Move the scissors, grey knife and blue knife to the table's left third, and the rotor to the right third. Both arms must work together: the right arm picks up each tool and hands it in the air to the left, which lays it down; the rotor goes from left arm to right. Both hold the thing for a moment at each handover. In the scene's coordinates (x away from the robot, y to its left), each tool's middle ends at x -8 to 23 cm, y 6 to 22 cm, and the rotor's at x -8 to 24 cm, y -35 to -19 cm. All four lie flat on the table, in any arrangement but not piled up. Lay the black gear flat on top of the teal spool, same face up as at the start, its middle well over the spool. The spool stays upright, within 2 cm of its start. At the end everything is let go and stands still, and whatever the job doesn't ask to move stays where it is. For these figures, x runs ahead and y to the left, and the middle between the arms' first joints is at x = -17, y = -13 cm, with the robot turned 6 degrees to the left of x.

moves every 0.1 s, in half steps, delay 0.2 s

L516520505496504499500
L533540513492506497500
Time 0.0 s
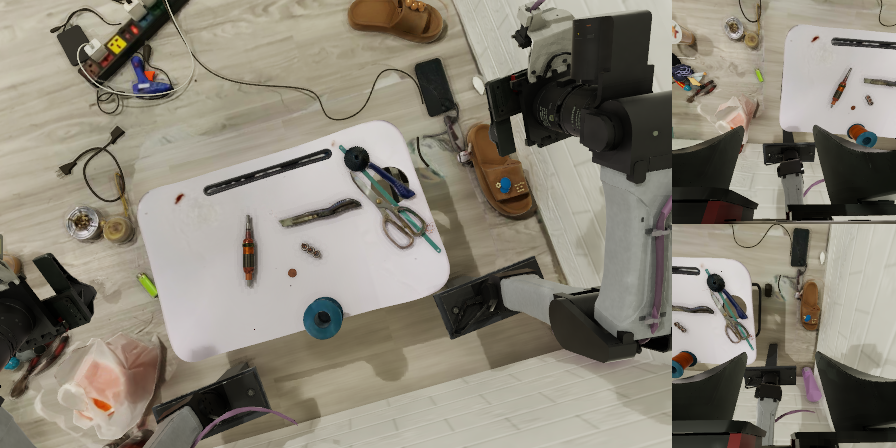C586 R569669299484590541593501536087 L404667235485588545594499535087

L546554518490508497463
L554552519491508498463
L549544513493504499479
L547542511494504501500
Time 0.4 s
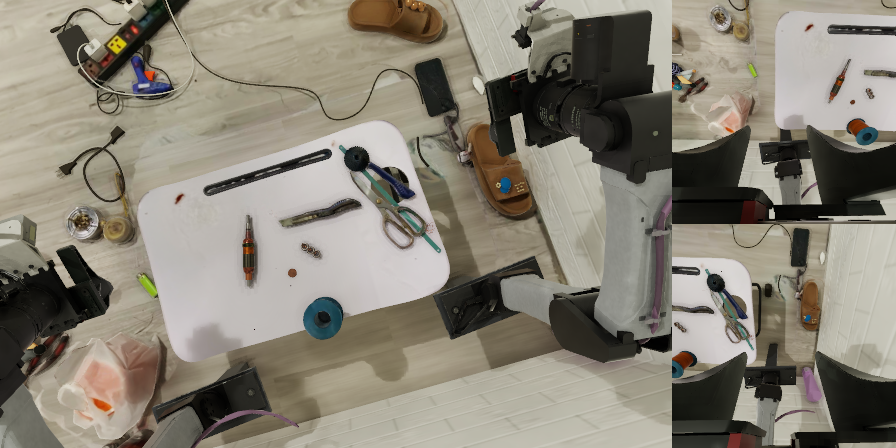C586 R569669299484590541593501536087 L411677238491592538596497529051

L547544514493504502500
L553550516493504502500
L535530510
L533534510496500502500
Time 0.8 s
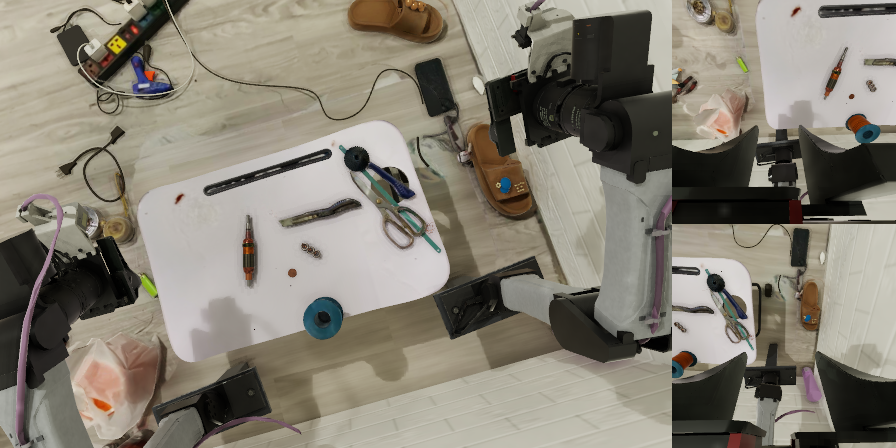C586 R569669299484590541593501536087 L420687241495595532597498523050

L536540515494502501500
L549556518490506500500
L536544515492502501500
L538548517490502500500
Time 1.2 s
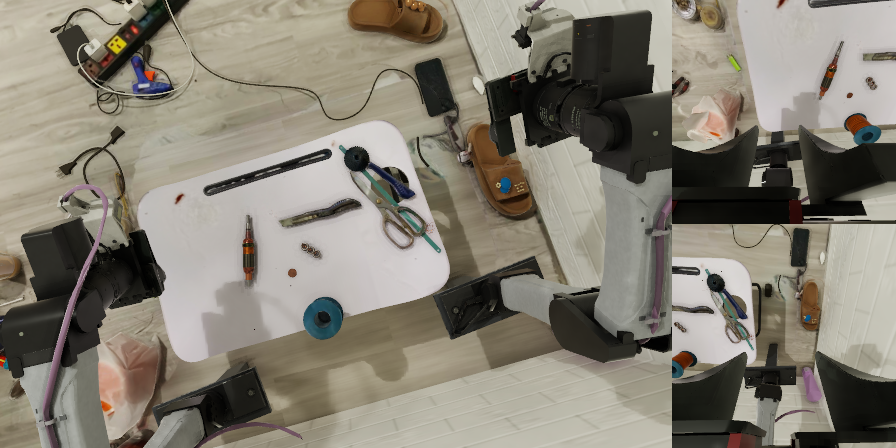C586 R569669299484590541593501536087 L425693243496596529598498521050

L541552519490502500500
L550564521487506500500
L537552514489504501500
L536550515490504503500
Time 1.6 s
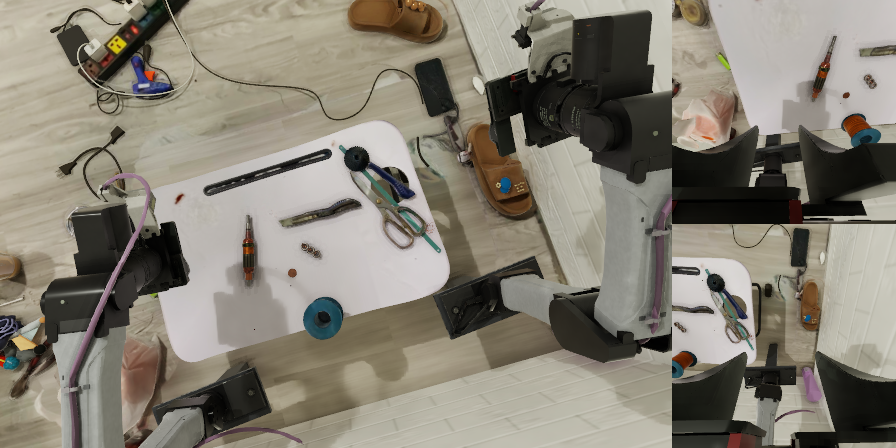C586 R569669299484590541593501536087 L433701246498597524599498517050

L541552519492504501500
L550564521489506501500
L537552514489504501500
L537550514489504501500
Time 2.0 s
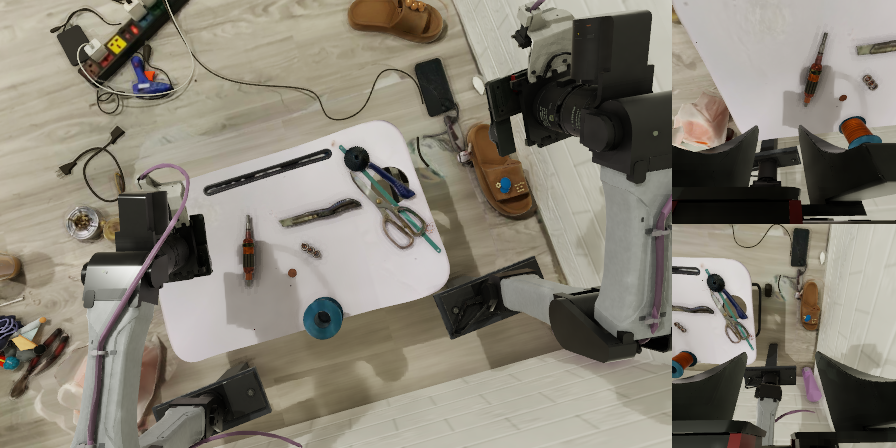C586 R569669299484590541593501536087 L440710248500598518599498513050

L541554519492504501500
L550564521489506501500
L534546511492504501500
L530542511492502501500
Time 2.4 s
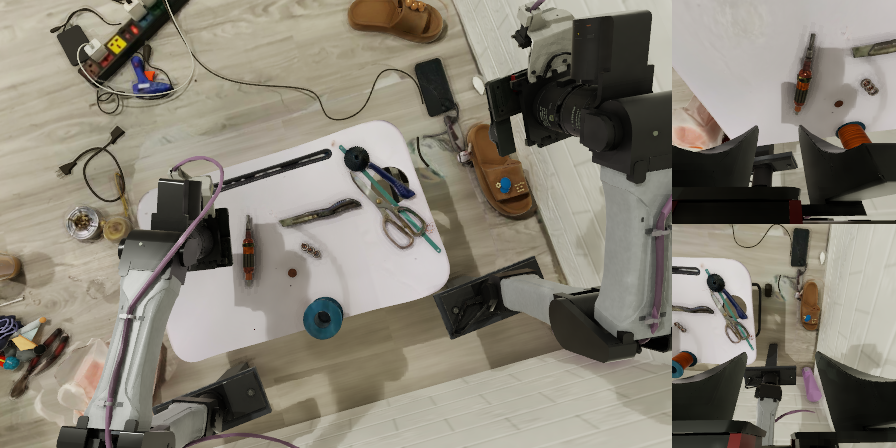C586 R569669299484590541593501536087 L447719251500599511600499509050

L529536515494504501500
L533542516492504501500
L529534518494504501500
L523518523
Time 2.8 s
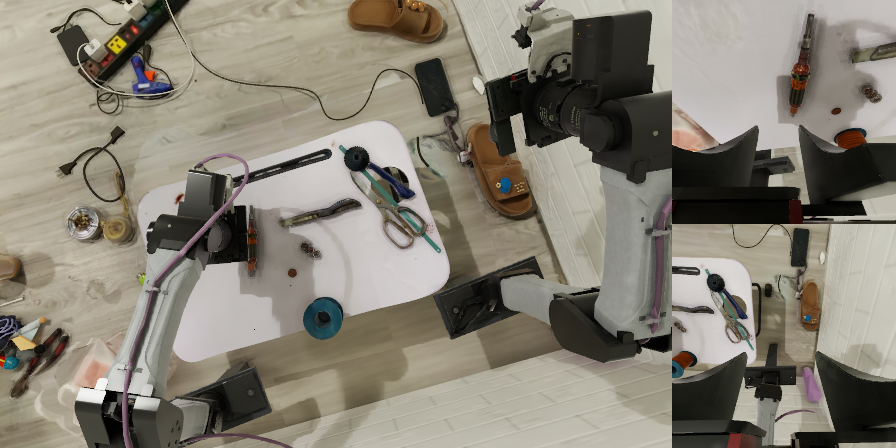C586 R569669299484590541593501536087 L452729251500600502600500506050

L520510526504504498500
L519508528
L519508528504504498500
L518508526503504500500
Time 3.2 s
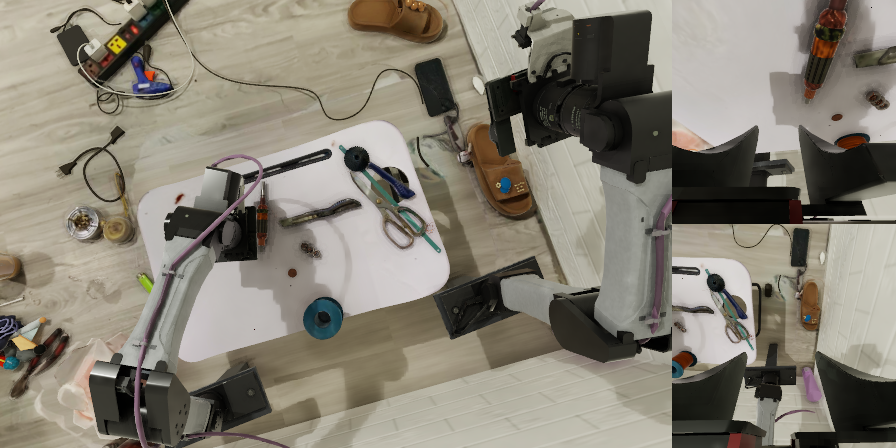C586 R569669299484590541593501536087 L453733251499600499600501505050

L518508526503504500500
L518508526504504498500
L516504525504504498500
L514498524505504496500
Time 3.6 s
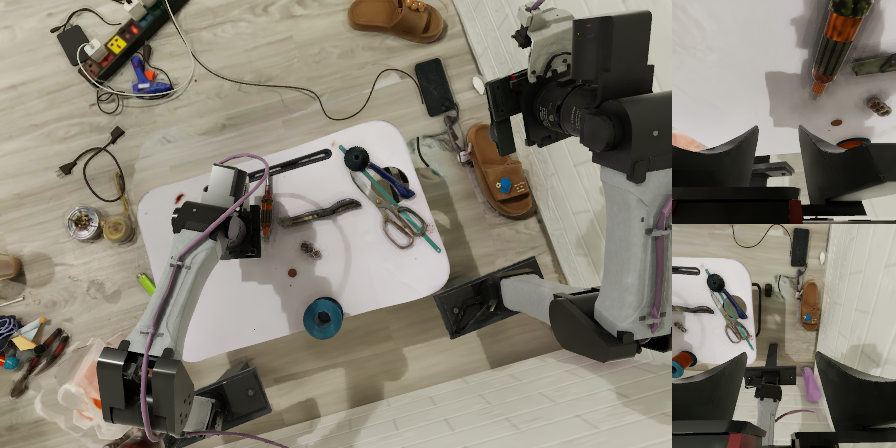C586 R569669299484590541593501536087 L455736252499600496600501503050

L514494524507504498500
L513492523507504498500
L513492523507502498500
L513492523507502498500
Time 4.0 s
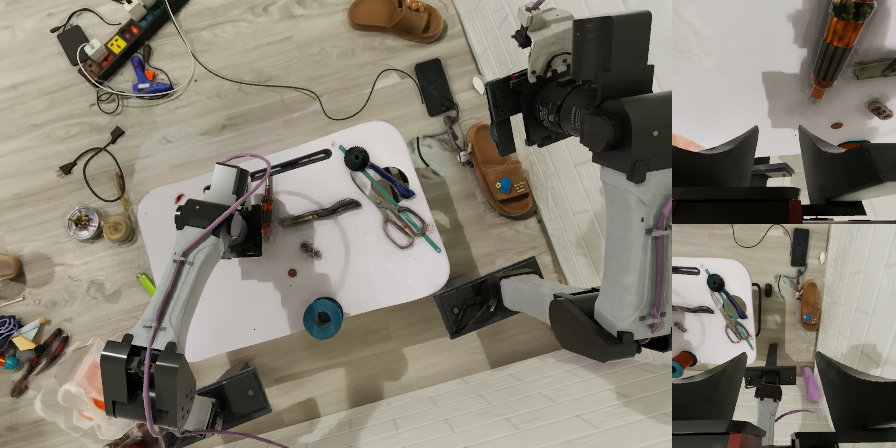C586 R569669299484590541593501536087 L455737252499600496600501503050

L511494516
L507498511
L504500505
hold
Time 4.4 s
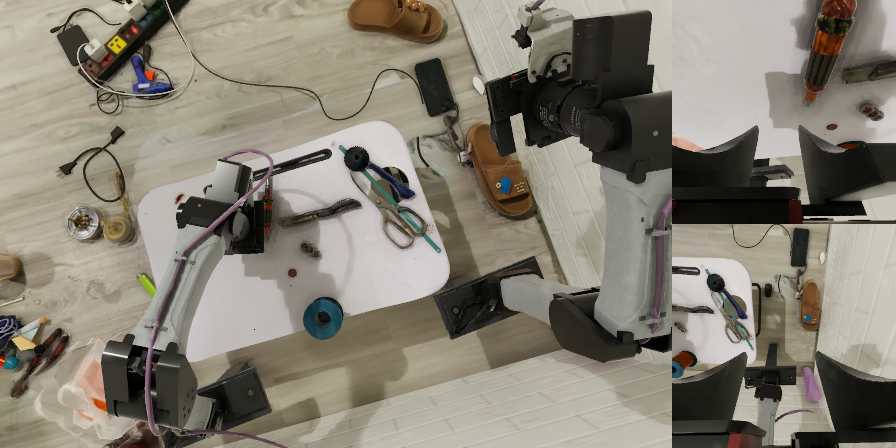C586 R569669299484590541593501536087 L456736255499600498600501502050

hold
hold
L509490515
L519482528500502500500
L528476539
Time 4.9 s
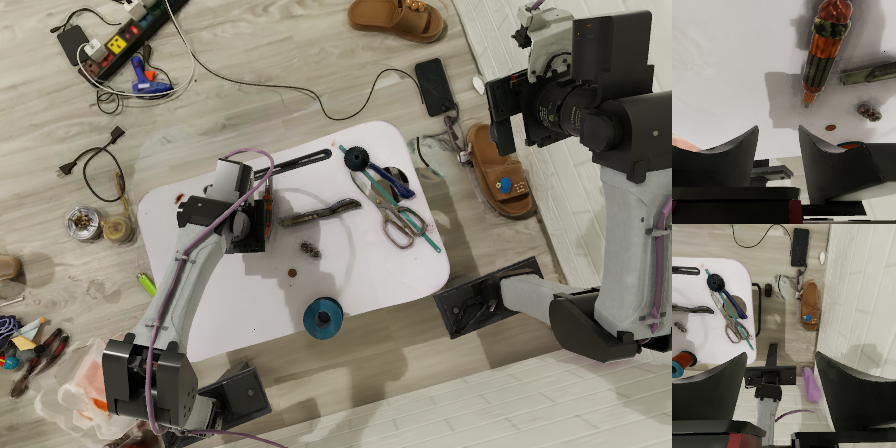C586 R569669299484590541593501536087 L457736256500600499600500502050

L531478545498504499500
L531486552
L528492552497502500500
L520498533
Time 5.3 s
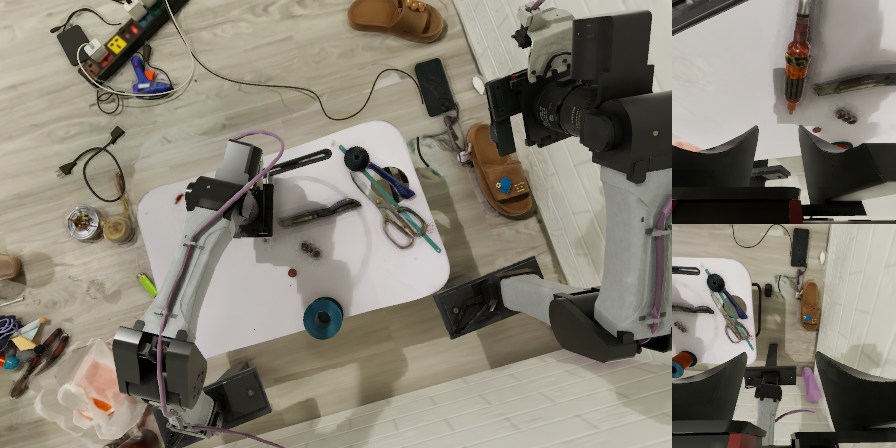C586 R569669299484590541593501536087 L461732264500600500600500499050

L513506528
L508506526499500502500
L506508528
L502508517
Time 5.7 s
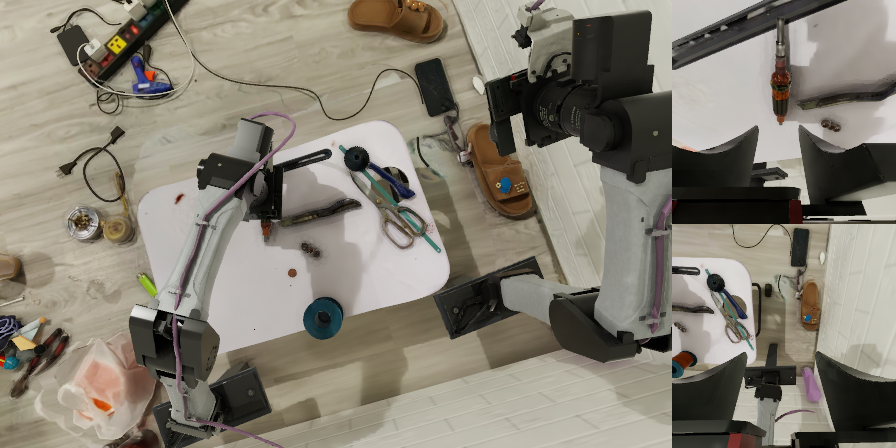C586 R569669299484590541593501536087 L465732272501600500600499497050

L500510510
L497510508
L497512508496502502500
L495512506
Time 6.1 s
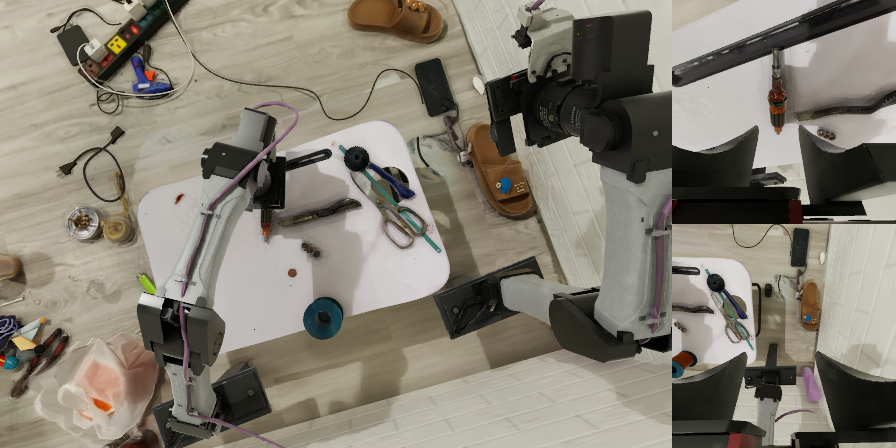C586 R569669299484590541593501536087 L466733276501600501600499497050

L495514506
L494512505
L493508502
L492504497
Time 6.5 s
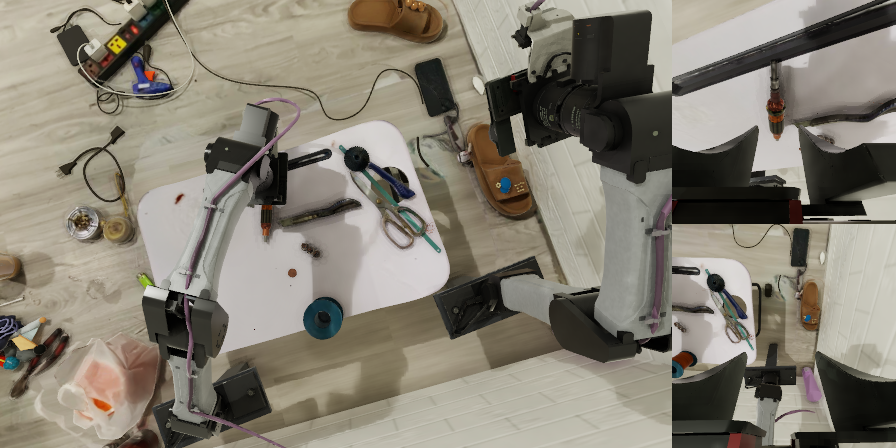C586 R569669299484590541593501536087 L467735279501600501600499497050

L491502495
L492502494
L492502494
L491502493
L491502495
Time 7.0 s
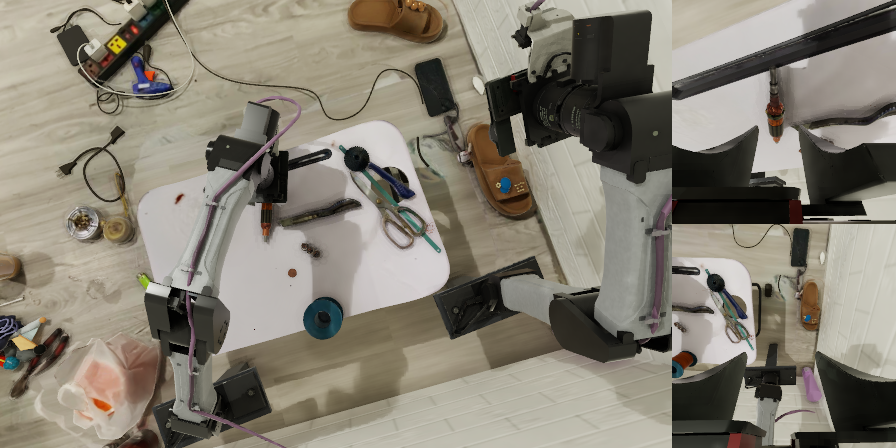C586 R569669299484590541593501536087 L467736279501600501600499497050

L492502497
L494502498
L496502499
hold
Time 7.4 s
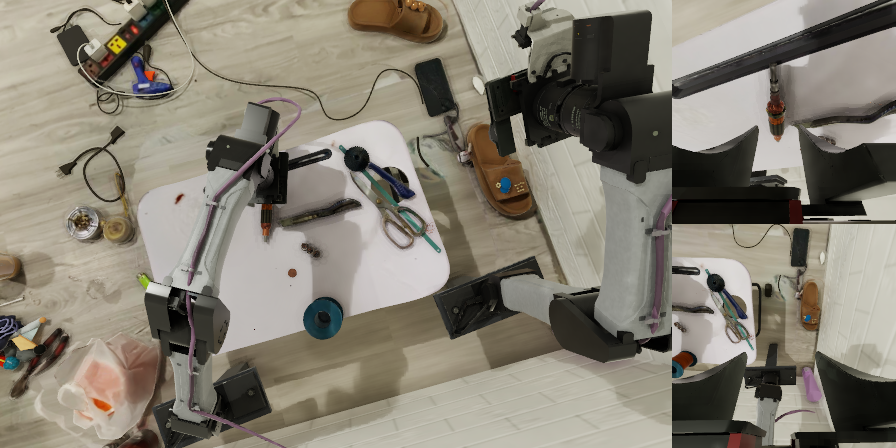C586 R569669299484590541593501536087 L466736278500600500600500496050

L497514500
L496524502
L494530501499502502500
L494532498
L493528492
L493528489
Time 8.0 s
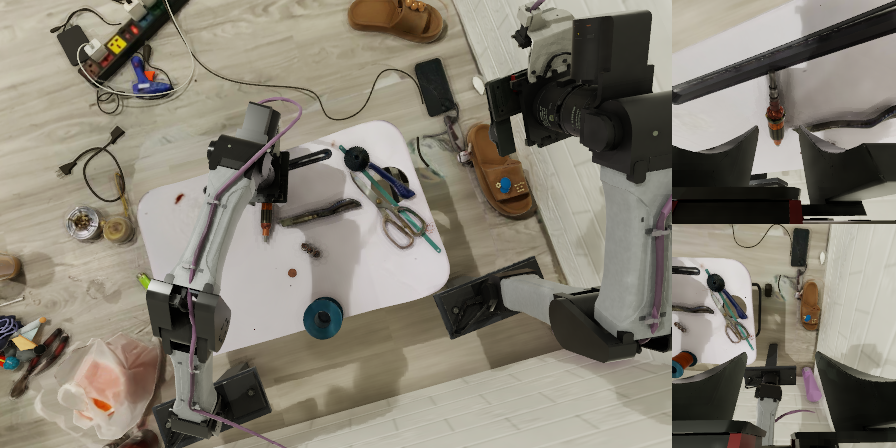C586 R569669299484590541593501536087 L467738279501600501600499495050

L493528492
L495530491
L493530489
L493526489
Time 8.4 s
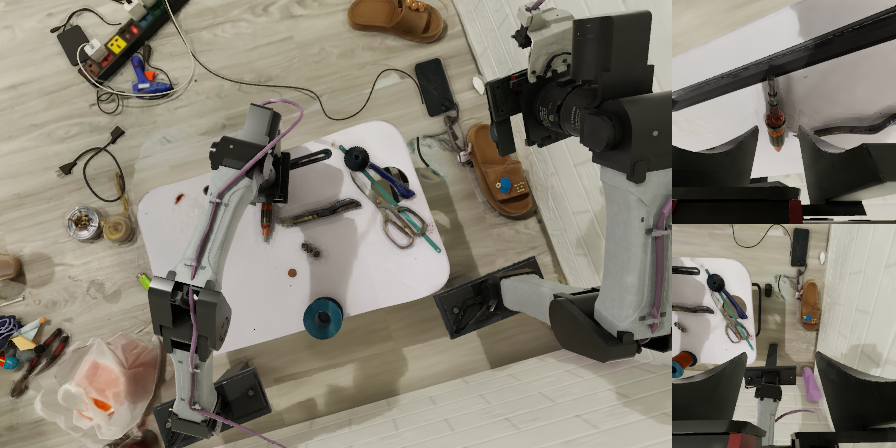C586 R569669299484590541593501536087 L467740279501600501600499495050

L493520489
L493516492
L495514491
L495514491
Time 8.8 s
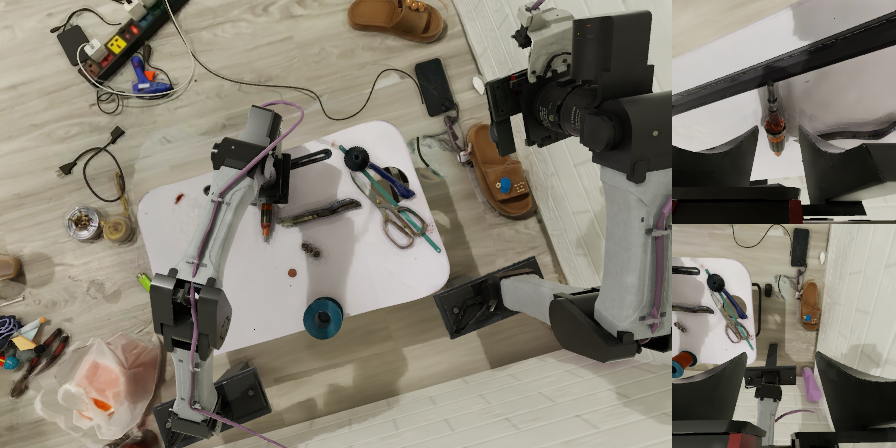C586 R569669299484590541593501536087 L467742279501600500600499495050

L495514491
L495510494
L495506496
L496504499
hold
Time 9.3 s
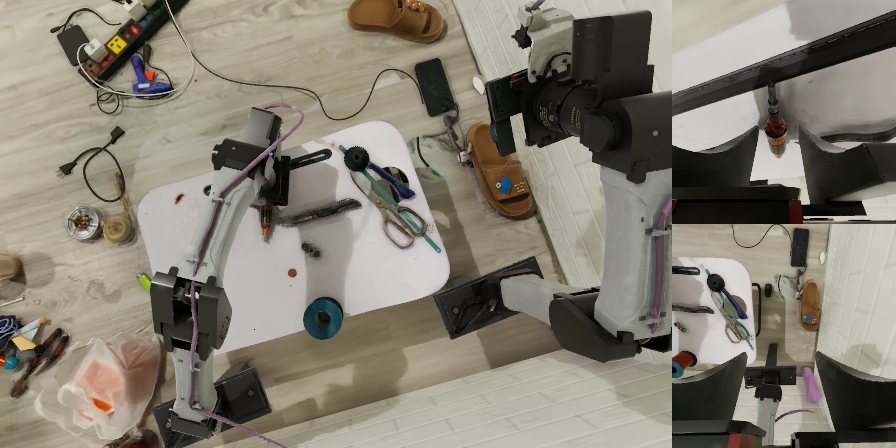C586 R569669299484590541593501536087 L466743278500600499600500495050

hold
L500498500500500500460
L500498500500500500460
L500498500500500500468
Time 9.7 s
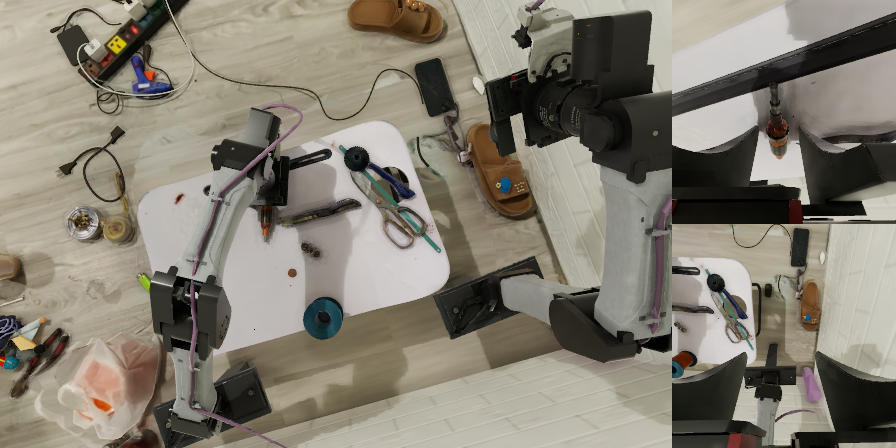C586 R569669299484590541593501536087 L466744278500600499600500495041

L500498500500500500478
L500498500500500500478
L500498500500500500478
hold
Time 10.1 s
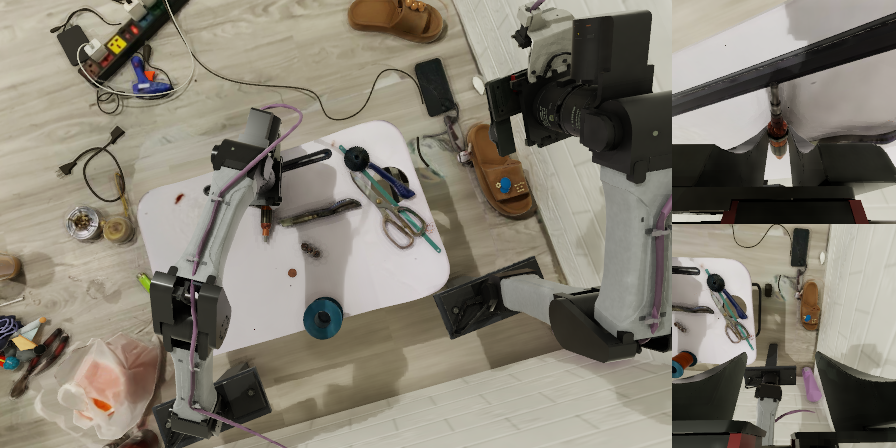C586 R569669299484590541593501536087 L466744278500600499600500495023

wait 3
R494504498 L502476507503500500490
R485508496496500499500 L503450515507500498490
R477516494494500498463 L512440517510512497490
R472520493492502497463 L520434520514526495490
R471528492491504495479 L527438508512540497490
R469530494491506495500 L531440499511550496490
R468532495491506495500 L542438492511556496490
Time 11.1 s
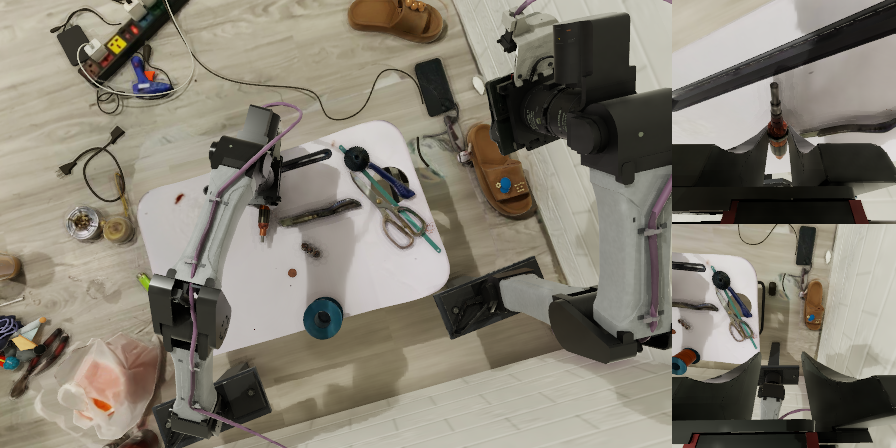C586 R564670298483591538592502538051 L465740277500600497599500490023

R467532494491508495500 L545436487511558496490
R467532494491508495500 L544434483511558496490
R465532493491508495500 L543434478511558496490
R464532495491508495500 L541440471508558496490
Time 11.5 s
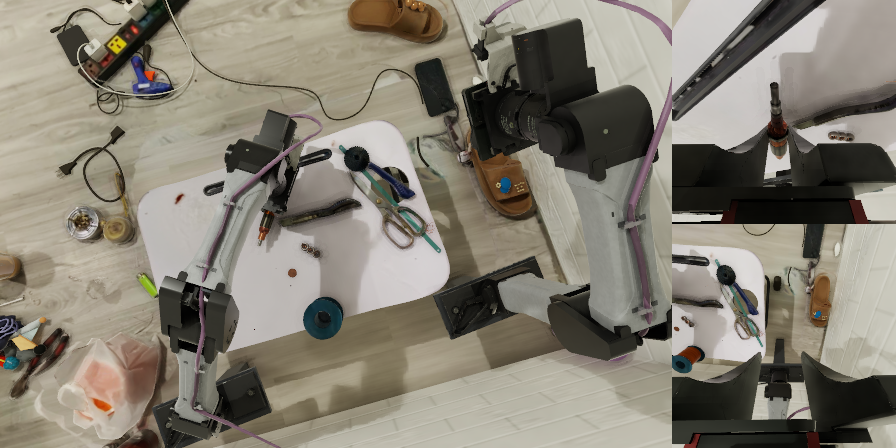C586 R558674296484593534592502538051 L470739274499600495594499465023

R464532495491508495500 L539446467507560498490
R464532495491508495500 L540452465506560499490
R464534495492506494500 L540454465506558499490
R462532493492506494500 L539454467507558498490
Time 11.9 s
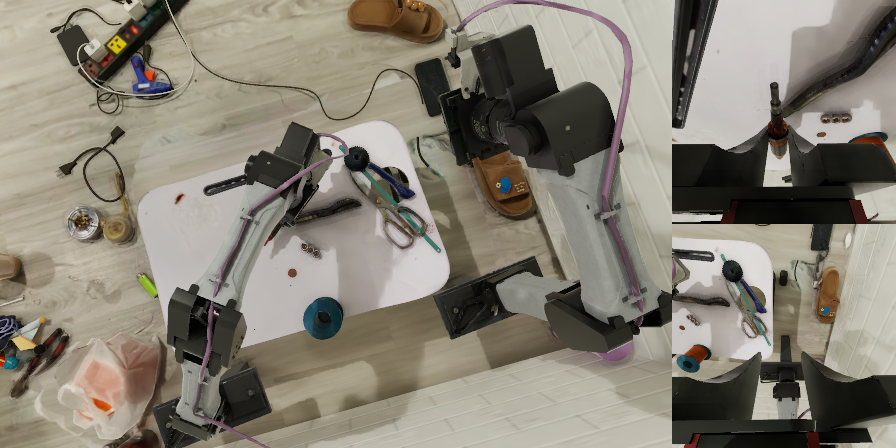C586 R551679294486595528593503537051 L476737268498600494578498437023

R462532493492506494500 L537454468508558499490
R463532492491508495500 L538456471510558500490
R463532492491508495500 L538458471510558500490
R462532490492506494500 L538462474511558499490
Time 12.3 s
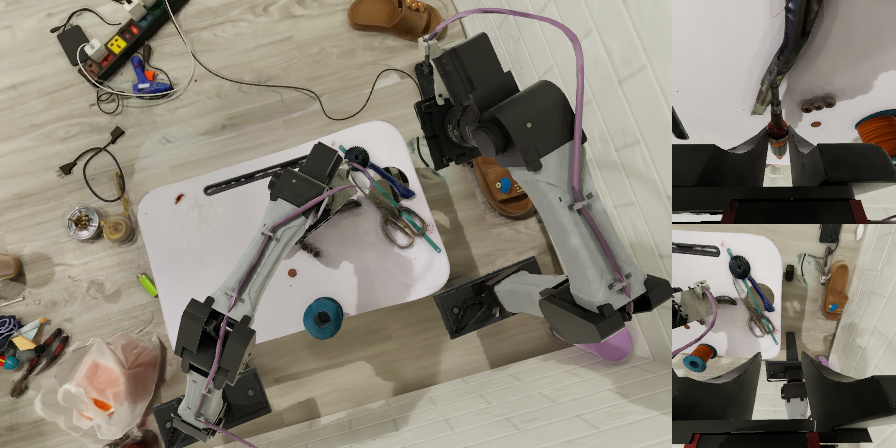C586 R545683292487596525593503537051 L481736261495600491560496420023

R461532492492506494500 L538464474511558499490
R460534489492506494500 L537464475511558499490
R460534489492506494500 L538462477510558500490
R460532486492506494500 L539464480510558500490
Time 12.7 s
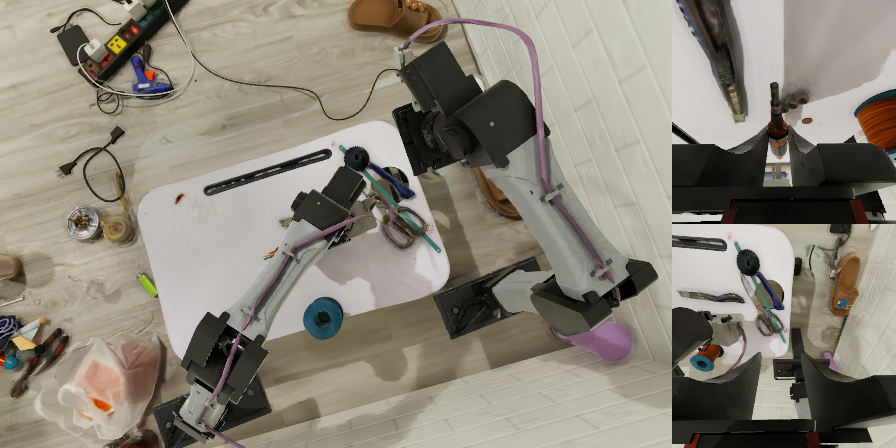C586 R537687290489598519593503536051 L486737254491599492531495405023

R461534485492506494500 L539464482511558499490
R458534482492506494500 L539464485511558499490
R458534480494506495500 L540462488511556499490
R457536474494506495500 L542462495512558497490
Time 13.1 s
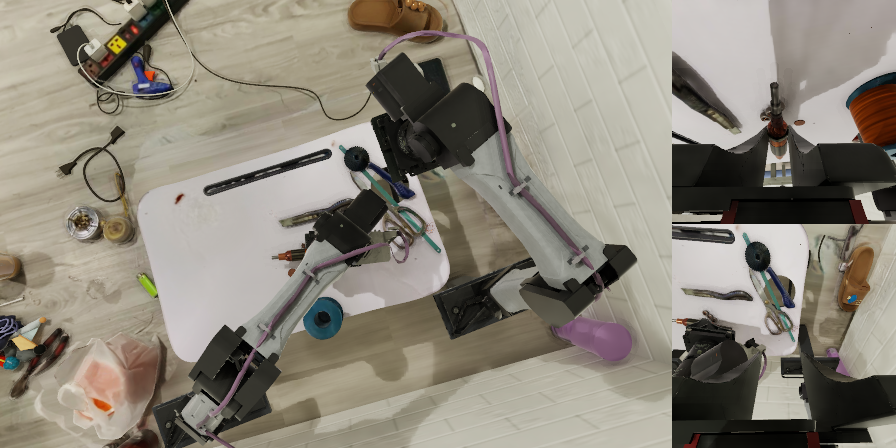C586 R531691287491599514593503536051 L491737250488599494506495400023

R459538468492506497500 L541464499512558497490
R458542462491504495500 L540462504511558499490
R458544457491504495500 L539460508511558499490
R454544452489504494500 L541460512512558497490
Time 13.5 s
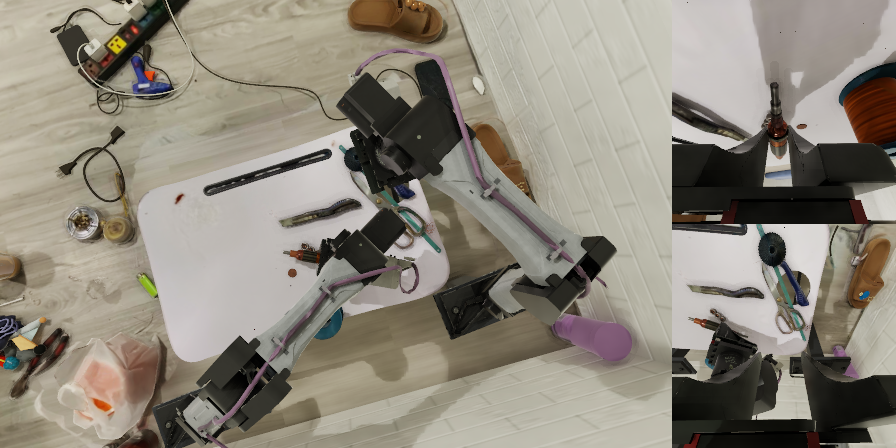C586 R523696281493599511593503535051 L497738247486599498475494403023

R457544448489504494500 L542460515512560497490
R457546448491504495500 L545458514512560497490
R458548450491506495500 L543456513511560499490
R459548448490506497500 L545454514512560497490
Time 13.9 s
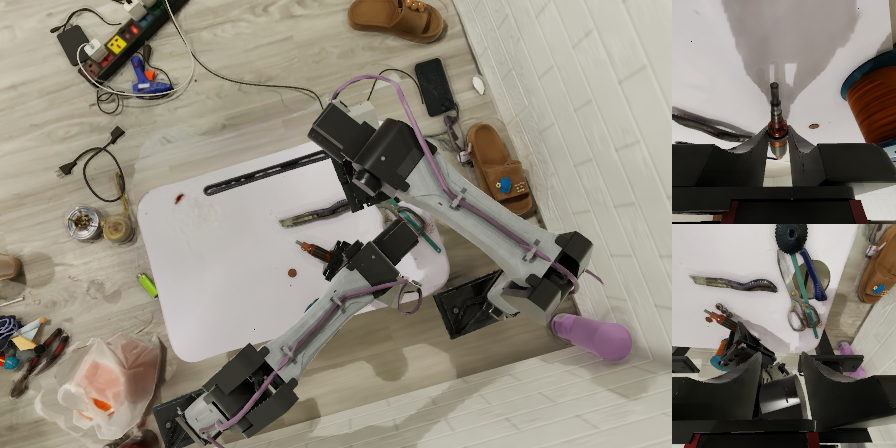C586 R516702275495600507593502536051 L501738247485599501453494412023

R461550449488504496500 L545452514514560495490
R467552451488504496500 L543448510514560495490
R468554453489504494500 L539444505515560497490
R478556457491504495500 L532440497515560497490
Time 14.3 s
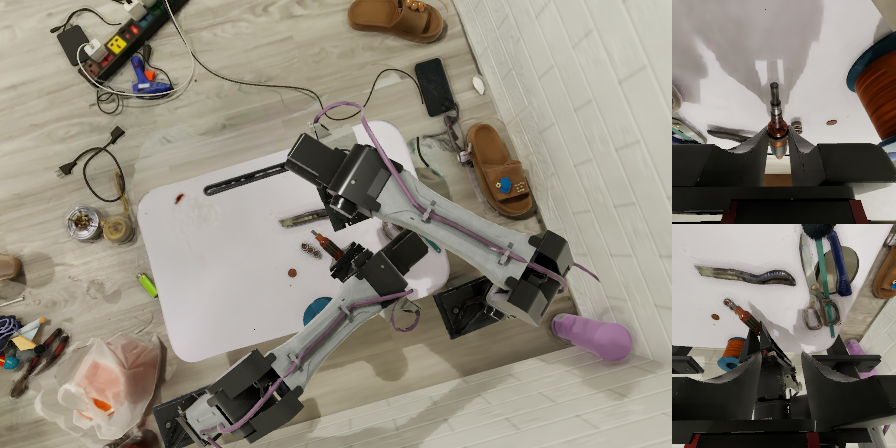C586 R510708267496600504593502536051 L505738248485599506430494429023

R482554461492504497500 L529438495515556497490
R492540471492504497500 L521442496512542497490
R500536477494504495500 L518444496512534494490
R503536480 L514446495512526494490
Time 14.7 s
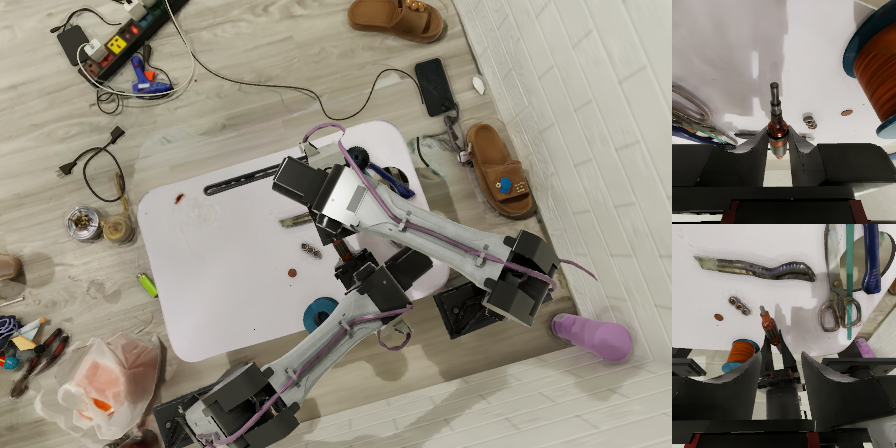C586 R506716261497600501593502536051 L508735246487599511414494450023

R506536479 L513444493512524494490
R506530479 L515446494513520493490
R503520487 L515450497513516493490
R503516487 L513454500513510493490
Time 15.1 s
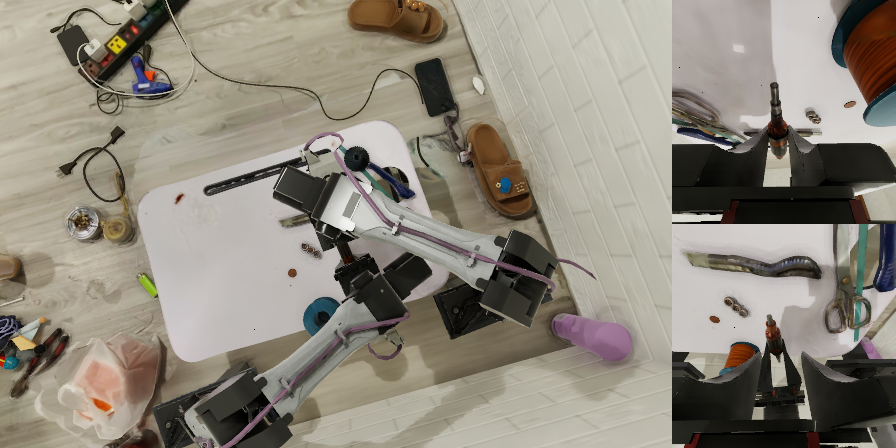C586 R506721259498600499594502535051 L509733245488598512408494461023

R503516487 L513456503511506493490
R504518485 L512458504511504493490
R504518485 L512456504511504493490
R503514487 L512456504512504491490
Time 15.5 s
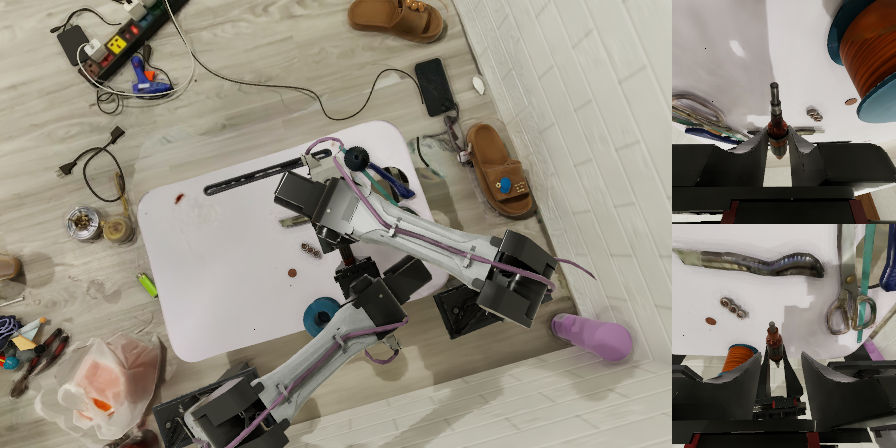C586 R507724257499600499594501535051 L509733245488598514407494465023

R503508490 L512460504511504493490
R501502493 L508474503506502495490
R499500494 L503492502
R499500494
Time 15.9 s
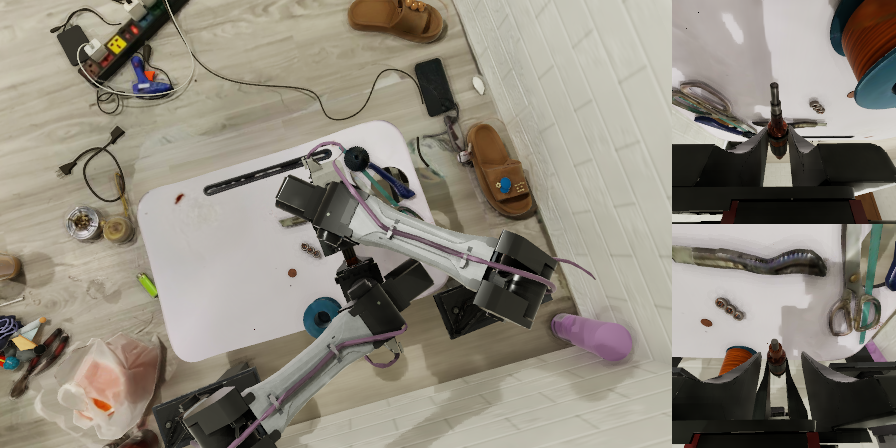C586 R507725256500600499594501535051 L510727245492598518406498466023

R499500494
R501498496
R501498496
R500496497
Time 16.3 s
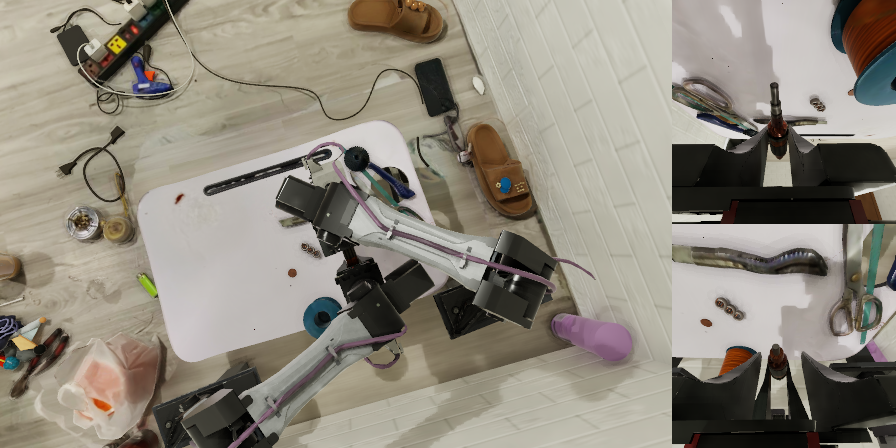C586 R507726256500600498594501534051 L510727245492598518406498466023

R498496499
R499494502
R499494502
hold
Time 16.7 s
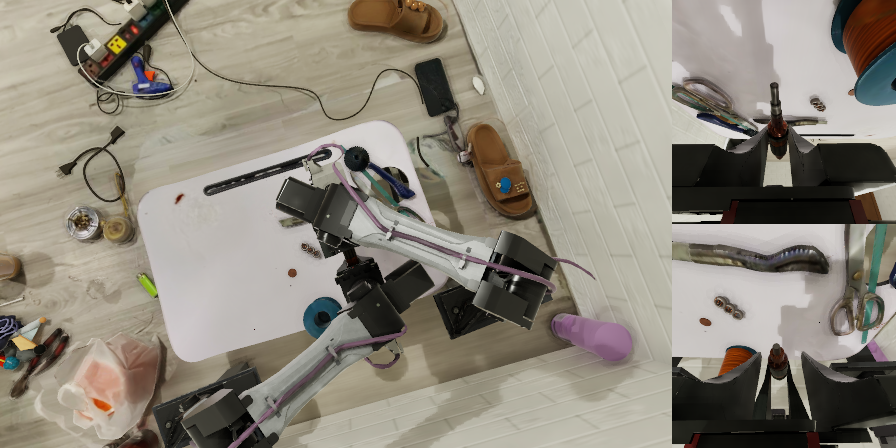C586 R507726255500600498594501534051 L510727245492598518406499466023

hold
hold
hold
R500500500500500500460
R500500500500500500460
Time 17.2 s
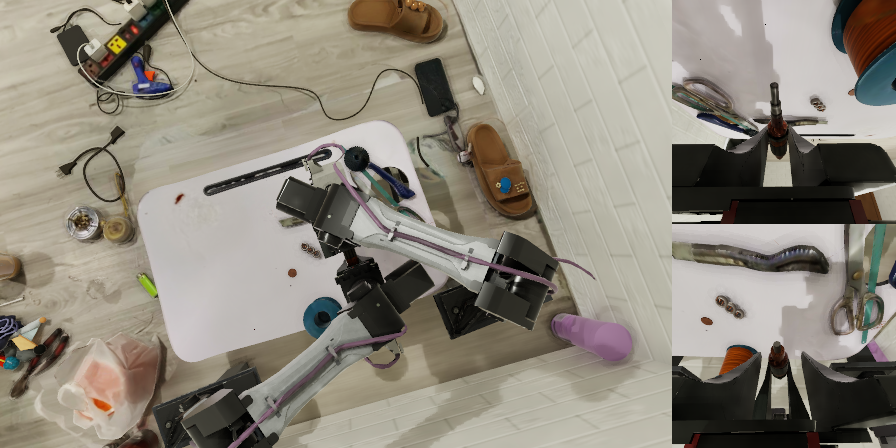C586 R507725255499600498594501534051 L510727245492598518406499466023

R500500500500500500467
R502500501500500500478
R502500501500500500478
R503500500500500500478
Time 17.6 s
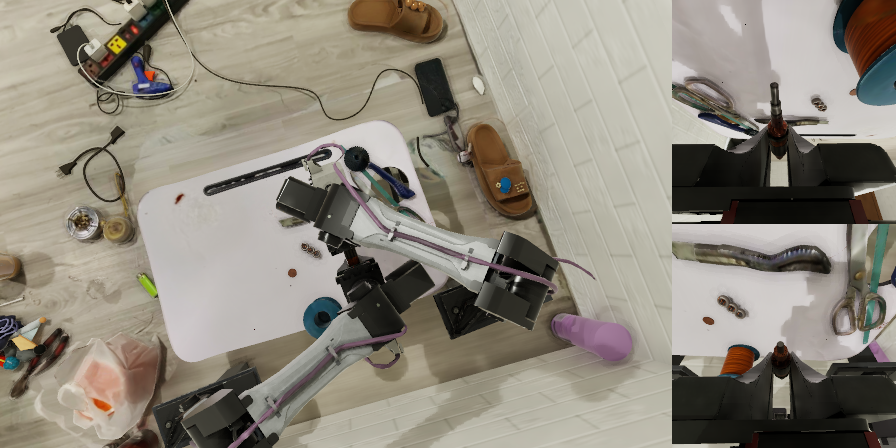C586 R507725255499600498594502534023 L511727245492598519406499467023

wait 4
L500500500500500500528
L500500500500500500528
L500500500500500500523
R496496502
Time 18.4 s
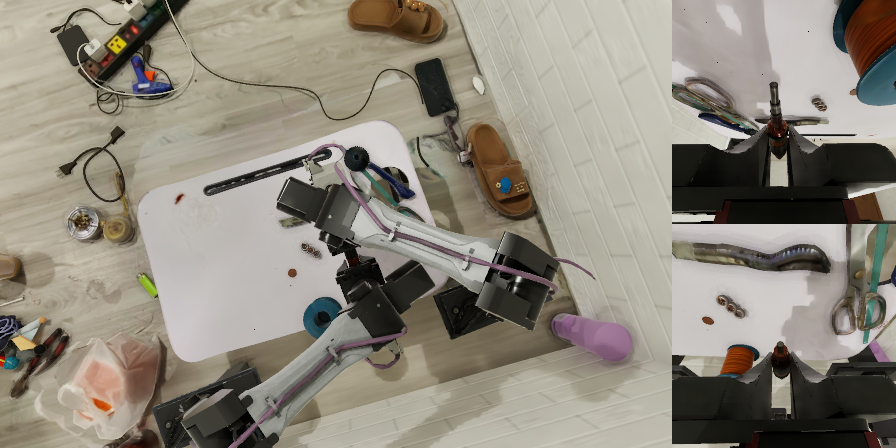C586 R507726255499600498594502534023 L511727245492598519406499467048

R496496502
R496496502
R496496502
R494510511 L509474492501500496500
R490522520 L517444488504500495500
R489524517 L520442488505500494500
R509536515492488494490 L511446486506500492500
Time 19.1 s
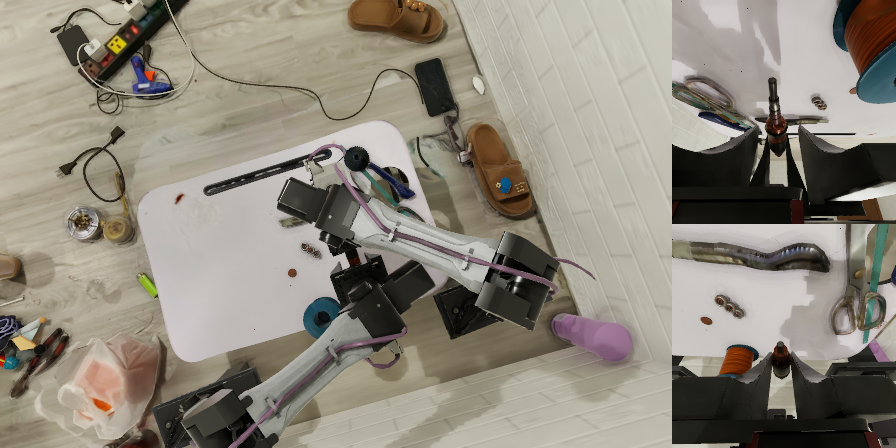C586 R507726255498600498594502534023 L511726245492598519406498467049

R524550508486480489490 L492456484506498495500
R538560504478470486490 L472468483506498499500
R546562493472462481490 L459480481506500502500
R549562485469460481490 L442500477504500505500
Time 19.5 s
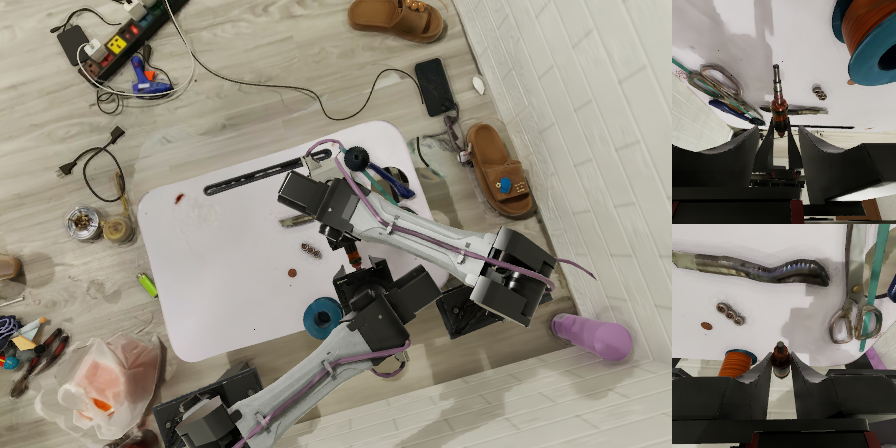C586 R507728258498600497592503538023 L512718244495598522406503467049

R546560483471462482490 L438512479501500508500
R538546484478472486490 L453514486501500508500
R528542487483484489490 L457514490502500507500
R519540489488492493490 L459516494501502506500
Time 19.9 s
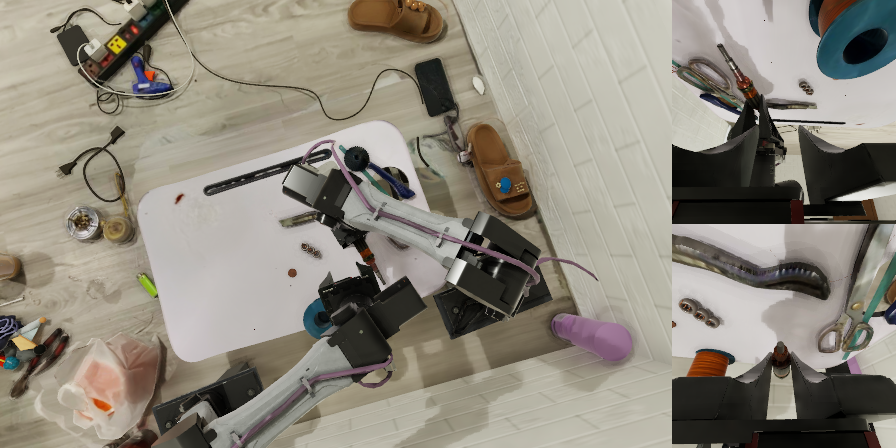C586 R512735258506599488585502553023 L506716241494597524406502466049

R516542489491496493490 L458516492499502507500
R515542491491498493490 L461512495501502506500
R515538491491498493490 L467512494501502506500
R513534493491500493490 L467512494501502506500
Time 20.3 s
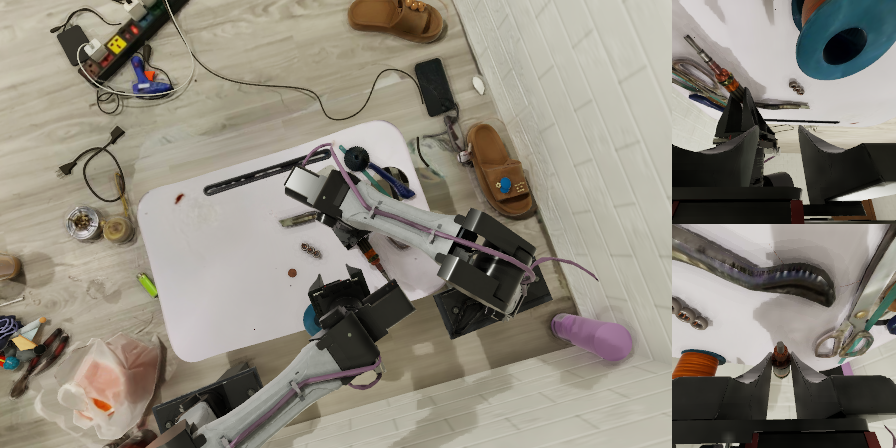C586 R514738257508599485582502558023 L501717240493597524406501466049

R513532493492500491490 L469514494501502506500
R513532493492500491490 L468514493499502507500
R513532493492500491490 L471514495498502506500
R513530493492500494490 L477512497
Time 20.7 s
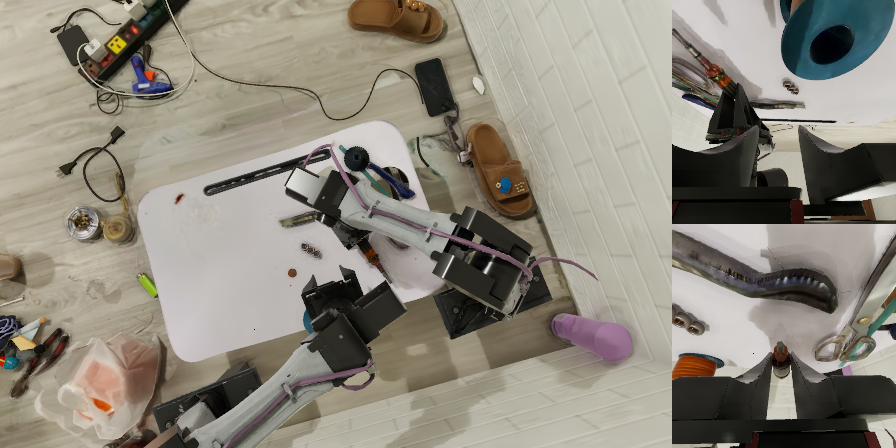C586 R514740257508599485582502558023 L498718239492596525406501466049

R513526493492500494490 L481510495
R515524491492500494490 L485510493
R513522493492500494490 L485510493
R513522493492500494490 L486510495
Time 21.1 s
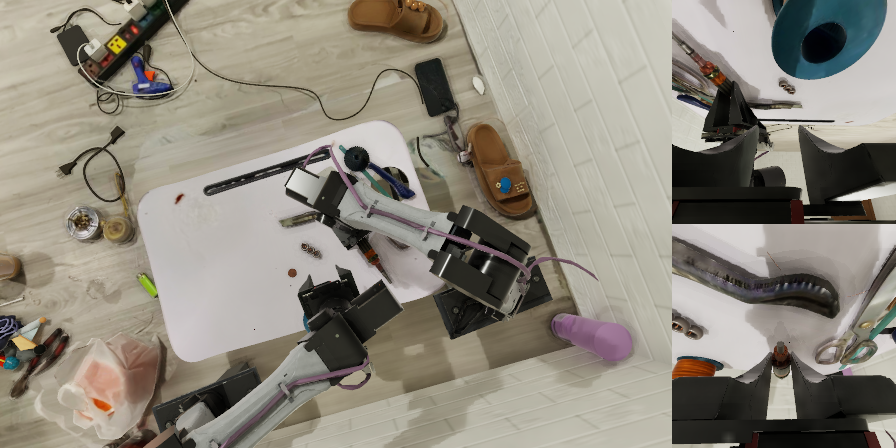C586 R514741257508599485582502558023 L497718239491596525406500466049

R511518493493500492490 L490508497
R506512495495500496490 L493504499
R501506498 L496502499
hold
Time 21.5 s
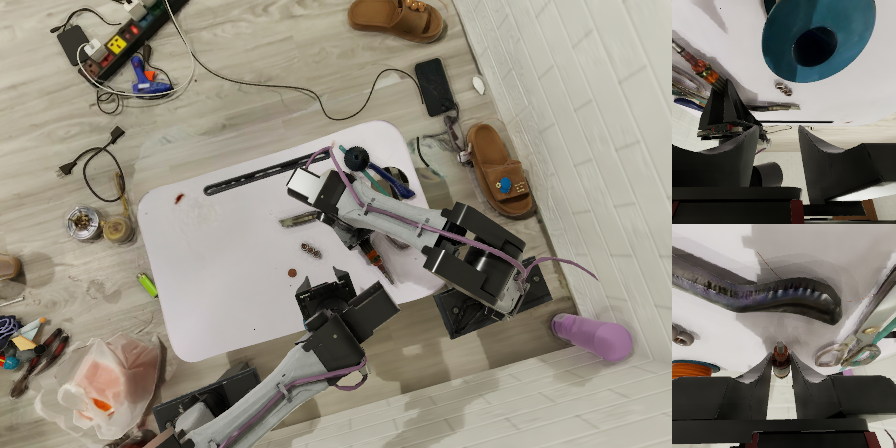C586 R515744256511598482582501558023 L495719239490597524406499467049

hold
hold
hold
R500500500501500498528
R500498500500500500528
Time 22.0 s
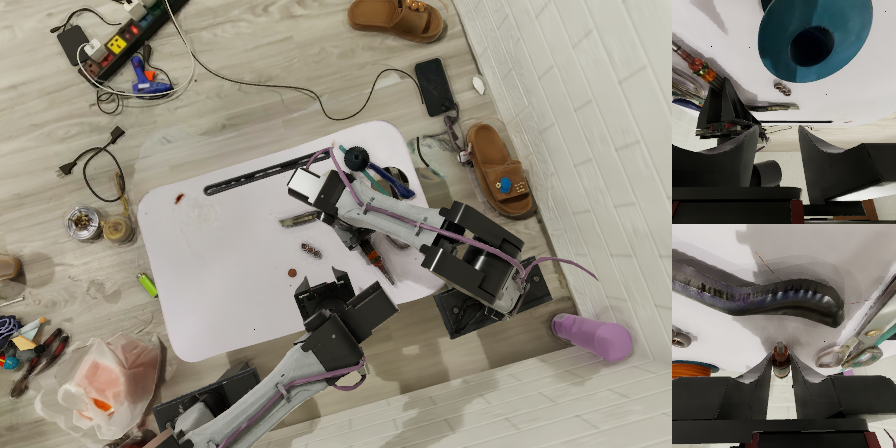C586 R515744256511598481582502558023 L495719239490596524406498467049

R500500500500500500523
hold
hold
hold
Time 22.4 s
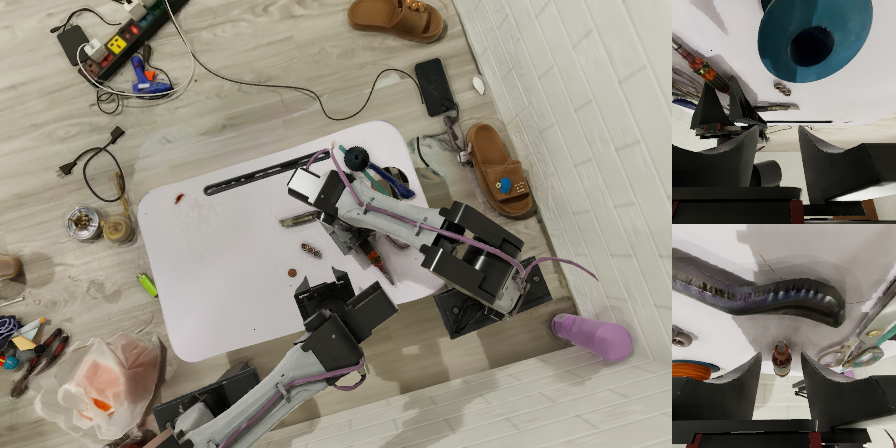C586 R515744256511598481582502558050 L495719239490596524406498467049

hold
R494468505503500502500
R487436507505500506500
R484420533509494512500
R476414563515488519500
R489434585518482522478
R506456593519478518478
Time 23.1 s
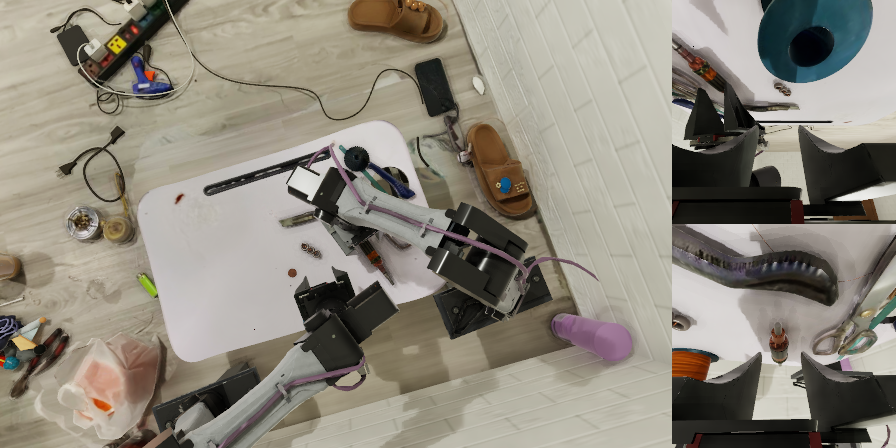C586 R516738257512597480581502558050 L495719239490596524406498467049

R513470581516478512488
R513478584517476511500
R514484589519474512500
R516488586517474511500
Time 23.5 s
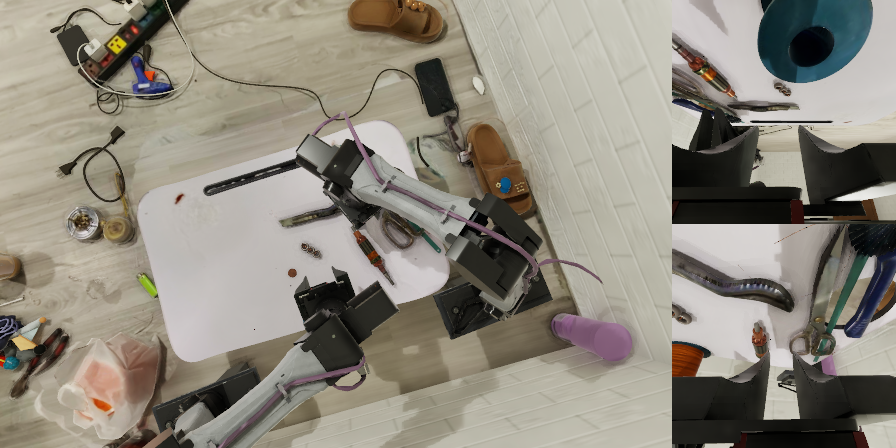C586 R518734268507598484577505563028 L495719239490596524406498467049

R514494582517476511500
R511496574515476509500
R510496566515478507500
R509496557512482504500
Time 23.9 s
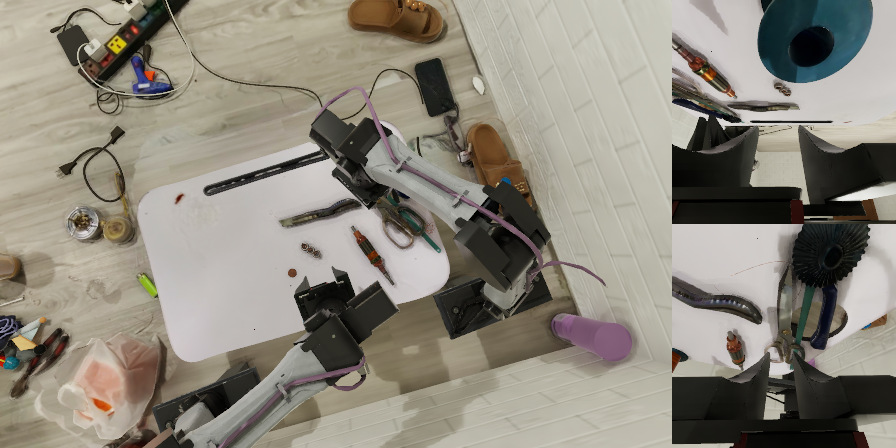C586 R522735280503599490570505571028 L495719239490596524406498467049

R503496545510486503500
R501500541510488503500
R498500539510488503500
R500502536509490502500
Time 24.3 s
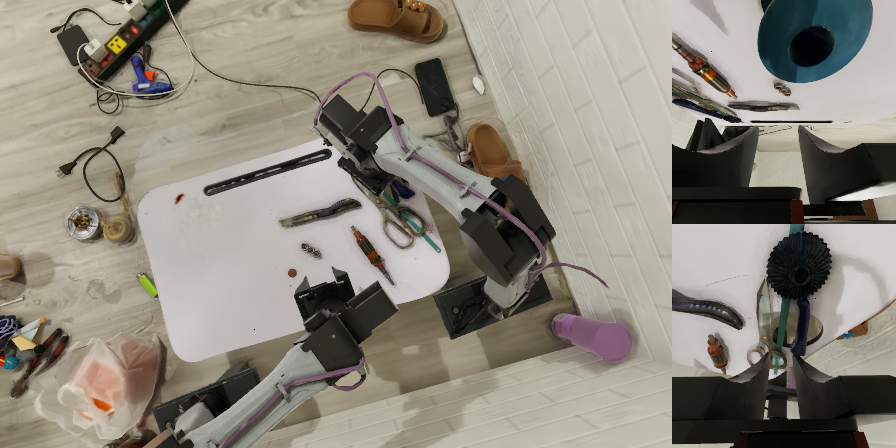C586 R525735285502600492565505576028 L495719239490596524406498467049

R501502534509492502500
R500502533509492502500
R501502531509492502500
R502502527507492501500
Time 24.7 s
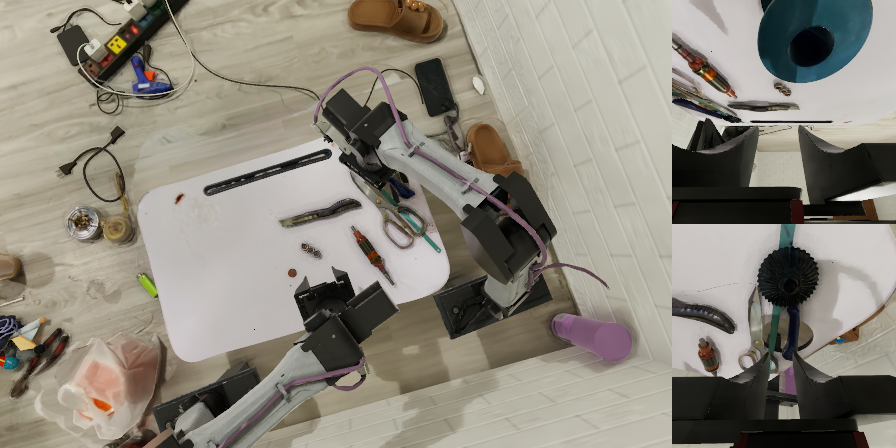C586 R525736289500600495562504579028 L495719239490596524406498467049

R500502520506496499500
R501502516
R497502513
R497500513
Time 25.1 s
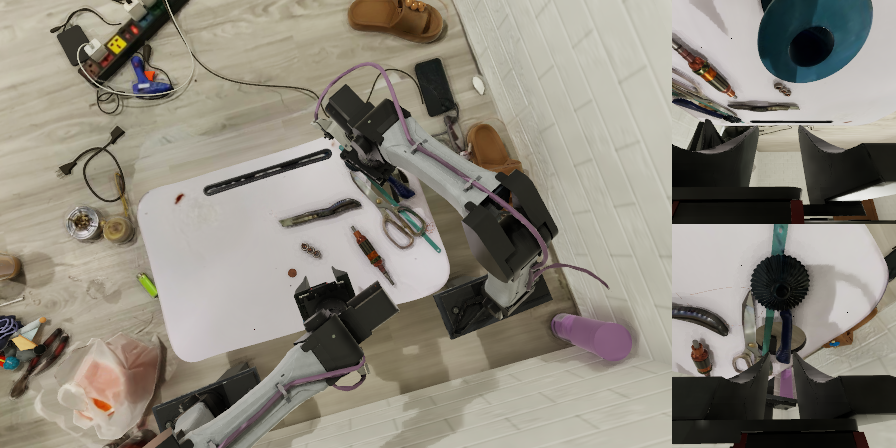C586 R526736291499600496560504580028 L495719239490596524406498467049

R497500513
R497500513
R497498513
R497496510
R495494509
R496496505
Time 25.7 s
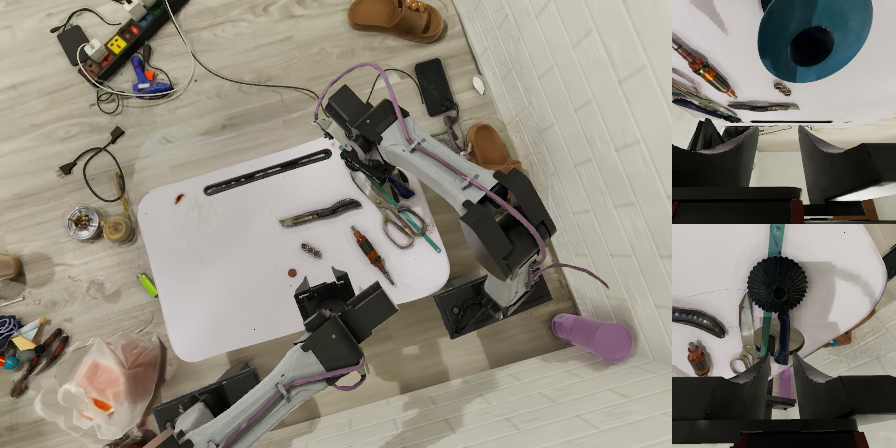C586 R526737292500600497559502580028 L495719239490596524406498467049

R498498503
hold
hold
R503502500
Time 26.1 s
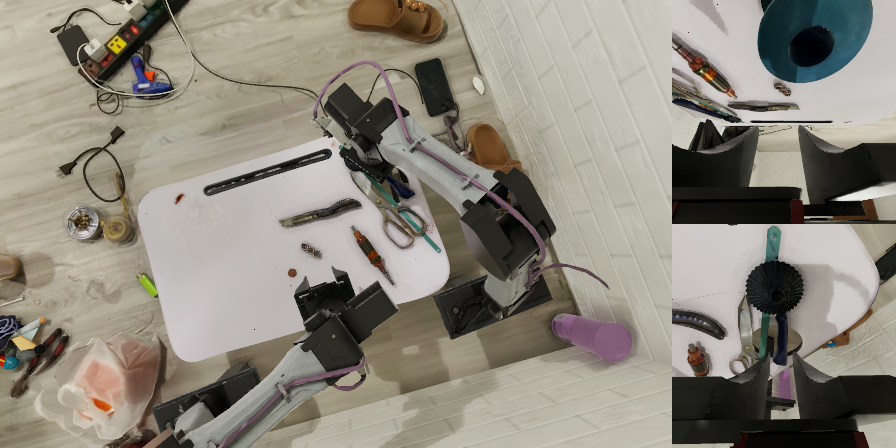C586 R525736292500600498559502580028 L495719239490596524406498467049

R507506501499498502500
R508512499
R508520493
R508526486
R512532481494498495500
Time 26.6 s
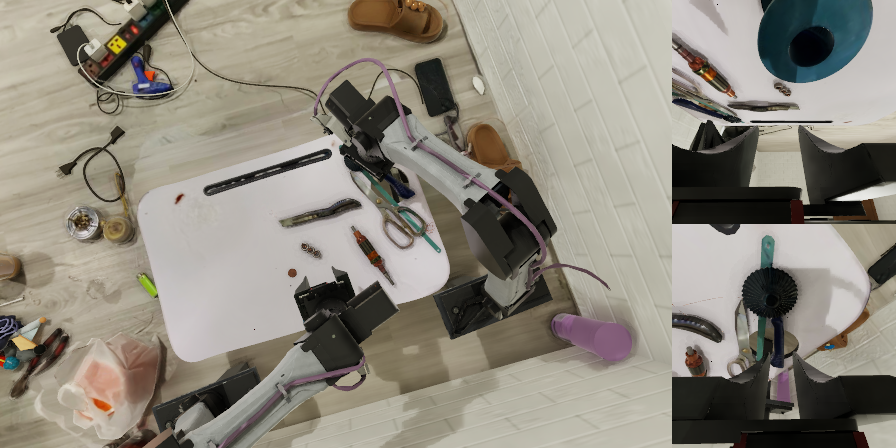C586 R525737295498600500559501581028 L495719239490596524406498467049

R516534477492500494500
R516534477492500494500
R514532478492500494500
R514532478492500494500
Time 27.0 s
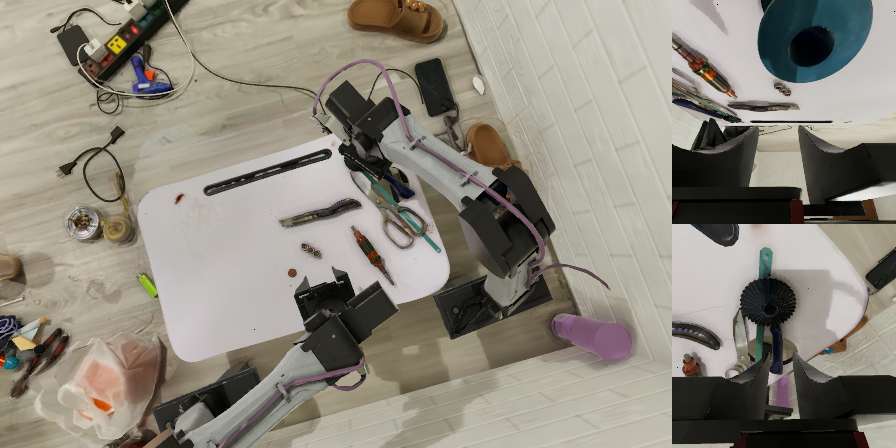C586 R524739295497600501559501581028 L495719239490596524406498467049

R516528477492500494500
R516526477492500494500
R514524478494500495500
R514522478494500495500
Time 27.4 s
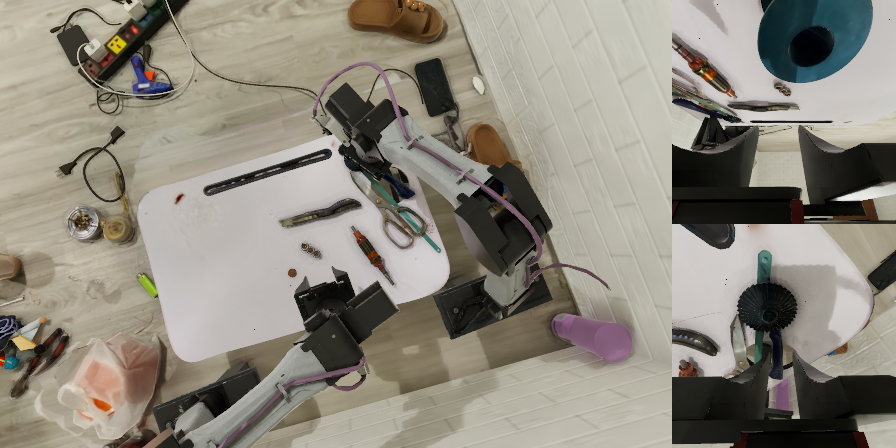C586 R524741295497600501559501581028 L495719239490596524406498467049

R516520477492500494500
R516518477492500494500
R514518478494500495500
R512514481494500495500
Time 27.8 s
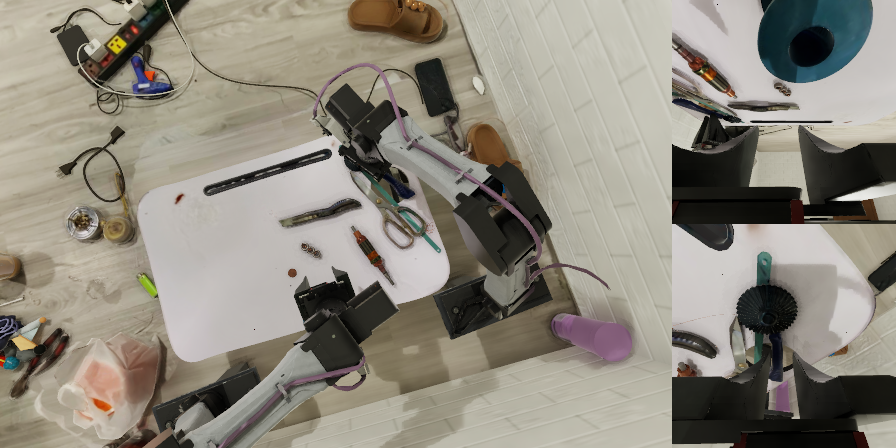C586 R525742295497600501559501581028 L495719239490596524406498467049

R504508488
R501502493
R501500496
hold
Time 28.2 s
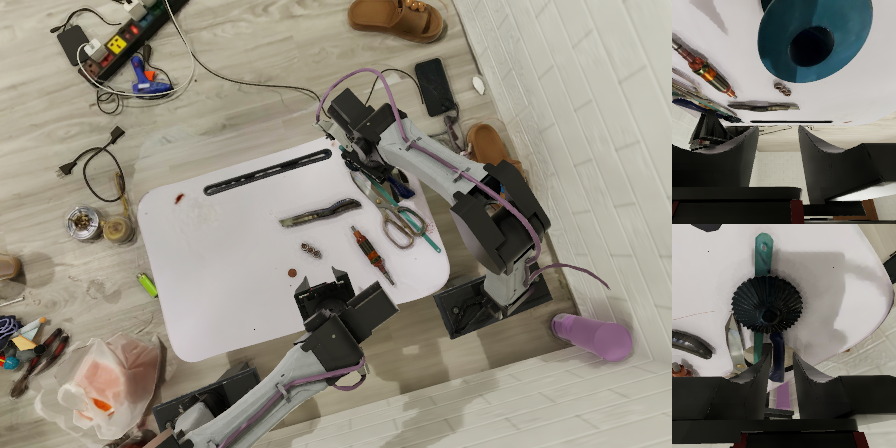C586 R526744293500600498559502581028 L495719239490596524406498467049

R500500497499500502472
R500500497499500502472
R501500498500500500485
R501500498500500500485
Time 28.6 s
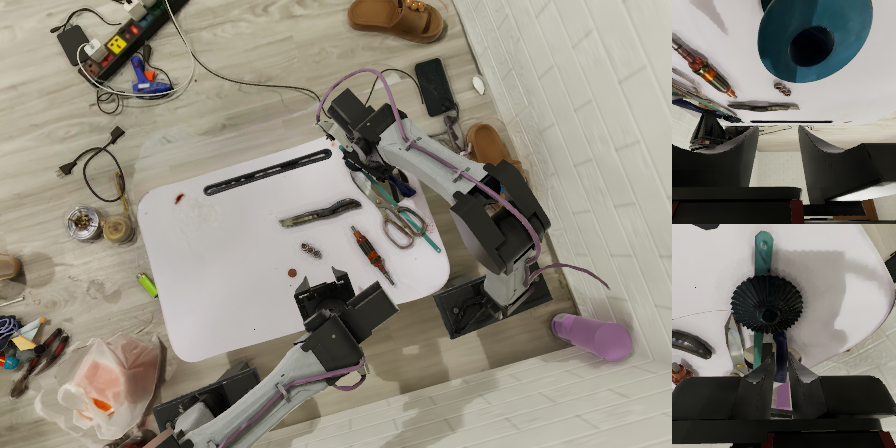C586 R526744293500600498559502581016 L495719239490596524406498467049

R501500498500500500485
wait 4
R499474502503500502490 L505496504
R496450505506500505490 L511492506
R476434492508508506490 L517488511498500499500
R451422482510516510490 L526482515
R445430490511516511490 L525486514
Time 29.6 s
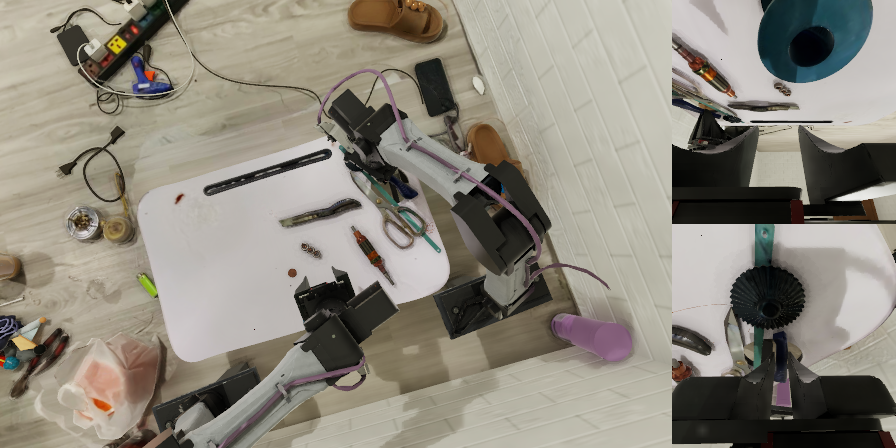C586 R528743292501600497559502581016 L495719239490596524406499467049

R431438484513522513490 L523494513496500499500
R427444473511528511490 L521496512494500498500
R423444463510532510490 L526496512494500498500
R418446456510534510490 L524498511494500498500
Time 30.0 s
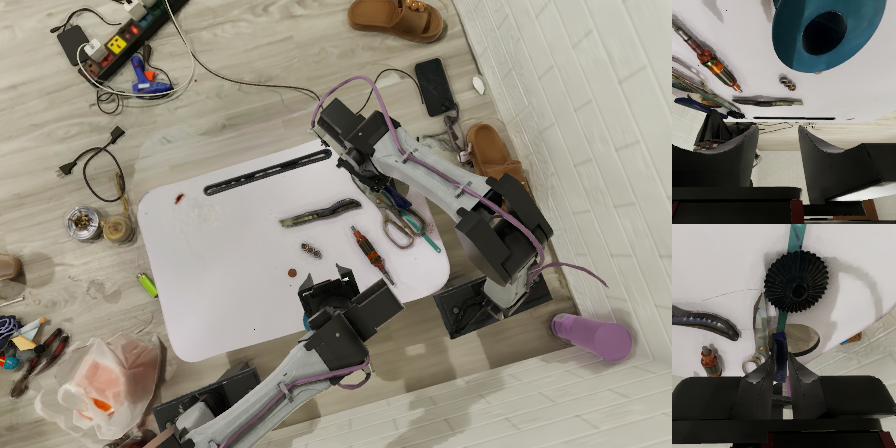C586 R523738285502600496564502576016 L497717240491596525406499467049

R419450454510536510490 L523502510492500497500
R418454452509538512490 L522504507492500497500
R437460471509530512490 L518504506492500497500
R437466471509532512490 L518508506492500497500
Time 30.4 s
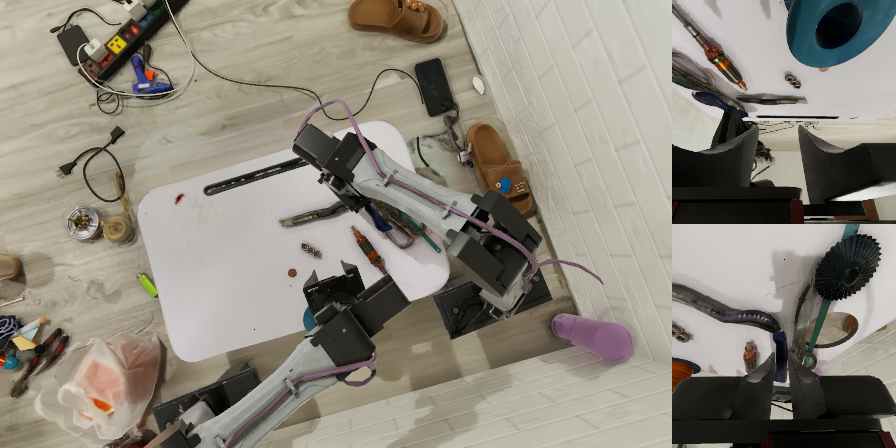C586 R512734274502600496575501566016 L499716242491597524406499467049

R432468460507534511490 L518514506492500497500
R427468453507534511490 L518516506491500498500
R428468452505536509490 L515526507491500498500
R435470460504536508490 L512530507492500497500
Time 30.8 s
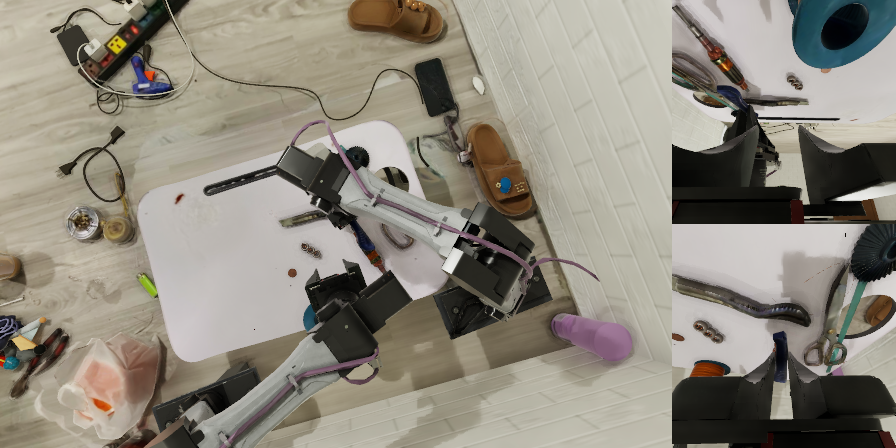C586 R507733267501600497582501557016 L500716242491597523406499466049

R443474469504532508490 L508530506494502498500
R453474479502528507490 L504540508493502499500
R463472486501524506490 L498548506490502503500
R467472494501520506490 L495550506490502503500
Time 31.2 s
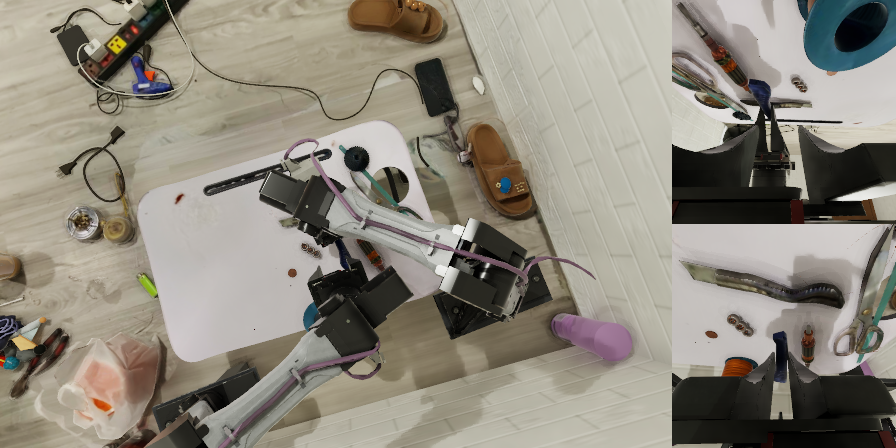C586 R500731258500600498590501543016 L501718244493597523406502466049

R467472497502514507490 L495546504492504504500
R468476498502510507490 L497538500492504504500
R472480501501506508490 L498536499492504504500
R473484502501504508490 L499536502492502504500
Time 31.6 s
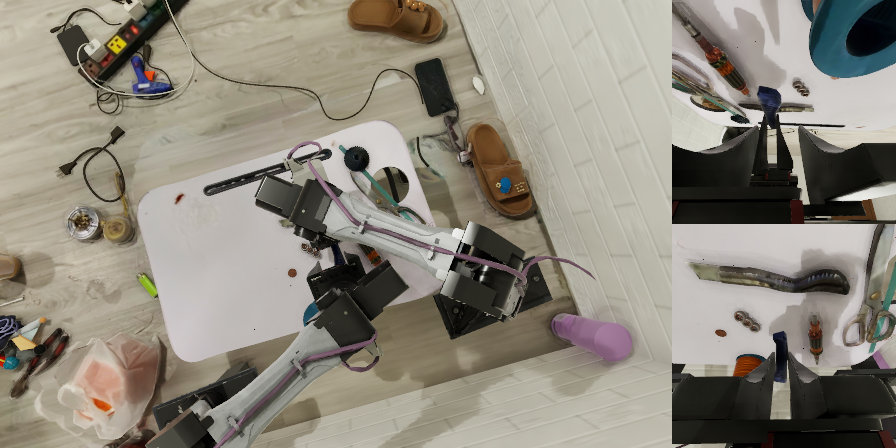C586 R499729257501600498593500536016 L501722246493597523406502466049

R476484502502502507490 L496540502490502503500
R478484503502500507490 L495540504490502503500
R476484504502500507490 L494536501490502503500
R480488502 L498532496492502504500
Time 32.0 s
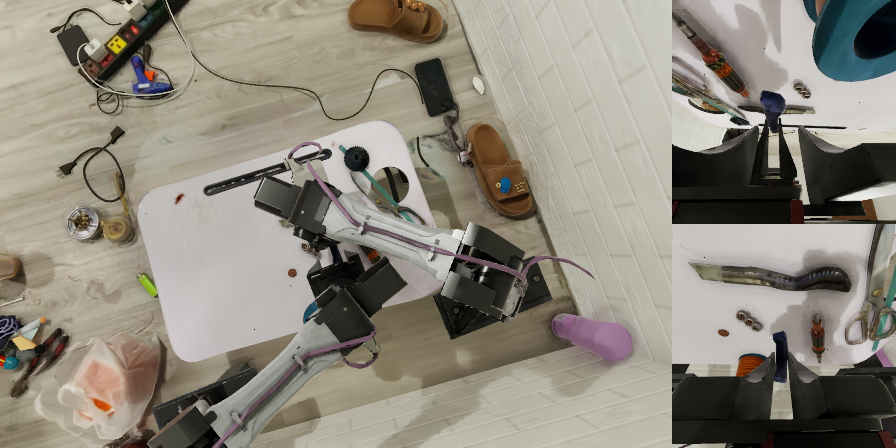C586 R498728257500600498594500535016 L500724247493597523406502466049

R487494500 L501528496492504504500
R496498499 L502526494492504504500
L502526494492502504500
L502524494492502504500
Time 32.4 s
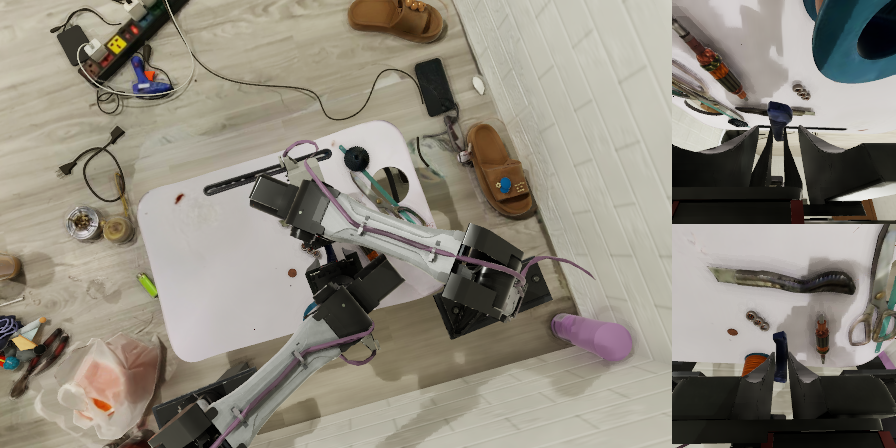C586 R496727257498600499594502535016 L500725247493597523406501466049

L502520494493502502500
L502508497
hold
hold
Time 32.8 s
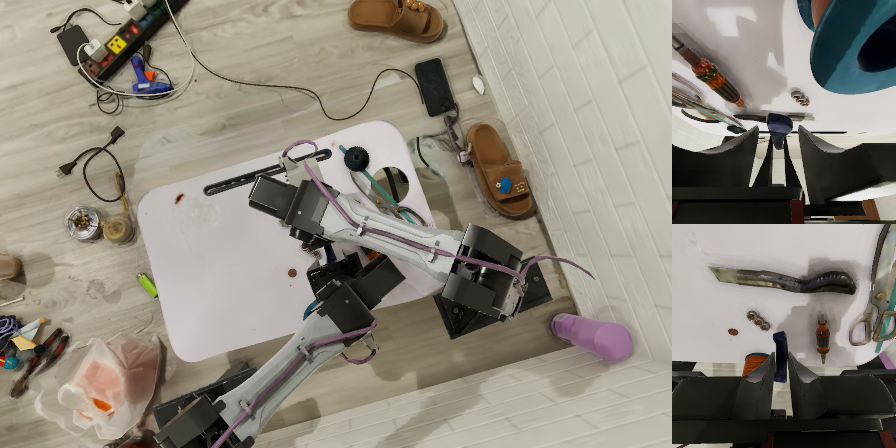C586 R496727257498600499594502535016 L500728247492598520406499467049

hold
hold
L499500502500500500460
L499500502500500500460
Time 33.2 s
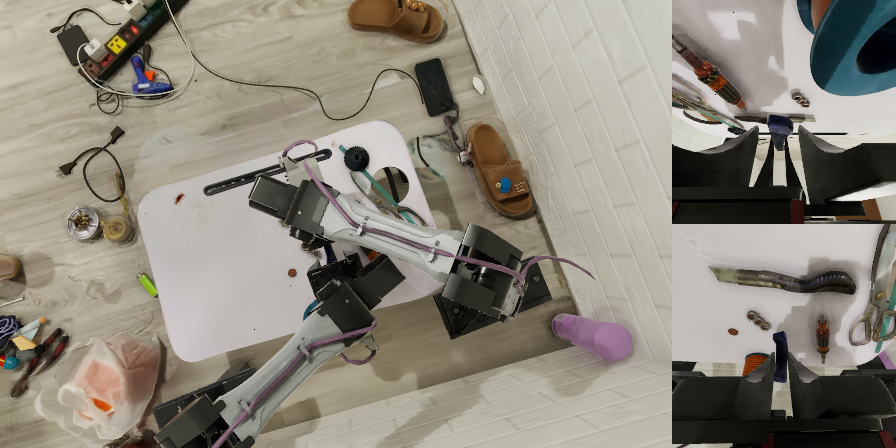C586 R496727257498600499594502535016 L500728247492598519406499467049

L499500502500500500468
L502498504501500498476
L502498504501500498476
L502498501501500498476
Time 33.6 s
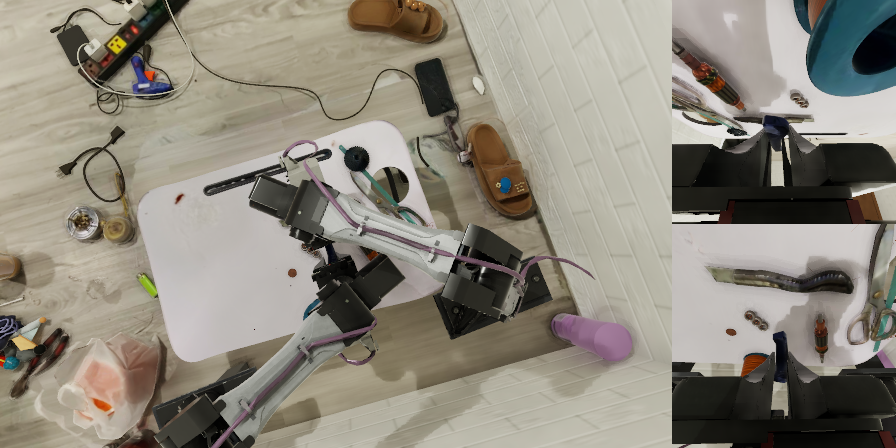C586 R496727257499600499594501535016 L500728246492598519406498467024

L500498503
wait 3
R498500499499500502533
R498500499499500502533
R498500499499500502525
L498500493
R502500504 L498500493
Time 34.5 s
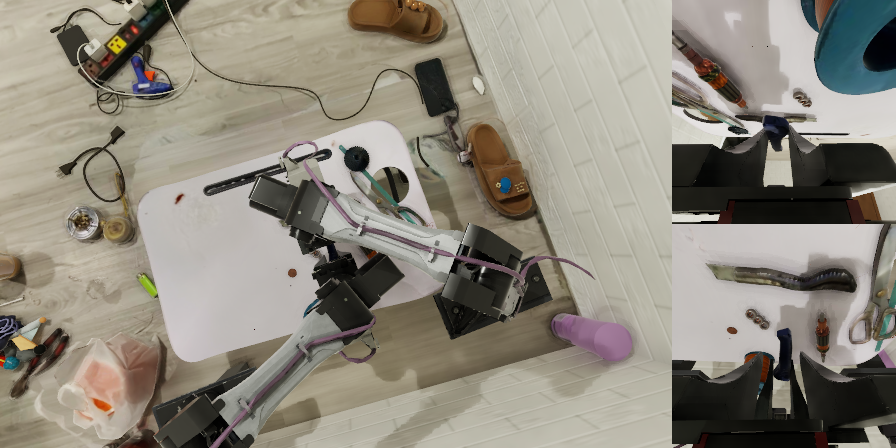C586 R496727257498600498594502535047 L500728247493598520406500467024

R502500504 L499500494
R502500504 L498500496
R493474515503500502500 L501512488
R483448525504500505500 L504524482
R480444525504500505500 L505526481
R484458531504486505500 L491502483498490499490
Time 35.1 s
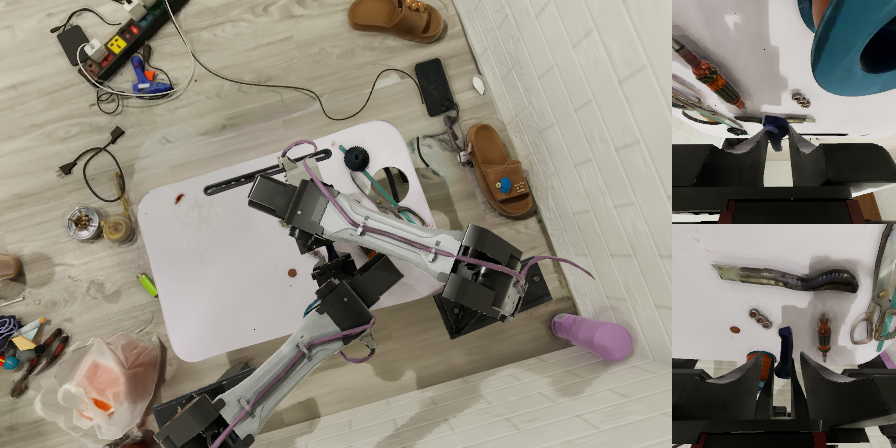C586 R494723257496600498594504535048 L499730246492598519406499467024

R492476529501472498500 L472482483497482498490
R496490528500460497500 L447474484498474496490
R498500526500452497500 L431466484501472493490
R504506518500460497500 L442466493503476492490
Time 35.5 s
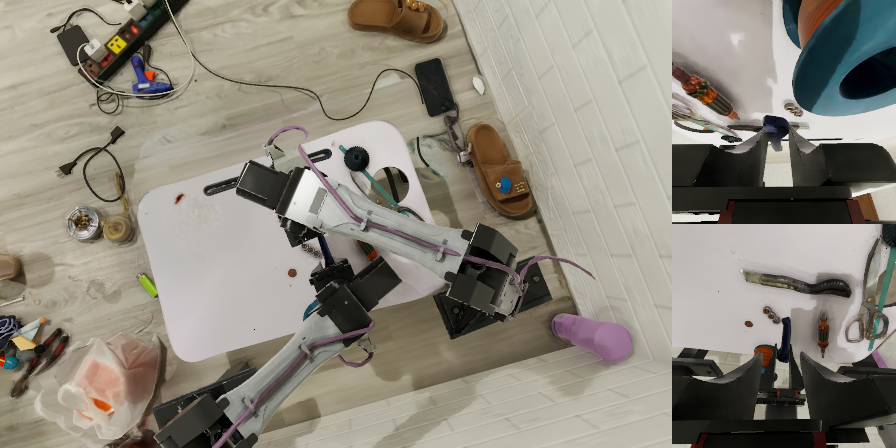C586 R491716261492600500591507540048 L497732244490598516407496464024

R505510516501460496500 L442472490502476494490
R503512515501458496500 L434482484501476496490
R503512515499460494500 L431484482501476496490
R505516514499460494500 L428484482502474494490
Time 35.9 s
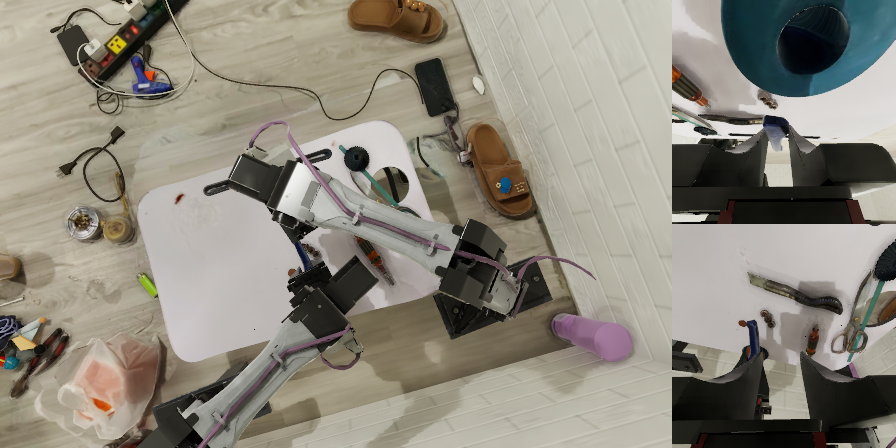C586 R489717264492600500580506559048 L485729241489598515412497452024

R505520514498460496500 L426486481502474494490
R506520512498460496500 L426490481502474494490
R505520514498458496500 L426494481504474495490
R502522514500458497500 L424496481502474497490
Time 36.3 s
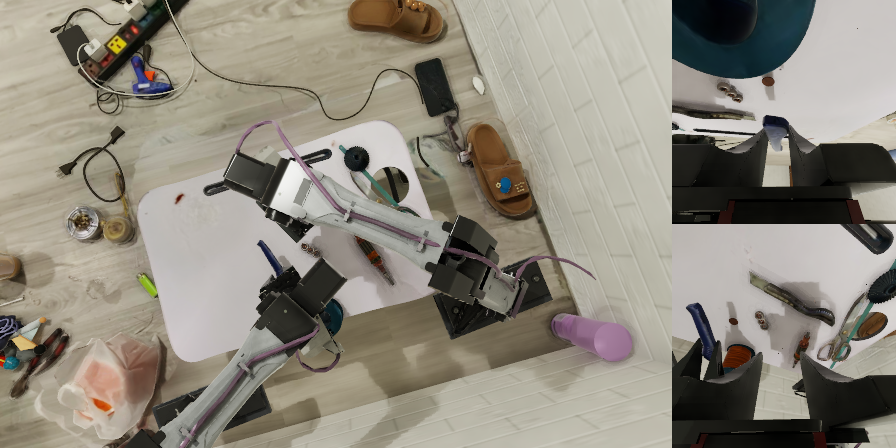C586 R490719266495600498568505573048 L472728238487598513419497442024

R502522514500460497500 L426498481502476497490
R500524513500458497500 L427502483504474498490
R500526513500456497500 L425508482505474496490
R500526513500458497500 L431510487505476496490
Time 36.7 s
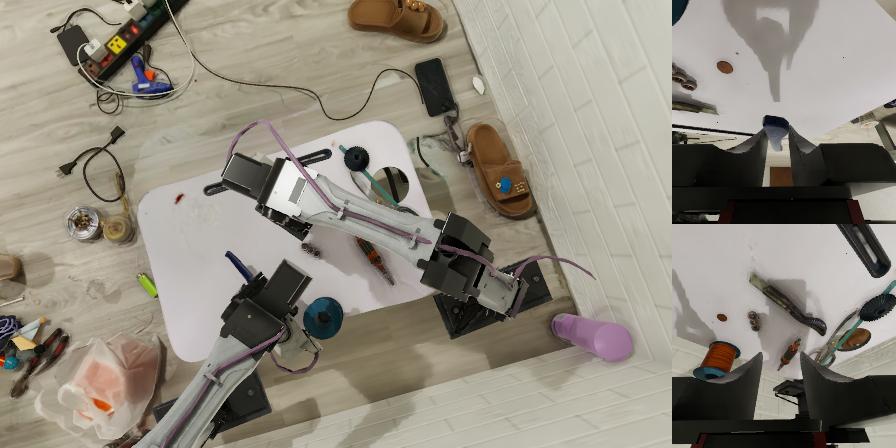C586 R490722267496600498553504584048 L458728234485598510427496431024

R501526511500456497500 L430512486506476499490
R500528510500454497500 L430516489506476499490
R502528507498458496500 L437514489504480501490
R507532508499456494500 L436516491504478501490
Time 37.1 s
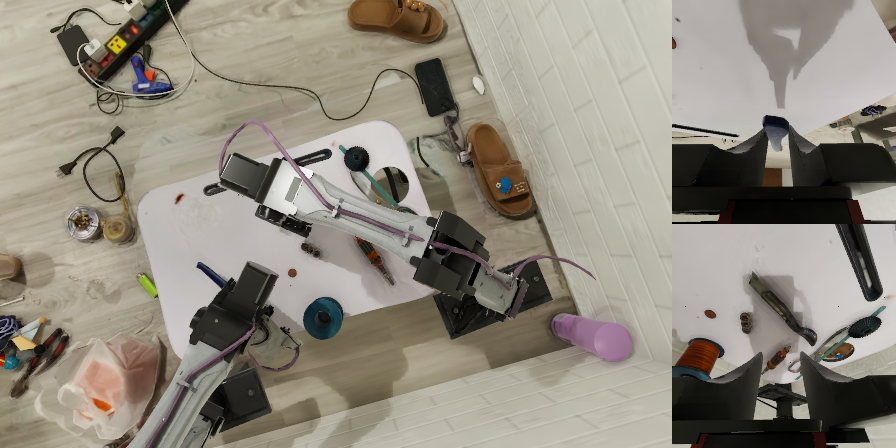C586 R489724269496600498538503592048 L447731231484598509438497422024

R507536508499454494500 L435518492506480502490
R510534503499460492500 L445516493506482502490
R515538497499460489500 L455516493505486504490
R516540495499460489500 L461516498505488504490
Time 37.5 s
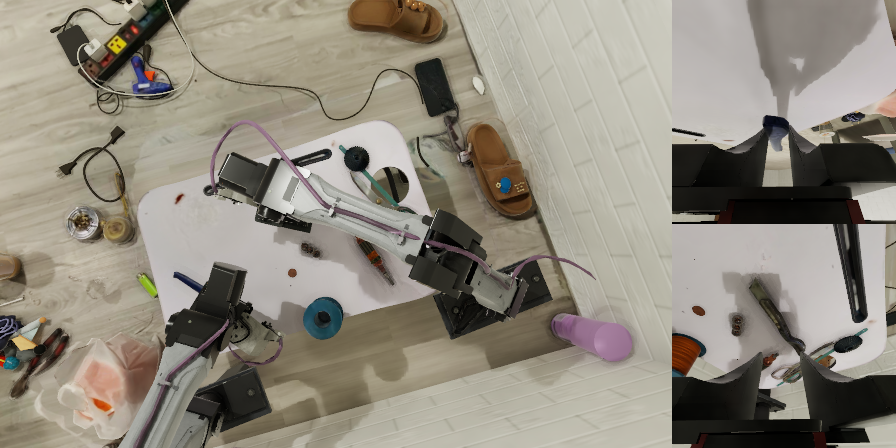C586 R488726272495600499520502598048 L437736228483598507449498414024

R515540494499460489500 L464514497503488502490
R516534495499468489500 L471510498503492502490
R516534492499468489500 L482512501
R516532492499468492500 L490516503
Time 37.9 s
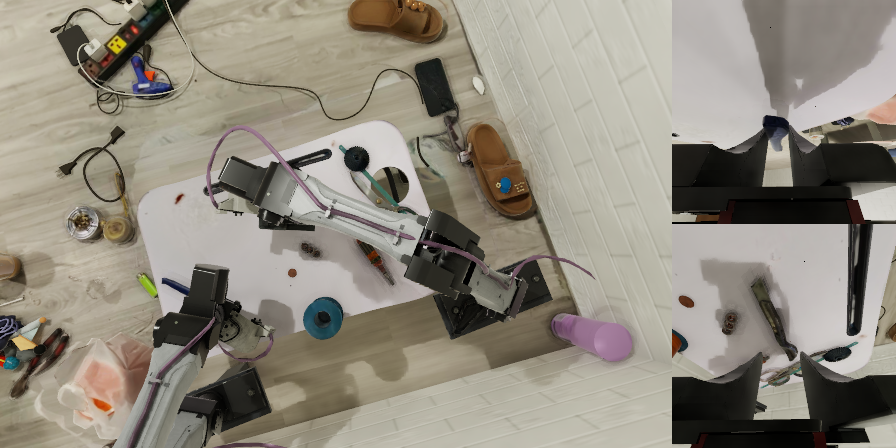C586 R488729272496600499502501600048 L430739227483598507457499410024

R517534491499468492500 L493518502
R517530491500468490500 L494518501
R516522492499476492500 L494514498
R516520489501472493500 L494512501
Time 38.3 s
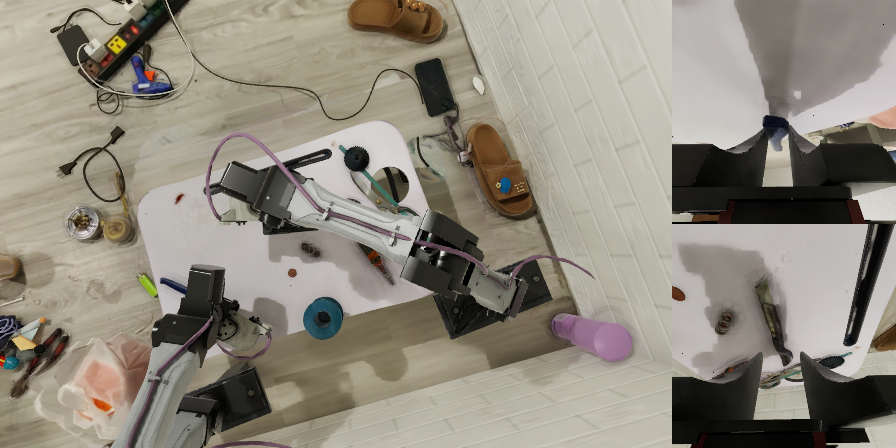C586 R488733272497600498489501599048 L430742227483598508457500410024

R517524488501468493500 L494514501
R518520486502468491500 L494514501
R516510489501476493500 L496510499
R513504493501484496500 L494504501
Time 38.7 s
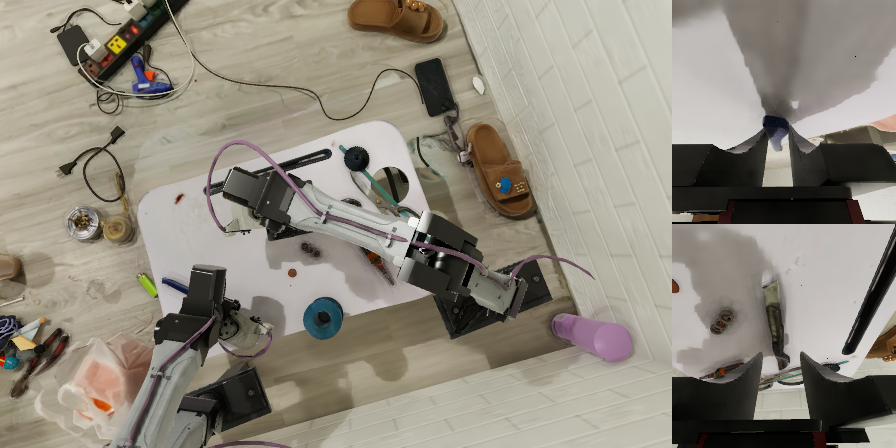C586 R489735271499600498479502598048 L430744227483598508457500410024

R514502495501490496500 L496502502
R514502495501494496500 L496502502
R514500495501494496500 L495502504
R514500495501496496500 L494500501
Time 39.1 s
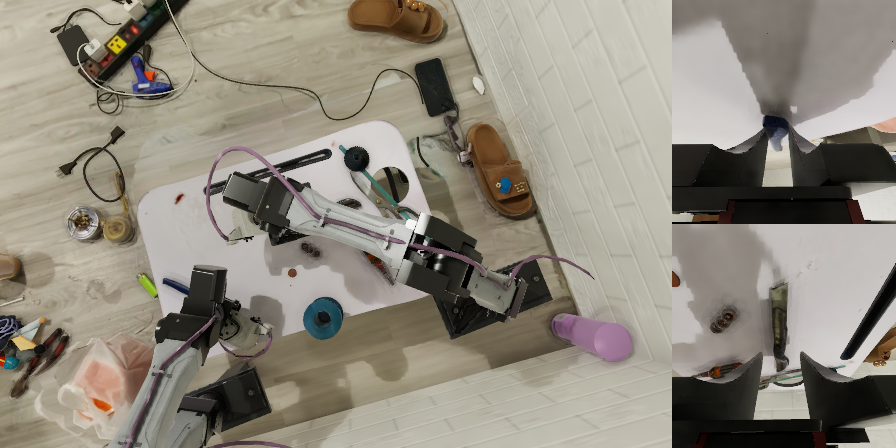C586 R489736270499600498473502596048 L430744227483598508457500410024

R511498496 L496500499
R507494498
R503492500
R502492501
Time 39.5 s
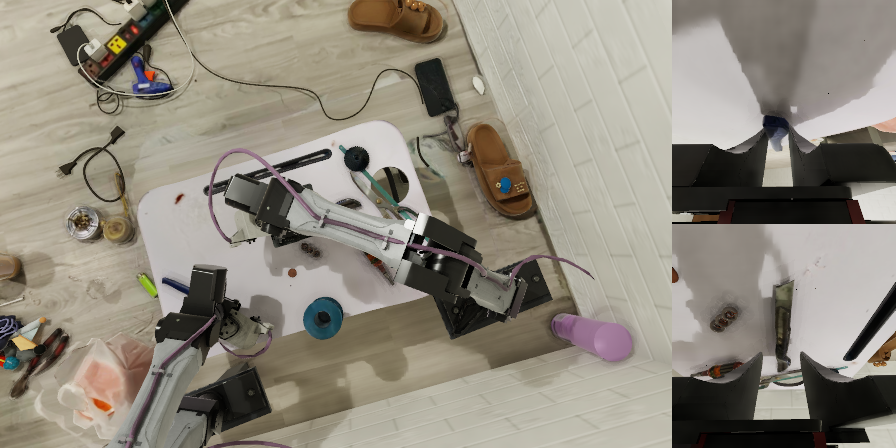C586 R490737270501600497471503596048 L430744227483598508457500410024

R500492500
R500494500
hold
hold
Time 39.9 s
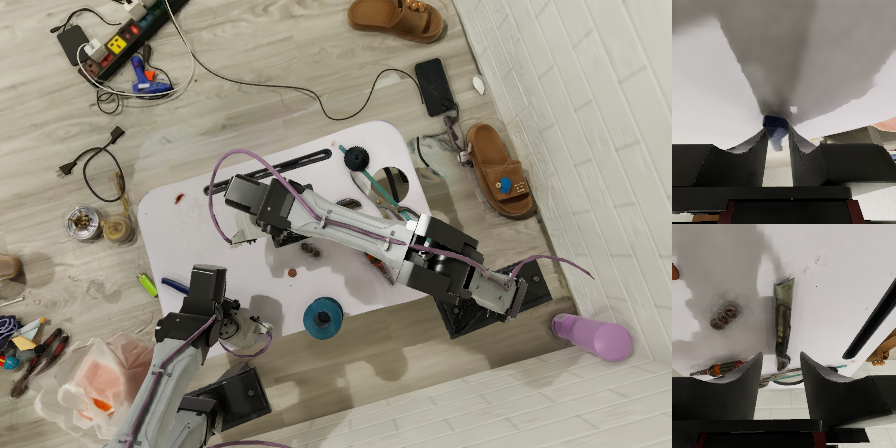C586 R490736270501600498471502596048 L429744227482598508457500410024

hold
R498512499 L500500500500500500526
R497522498 L500500500500500500526
R500530497 L502500501500500500522
R498530499
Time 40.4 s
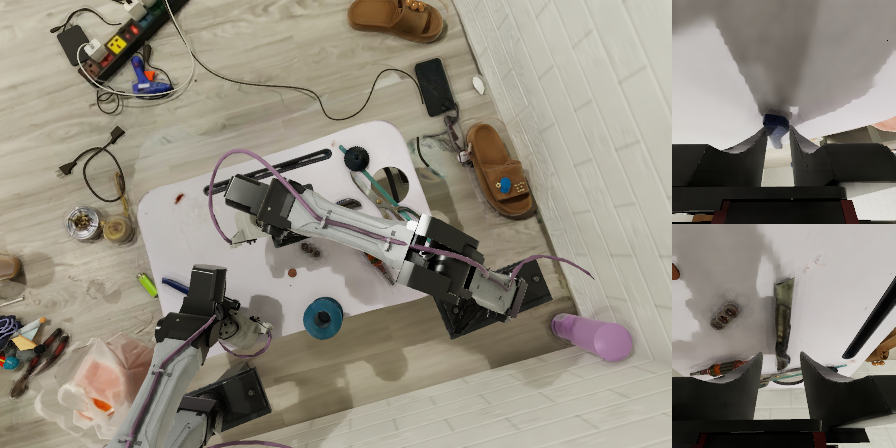C586 R490736270501600498471502596048 L429744227482598508457499410037

R500526497
R501528498
R501532498
R502536497
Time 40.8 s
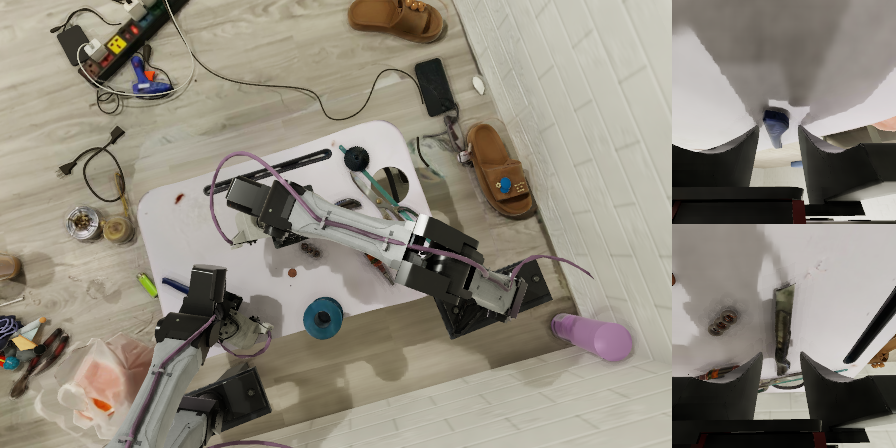C586 R490739270500600499470501596048 L429744227482598508457499410049

R502534497
R505534496
R504532498
R505530496
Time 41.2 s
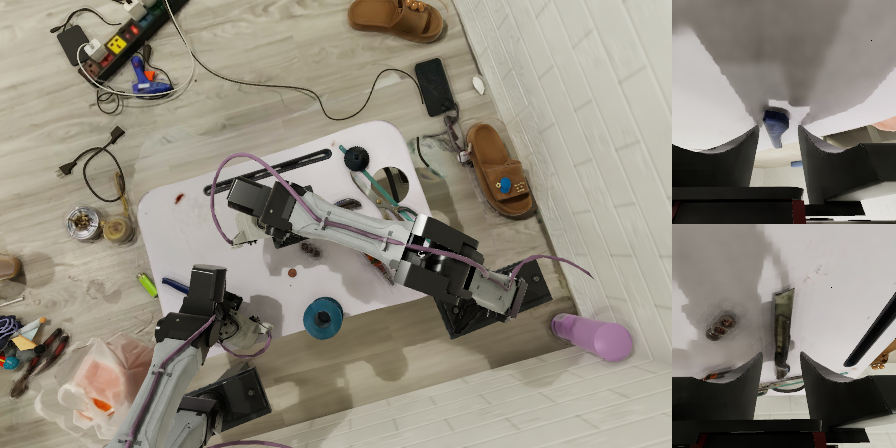C586 R489740270499600499470501596048 L429744227482598508457499410049

R504530498
R505530496
R504528498
R505528496
R505528496498500493500
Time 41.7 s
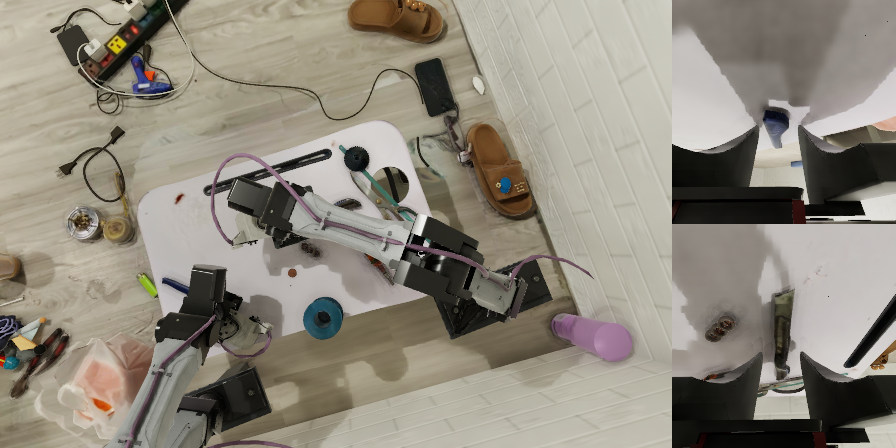C586 R489740270498600499470501595048 L429744227482598508457499410049

R505522496
R504512498
hold
hold
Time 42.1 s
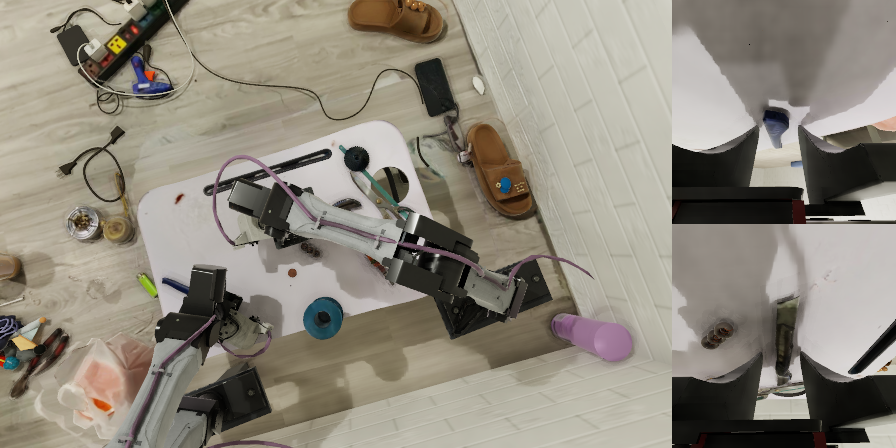C586 R490744269502600498470502595048 L429744227482598508457499410049

R499500502502502501460
R499500502502502501460
R500498500500500500471
R501498498500500500482
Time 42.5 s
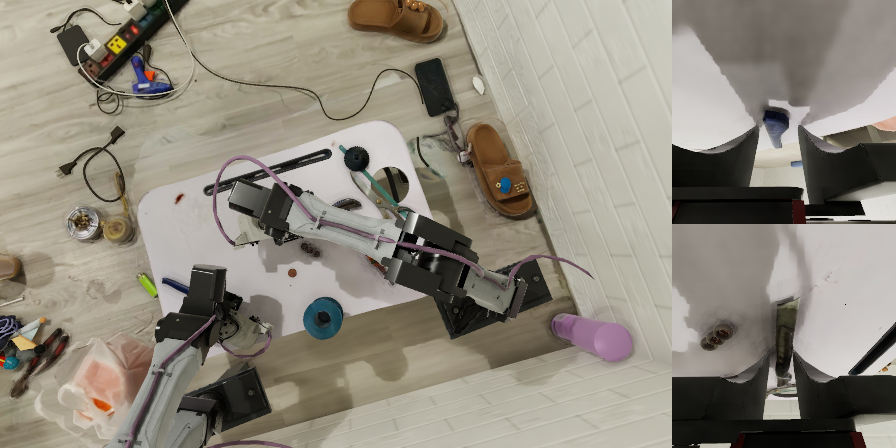C586 R490744270501600499470502595019 L429744227482598508457499410049

R501498498500500500482
R501498498500500500482
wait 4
R493474502502500504490 L498474509504500501500
R488450506502500507490 L498448516509500502500
R482438504503512510490 L515430527512506501500
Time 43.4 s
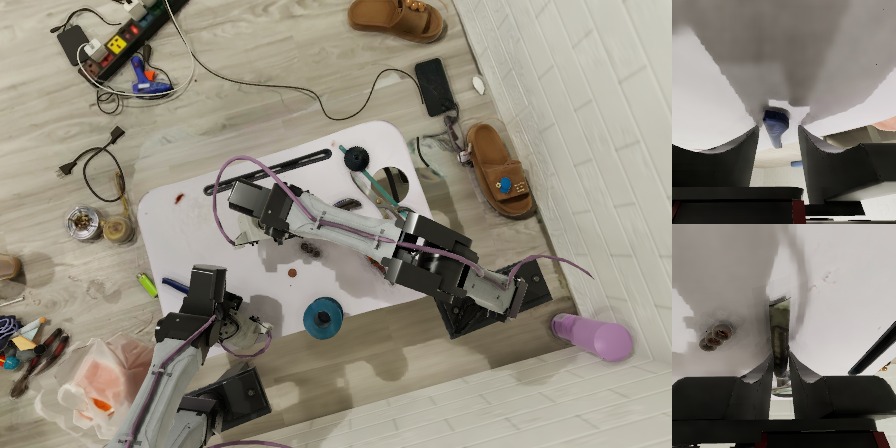C586 R490744270501600499470502595019 L429744227481598508457499410049

R469426504505522516490 L534420541517512501500
R458424502507534521490 L555426540516518502500
R460424496505544519490 L567434534513520503500
R462428493506550518490 L574438532513520503500
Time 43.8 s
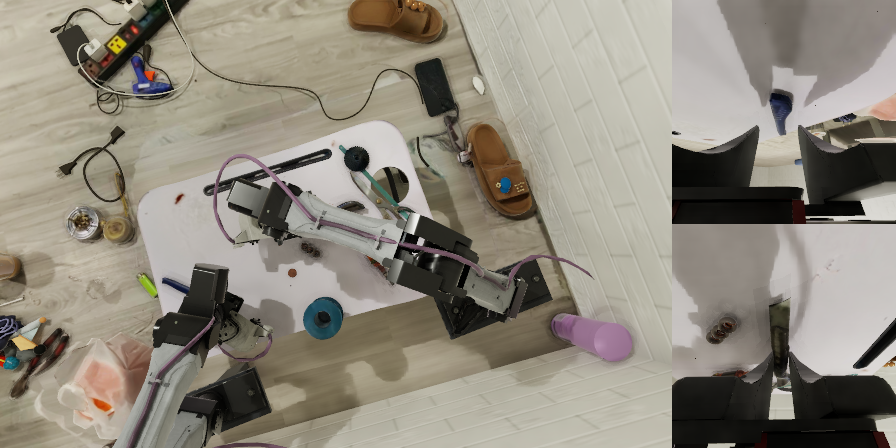C586 R491741269504600498476503597019 L432737228481598508453499412049

R463434492506552518490 L578442530512518501500
R468444495505540516490 L556456523510510500500
R471446495505542516490 L557462521510510500500
R472446493506544515490 L565460518509514502500
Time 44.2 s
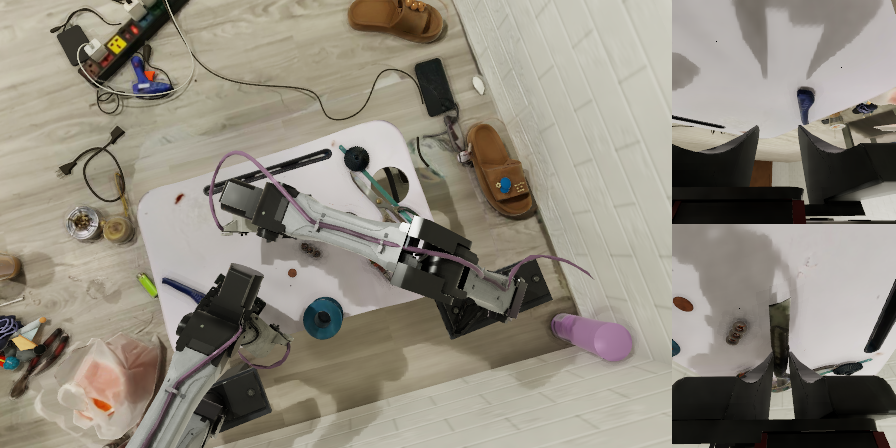C586 R488737266501600498500502600019 L445729232482597514440500420049

R472448496506538515490 L559462518507514501500
R471448495506540515490 L564462519507514501500
R472448493505542516490 L569462518507516501500
R472448496505538516490 L562466518507514501500
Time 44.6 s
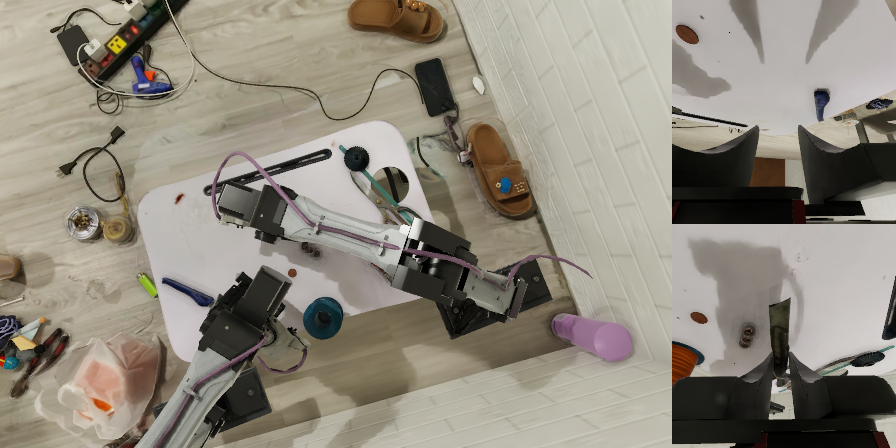C586 R488736264501600498517502599019 L453726233482597516434500425049

R474448495508540516490 L565464518507514501500
R473448492508544516490 L570462517507516501500
R477450494506536515490 L563466516507514498500
R479452494506540515490 L565466515507516498500
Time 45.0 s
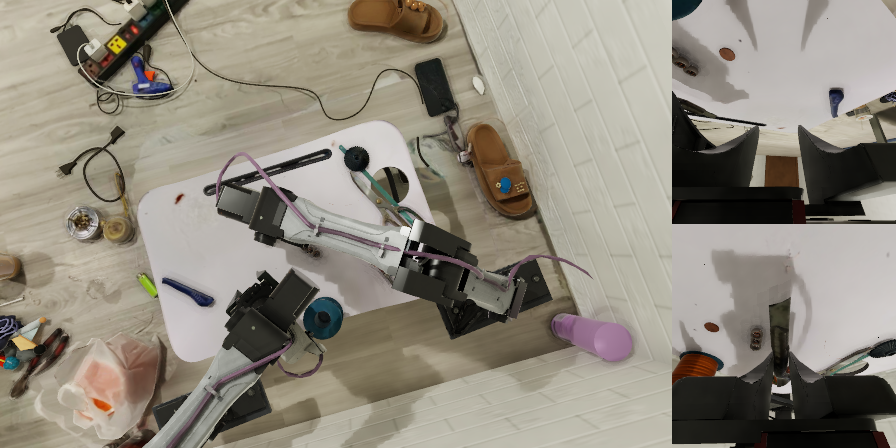C586 R487735261500600499538501593019 L465723235482597518426499433049

R481452492506546515490 L572464515506518499500
R484454495505538514490 L563468514506516499500
R489456491504540511490 L565470515506518499500
R493460489503546510490 L569470513504520501500
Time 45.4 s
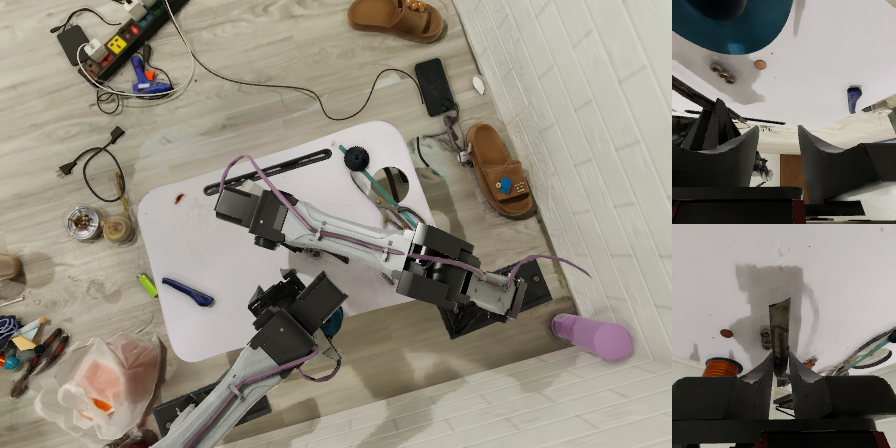C586 R486733259498600500555501583019 L476720237484597520420499441049

R494458488504552508490 L579472516506524499500
R494454488505556509490 L576474516506526499500
R495448491505554509490 L561482520503526500500
R496444492505554509490 L551488522502524501500
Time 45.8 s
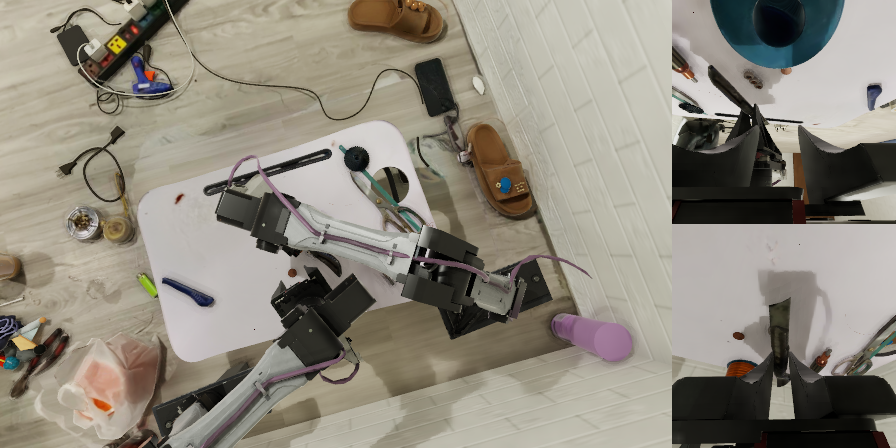C586 R485732257498600501570501571019 L485718238485596522415499447049

R496446495505546509490 L531500522502518501500
R497448498505536509490 L518506519503512500500
R497452500504528508490 L509508517504508498500
R499456502504520508490 L502508514503506500500
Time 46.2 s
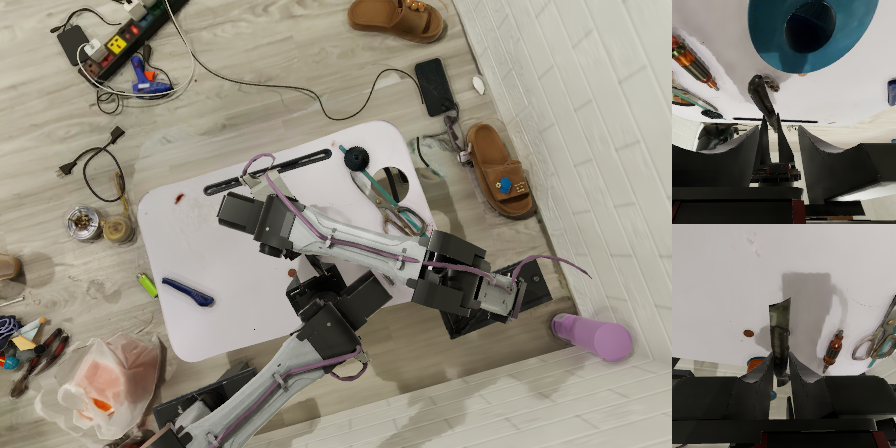C586 R486727254498600502586500551019 L491720241486596523410498456049

R495460504504514508490 L498508506
R494462505504508511490 L491512505
R492464507504504511490 L489516507
R492464507505502509490 L488518509
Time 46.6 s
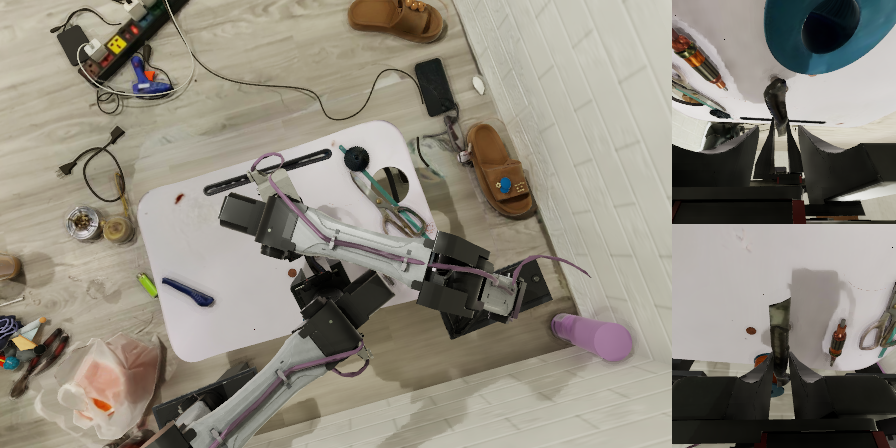C586 R487726254499600502590500544019 L493721243488596524409500458049

R495466506504502508490 L488518506
R492468507505502509490 L489514504
R492470507504502508490 L492508501
R495478506502500507490 L493506499
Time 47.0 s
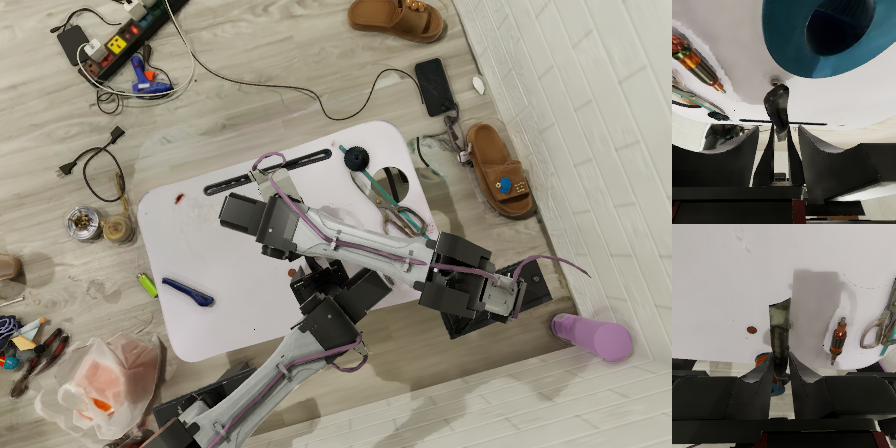C586 R486725254498600503590500543019 L492723244488596524409500458049

R494488505 L493504499
R494494505 L493504499
R494496505 L493504499
R495498504 L494502501
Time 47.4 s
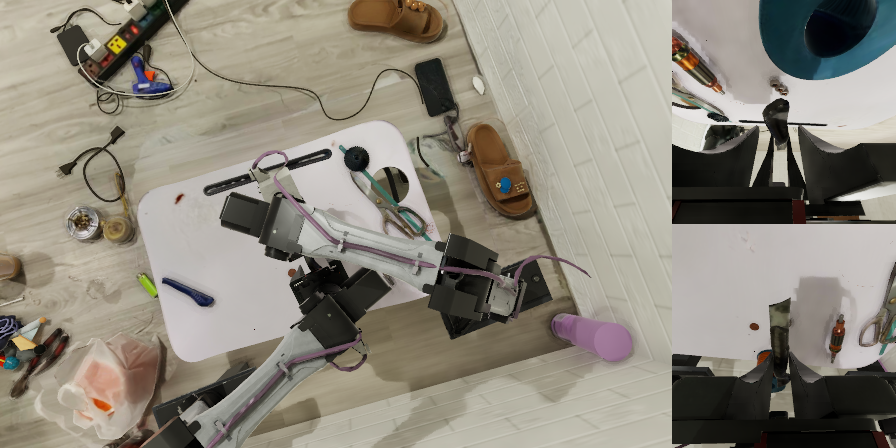C586 R486722254496600504590502543019 L492724244488596524409499458049

L496500502
hold
hold
hold
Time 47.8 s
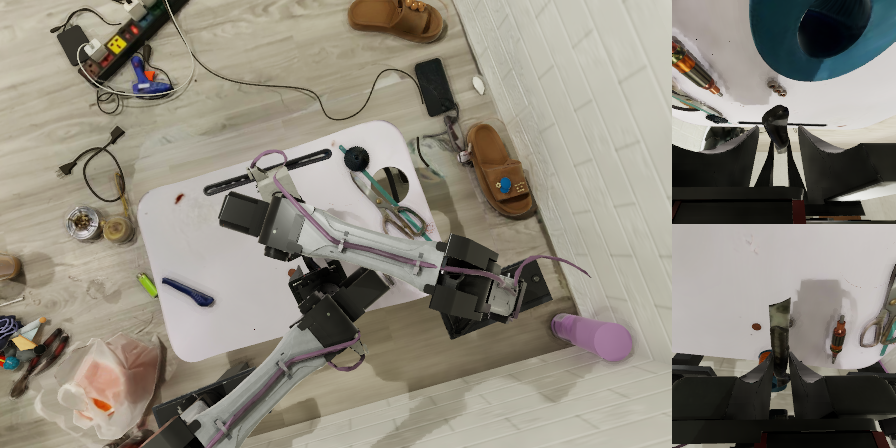C586 R485722254495600504590503543019 L491724244487596524409498459049

hold
L500498500501500498460
L500498500501500498460
L498498499500500500469
L498496499500500500476
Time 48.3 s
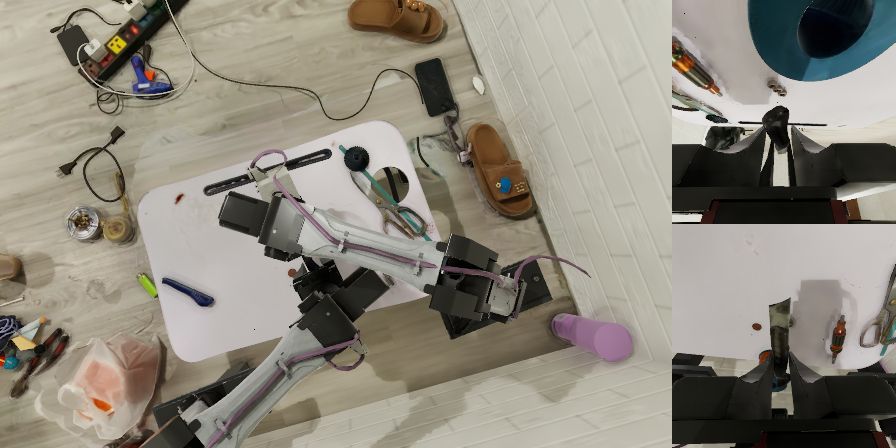C586 R485722254495600504590503543019 L491724244487596524409499459024

L500496500500500500476
L500496500500500500476
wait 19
R503502500501500498524
R503502500501500498524
R501502498500502500520
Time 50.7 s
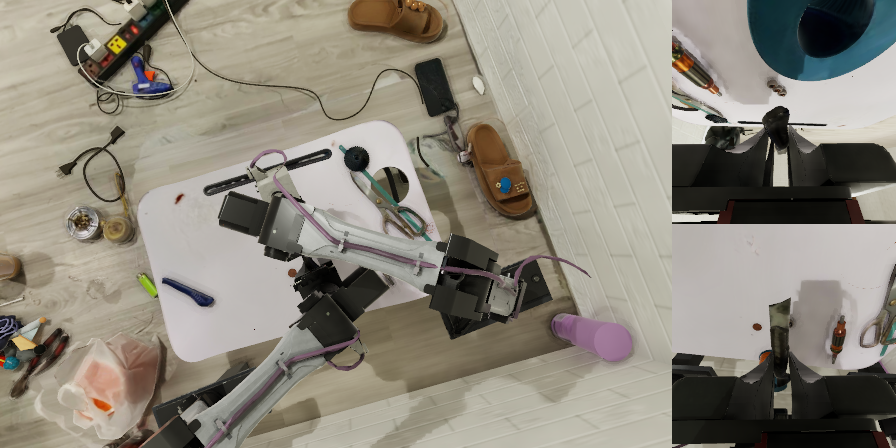C586 R485722254494600504590503543020 L491724244487596524409498459024

hold
R501502498498506499500
R501502498498506499500
hold
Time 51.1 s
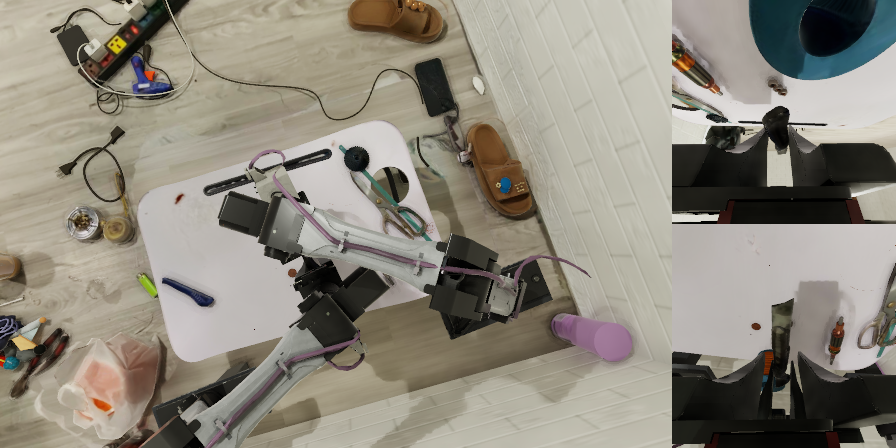C586 R485722254494600504589503545041 L491724245488596524409499459024

R490476510500504503500 L505512491
R481450521502504507500 L508524483
R473444525503502510500 L505528481
R486458537503498510500 L473522489496494499490
R502478542502494504500 L438516498492490501490
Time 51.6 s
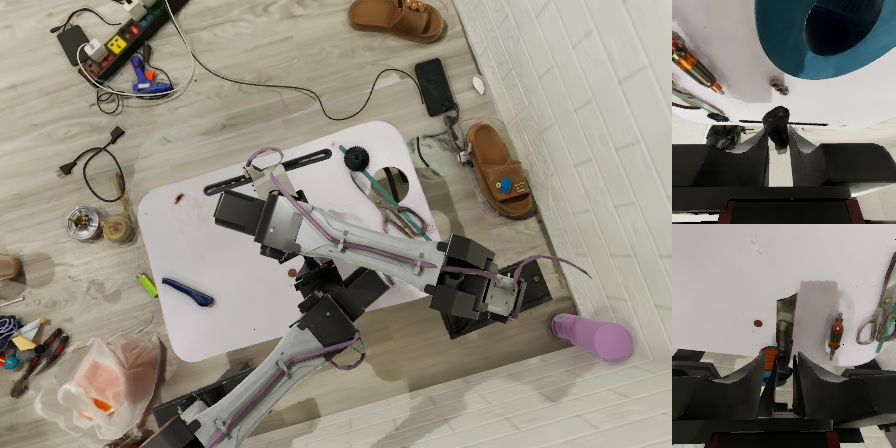C586 R484717255494600504590504544041 L492724245489596525409500459024

R510492533500492500500 L444512500492492501490
R517500534500488500483 L435506495493492499490
R523508533498484499483 L425510482490492500490
R528512532500484497490 L423512475490494500490
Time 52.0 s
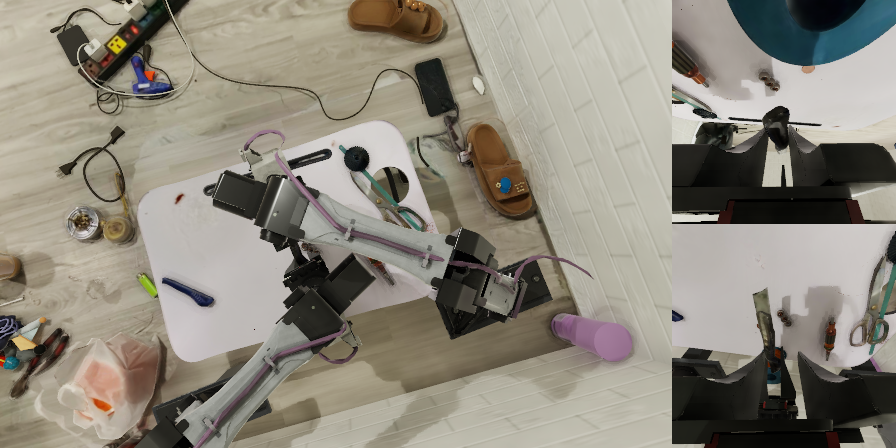C586 R484713261491599505590506544035 L485724247488596524411501454024

R537522534498482496500 L421516471490492500490
R543526533498480496500 L418524462490492500490
R544522532498480499500 L422530460488492499490
R547518534500480500500 L425536457490490497490
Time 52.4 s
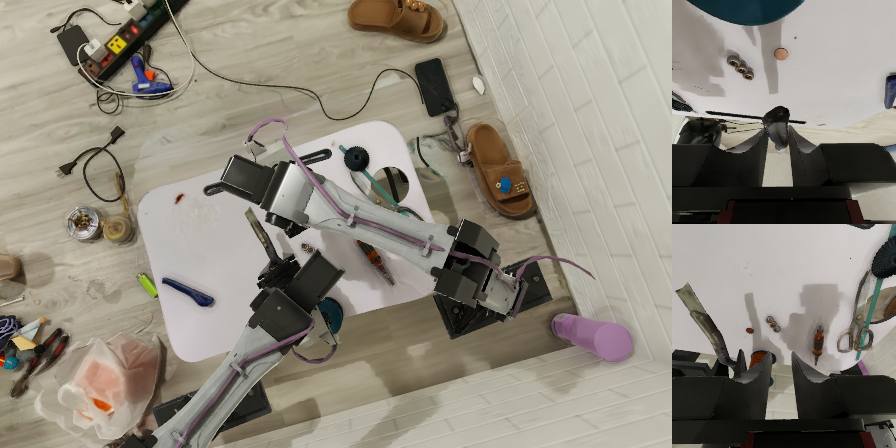C586 R488716265493600504587504549025 L474723246488597522414501448024

R550514534499478502500 L429542457491490498490
R547508531500478503500 L435544457491490498490
R549512535500478503500 L435552457491488498490
R553518536500476503500 L435560457493484499490
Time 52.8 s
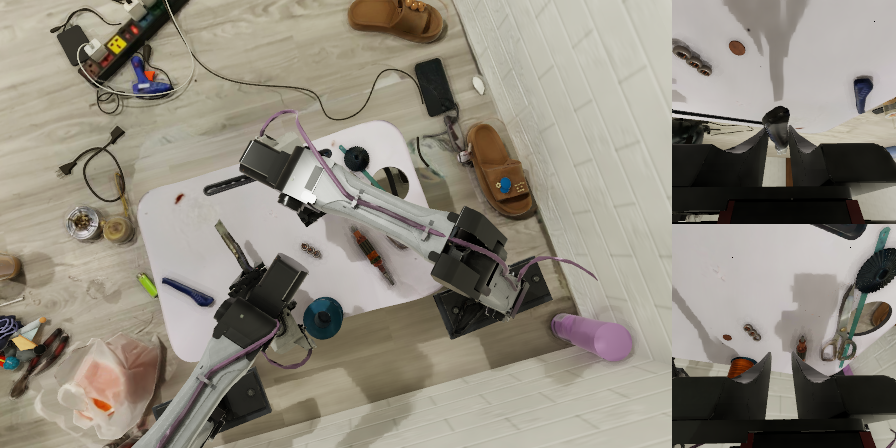C586 R495724272497600501583502555025 L459726240487597519419501441024

R546512528499478502500 L448556459492486501490
R551516532500478500500 L454562462492486501490
R548516532500476503500 L459564468493484499490
R543512526500480503500 L465556467492486501490
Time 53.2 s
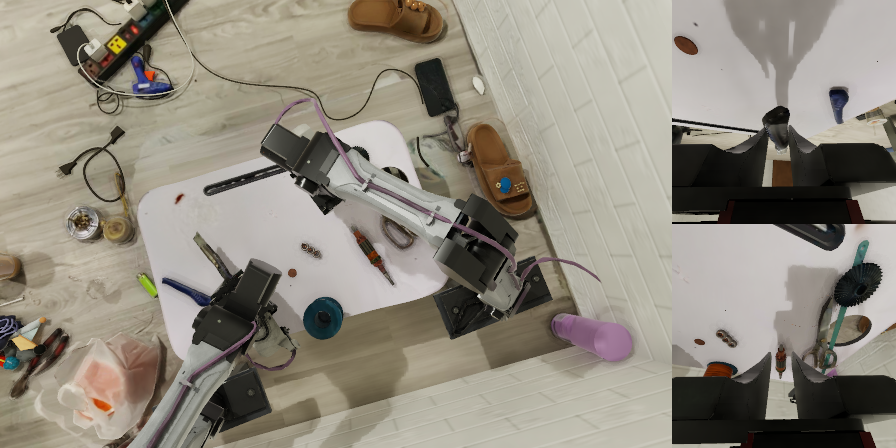C586 R501729277498600499579502561025 L451731237486597518424501435024

R540508524500480503500 L479550468492492501490
R532504520502482504500 L490548474492496501490
R531504519500484503500 L492548474492496501490
R529502518502486501500 L491548473489496501490
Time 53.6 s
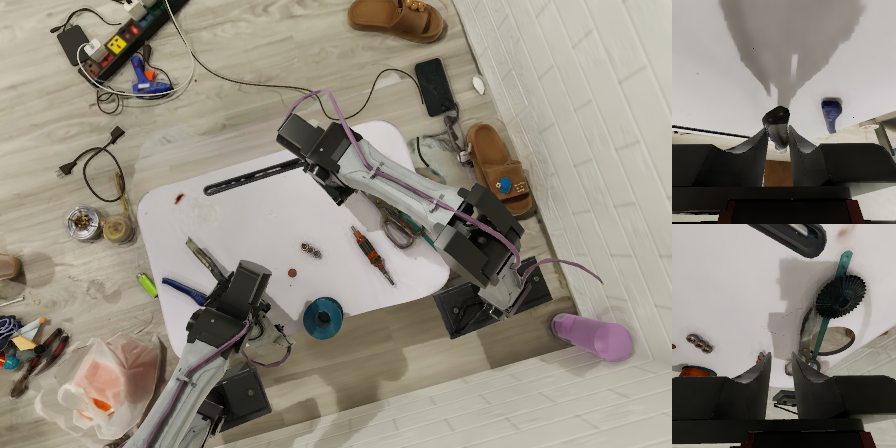C586 R508734281500600498574502567025 L448736236486597519427503431024

R519496512502488504500 L489542471489496501490
R518498509502490504500 L491538473489496501490
R518498509503490502500 L491536473489496501490
R520498510502492501500 L491538473489496501490
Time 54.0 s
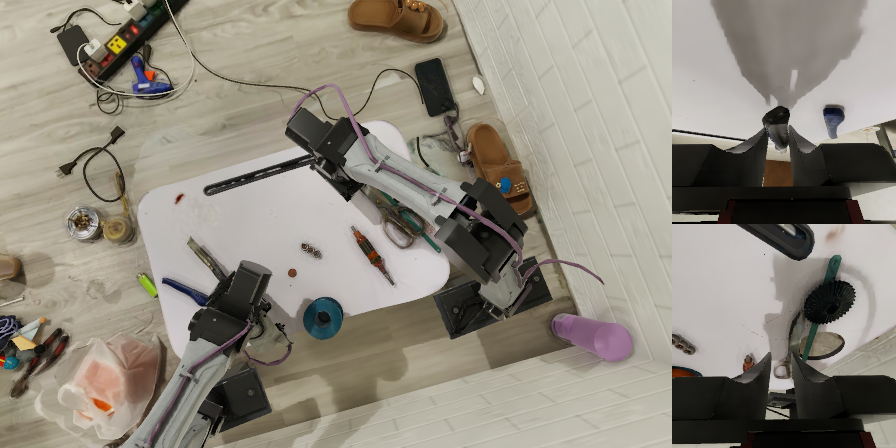C586 R511736283500600497571502570025 L448739236486597519427503431024

R520498510502492501500 L492540471489496501490
R519500512503492502500 L492540471489496501490
R518502509502492501500 L492538471489496501490
R515498507502492501500 L492534471489498501490
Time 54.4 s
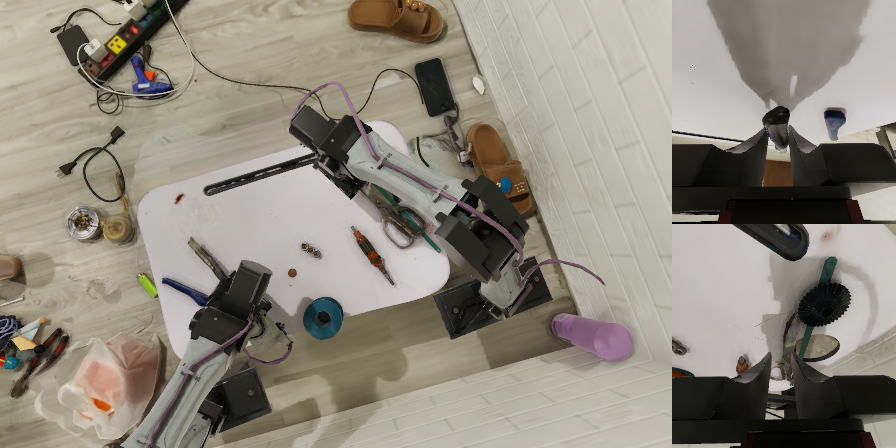C586 R512737285501600497569502572025 L448740237486597519427503431024

R512496504502494501500 L492532471489498501490
R510496503 L492532471489498501490
R510496503 L492532471489498501490
R510496503 L493524477492498501490
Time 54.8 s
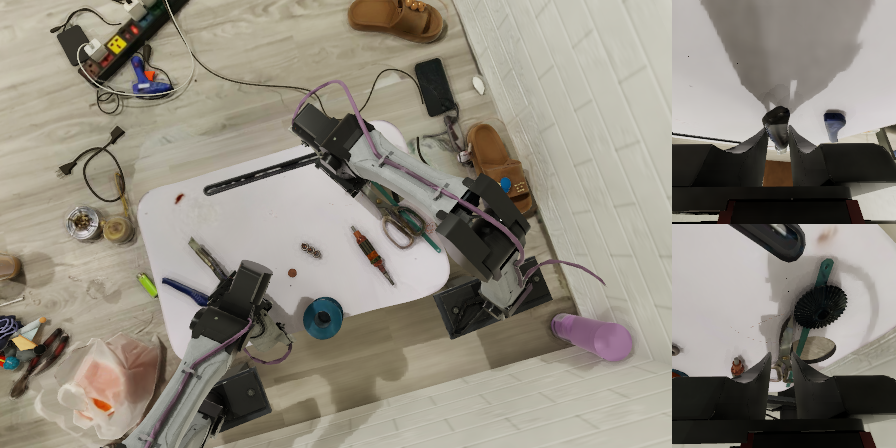C586 R513738285501600497568502574025 L447741236486597518427502431024

R510496503 L497512488
R509492502 L501506496
R503490502
R499490502
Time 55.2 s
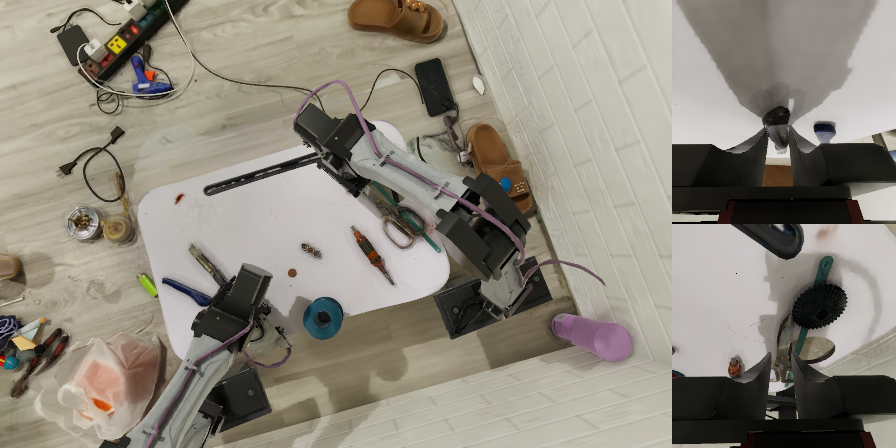C586 R514738285501600497567502574025 L447744233485598515428500431024

R499494502
hold
hold
hold
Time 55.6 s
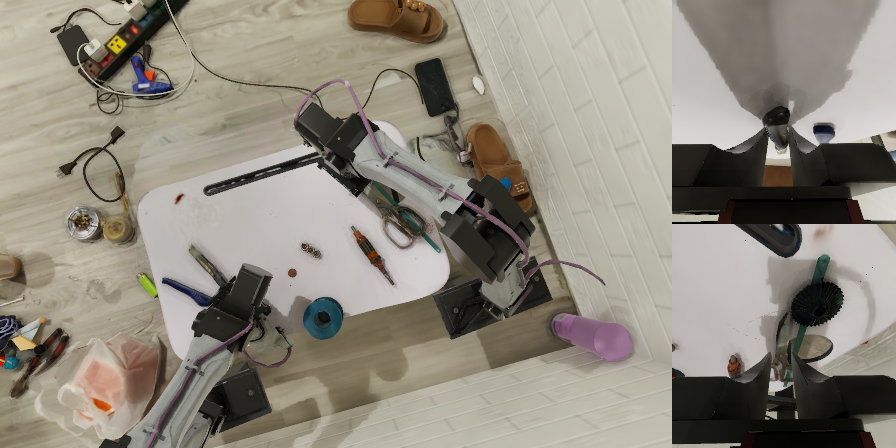C586 R514737286500600498566502575025 L446744233485598514428500430024

hold
R500512500 L500500500500500500526
R499522502 L500500500500500500526
R500526500 L499500502500500500522
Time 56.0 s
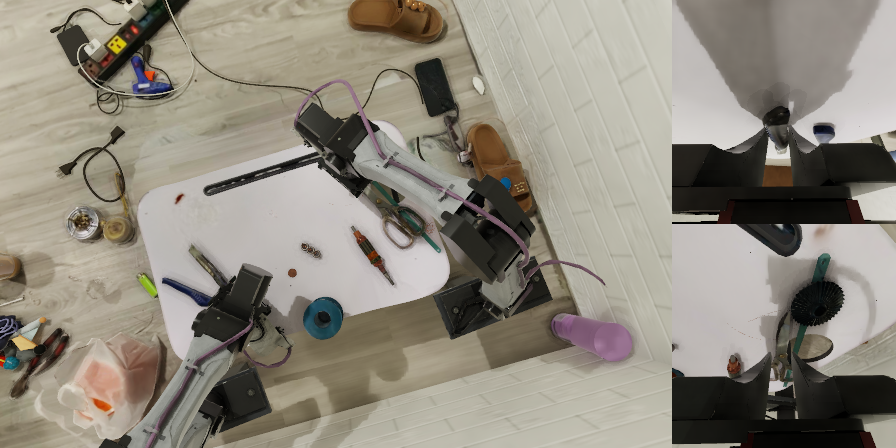C586 R514738286499600498566502575025 L446744233485598514428500430027

R504528498
R505524496
R505526496
R504528498
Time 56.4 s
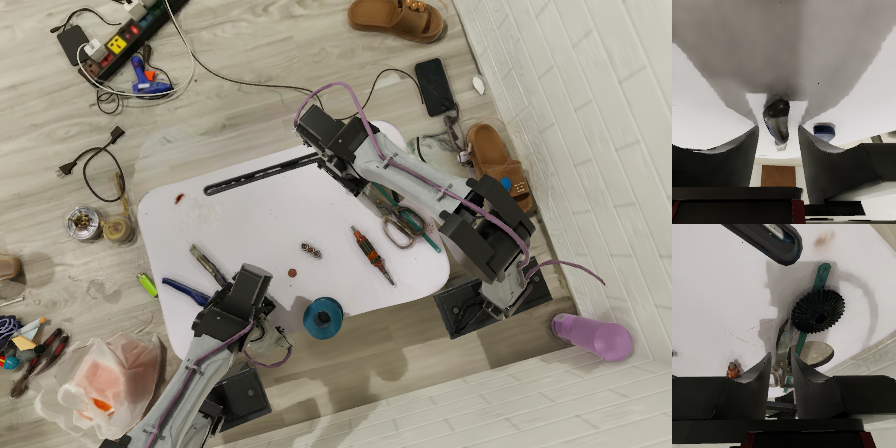C586 R514739286498600499566502575025 L446744233485598515428500430049

R505532496
R506534495496500495500
R506532495495500494500
R506528495495500494500
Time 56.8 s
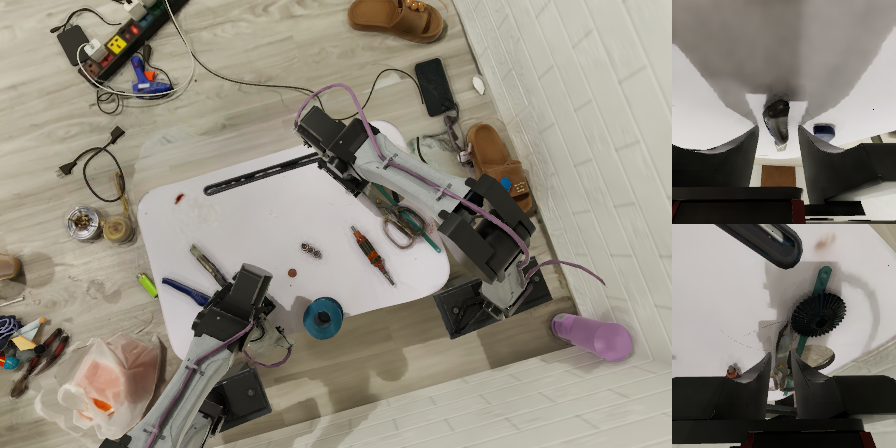C586 R514741286497600500566502575025 L446744233485598514428500430049

R506528495495500494500
R506528495495500494500
R508526493493500492500
R508526493493500492500
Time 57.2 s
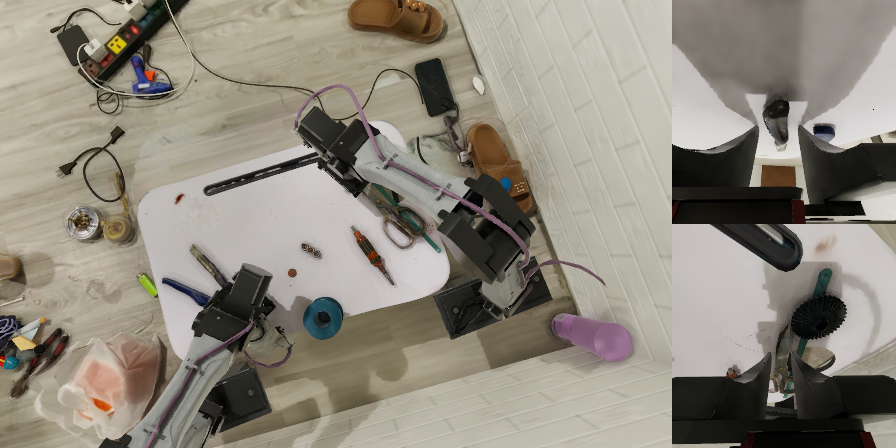C586 R513741287497600501566502575025 L446744233485598514428500430049

R506526492494500495500
R505520494495500496500
R502512497
R500506500
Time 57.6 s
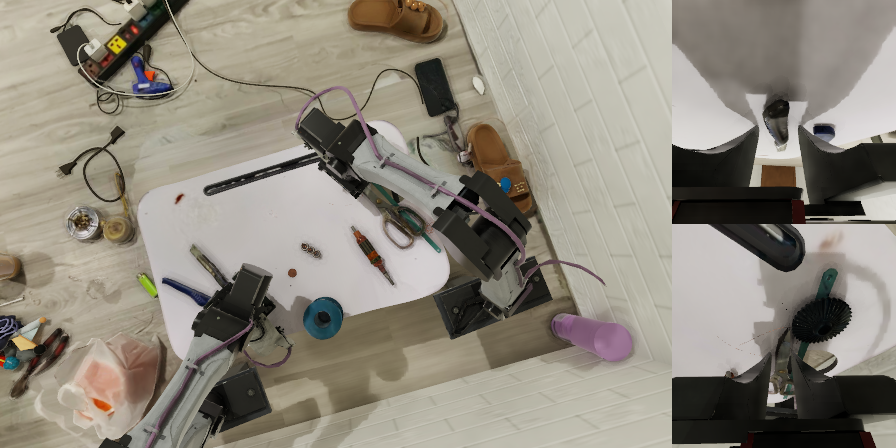C586 R514744286499600499567502575025 L446744233485598514428500430049

hold
R500504500498500499475
R500504500498500499475
R498502499498500499485
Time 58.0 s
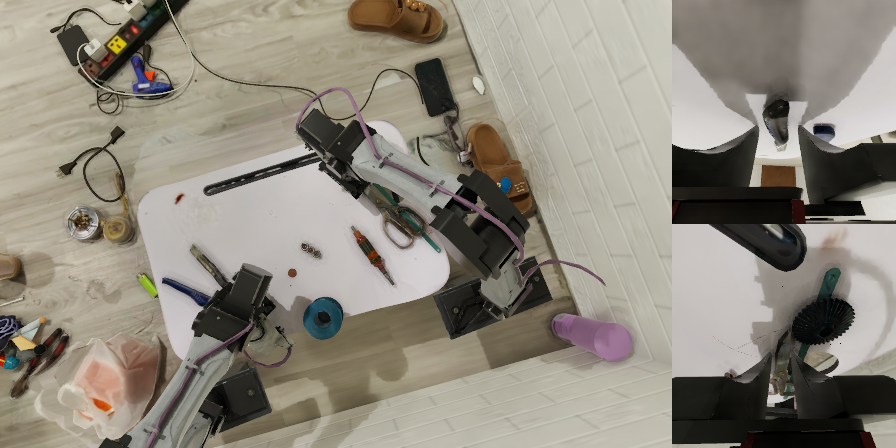C586 R515744286499600499567502575021 L446744233485598514428500430049

R498502499498502499486
R497504498498502499486
R497502498
R497502498
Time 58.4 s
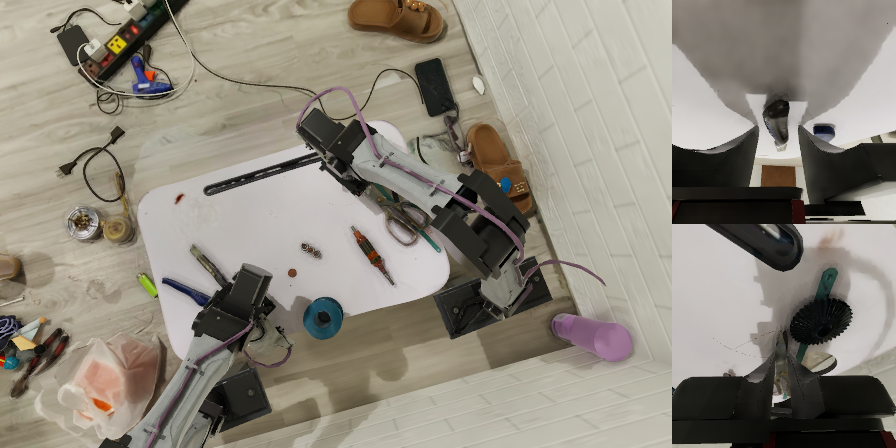C586 R515744286500600499566501575015 L446744233485598514428500430049

R498502499
R497502498
R497502498
R497502498
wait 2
R494478501502500504490 L502468507503500500500
R492454504505500506490 L502438514508500499500
R486442502505504509490 L522416527511504499500
R477428500509508512490 L542406540515510497500
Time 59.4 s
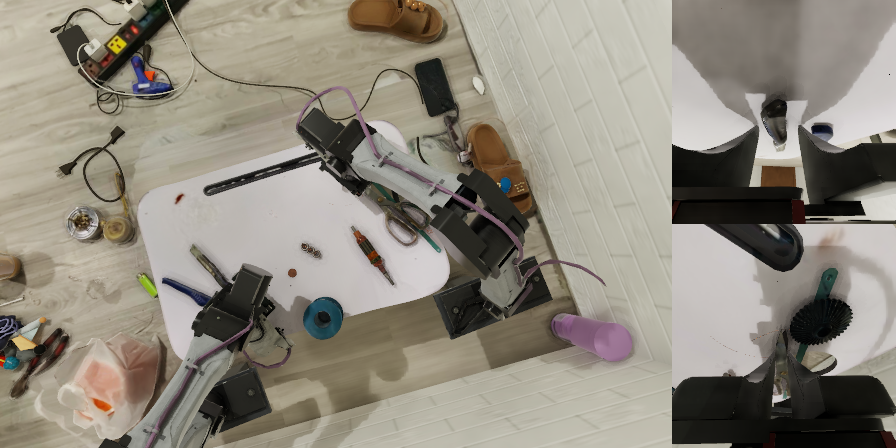C586 R515744286501600498566501575015 L446742232484598512428497430049

R471428505512508514490 L540428534512510497500
R468424503513512515490 L552440528511512499500
R465424496512514514490 L563444526508514499500
R465430493512512514490 L562448528508514499500
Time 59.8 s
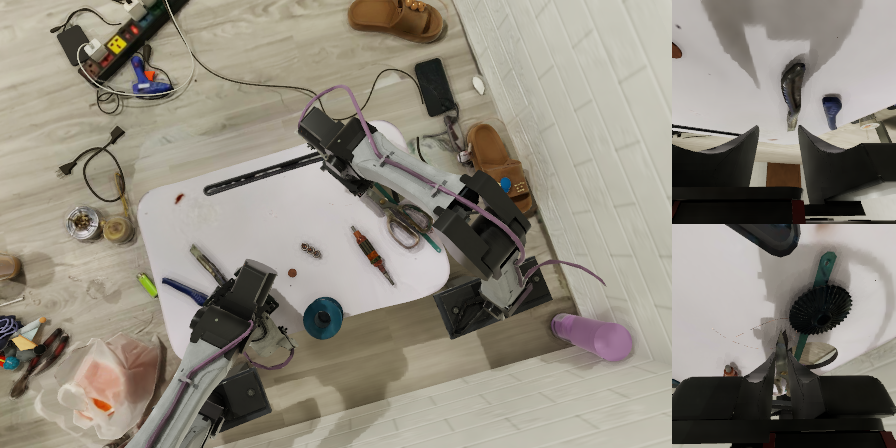C586 R515741285501600497569501572015 L451732236487598516425500434049

R463434492512514514490 L565458528507512501500
R463436489512516514490 L570466524503512502500
R466438489510516513490 L570468524503510502500
R463440486512518514490 L573468527506508502500
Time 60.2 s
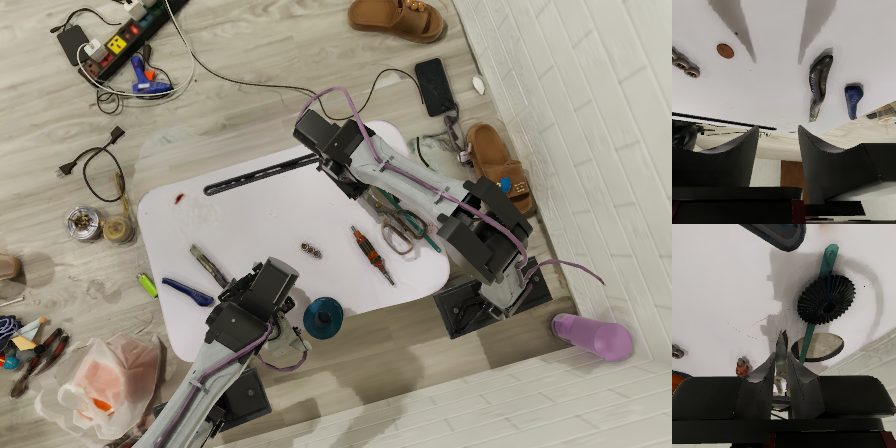C586 R513738283501600497573501569015 L461726240489598519419502441049

R463444486512520514490 L578470527506508502500
R462444483512520514490 L578472527506510502500
R462446483513520513490 L579476526506510505500
R464448482513520513490 L579476526506510505500
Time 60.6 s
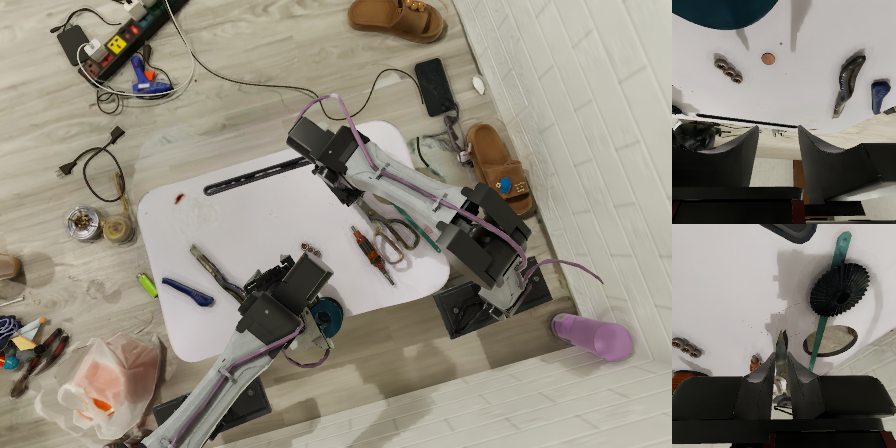C586 R510737279501600498578501563015 L474723244490598519415502447049

R465448483510520513490 L577478525508510503500
R467450484511522511490 L576480526506510502500
R467450484513522513490 L580482527505510504500
R467450487513520513490 L573486524506510502500
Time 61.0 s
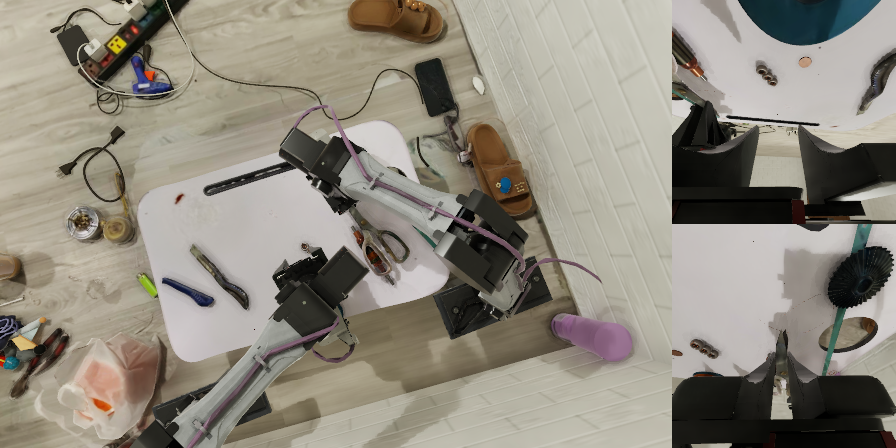C586 R507736275500600498583501556015 L486721248490597521411501454049

R468448485513522513490 L573490524508510503500
R471448488513522513490 L573492524506512505500
R475448493513518513490 L558492520505510504500
R479446494511518511490 L551502517505510504500
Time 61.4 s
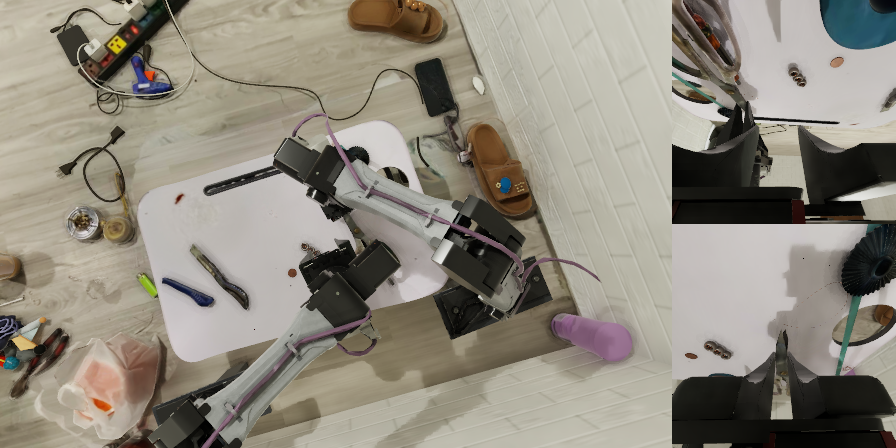C586 R505736272501600499588500548015 L498721252491597522409501460049

R484446495511518511490 L545506517505512504500
R485446496511514511490 L539506515505510504500
R487442500510512513490 L520512513504508505500
R492442501510510513490 L511512516505506504500
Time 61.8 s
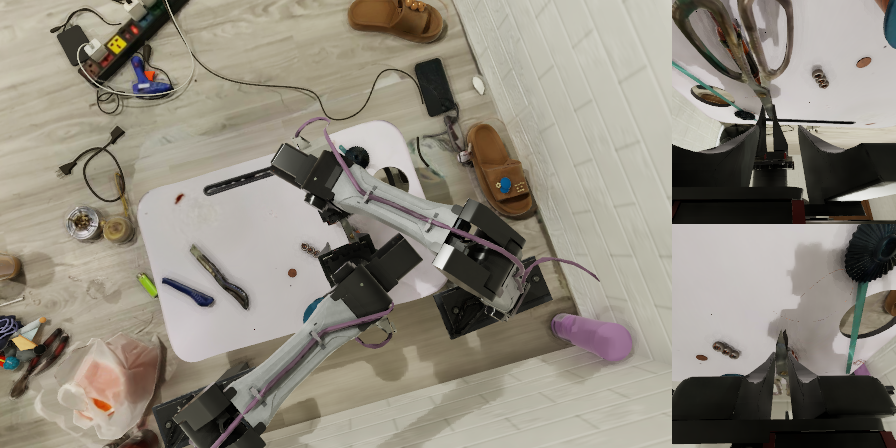C586 R503735270501600500592499540015 L506723255491597523407500464049

R493444502511508511490 L508514516506504502500
R493446502510508510490 L502516517506502502500
R496452502510506510490 L498512509
R492454504510504510490 L492516504501502506500
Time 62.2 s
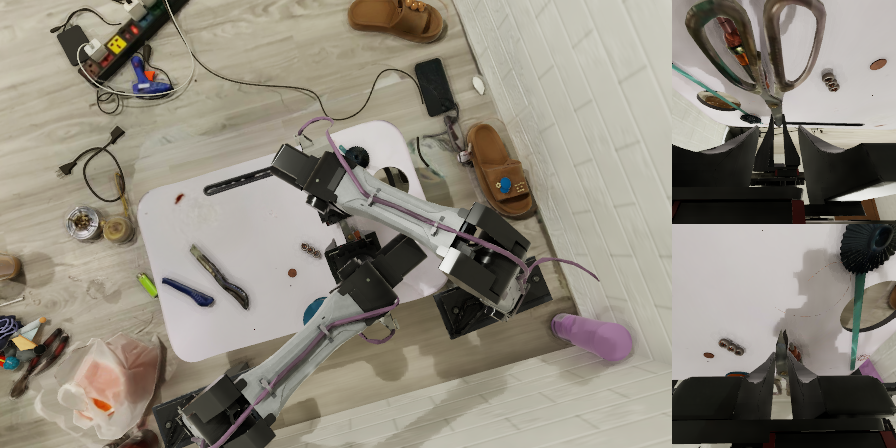C586 R503733269500600501593500536015 L508725257492597524406501466049

R492456504509502512490 L488522506499502507500
R492456504509502512490 L485526506499502507500
R492456504509502512490 L484530505498500509500
R492462504508502509490 L486526502498500509500
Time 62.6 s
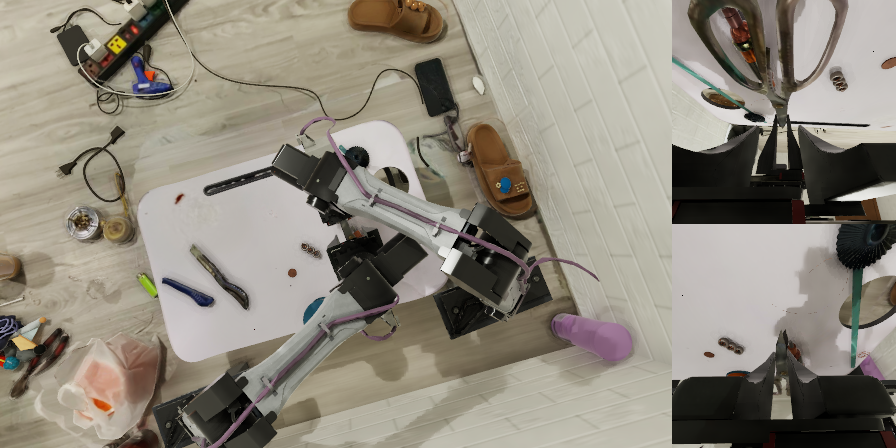C586 R504732269500600501594500535015 L509726259494596526406503466049

R494476501506500505490 L490520500499500507500
R497492500 L490514500499500507500
R496496499 L488512499501500506500
R496496502 L488512499501500506500
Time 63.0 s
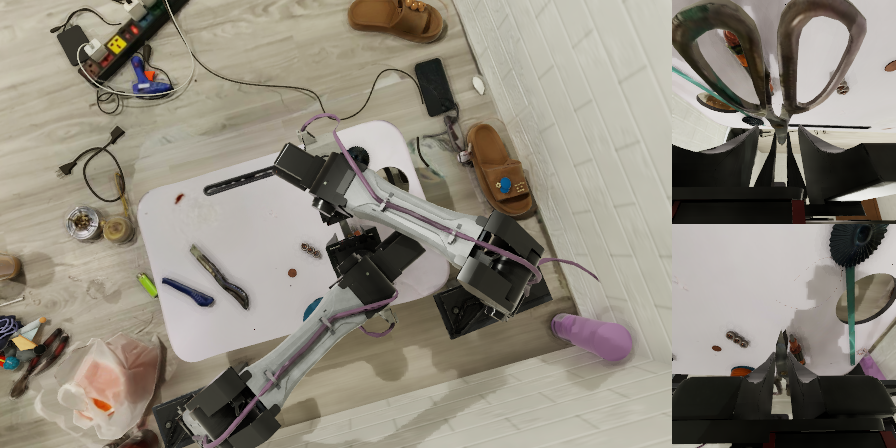C586 R503728270496600505594502534015 L509728259493597525406502466049

R497496500 L488510499499500507500
R496496502 L491506498
R496498502 L493504499
R497498500
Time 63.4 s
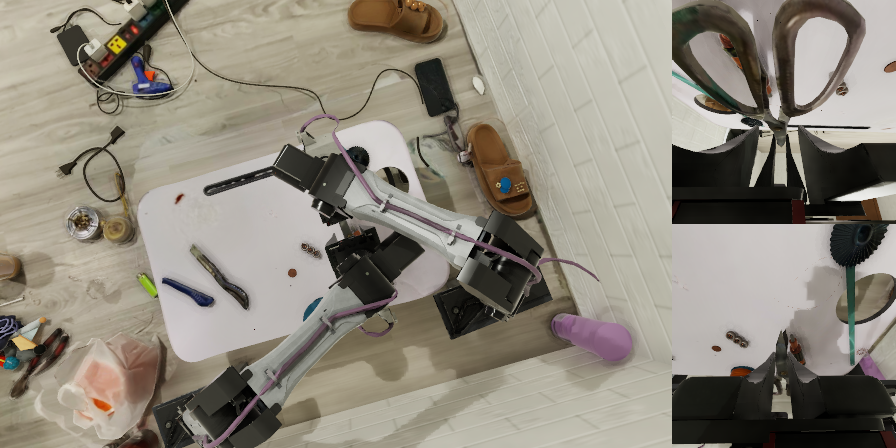C586 R503728270496600505594502535015 L508729259491596525406500466049

hold
hold
hold
hold
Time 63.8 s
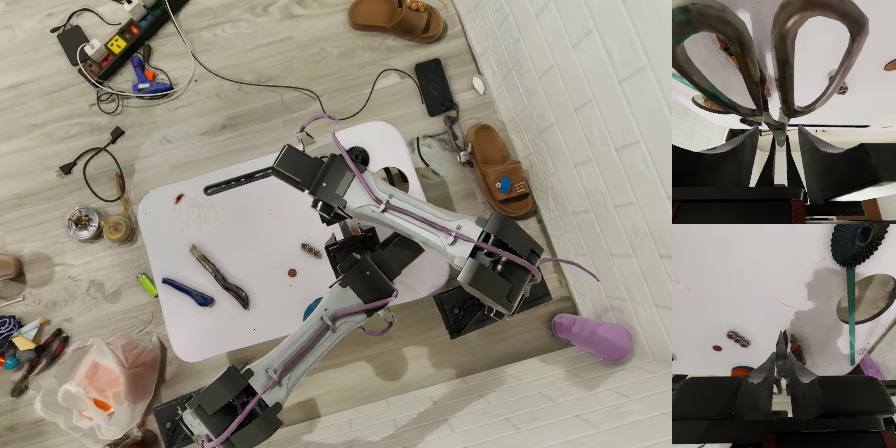C586 R503727270496600505594502535015 L508729260491596526406500466049

L500502497500500500460
L500502497500500500460
L501502498500500500468
L501500498500500500479
L501500498500500500479
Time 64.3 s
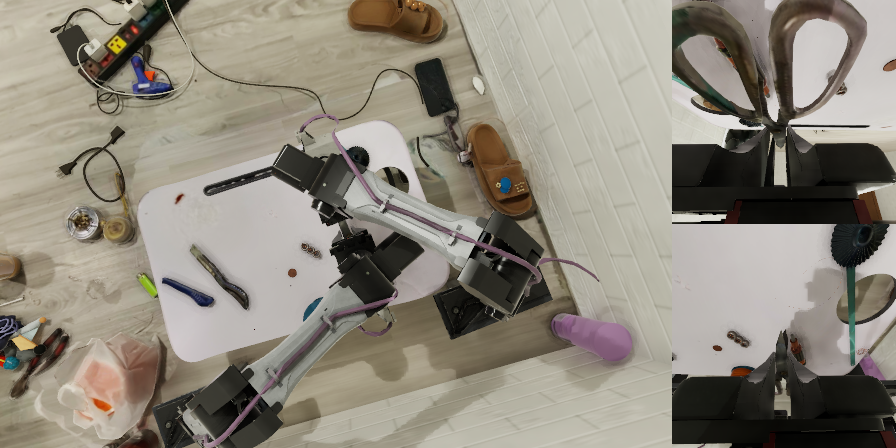C586 R503727270496600505594502535015 L507729259490596526406500466021

L500500500500500500479
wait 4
R500500500498500499536
R500500500500500500536
R499500502500500500527
L503496502
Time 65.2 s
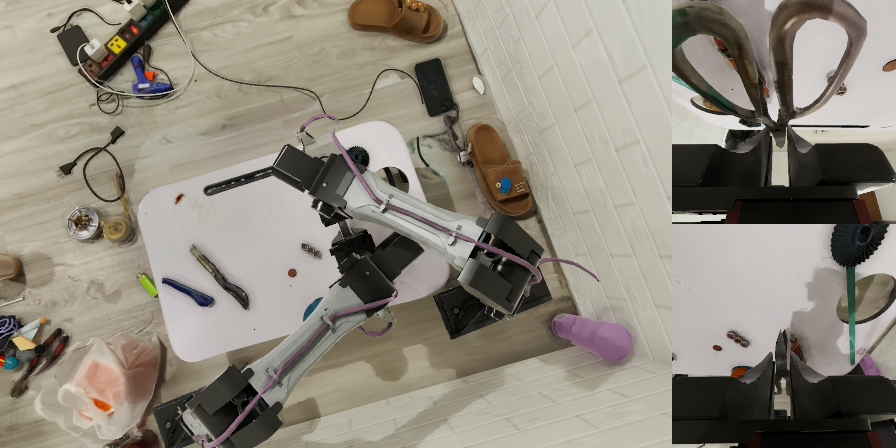C586 R503727270496600505594502535049 L507730259490596525406499466021

L503494502
L503494502
L503494502
R490476513500500503500 L506506495
R483452525501500506500 L508518486
R479450530502500507500 L505522484
R488470539504500505500 L487514497498484499490
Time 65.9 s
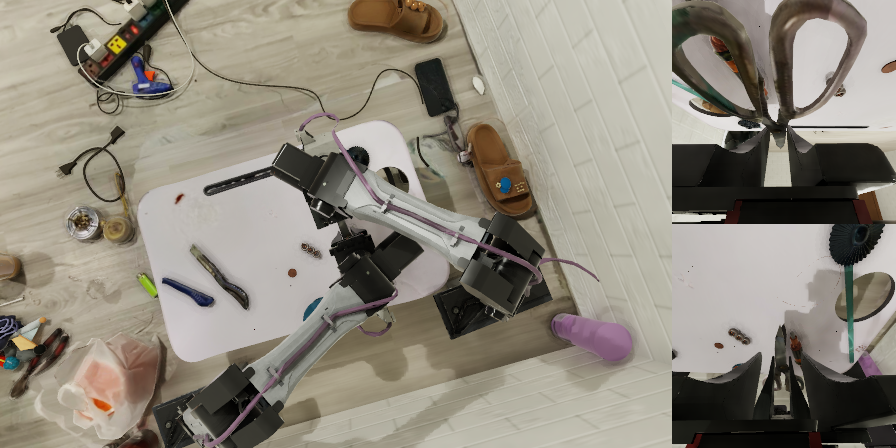C586 R502724270495600505594503535050 L507730259490596525406499466021

R499490547502498501500 L473504515500466497490
R507508553501498498528 L449500523498456496490
R509522553501496496528 L431494533502452494490
R511534544499494494516 L440484534505458491490
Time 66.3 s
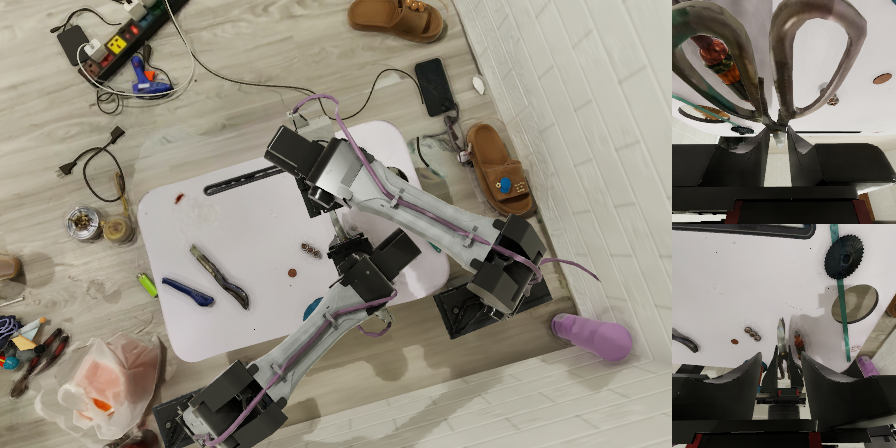C586 R499714277488599510594507534061 L503734258485597521410496458021

R511538541499494494500 L438484525505462491490
R511538544501494496500 L429484516503464492490
R513542545501496496500 L419484510502464494490
R511538534499496494500 L441476507503472492490
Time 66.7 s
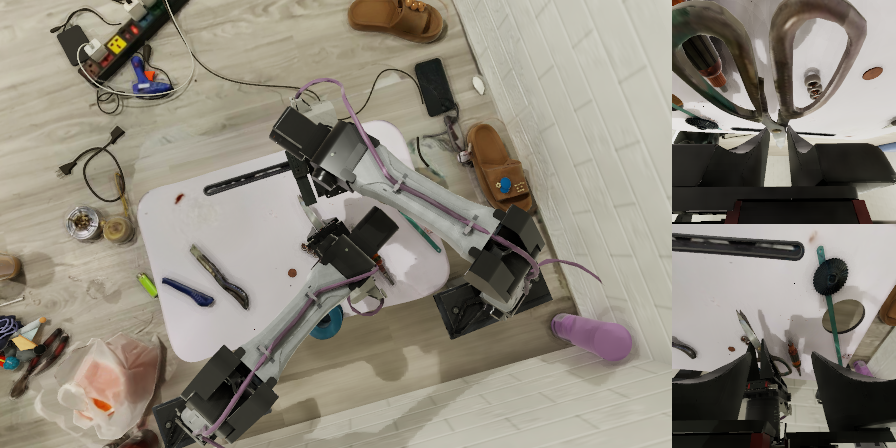C586 R500716282489599511593507535077 L493735263482597519419496442021

R514542531501496493500 L445470508507472491490
R514546531501496493500 L437470506507472491490
R520550536501496493500 L425474505506468489490
R523550528500496490500 L439476506507474491490
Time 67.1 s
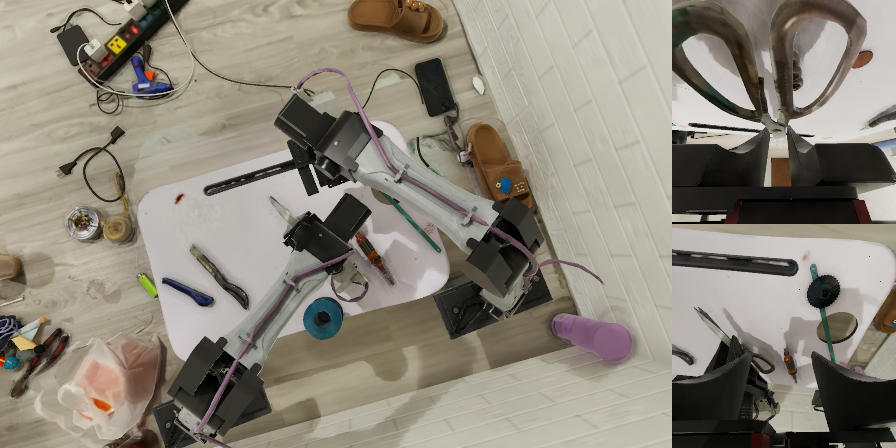C586 R500717287487598513593508537077 L480736264479597514429494430021

R530556523499496489500 L444478507507472491490
R532562520497496488500 L438480505507472491490
R536566523497496488500 L428482505507468491490
R532560517497498488500 L442480506507474491490
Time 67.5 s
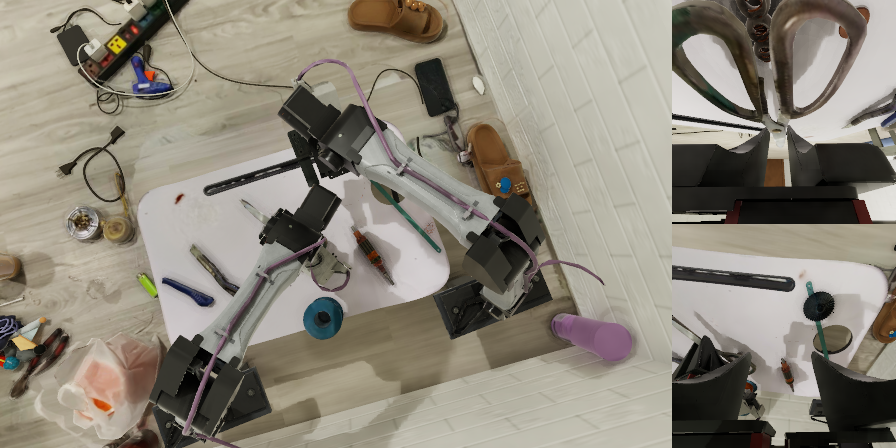C586 R500719292484598516592508538077 L467736265476597510441494420021

R535560514497496488500 L445482505507474491490
R533562516497496488500 L441484505507472491490
R536564518499496489500 L429486503507468491490
R535558514497498488500 L444484504509474492490
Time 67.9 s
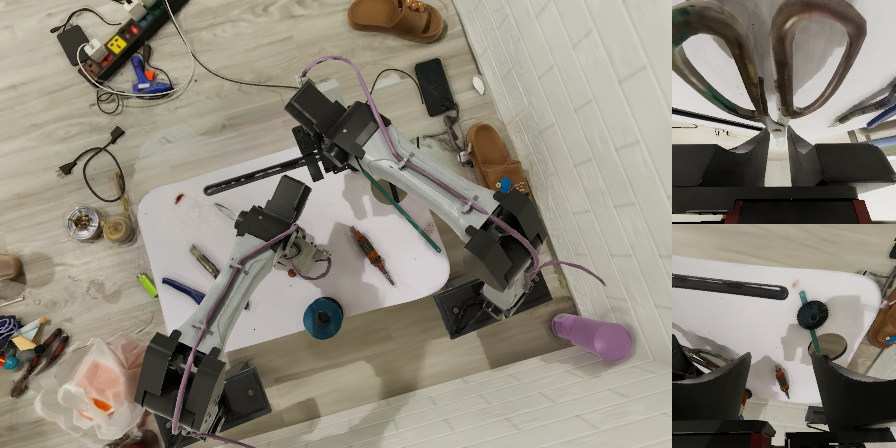C586 R502722295484597518591508540077 L455737265476597506453493412021

R537558511498498486500 L445486505510474490490
R535558514499498489500 L441488505510470490490
R537562514499496489500 L434490504507468491490
R535554510497498488500 L449488503508474493490
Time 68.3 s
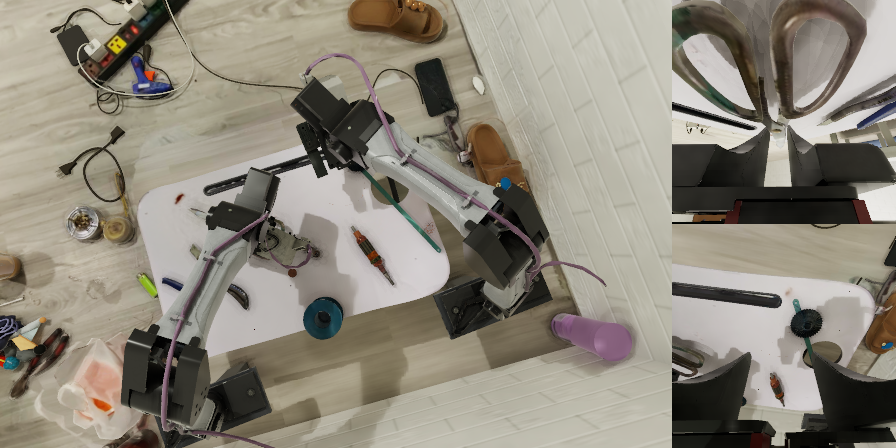C586 R503725298483597519591508540077 L445738265476597503465494407021

R537554508497498488500 L461494505508474493490
R533554510499498489500 L468498505508474493490
R535556510499498489500 L469502507506474492490
R535552507497498488500 L471504508506476492490
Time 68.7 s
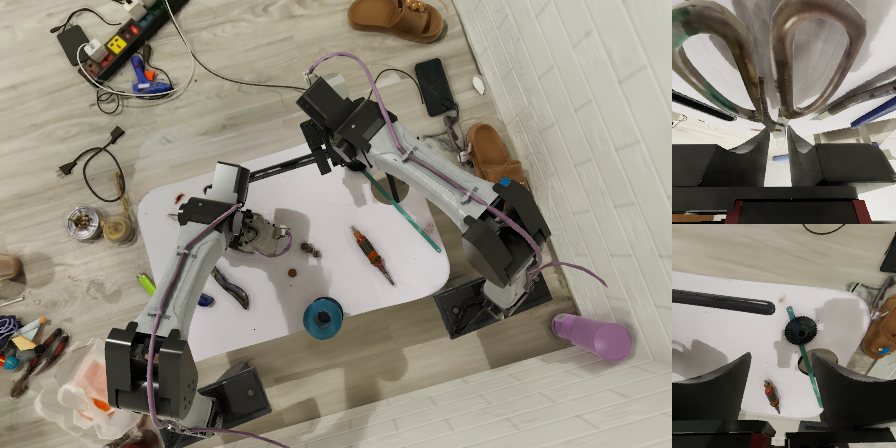C586 R505728300483596521591507542077 L434739265476597500479495402021

R535550504496498489500 L488512509506484492490
R532550505496498489500 L501516511506490495490
R533550503496498489500 L508518509505494494490
R530548503496498489500 L508522503502496494490
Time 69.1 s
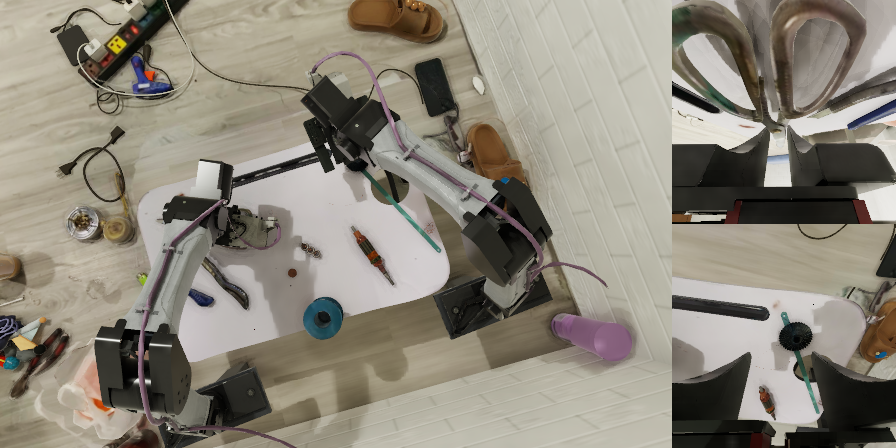C586 R506730302483596523590506542077 L430740265477597500488497401021

R530546501496498489500 L507518501501496496490
R528544499496500489500 L505520496499496494490
R528542497494500488500 L506522495499496494490
R526540495495500491500 L506522495499496494490
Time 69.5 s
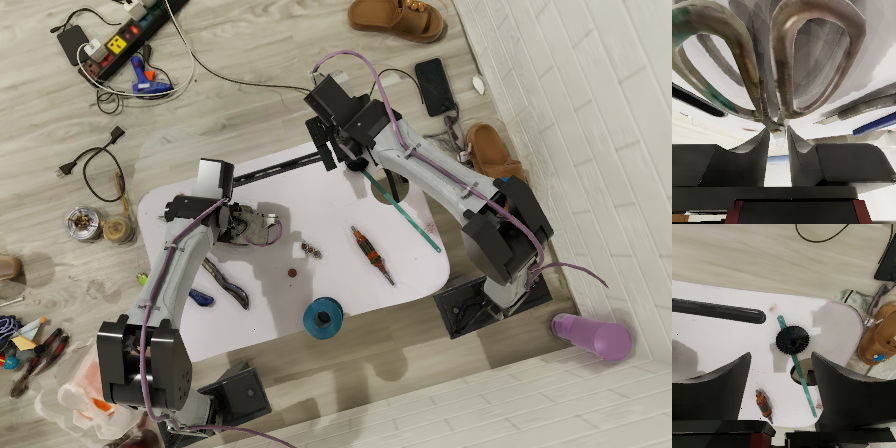C586 R507731303483596524590506543077 L430742266477597501488498401021

R525540497495500491500 L506518495
R526540495495500491500 L505512496
R521532496495500491500 L507508498
R512524497498500493500 L507508498
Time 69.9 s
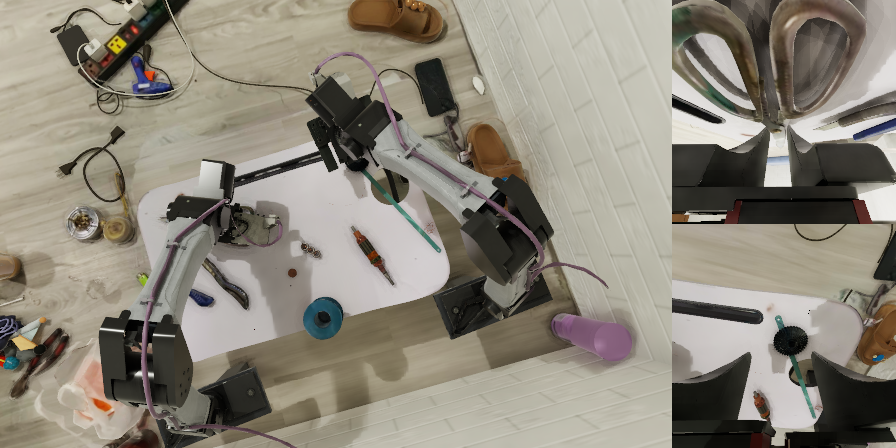C586 R508733303484596523590505543077 L430744266477597500488498401021

R506512499 L506508499
R503504500 L504506498
L502504497
hold
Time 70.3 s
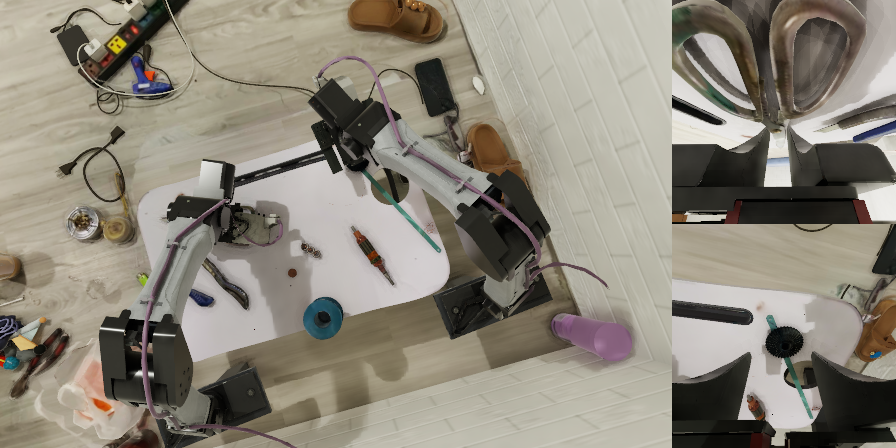C586 R510736302487597522590502543077 L430744266478598501489498401021

hold
hold
R503512500 L500502500500500500529
R504522498 L500502500500500500529
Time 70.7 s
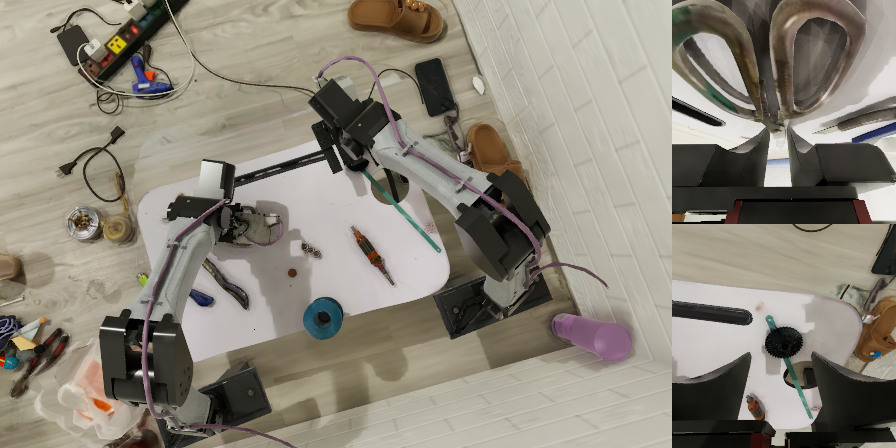C586 R510736302487597522590502543077 L431744266479598500490498401021

R508526496 L501502498500500500524
R510524497
R507516498
R503514500
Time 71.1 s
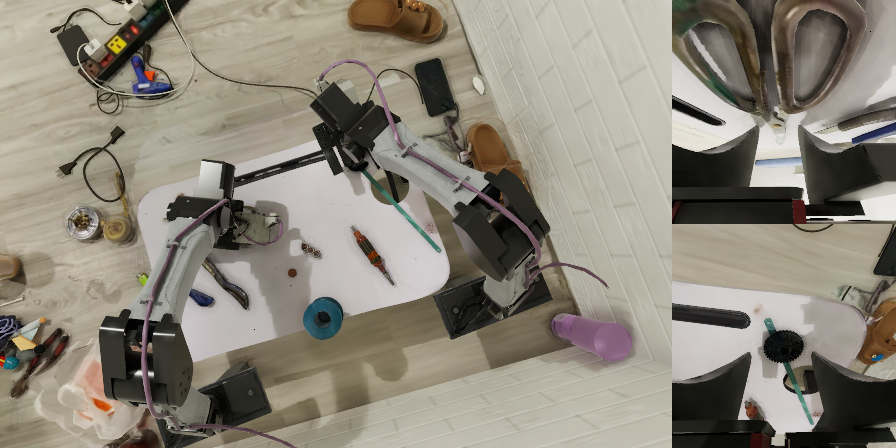C586 R511740302487597522590502543077 L430744266479598501491499400049

R500516500
R500520500
R504518498
R504514498
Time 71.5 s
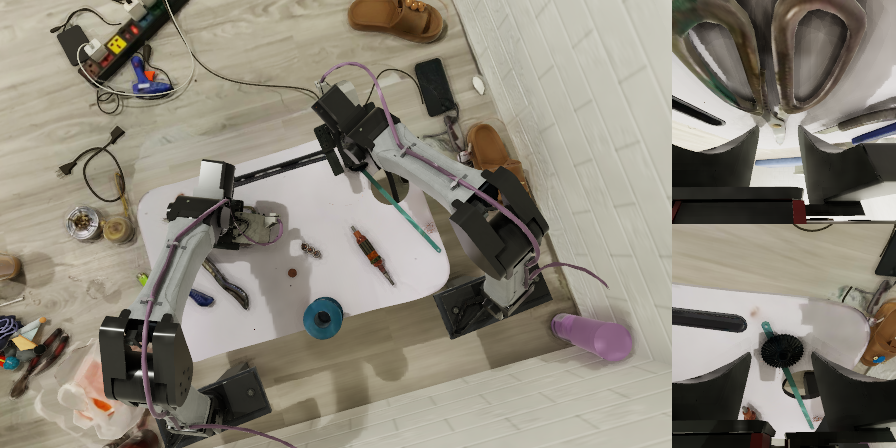C586 R511742302487597523590502543077 L430744266479598501491499400049

R503508500
R501506498
R501506498
R501506498
R503506500
R503506500
R503506500
R501506498
R501504498
R503502500
R501502498497500500460
R501502498497500500460
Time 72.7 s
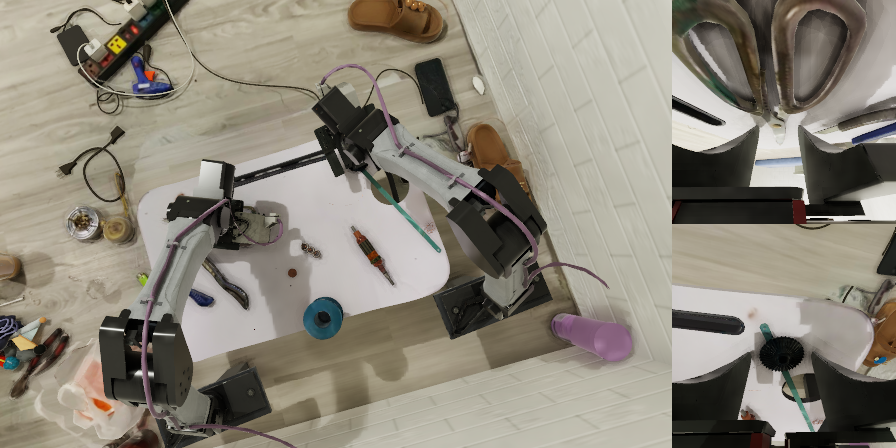C586 R511743302487597522590502543077 L430744266479598501491499400049

R500502500497500500460
R500502500497500500460
R500502500497500500460
R500502500497500500460
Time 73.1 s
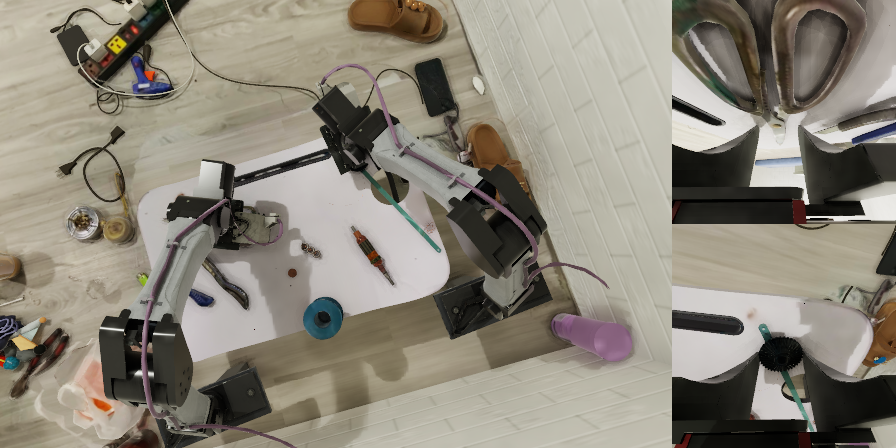C586 R511743302487597522590502543055 L430744266479598501491499400049

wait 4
R495478504500500503490 L501476506503502500500
R490454510504500505490 L500450513507502501500
R482436491505500506490 L497432513510502500500
R467420474509500512490 L494416518513500500500
R457410454512500514490 L489412524517500501500
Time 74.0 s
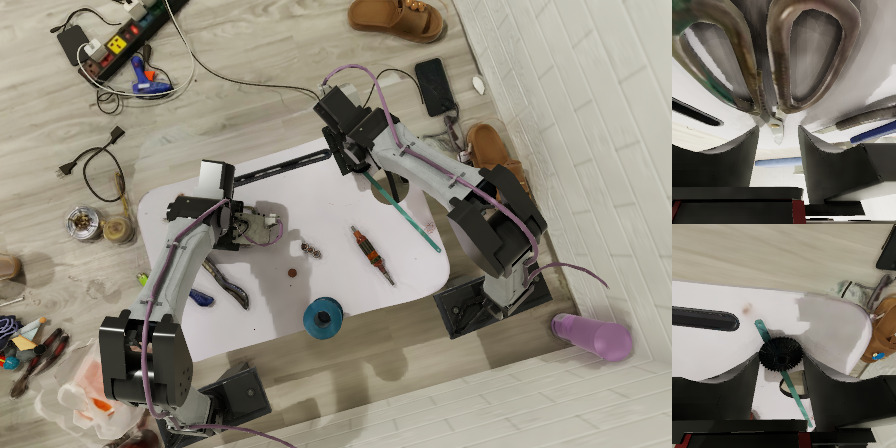C586 R513743301490597520590501543055 L430744265479598499491497400049

R450404438513500515490 L486414525519502502500
R461418436510502513490 L487426520516502502500
R473436431507506508490 L486432517514504501500
R481446427506508505490 L486434515513504503500
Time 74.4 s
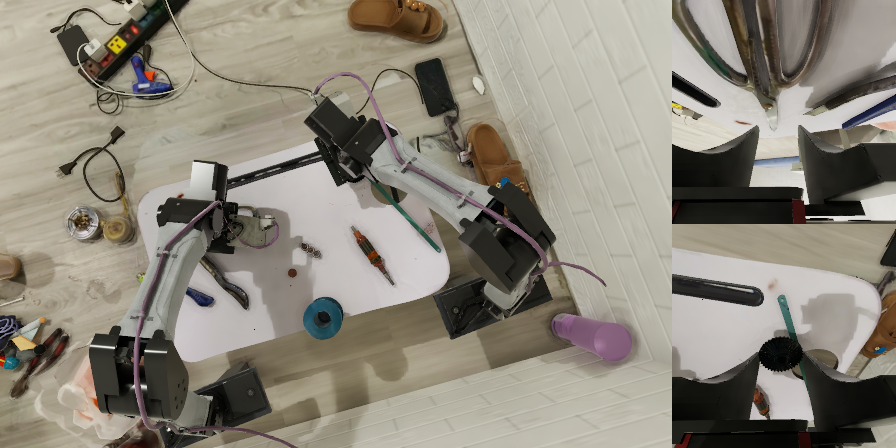C586 R508734292486597521589503546055 L429737263479598500492498400049

R479444420506508505490 L486434512513504503500
R476442418507506508490 L485434509513504503500
R477442419507508511490 L484436505512504501500
R478444417507508508490 L483440502510504503500
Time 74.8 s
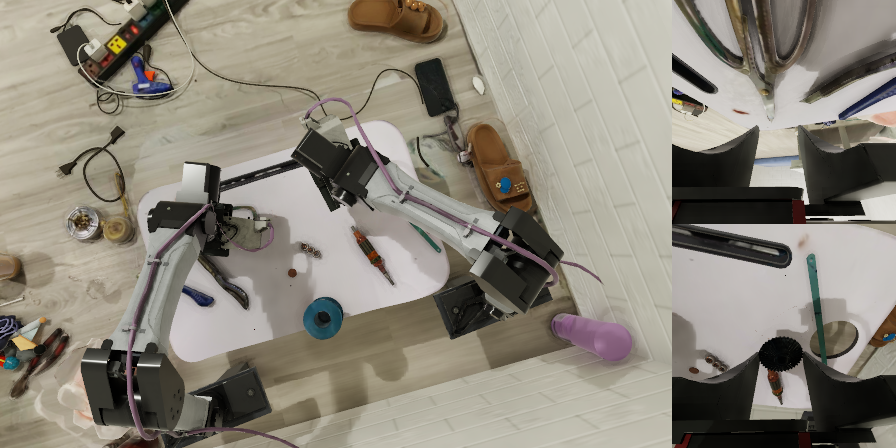C586 R506730281488597520589501546055 L428733263480598500492499400049

R485452441507510508490 L486448505509504502500
R481454442505510509490 L489452501509504502500
R482452435505510509490 L486452499508504503500
R480448421505508509490 L485448496508504503500
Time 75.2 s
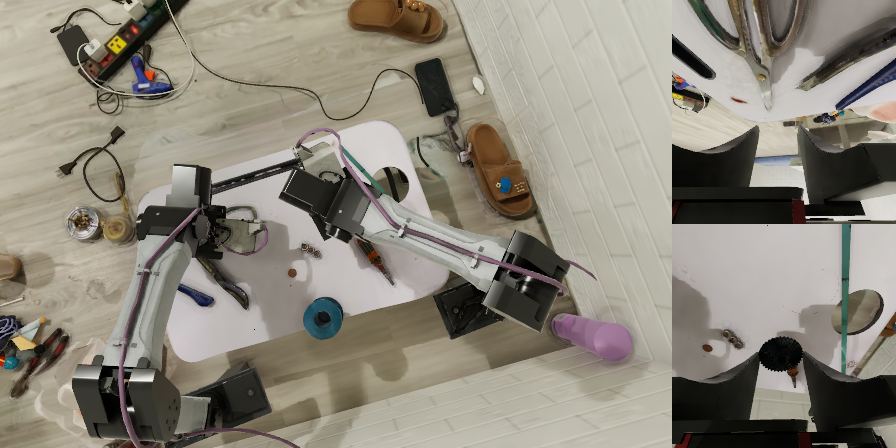C586 R503726268489597520589501546055 L426729261480598501492500400049

R478450440506506512490 L487454497508504503500
R476448443507508513490 L485456496508504503500
R475446438506508512490 L486456492508504503500
R471442424507508513490 L484456488506504502500
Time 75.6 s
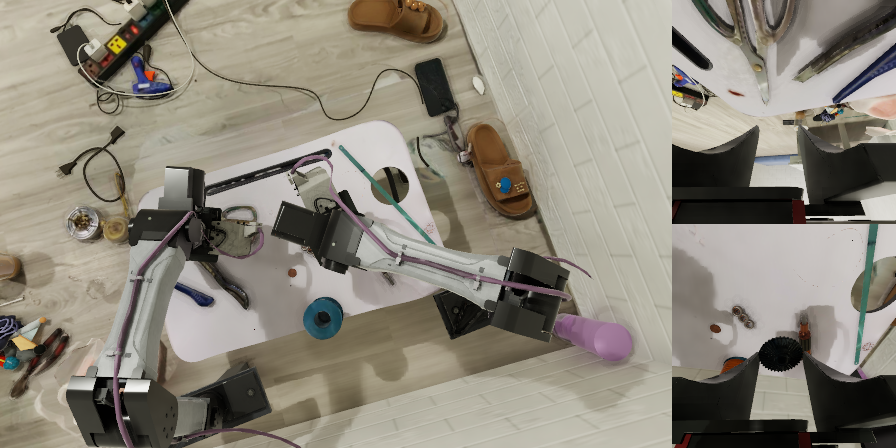C586 R502724256491598519589500546055 L424726260480598502492501400049

R466442443506508518490 L486460492506504502500
R465442445506508518490 L486462492505504504500
R467442439506508518490 L489464489
R464444426505508516490 L487462487
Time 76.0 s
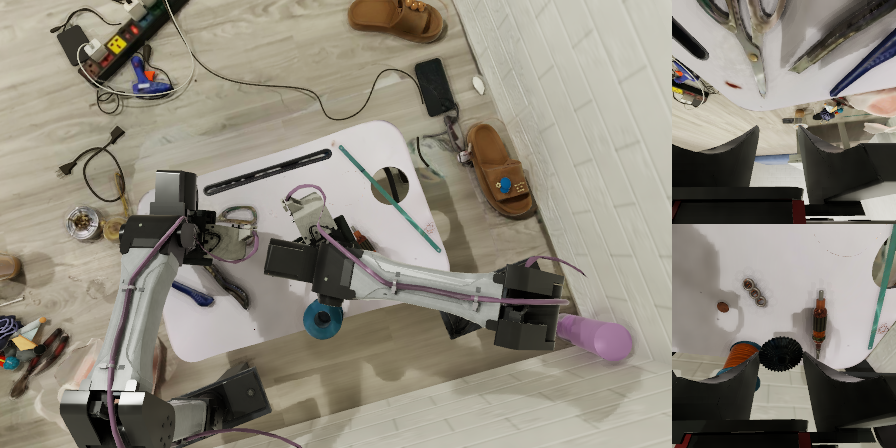C586 R501723245493598519589498546055 L423724259480598503492501400049

R463450418505508516490 L486460489505502504500
R463458418503510515490 L484460488505502504500
R467470431503510512490 L487462490505504504500
R471482437503510510490 L491468495506504502500
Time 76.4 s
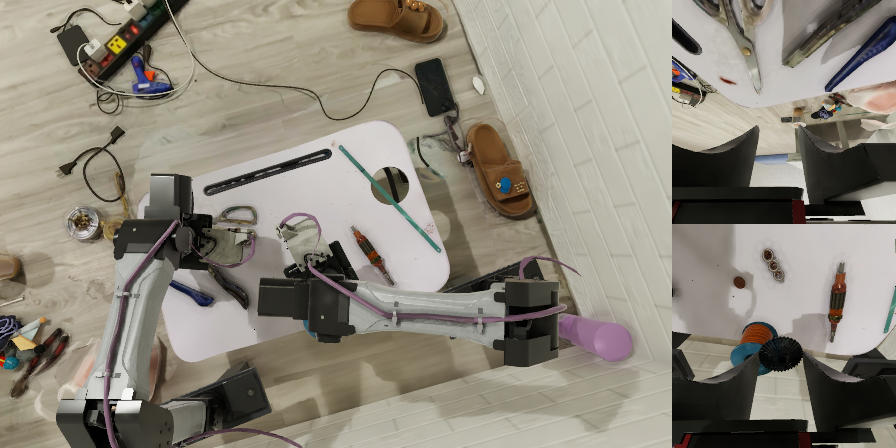C586 R499718233491598519588499547055 L421722257480598502492500400049

R474486442503508510490 L493472499506504502500
R476484453503508510490 L494474498505504504500
R479494471503508510490 L496474499505504504500
R481502488503506510490 L496474499505502504500
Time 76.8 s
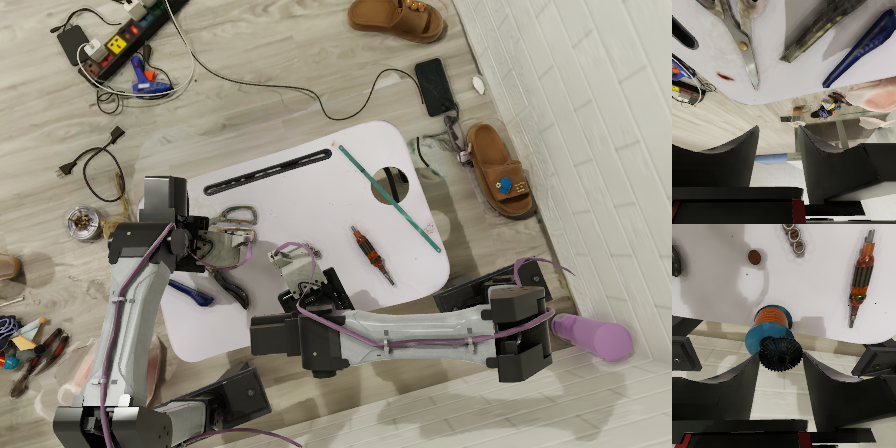C586 R496719223491598519589499546055 L421721256480598502492501400049

R485502493503504510490 L494478501505502504500
R491506495504504508490 L495484504
R498512496504504505490 L495490504
R500512497 L498494503
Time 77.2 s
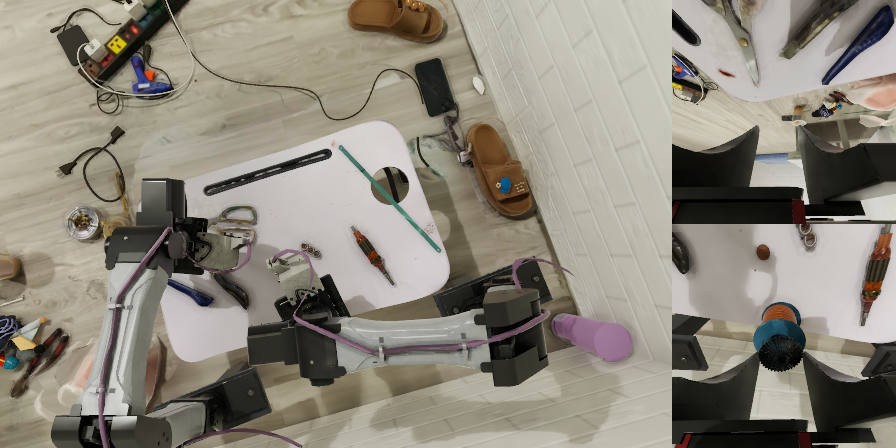C586 R494721221489598519590501544055 L421718255480598504491502400049

R500512497 L498494503
R498506496 L498494503
R498506496 L498494503
R498508496 L499496504
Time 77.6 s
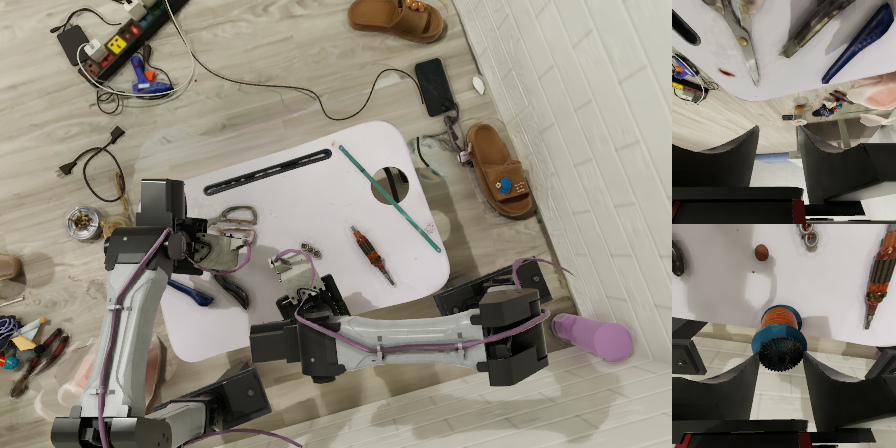C586 R495723221489598519590502543055 L420718255480598504490502400049

R498508496 L499496504
R501502496 L499496504
R498498496 L500496503
R498496496 L500496503
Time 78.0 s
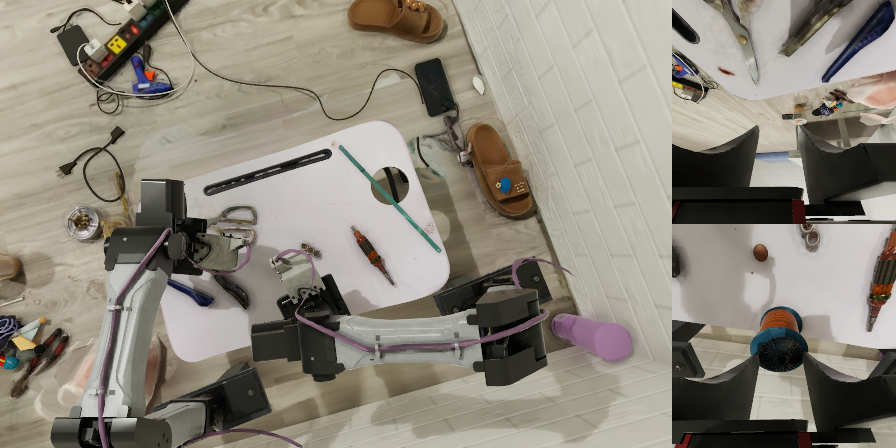C586 R495725221489598519590502543055 L420718255479598504490502400049

R496494495 L500498503
R498494496
R498494496
R498494499
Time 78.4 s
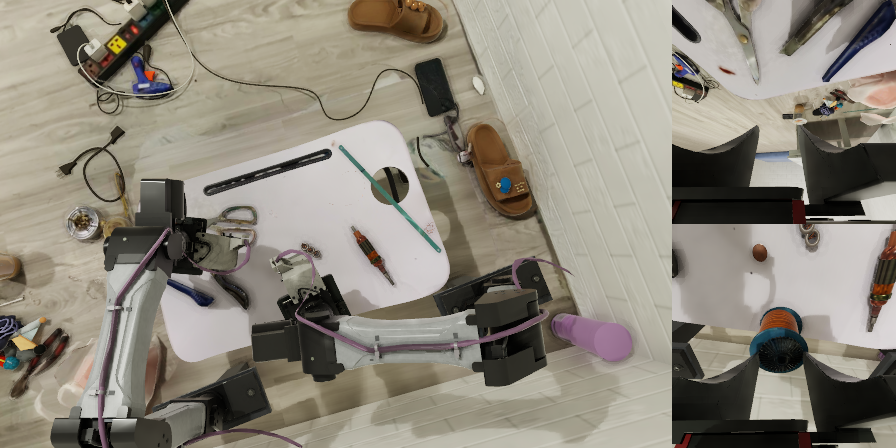C586 R495725221489597520590502543055 L420718255479598504490502401049

R498494499
R497492500
R498492499
R498494499
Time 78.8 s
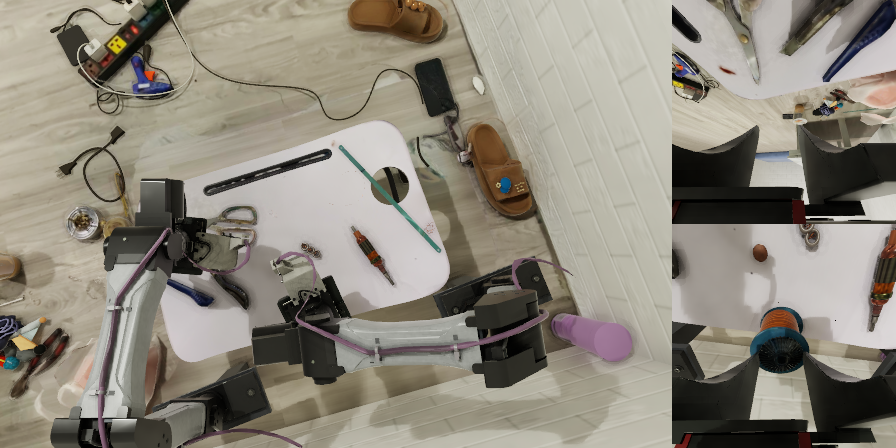C586 R495726220488597521591502542055 L420718256479598504490502401049

R498494499
R498494499
R498494499
R500494500
R500494500
R500496500
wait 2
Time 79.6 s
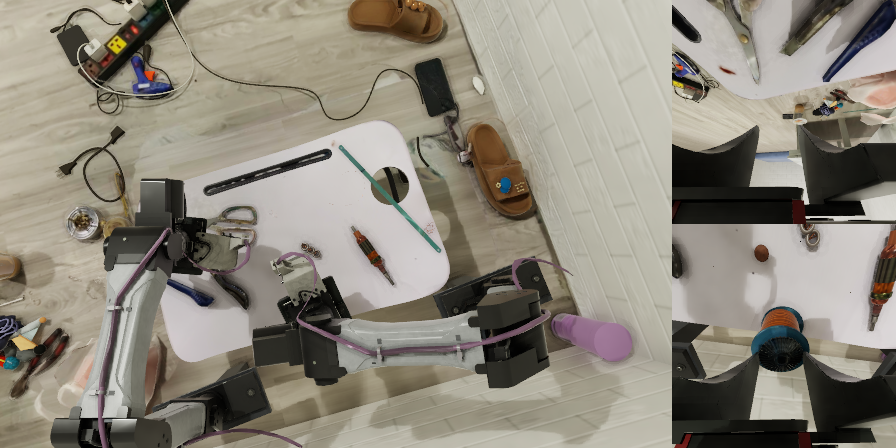C586 R494725220487597521591503542055 L420718256479598504490502401049

hold
R500500500500498497528
R500500500500498497528
R500500500500500500524
hold
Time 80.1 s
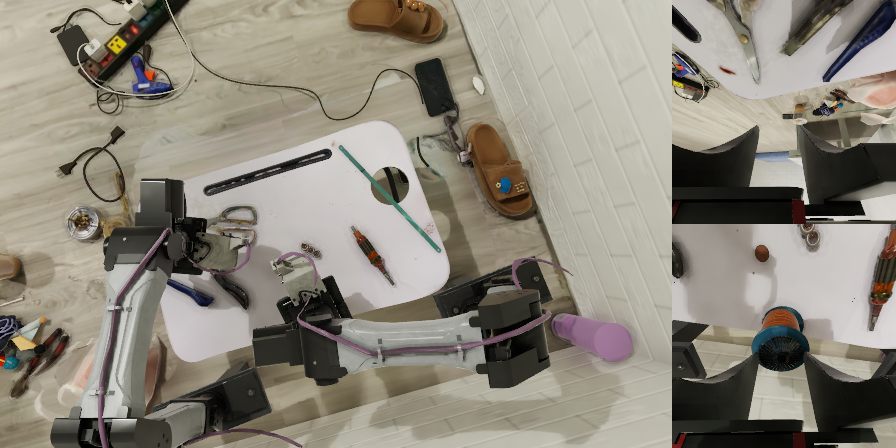C586 R494725220487597521591503542069 L420718256479598504490502401049

hold
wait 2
R493474499500500503500
R486448499499500507500
R488430506500500510500
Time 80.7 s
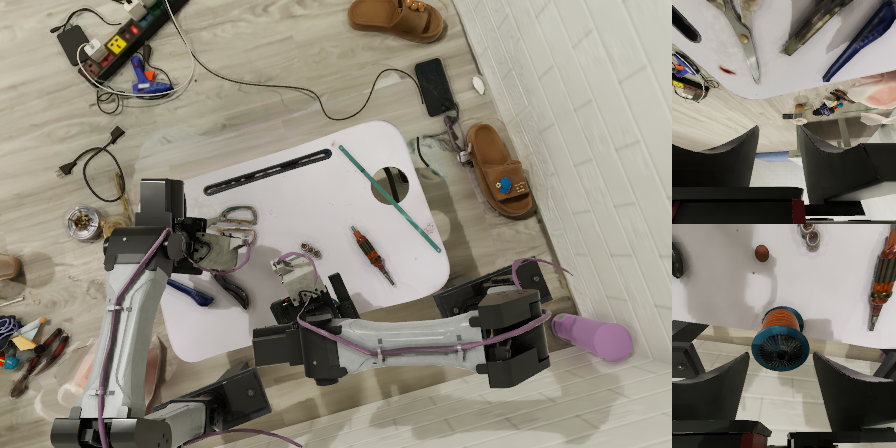C586 R495725220488597521591502542081 L420718256479598504490502401049

R494424511499500512500
R512430520498500509500
R520438526499498507500
R524450531
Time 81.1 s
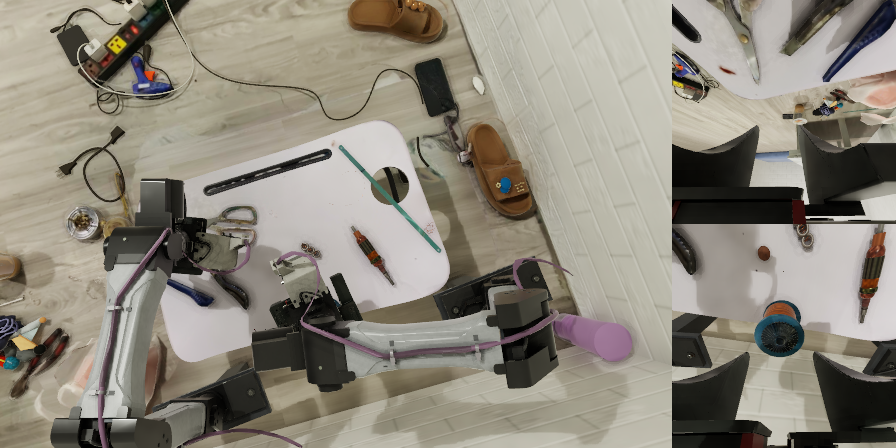C586 R496715221485597521590504543081 L420718256479598504490502401049

R525458530
R515476519
R509490512
R505500506
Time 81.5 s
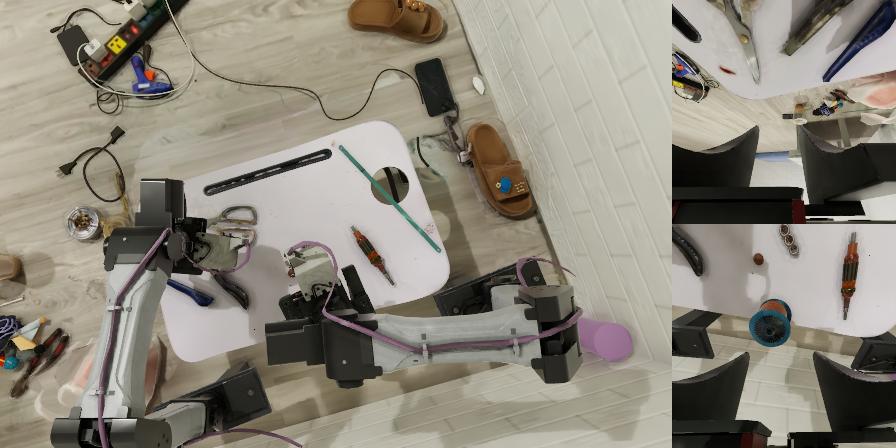C586 R500708224483596521590507543081 L420718256479598504490502401049

R504502505
R504502505
R502502507
R502502504
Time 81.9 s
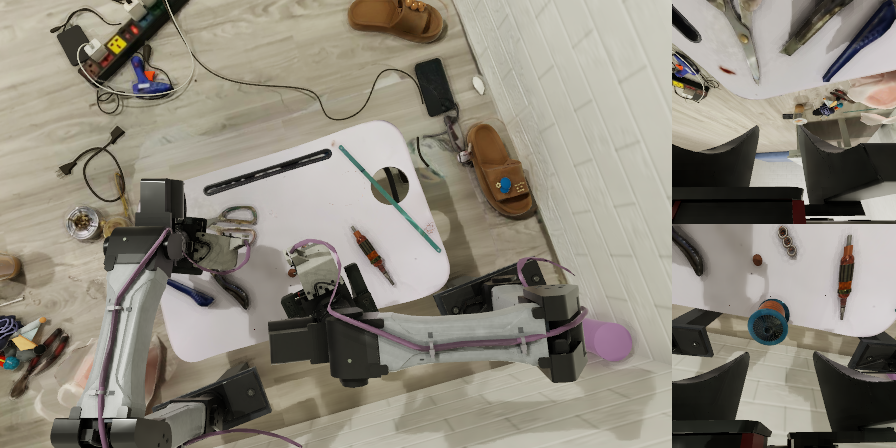C586 R500707225482596521590507543081 L420718256479598504490502401049

hold
hold
hold
hold
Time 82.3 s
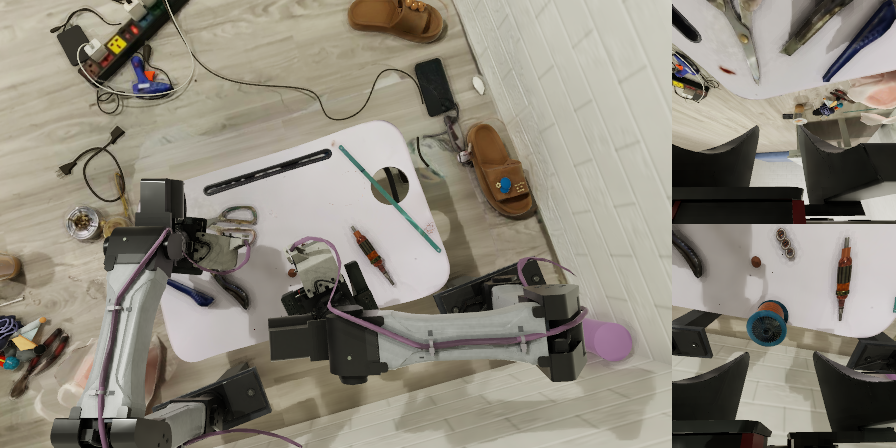C586 R500707226483596521590507543081 L420718256479598504490502401049

hold
hold
hold
hold
hold
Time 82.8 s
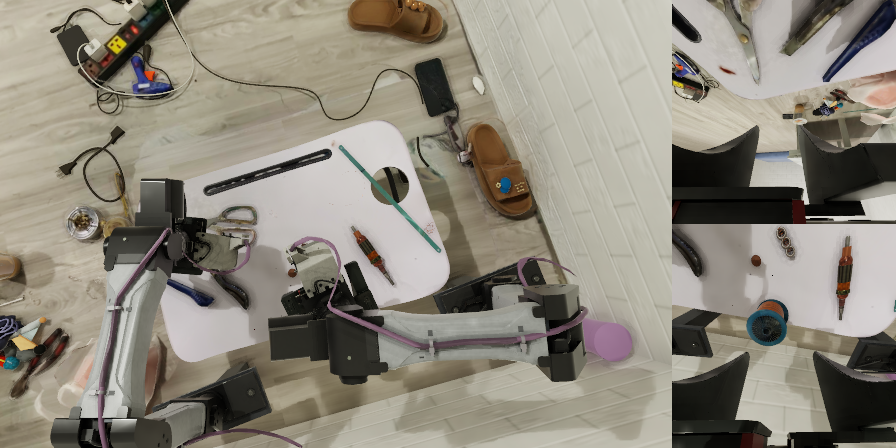C586 R500707225483596520590507543081 L420718256479598504490502401049

hold
hold
hold
hold
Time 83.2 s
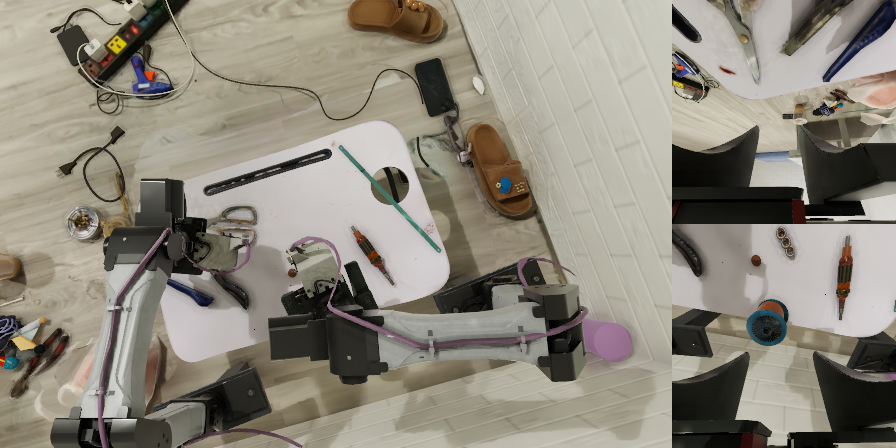C586 R500707225483596520590507543081 L420718256479598504490502401049

hold
hold
hold
hold
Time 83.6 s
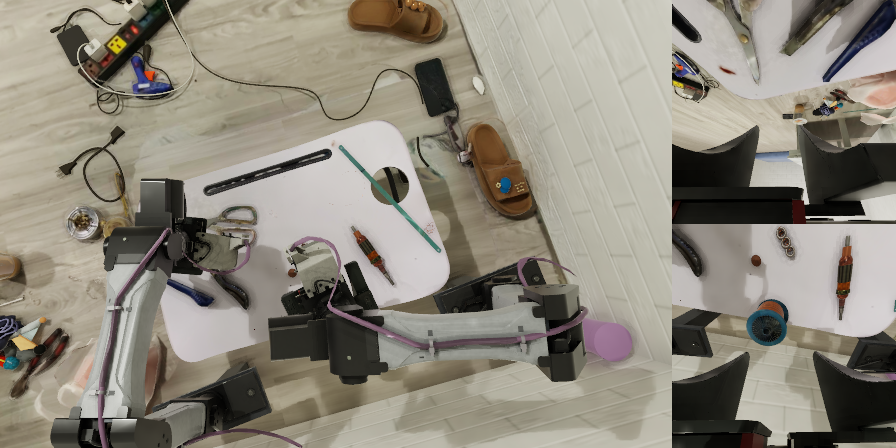C586 R500707225483596520590507543081 L420718256479598504490502401049

done
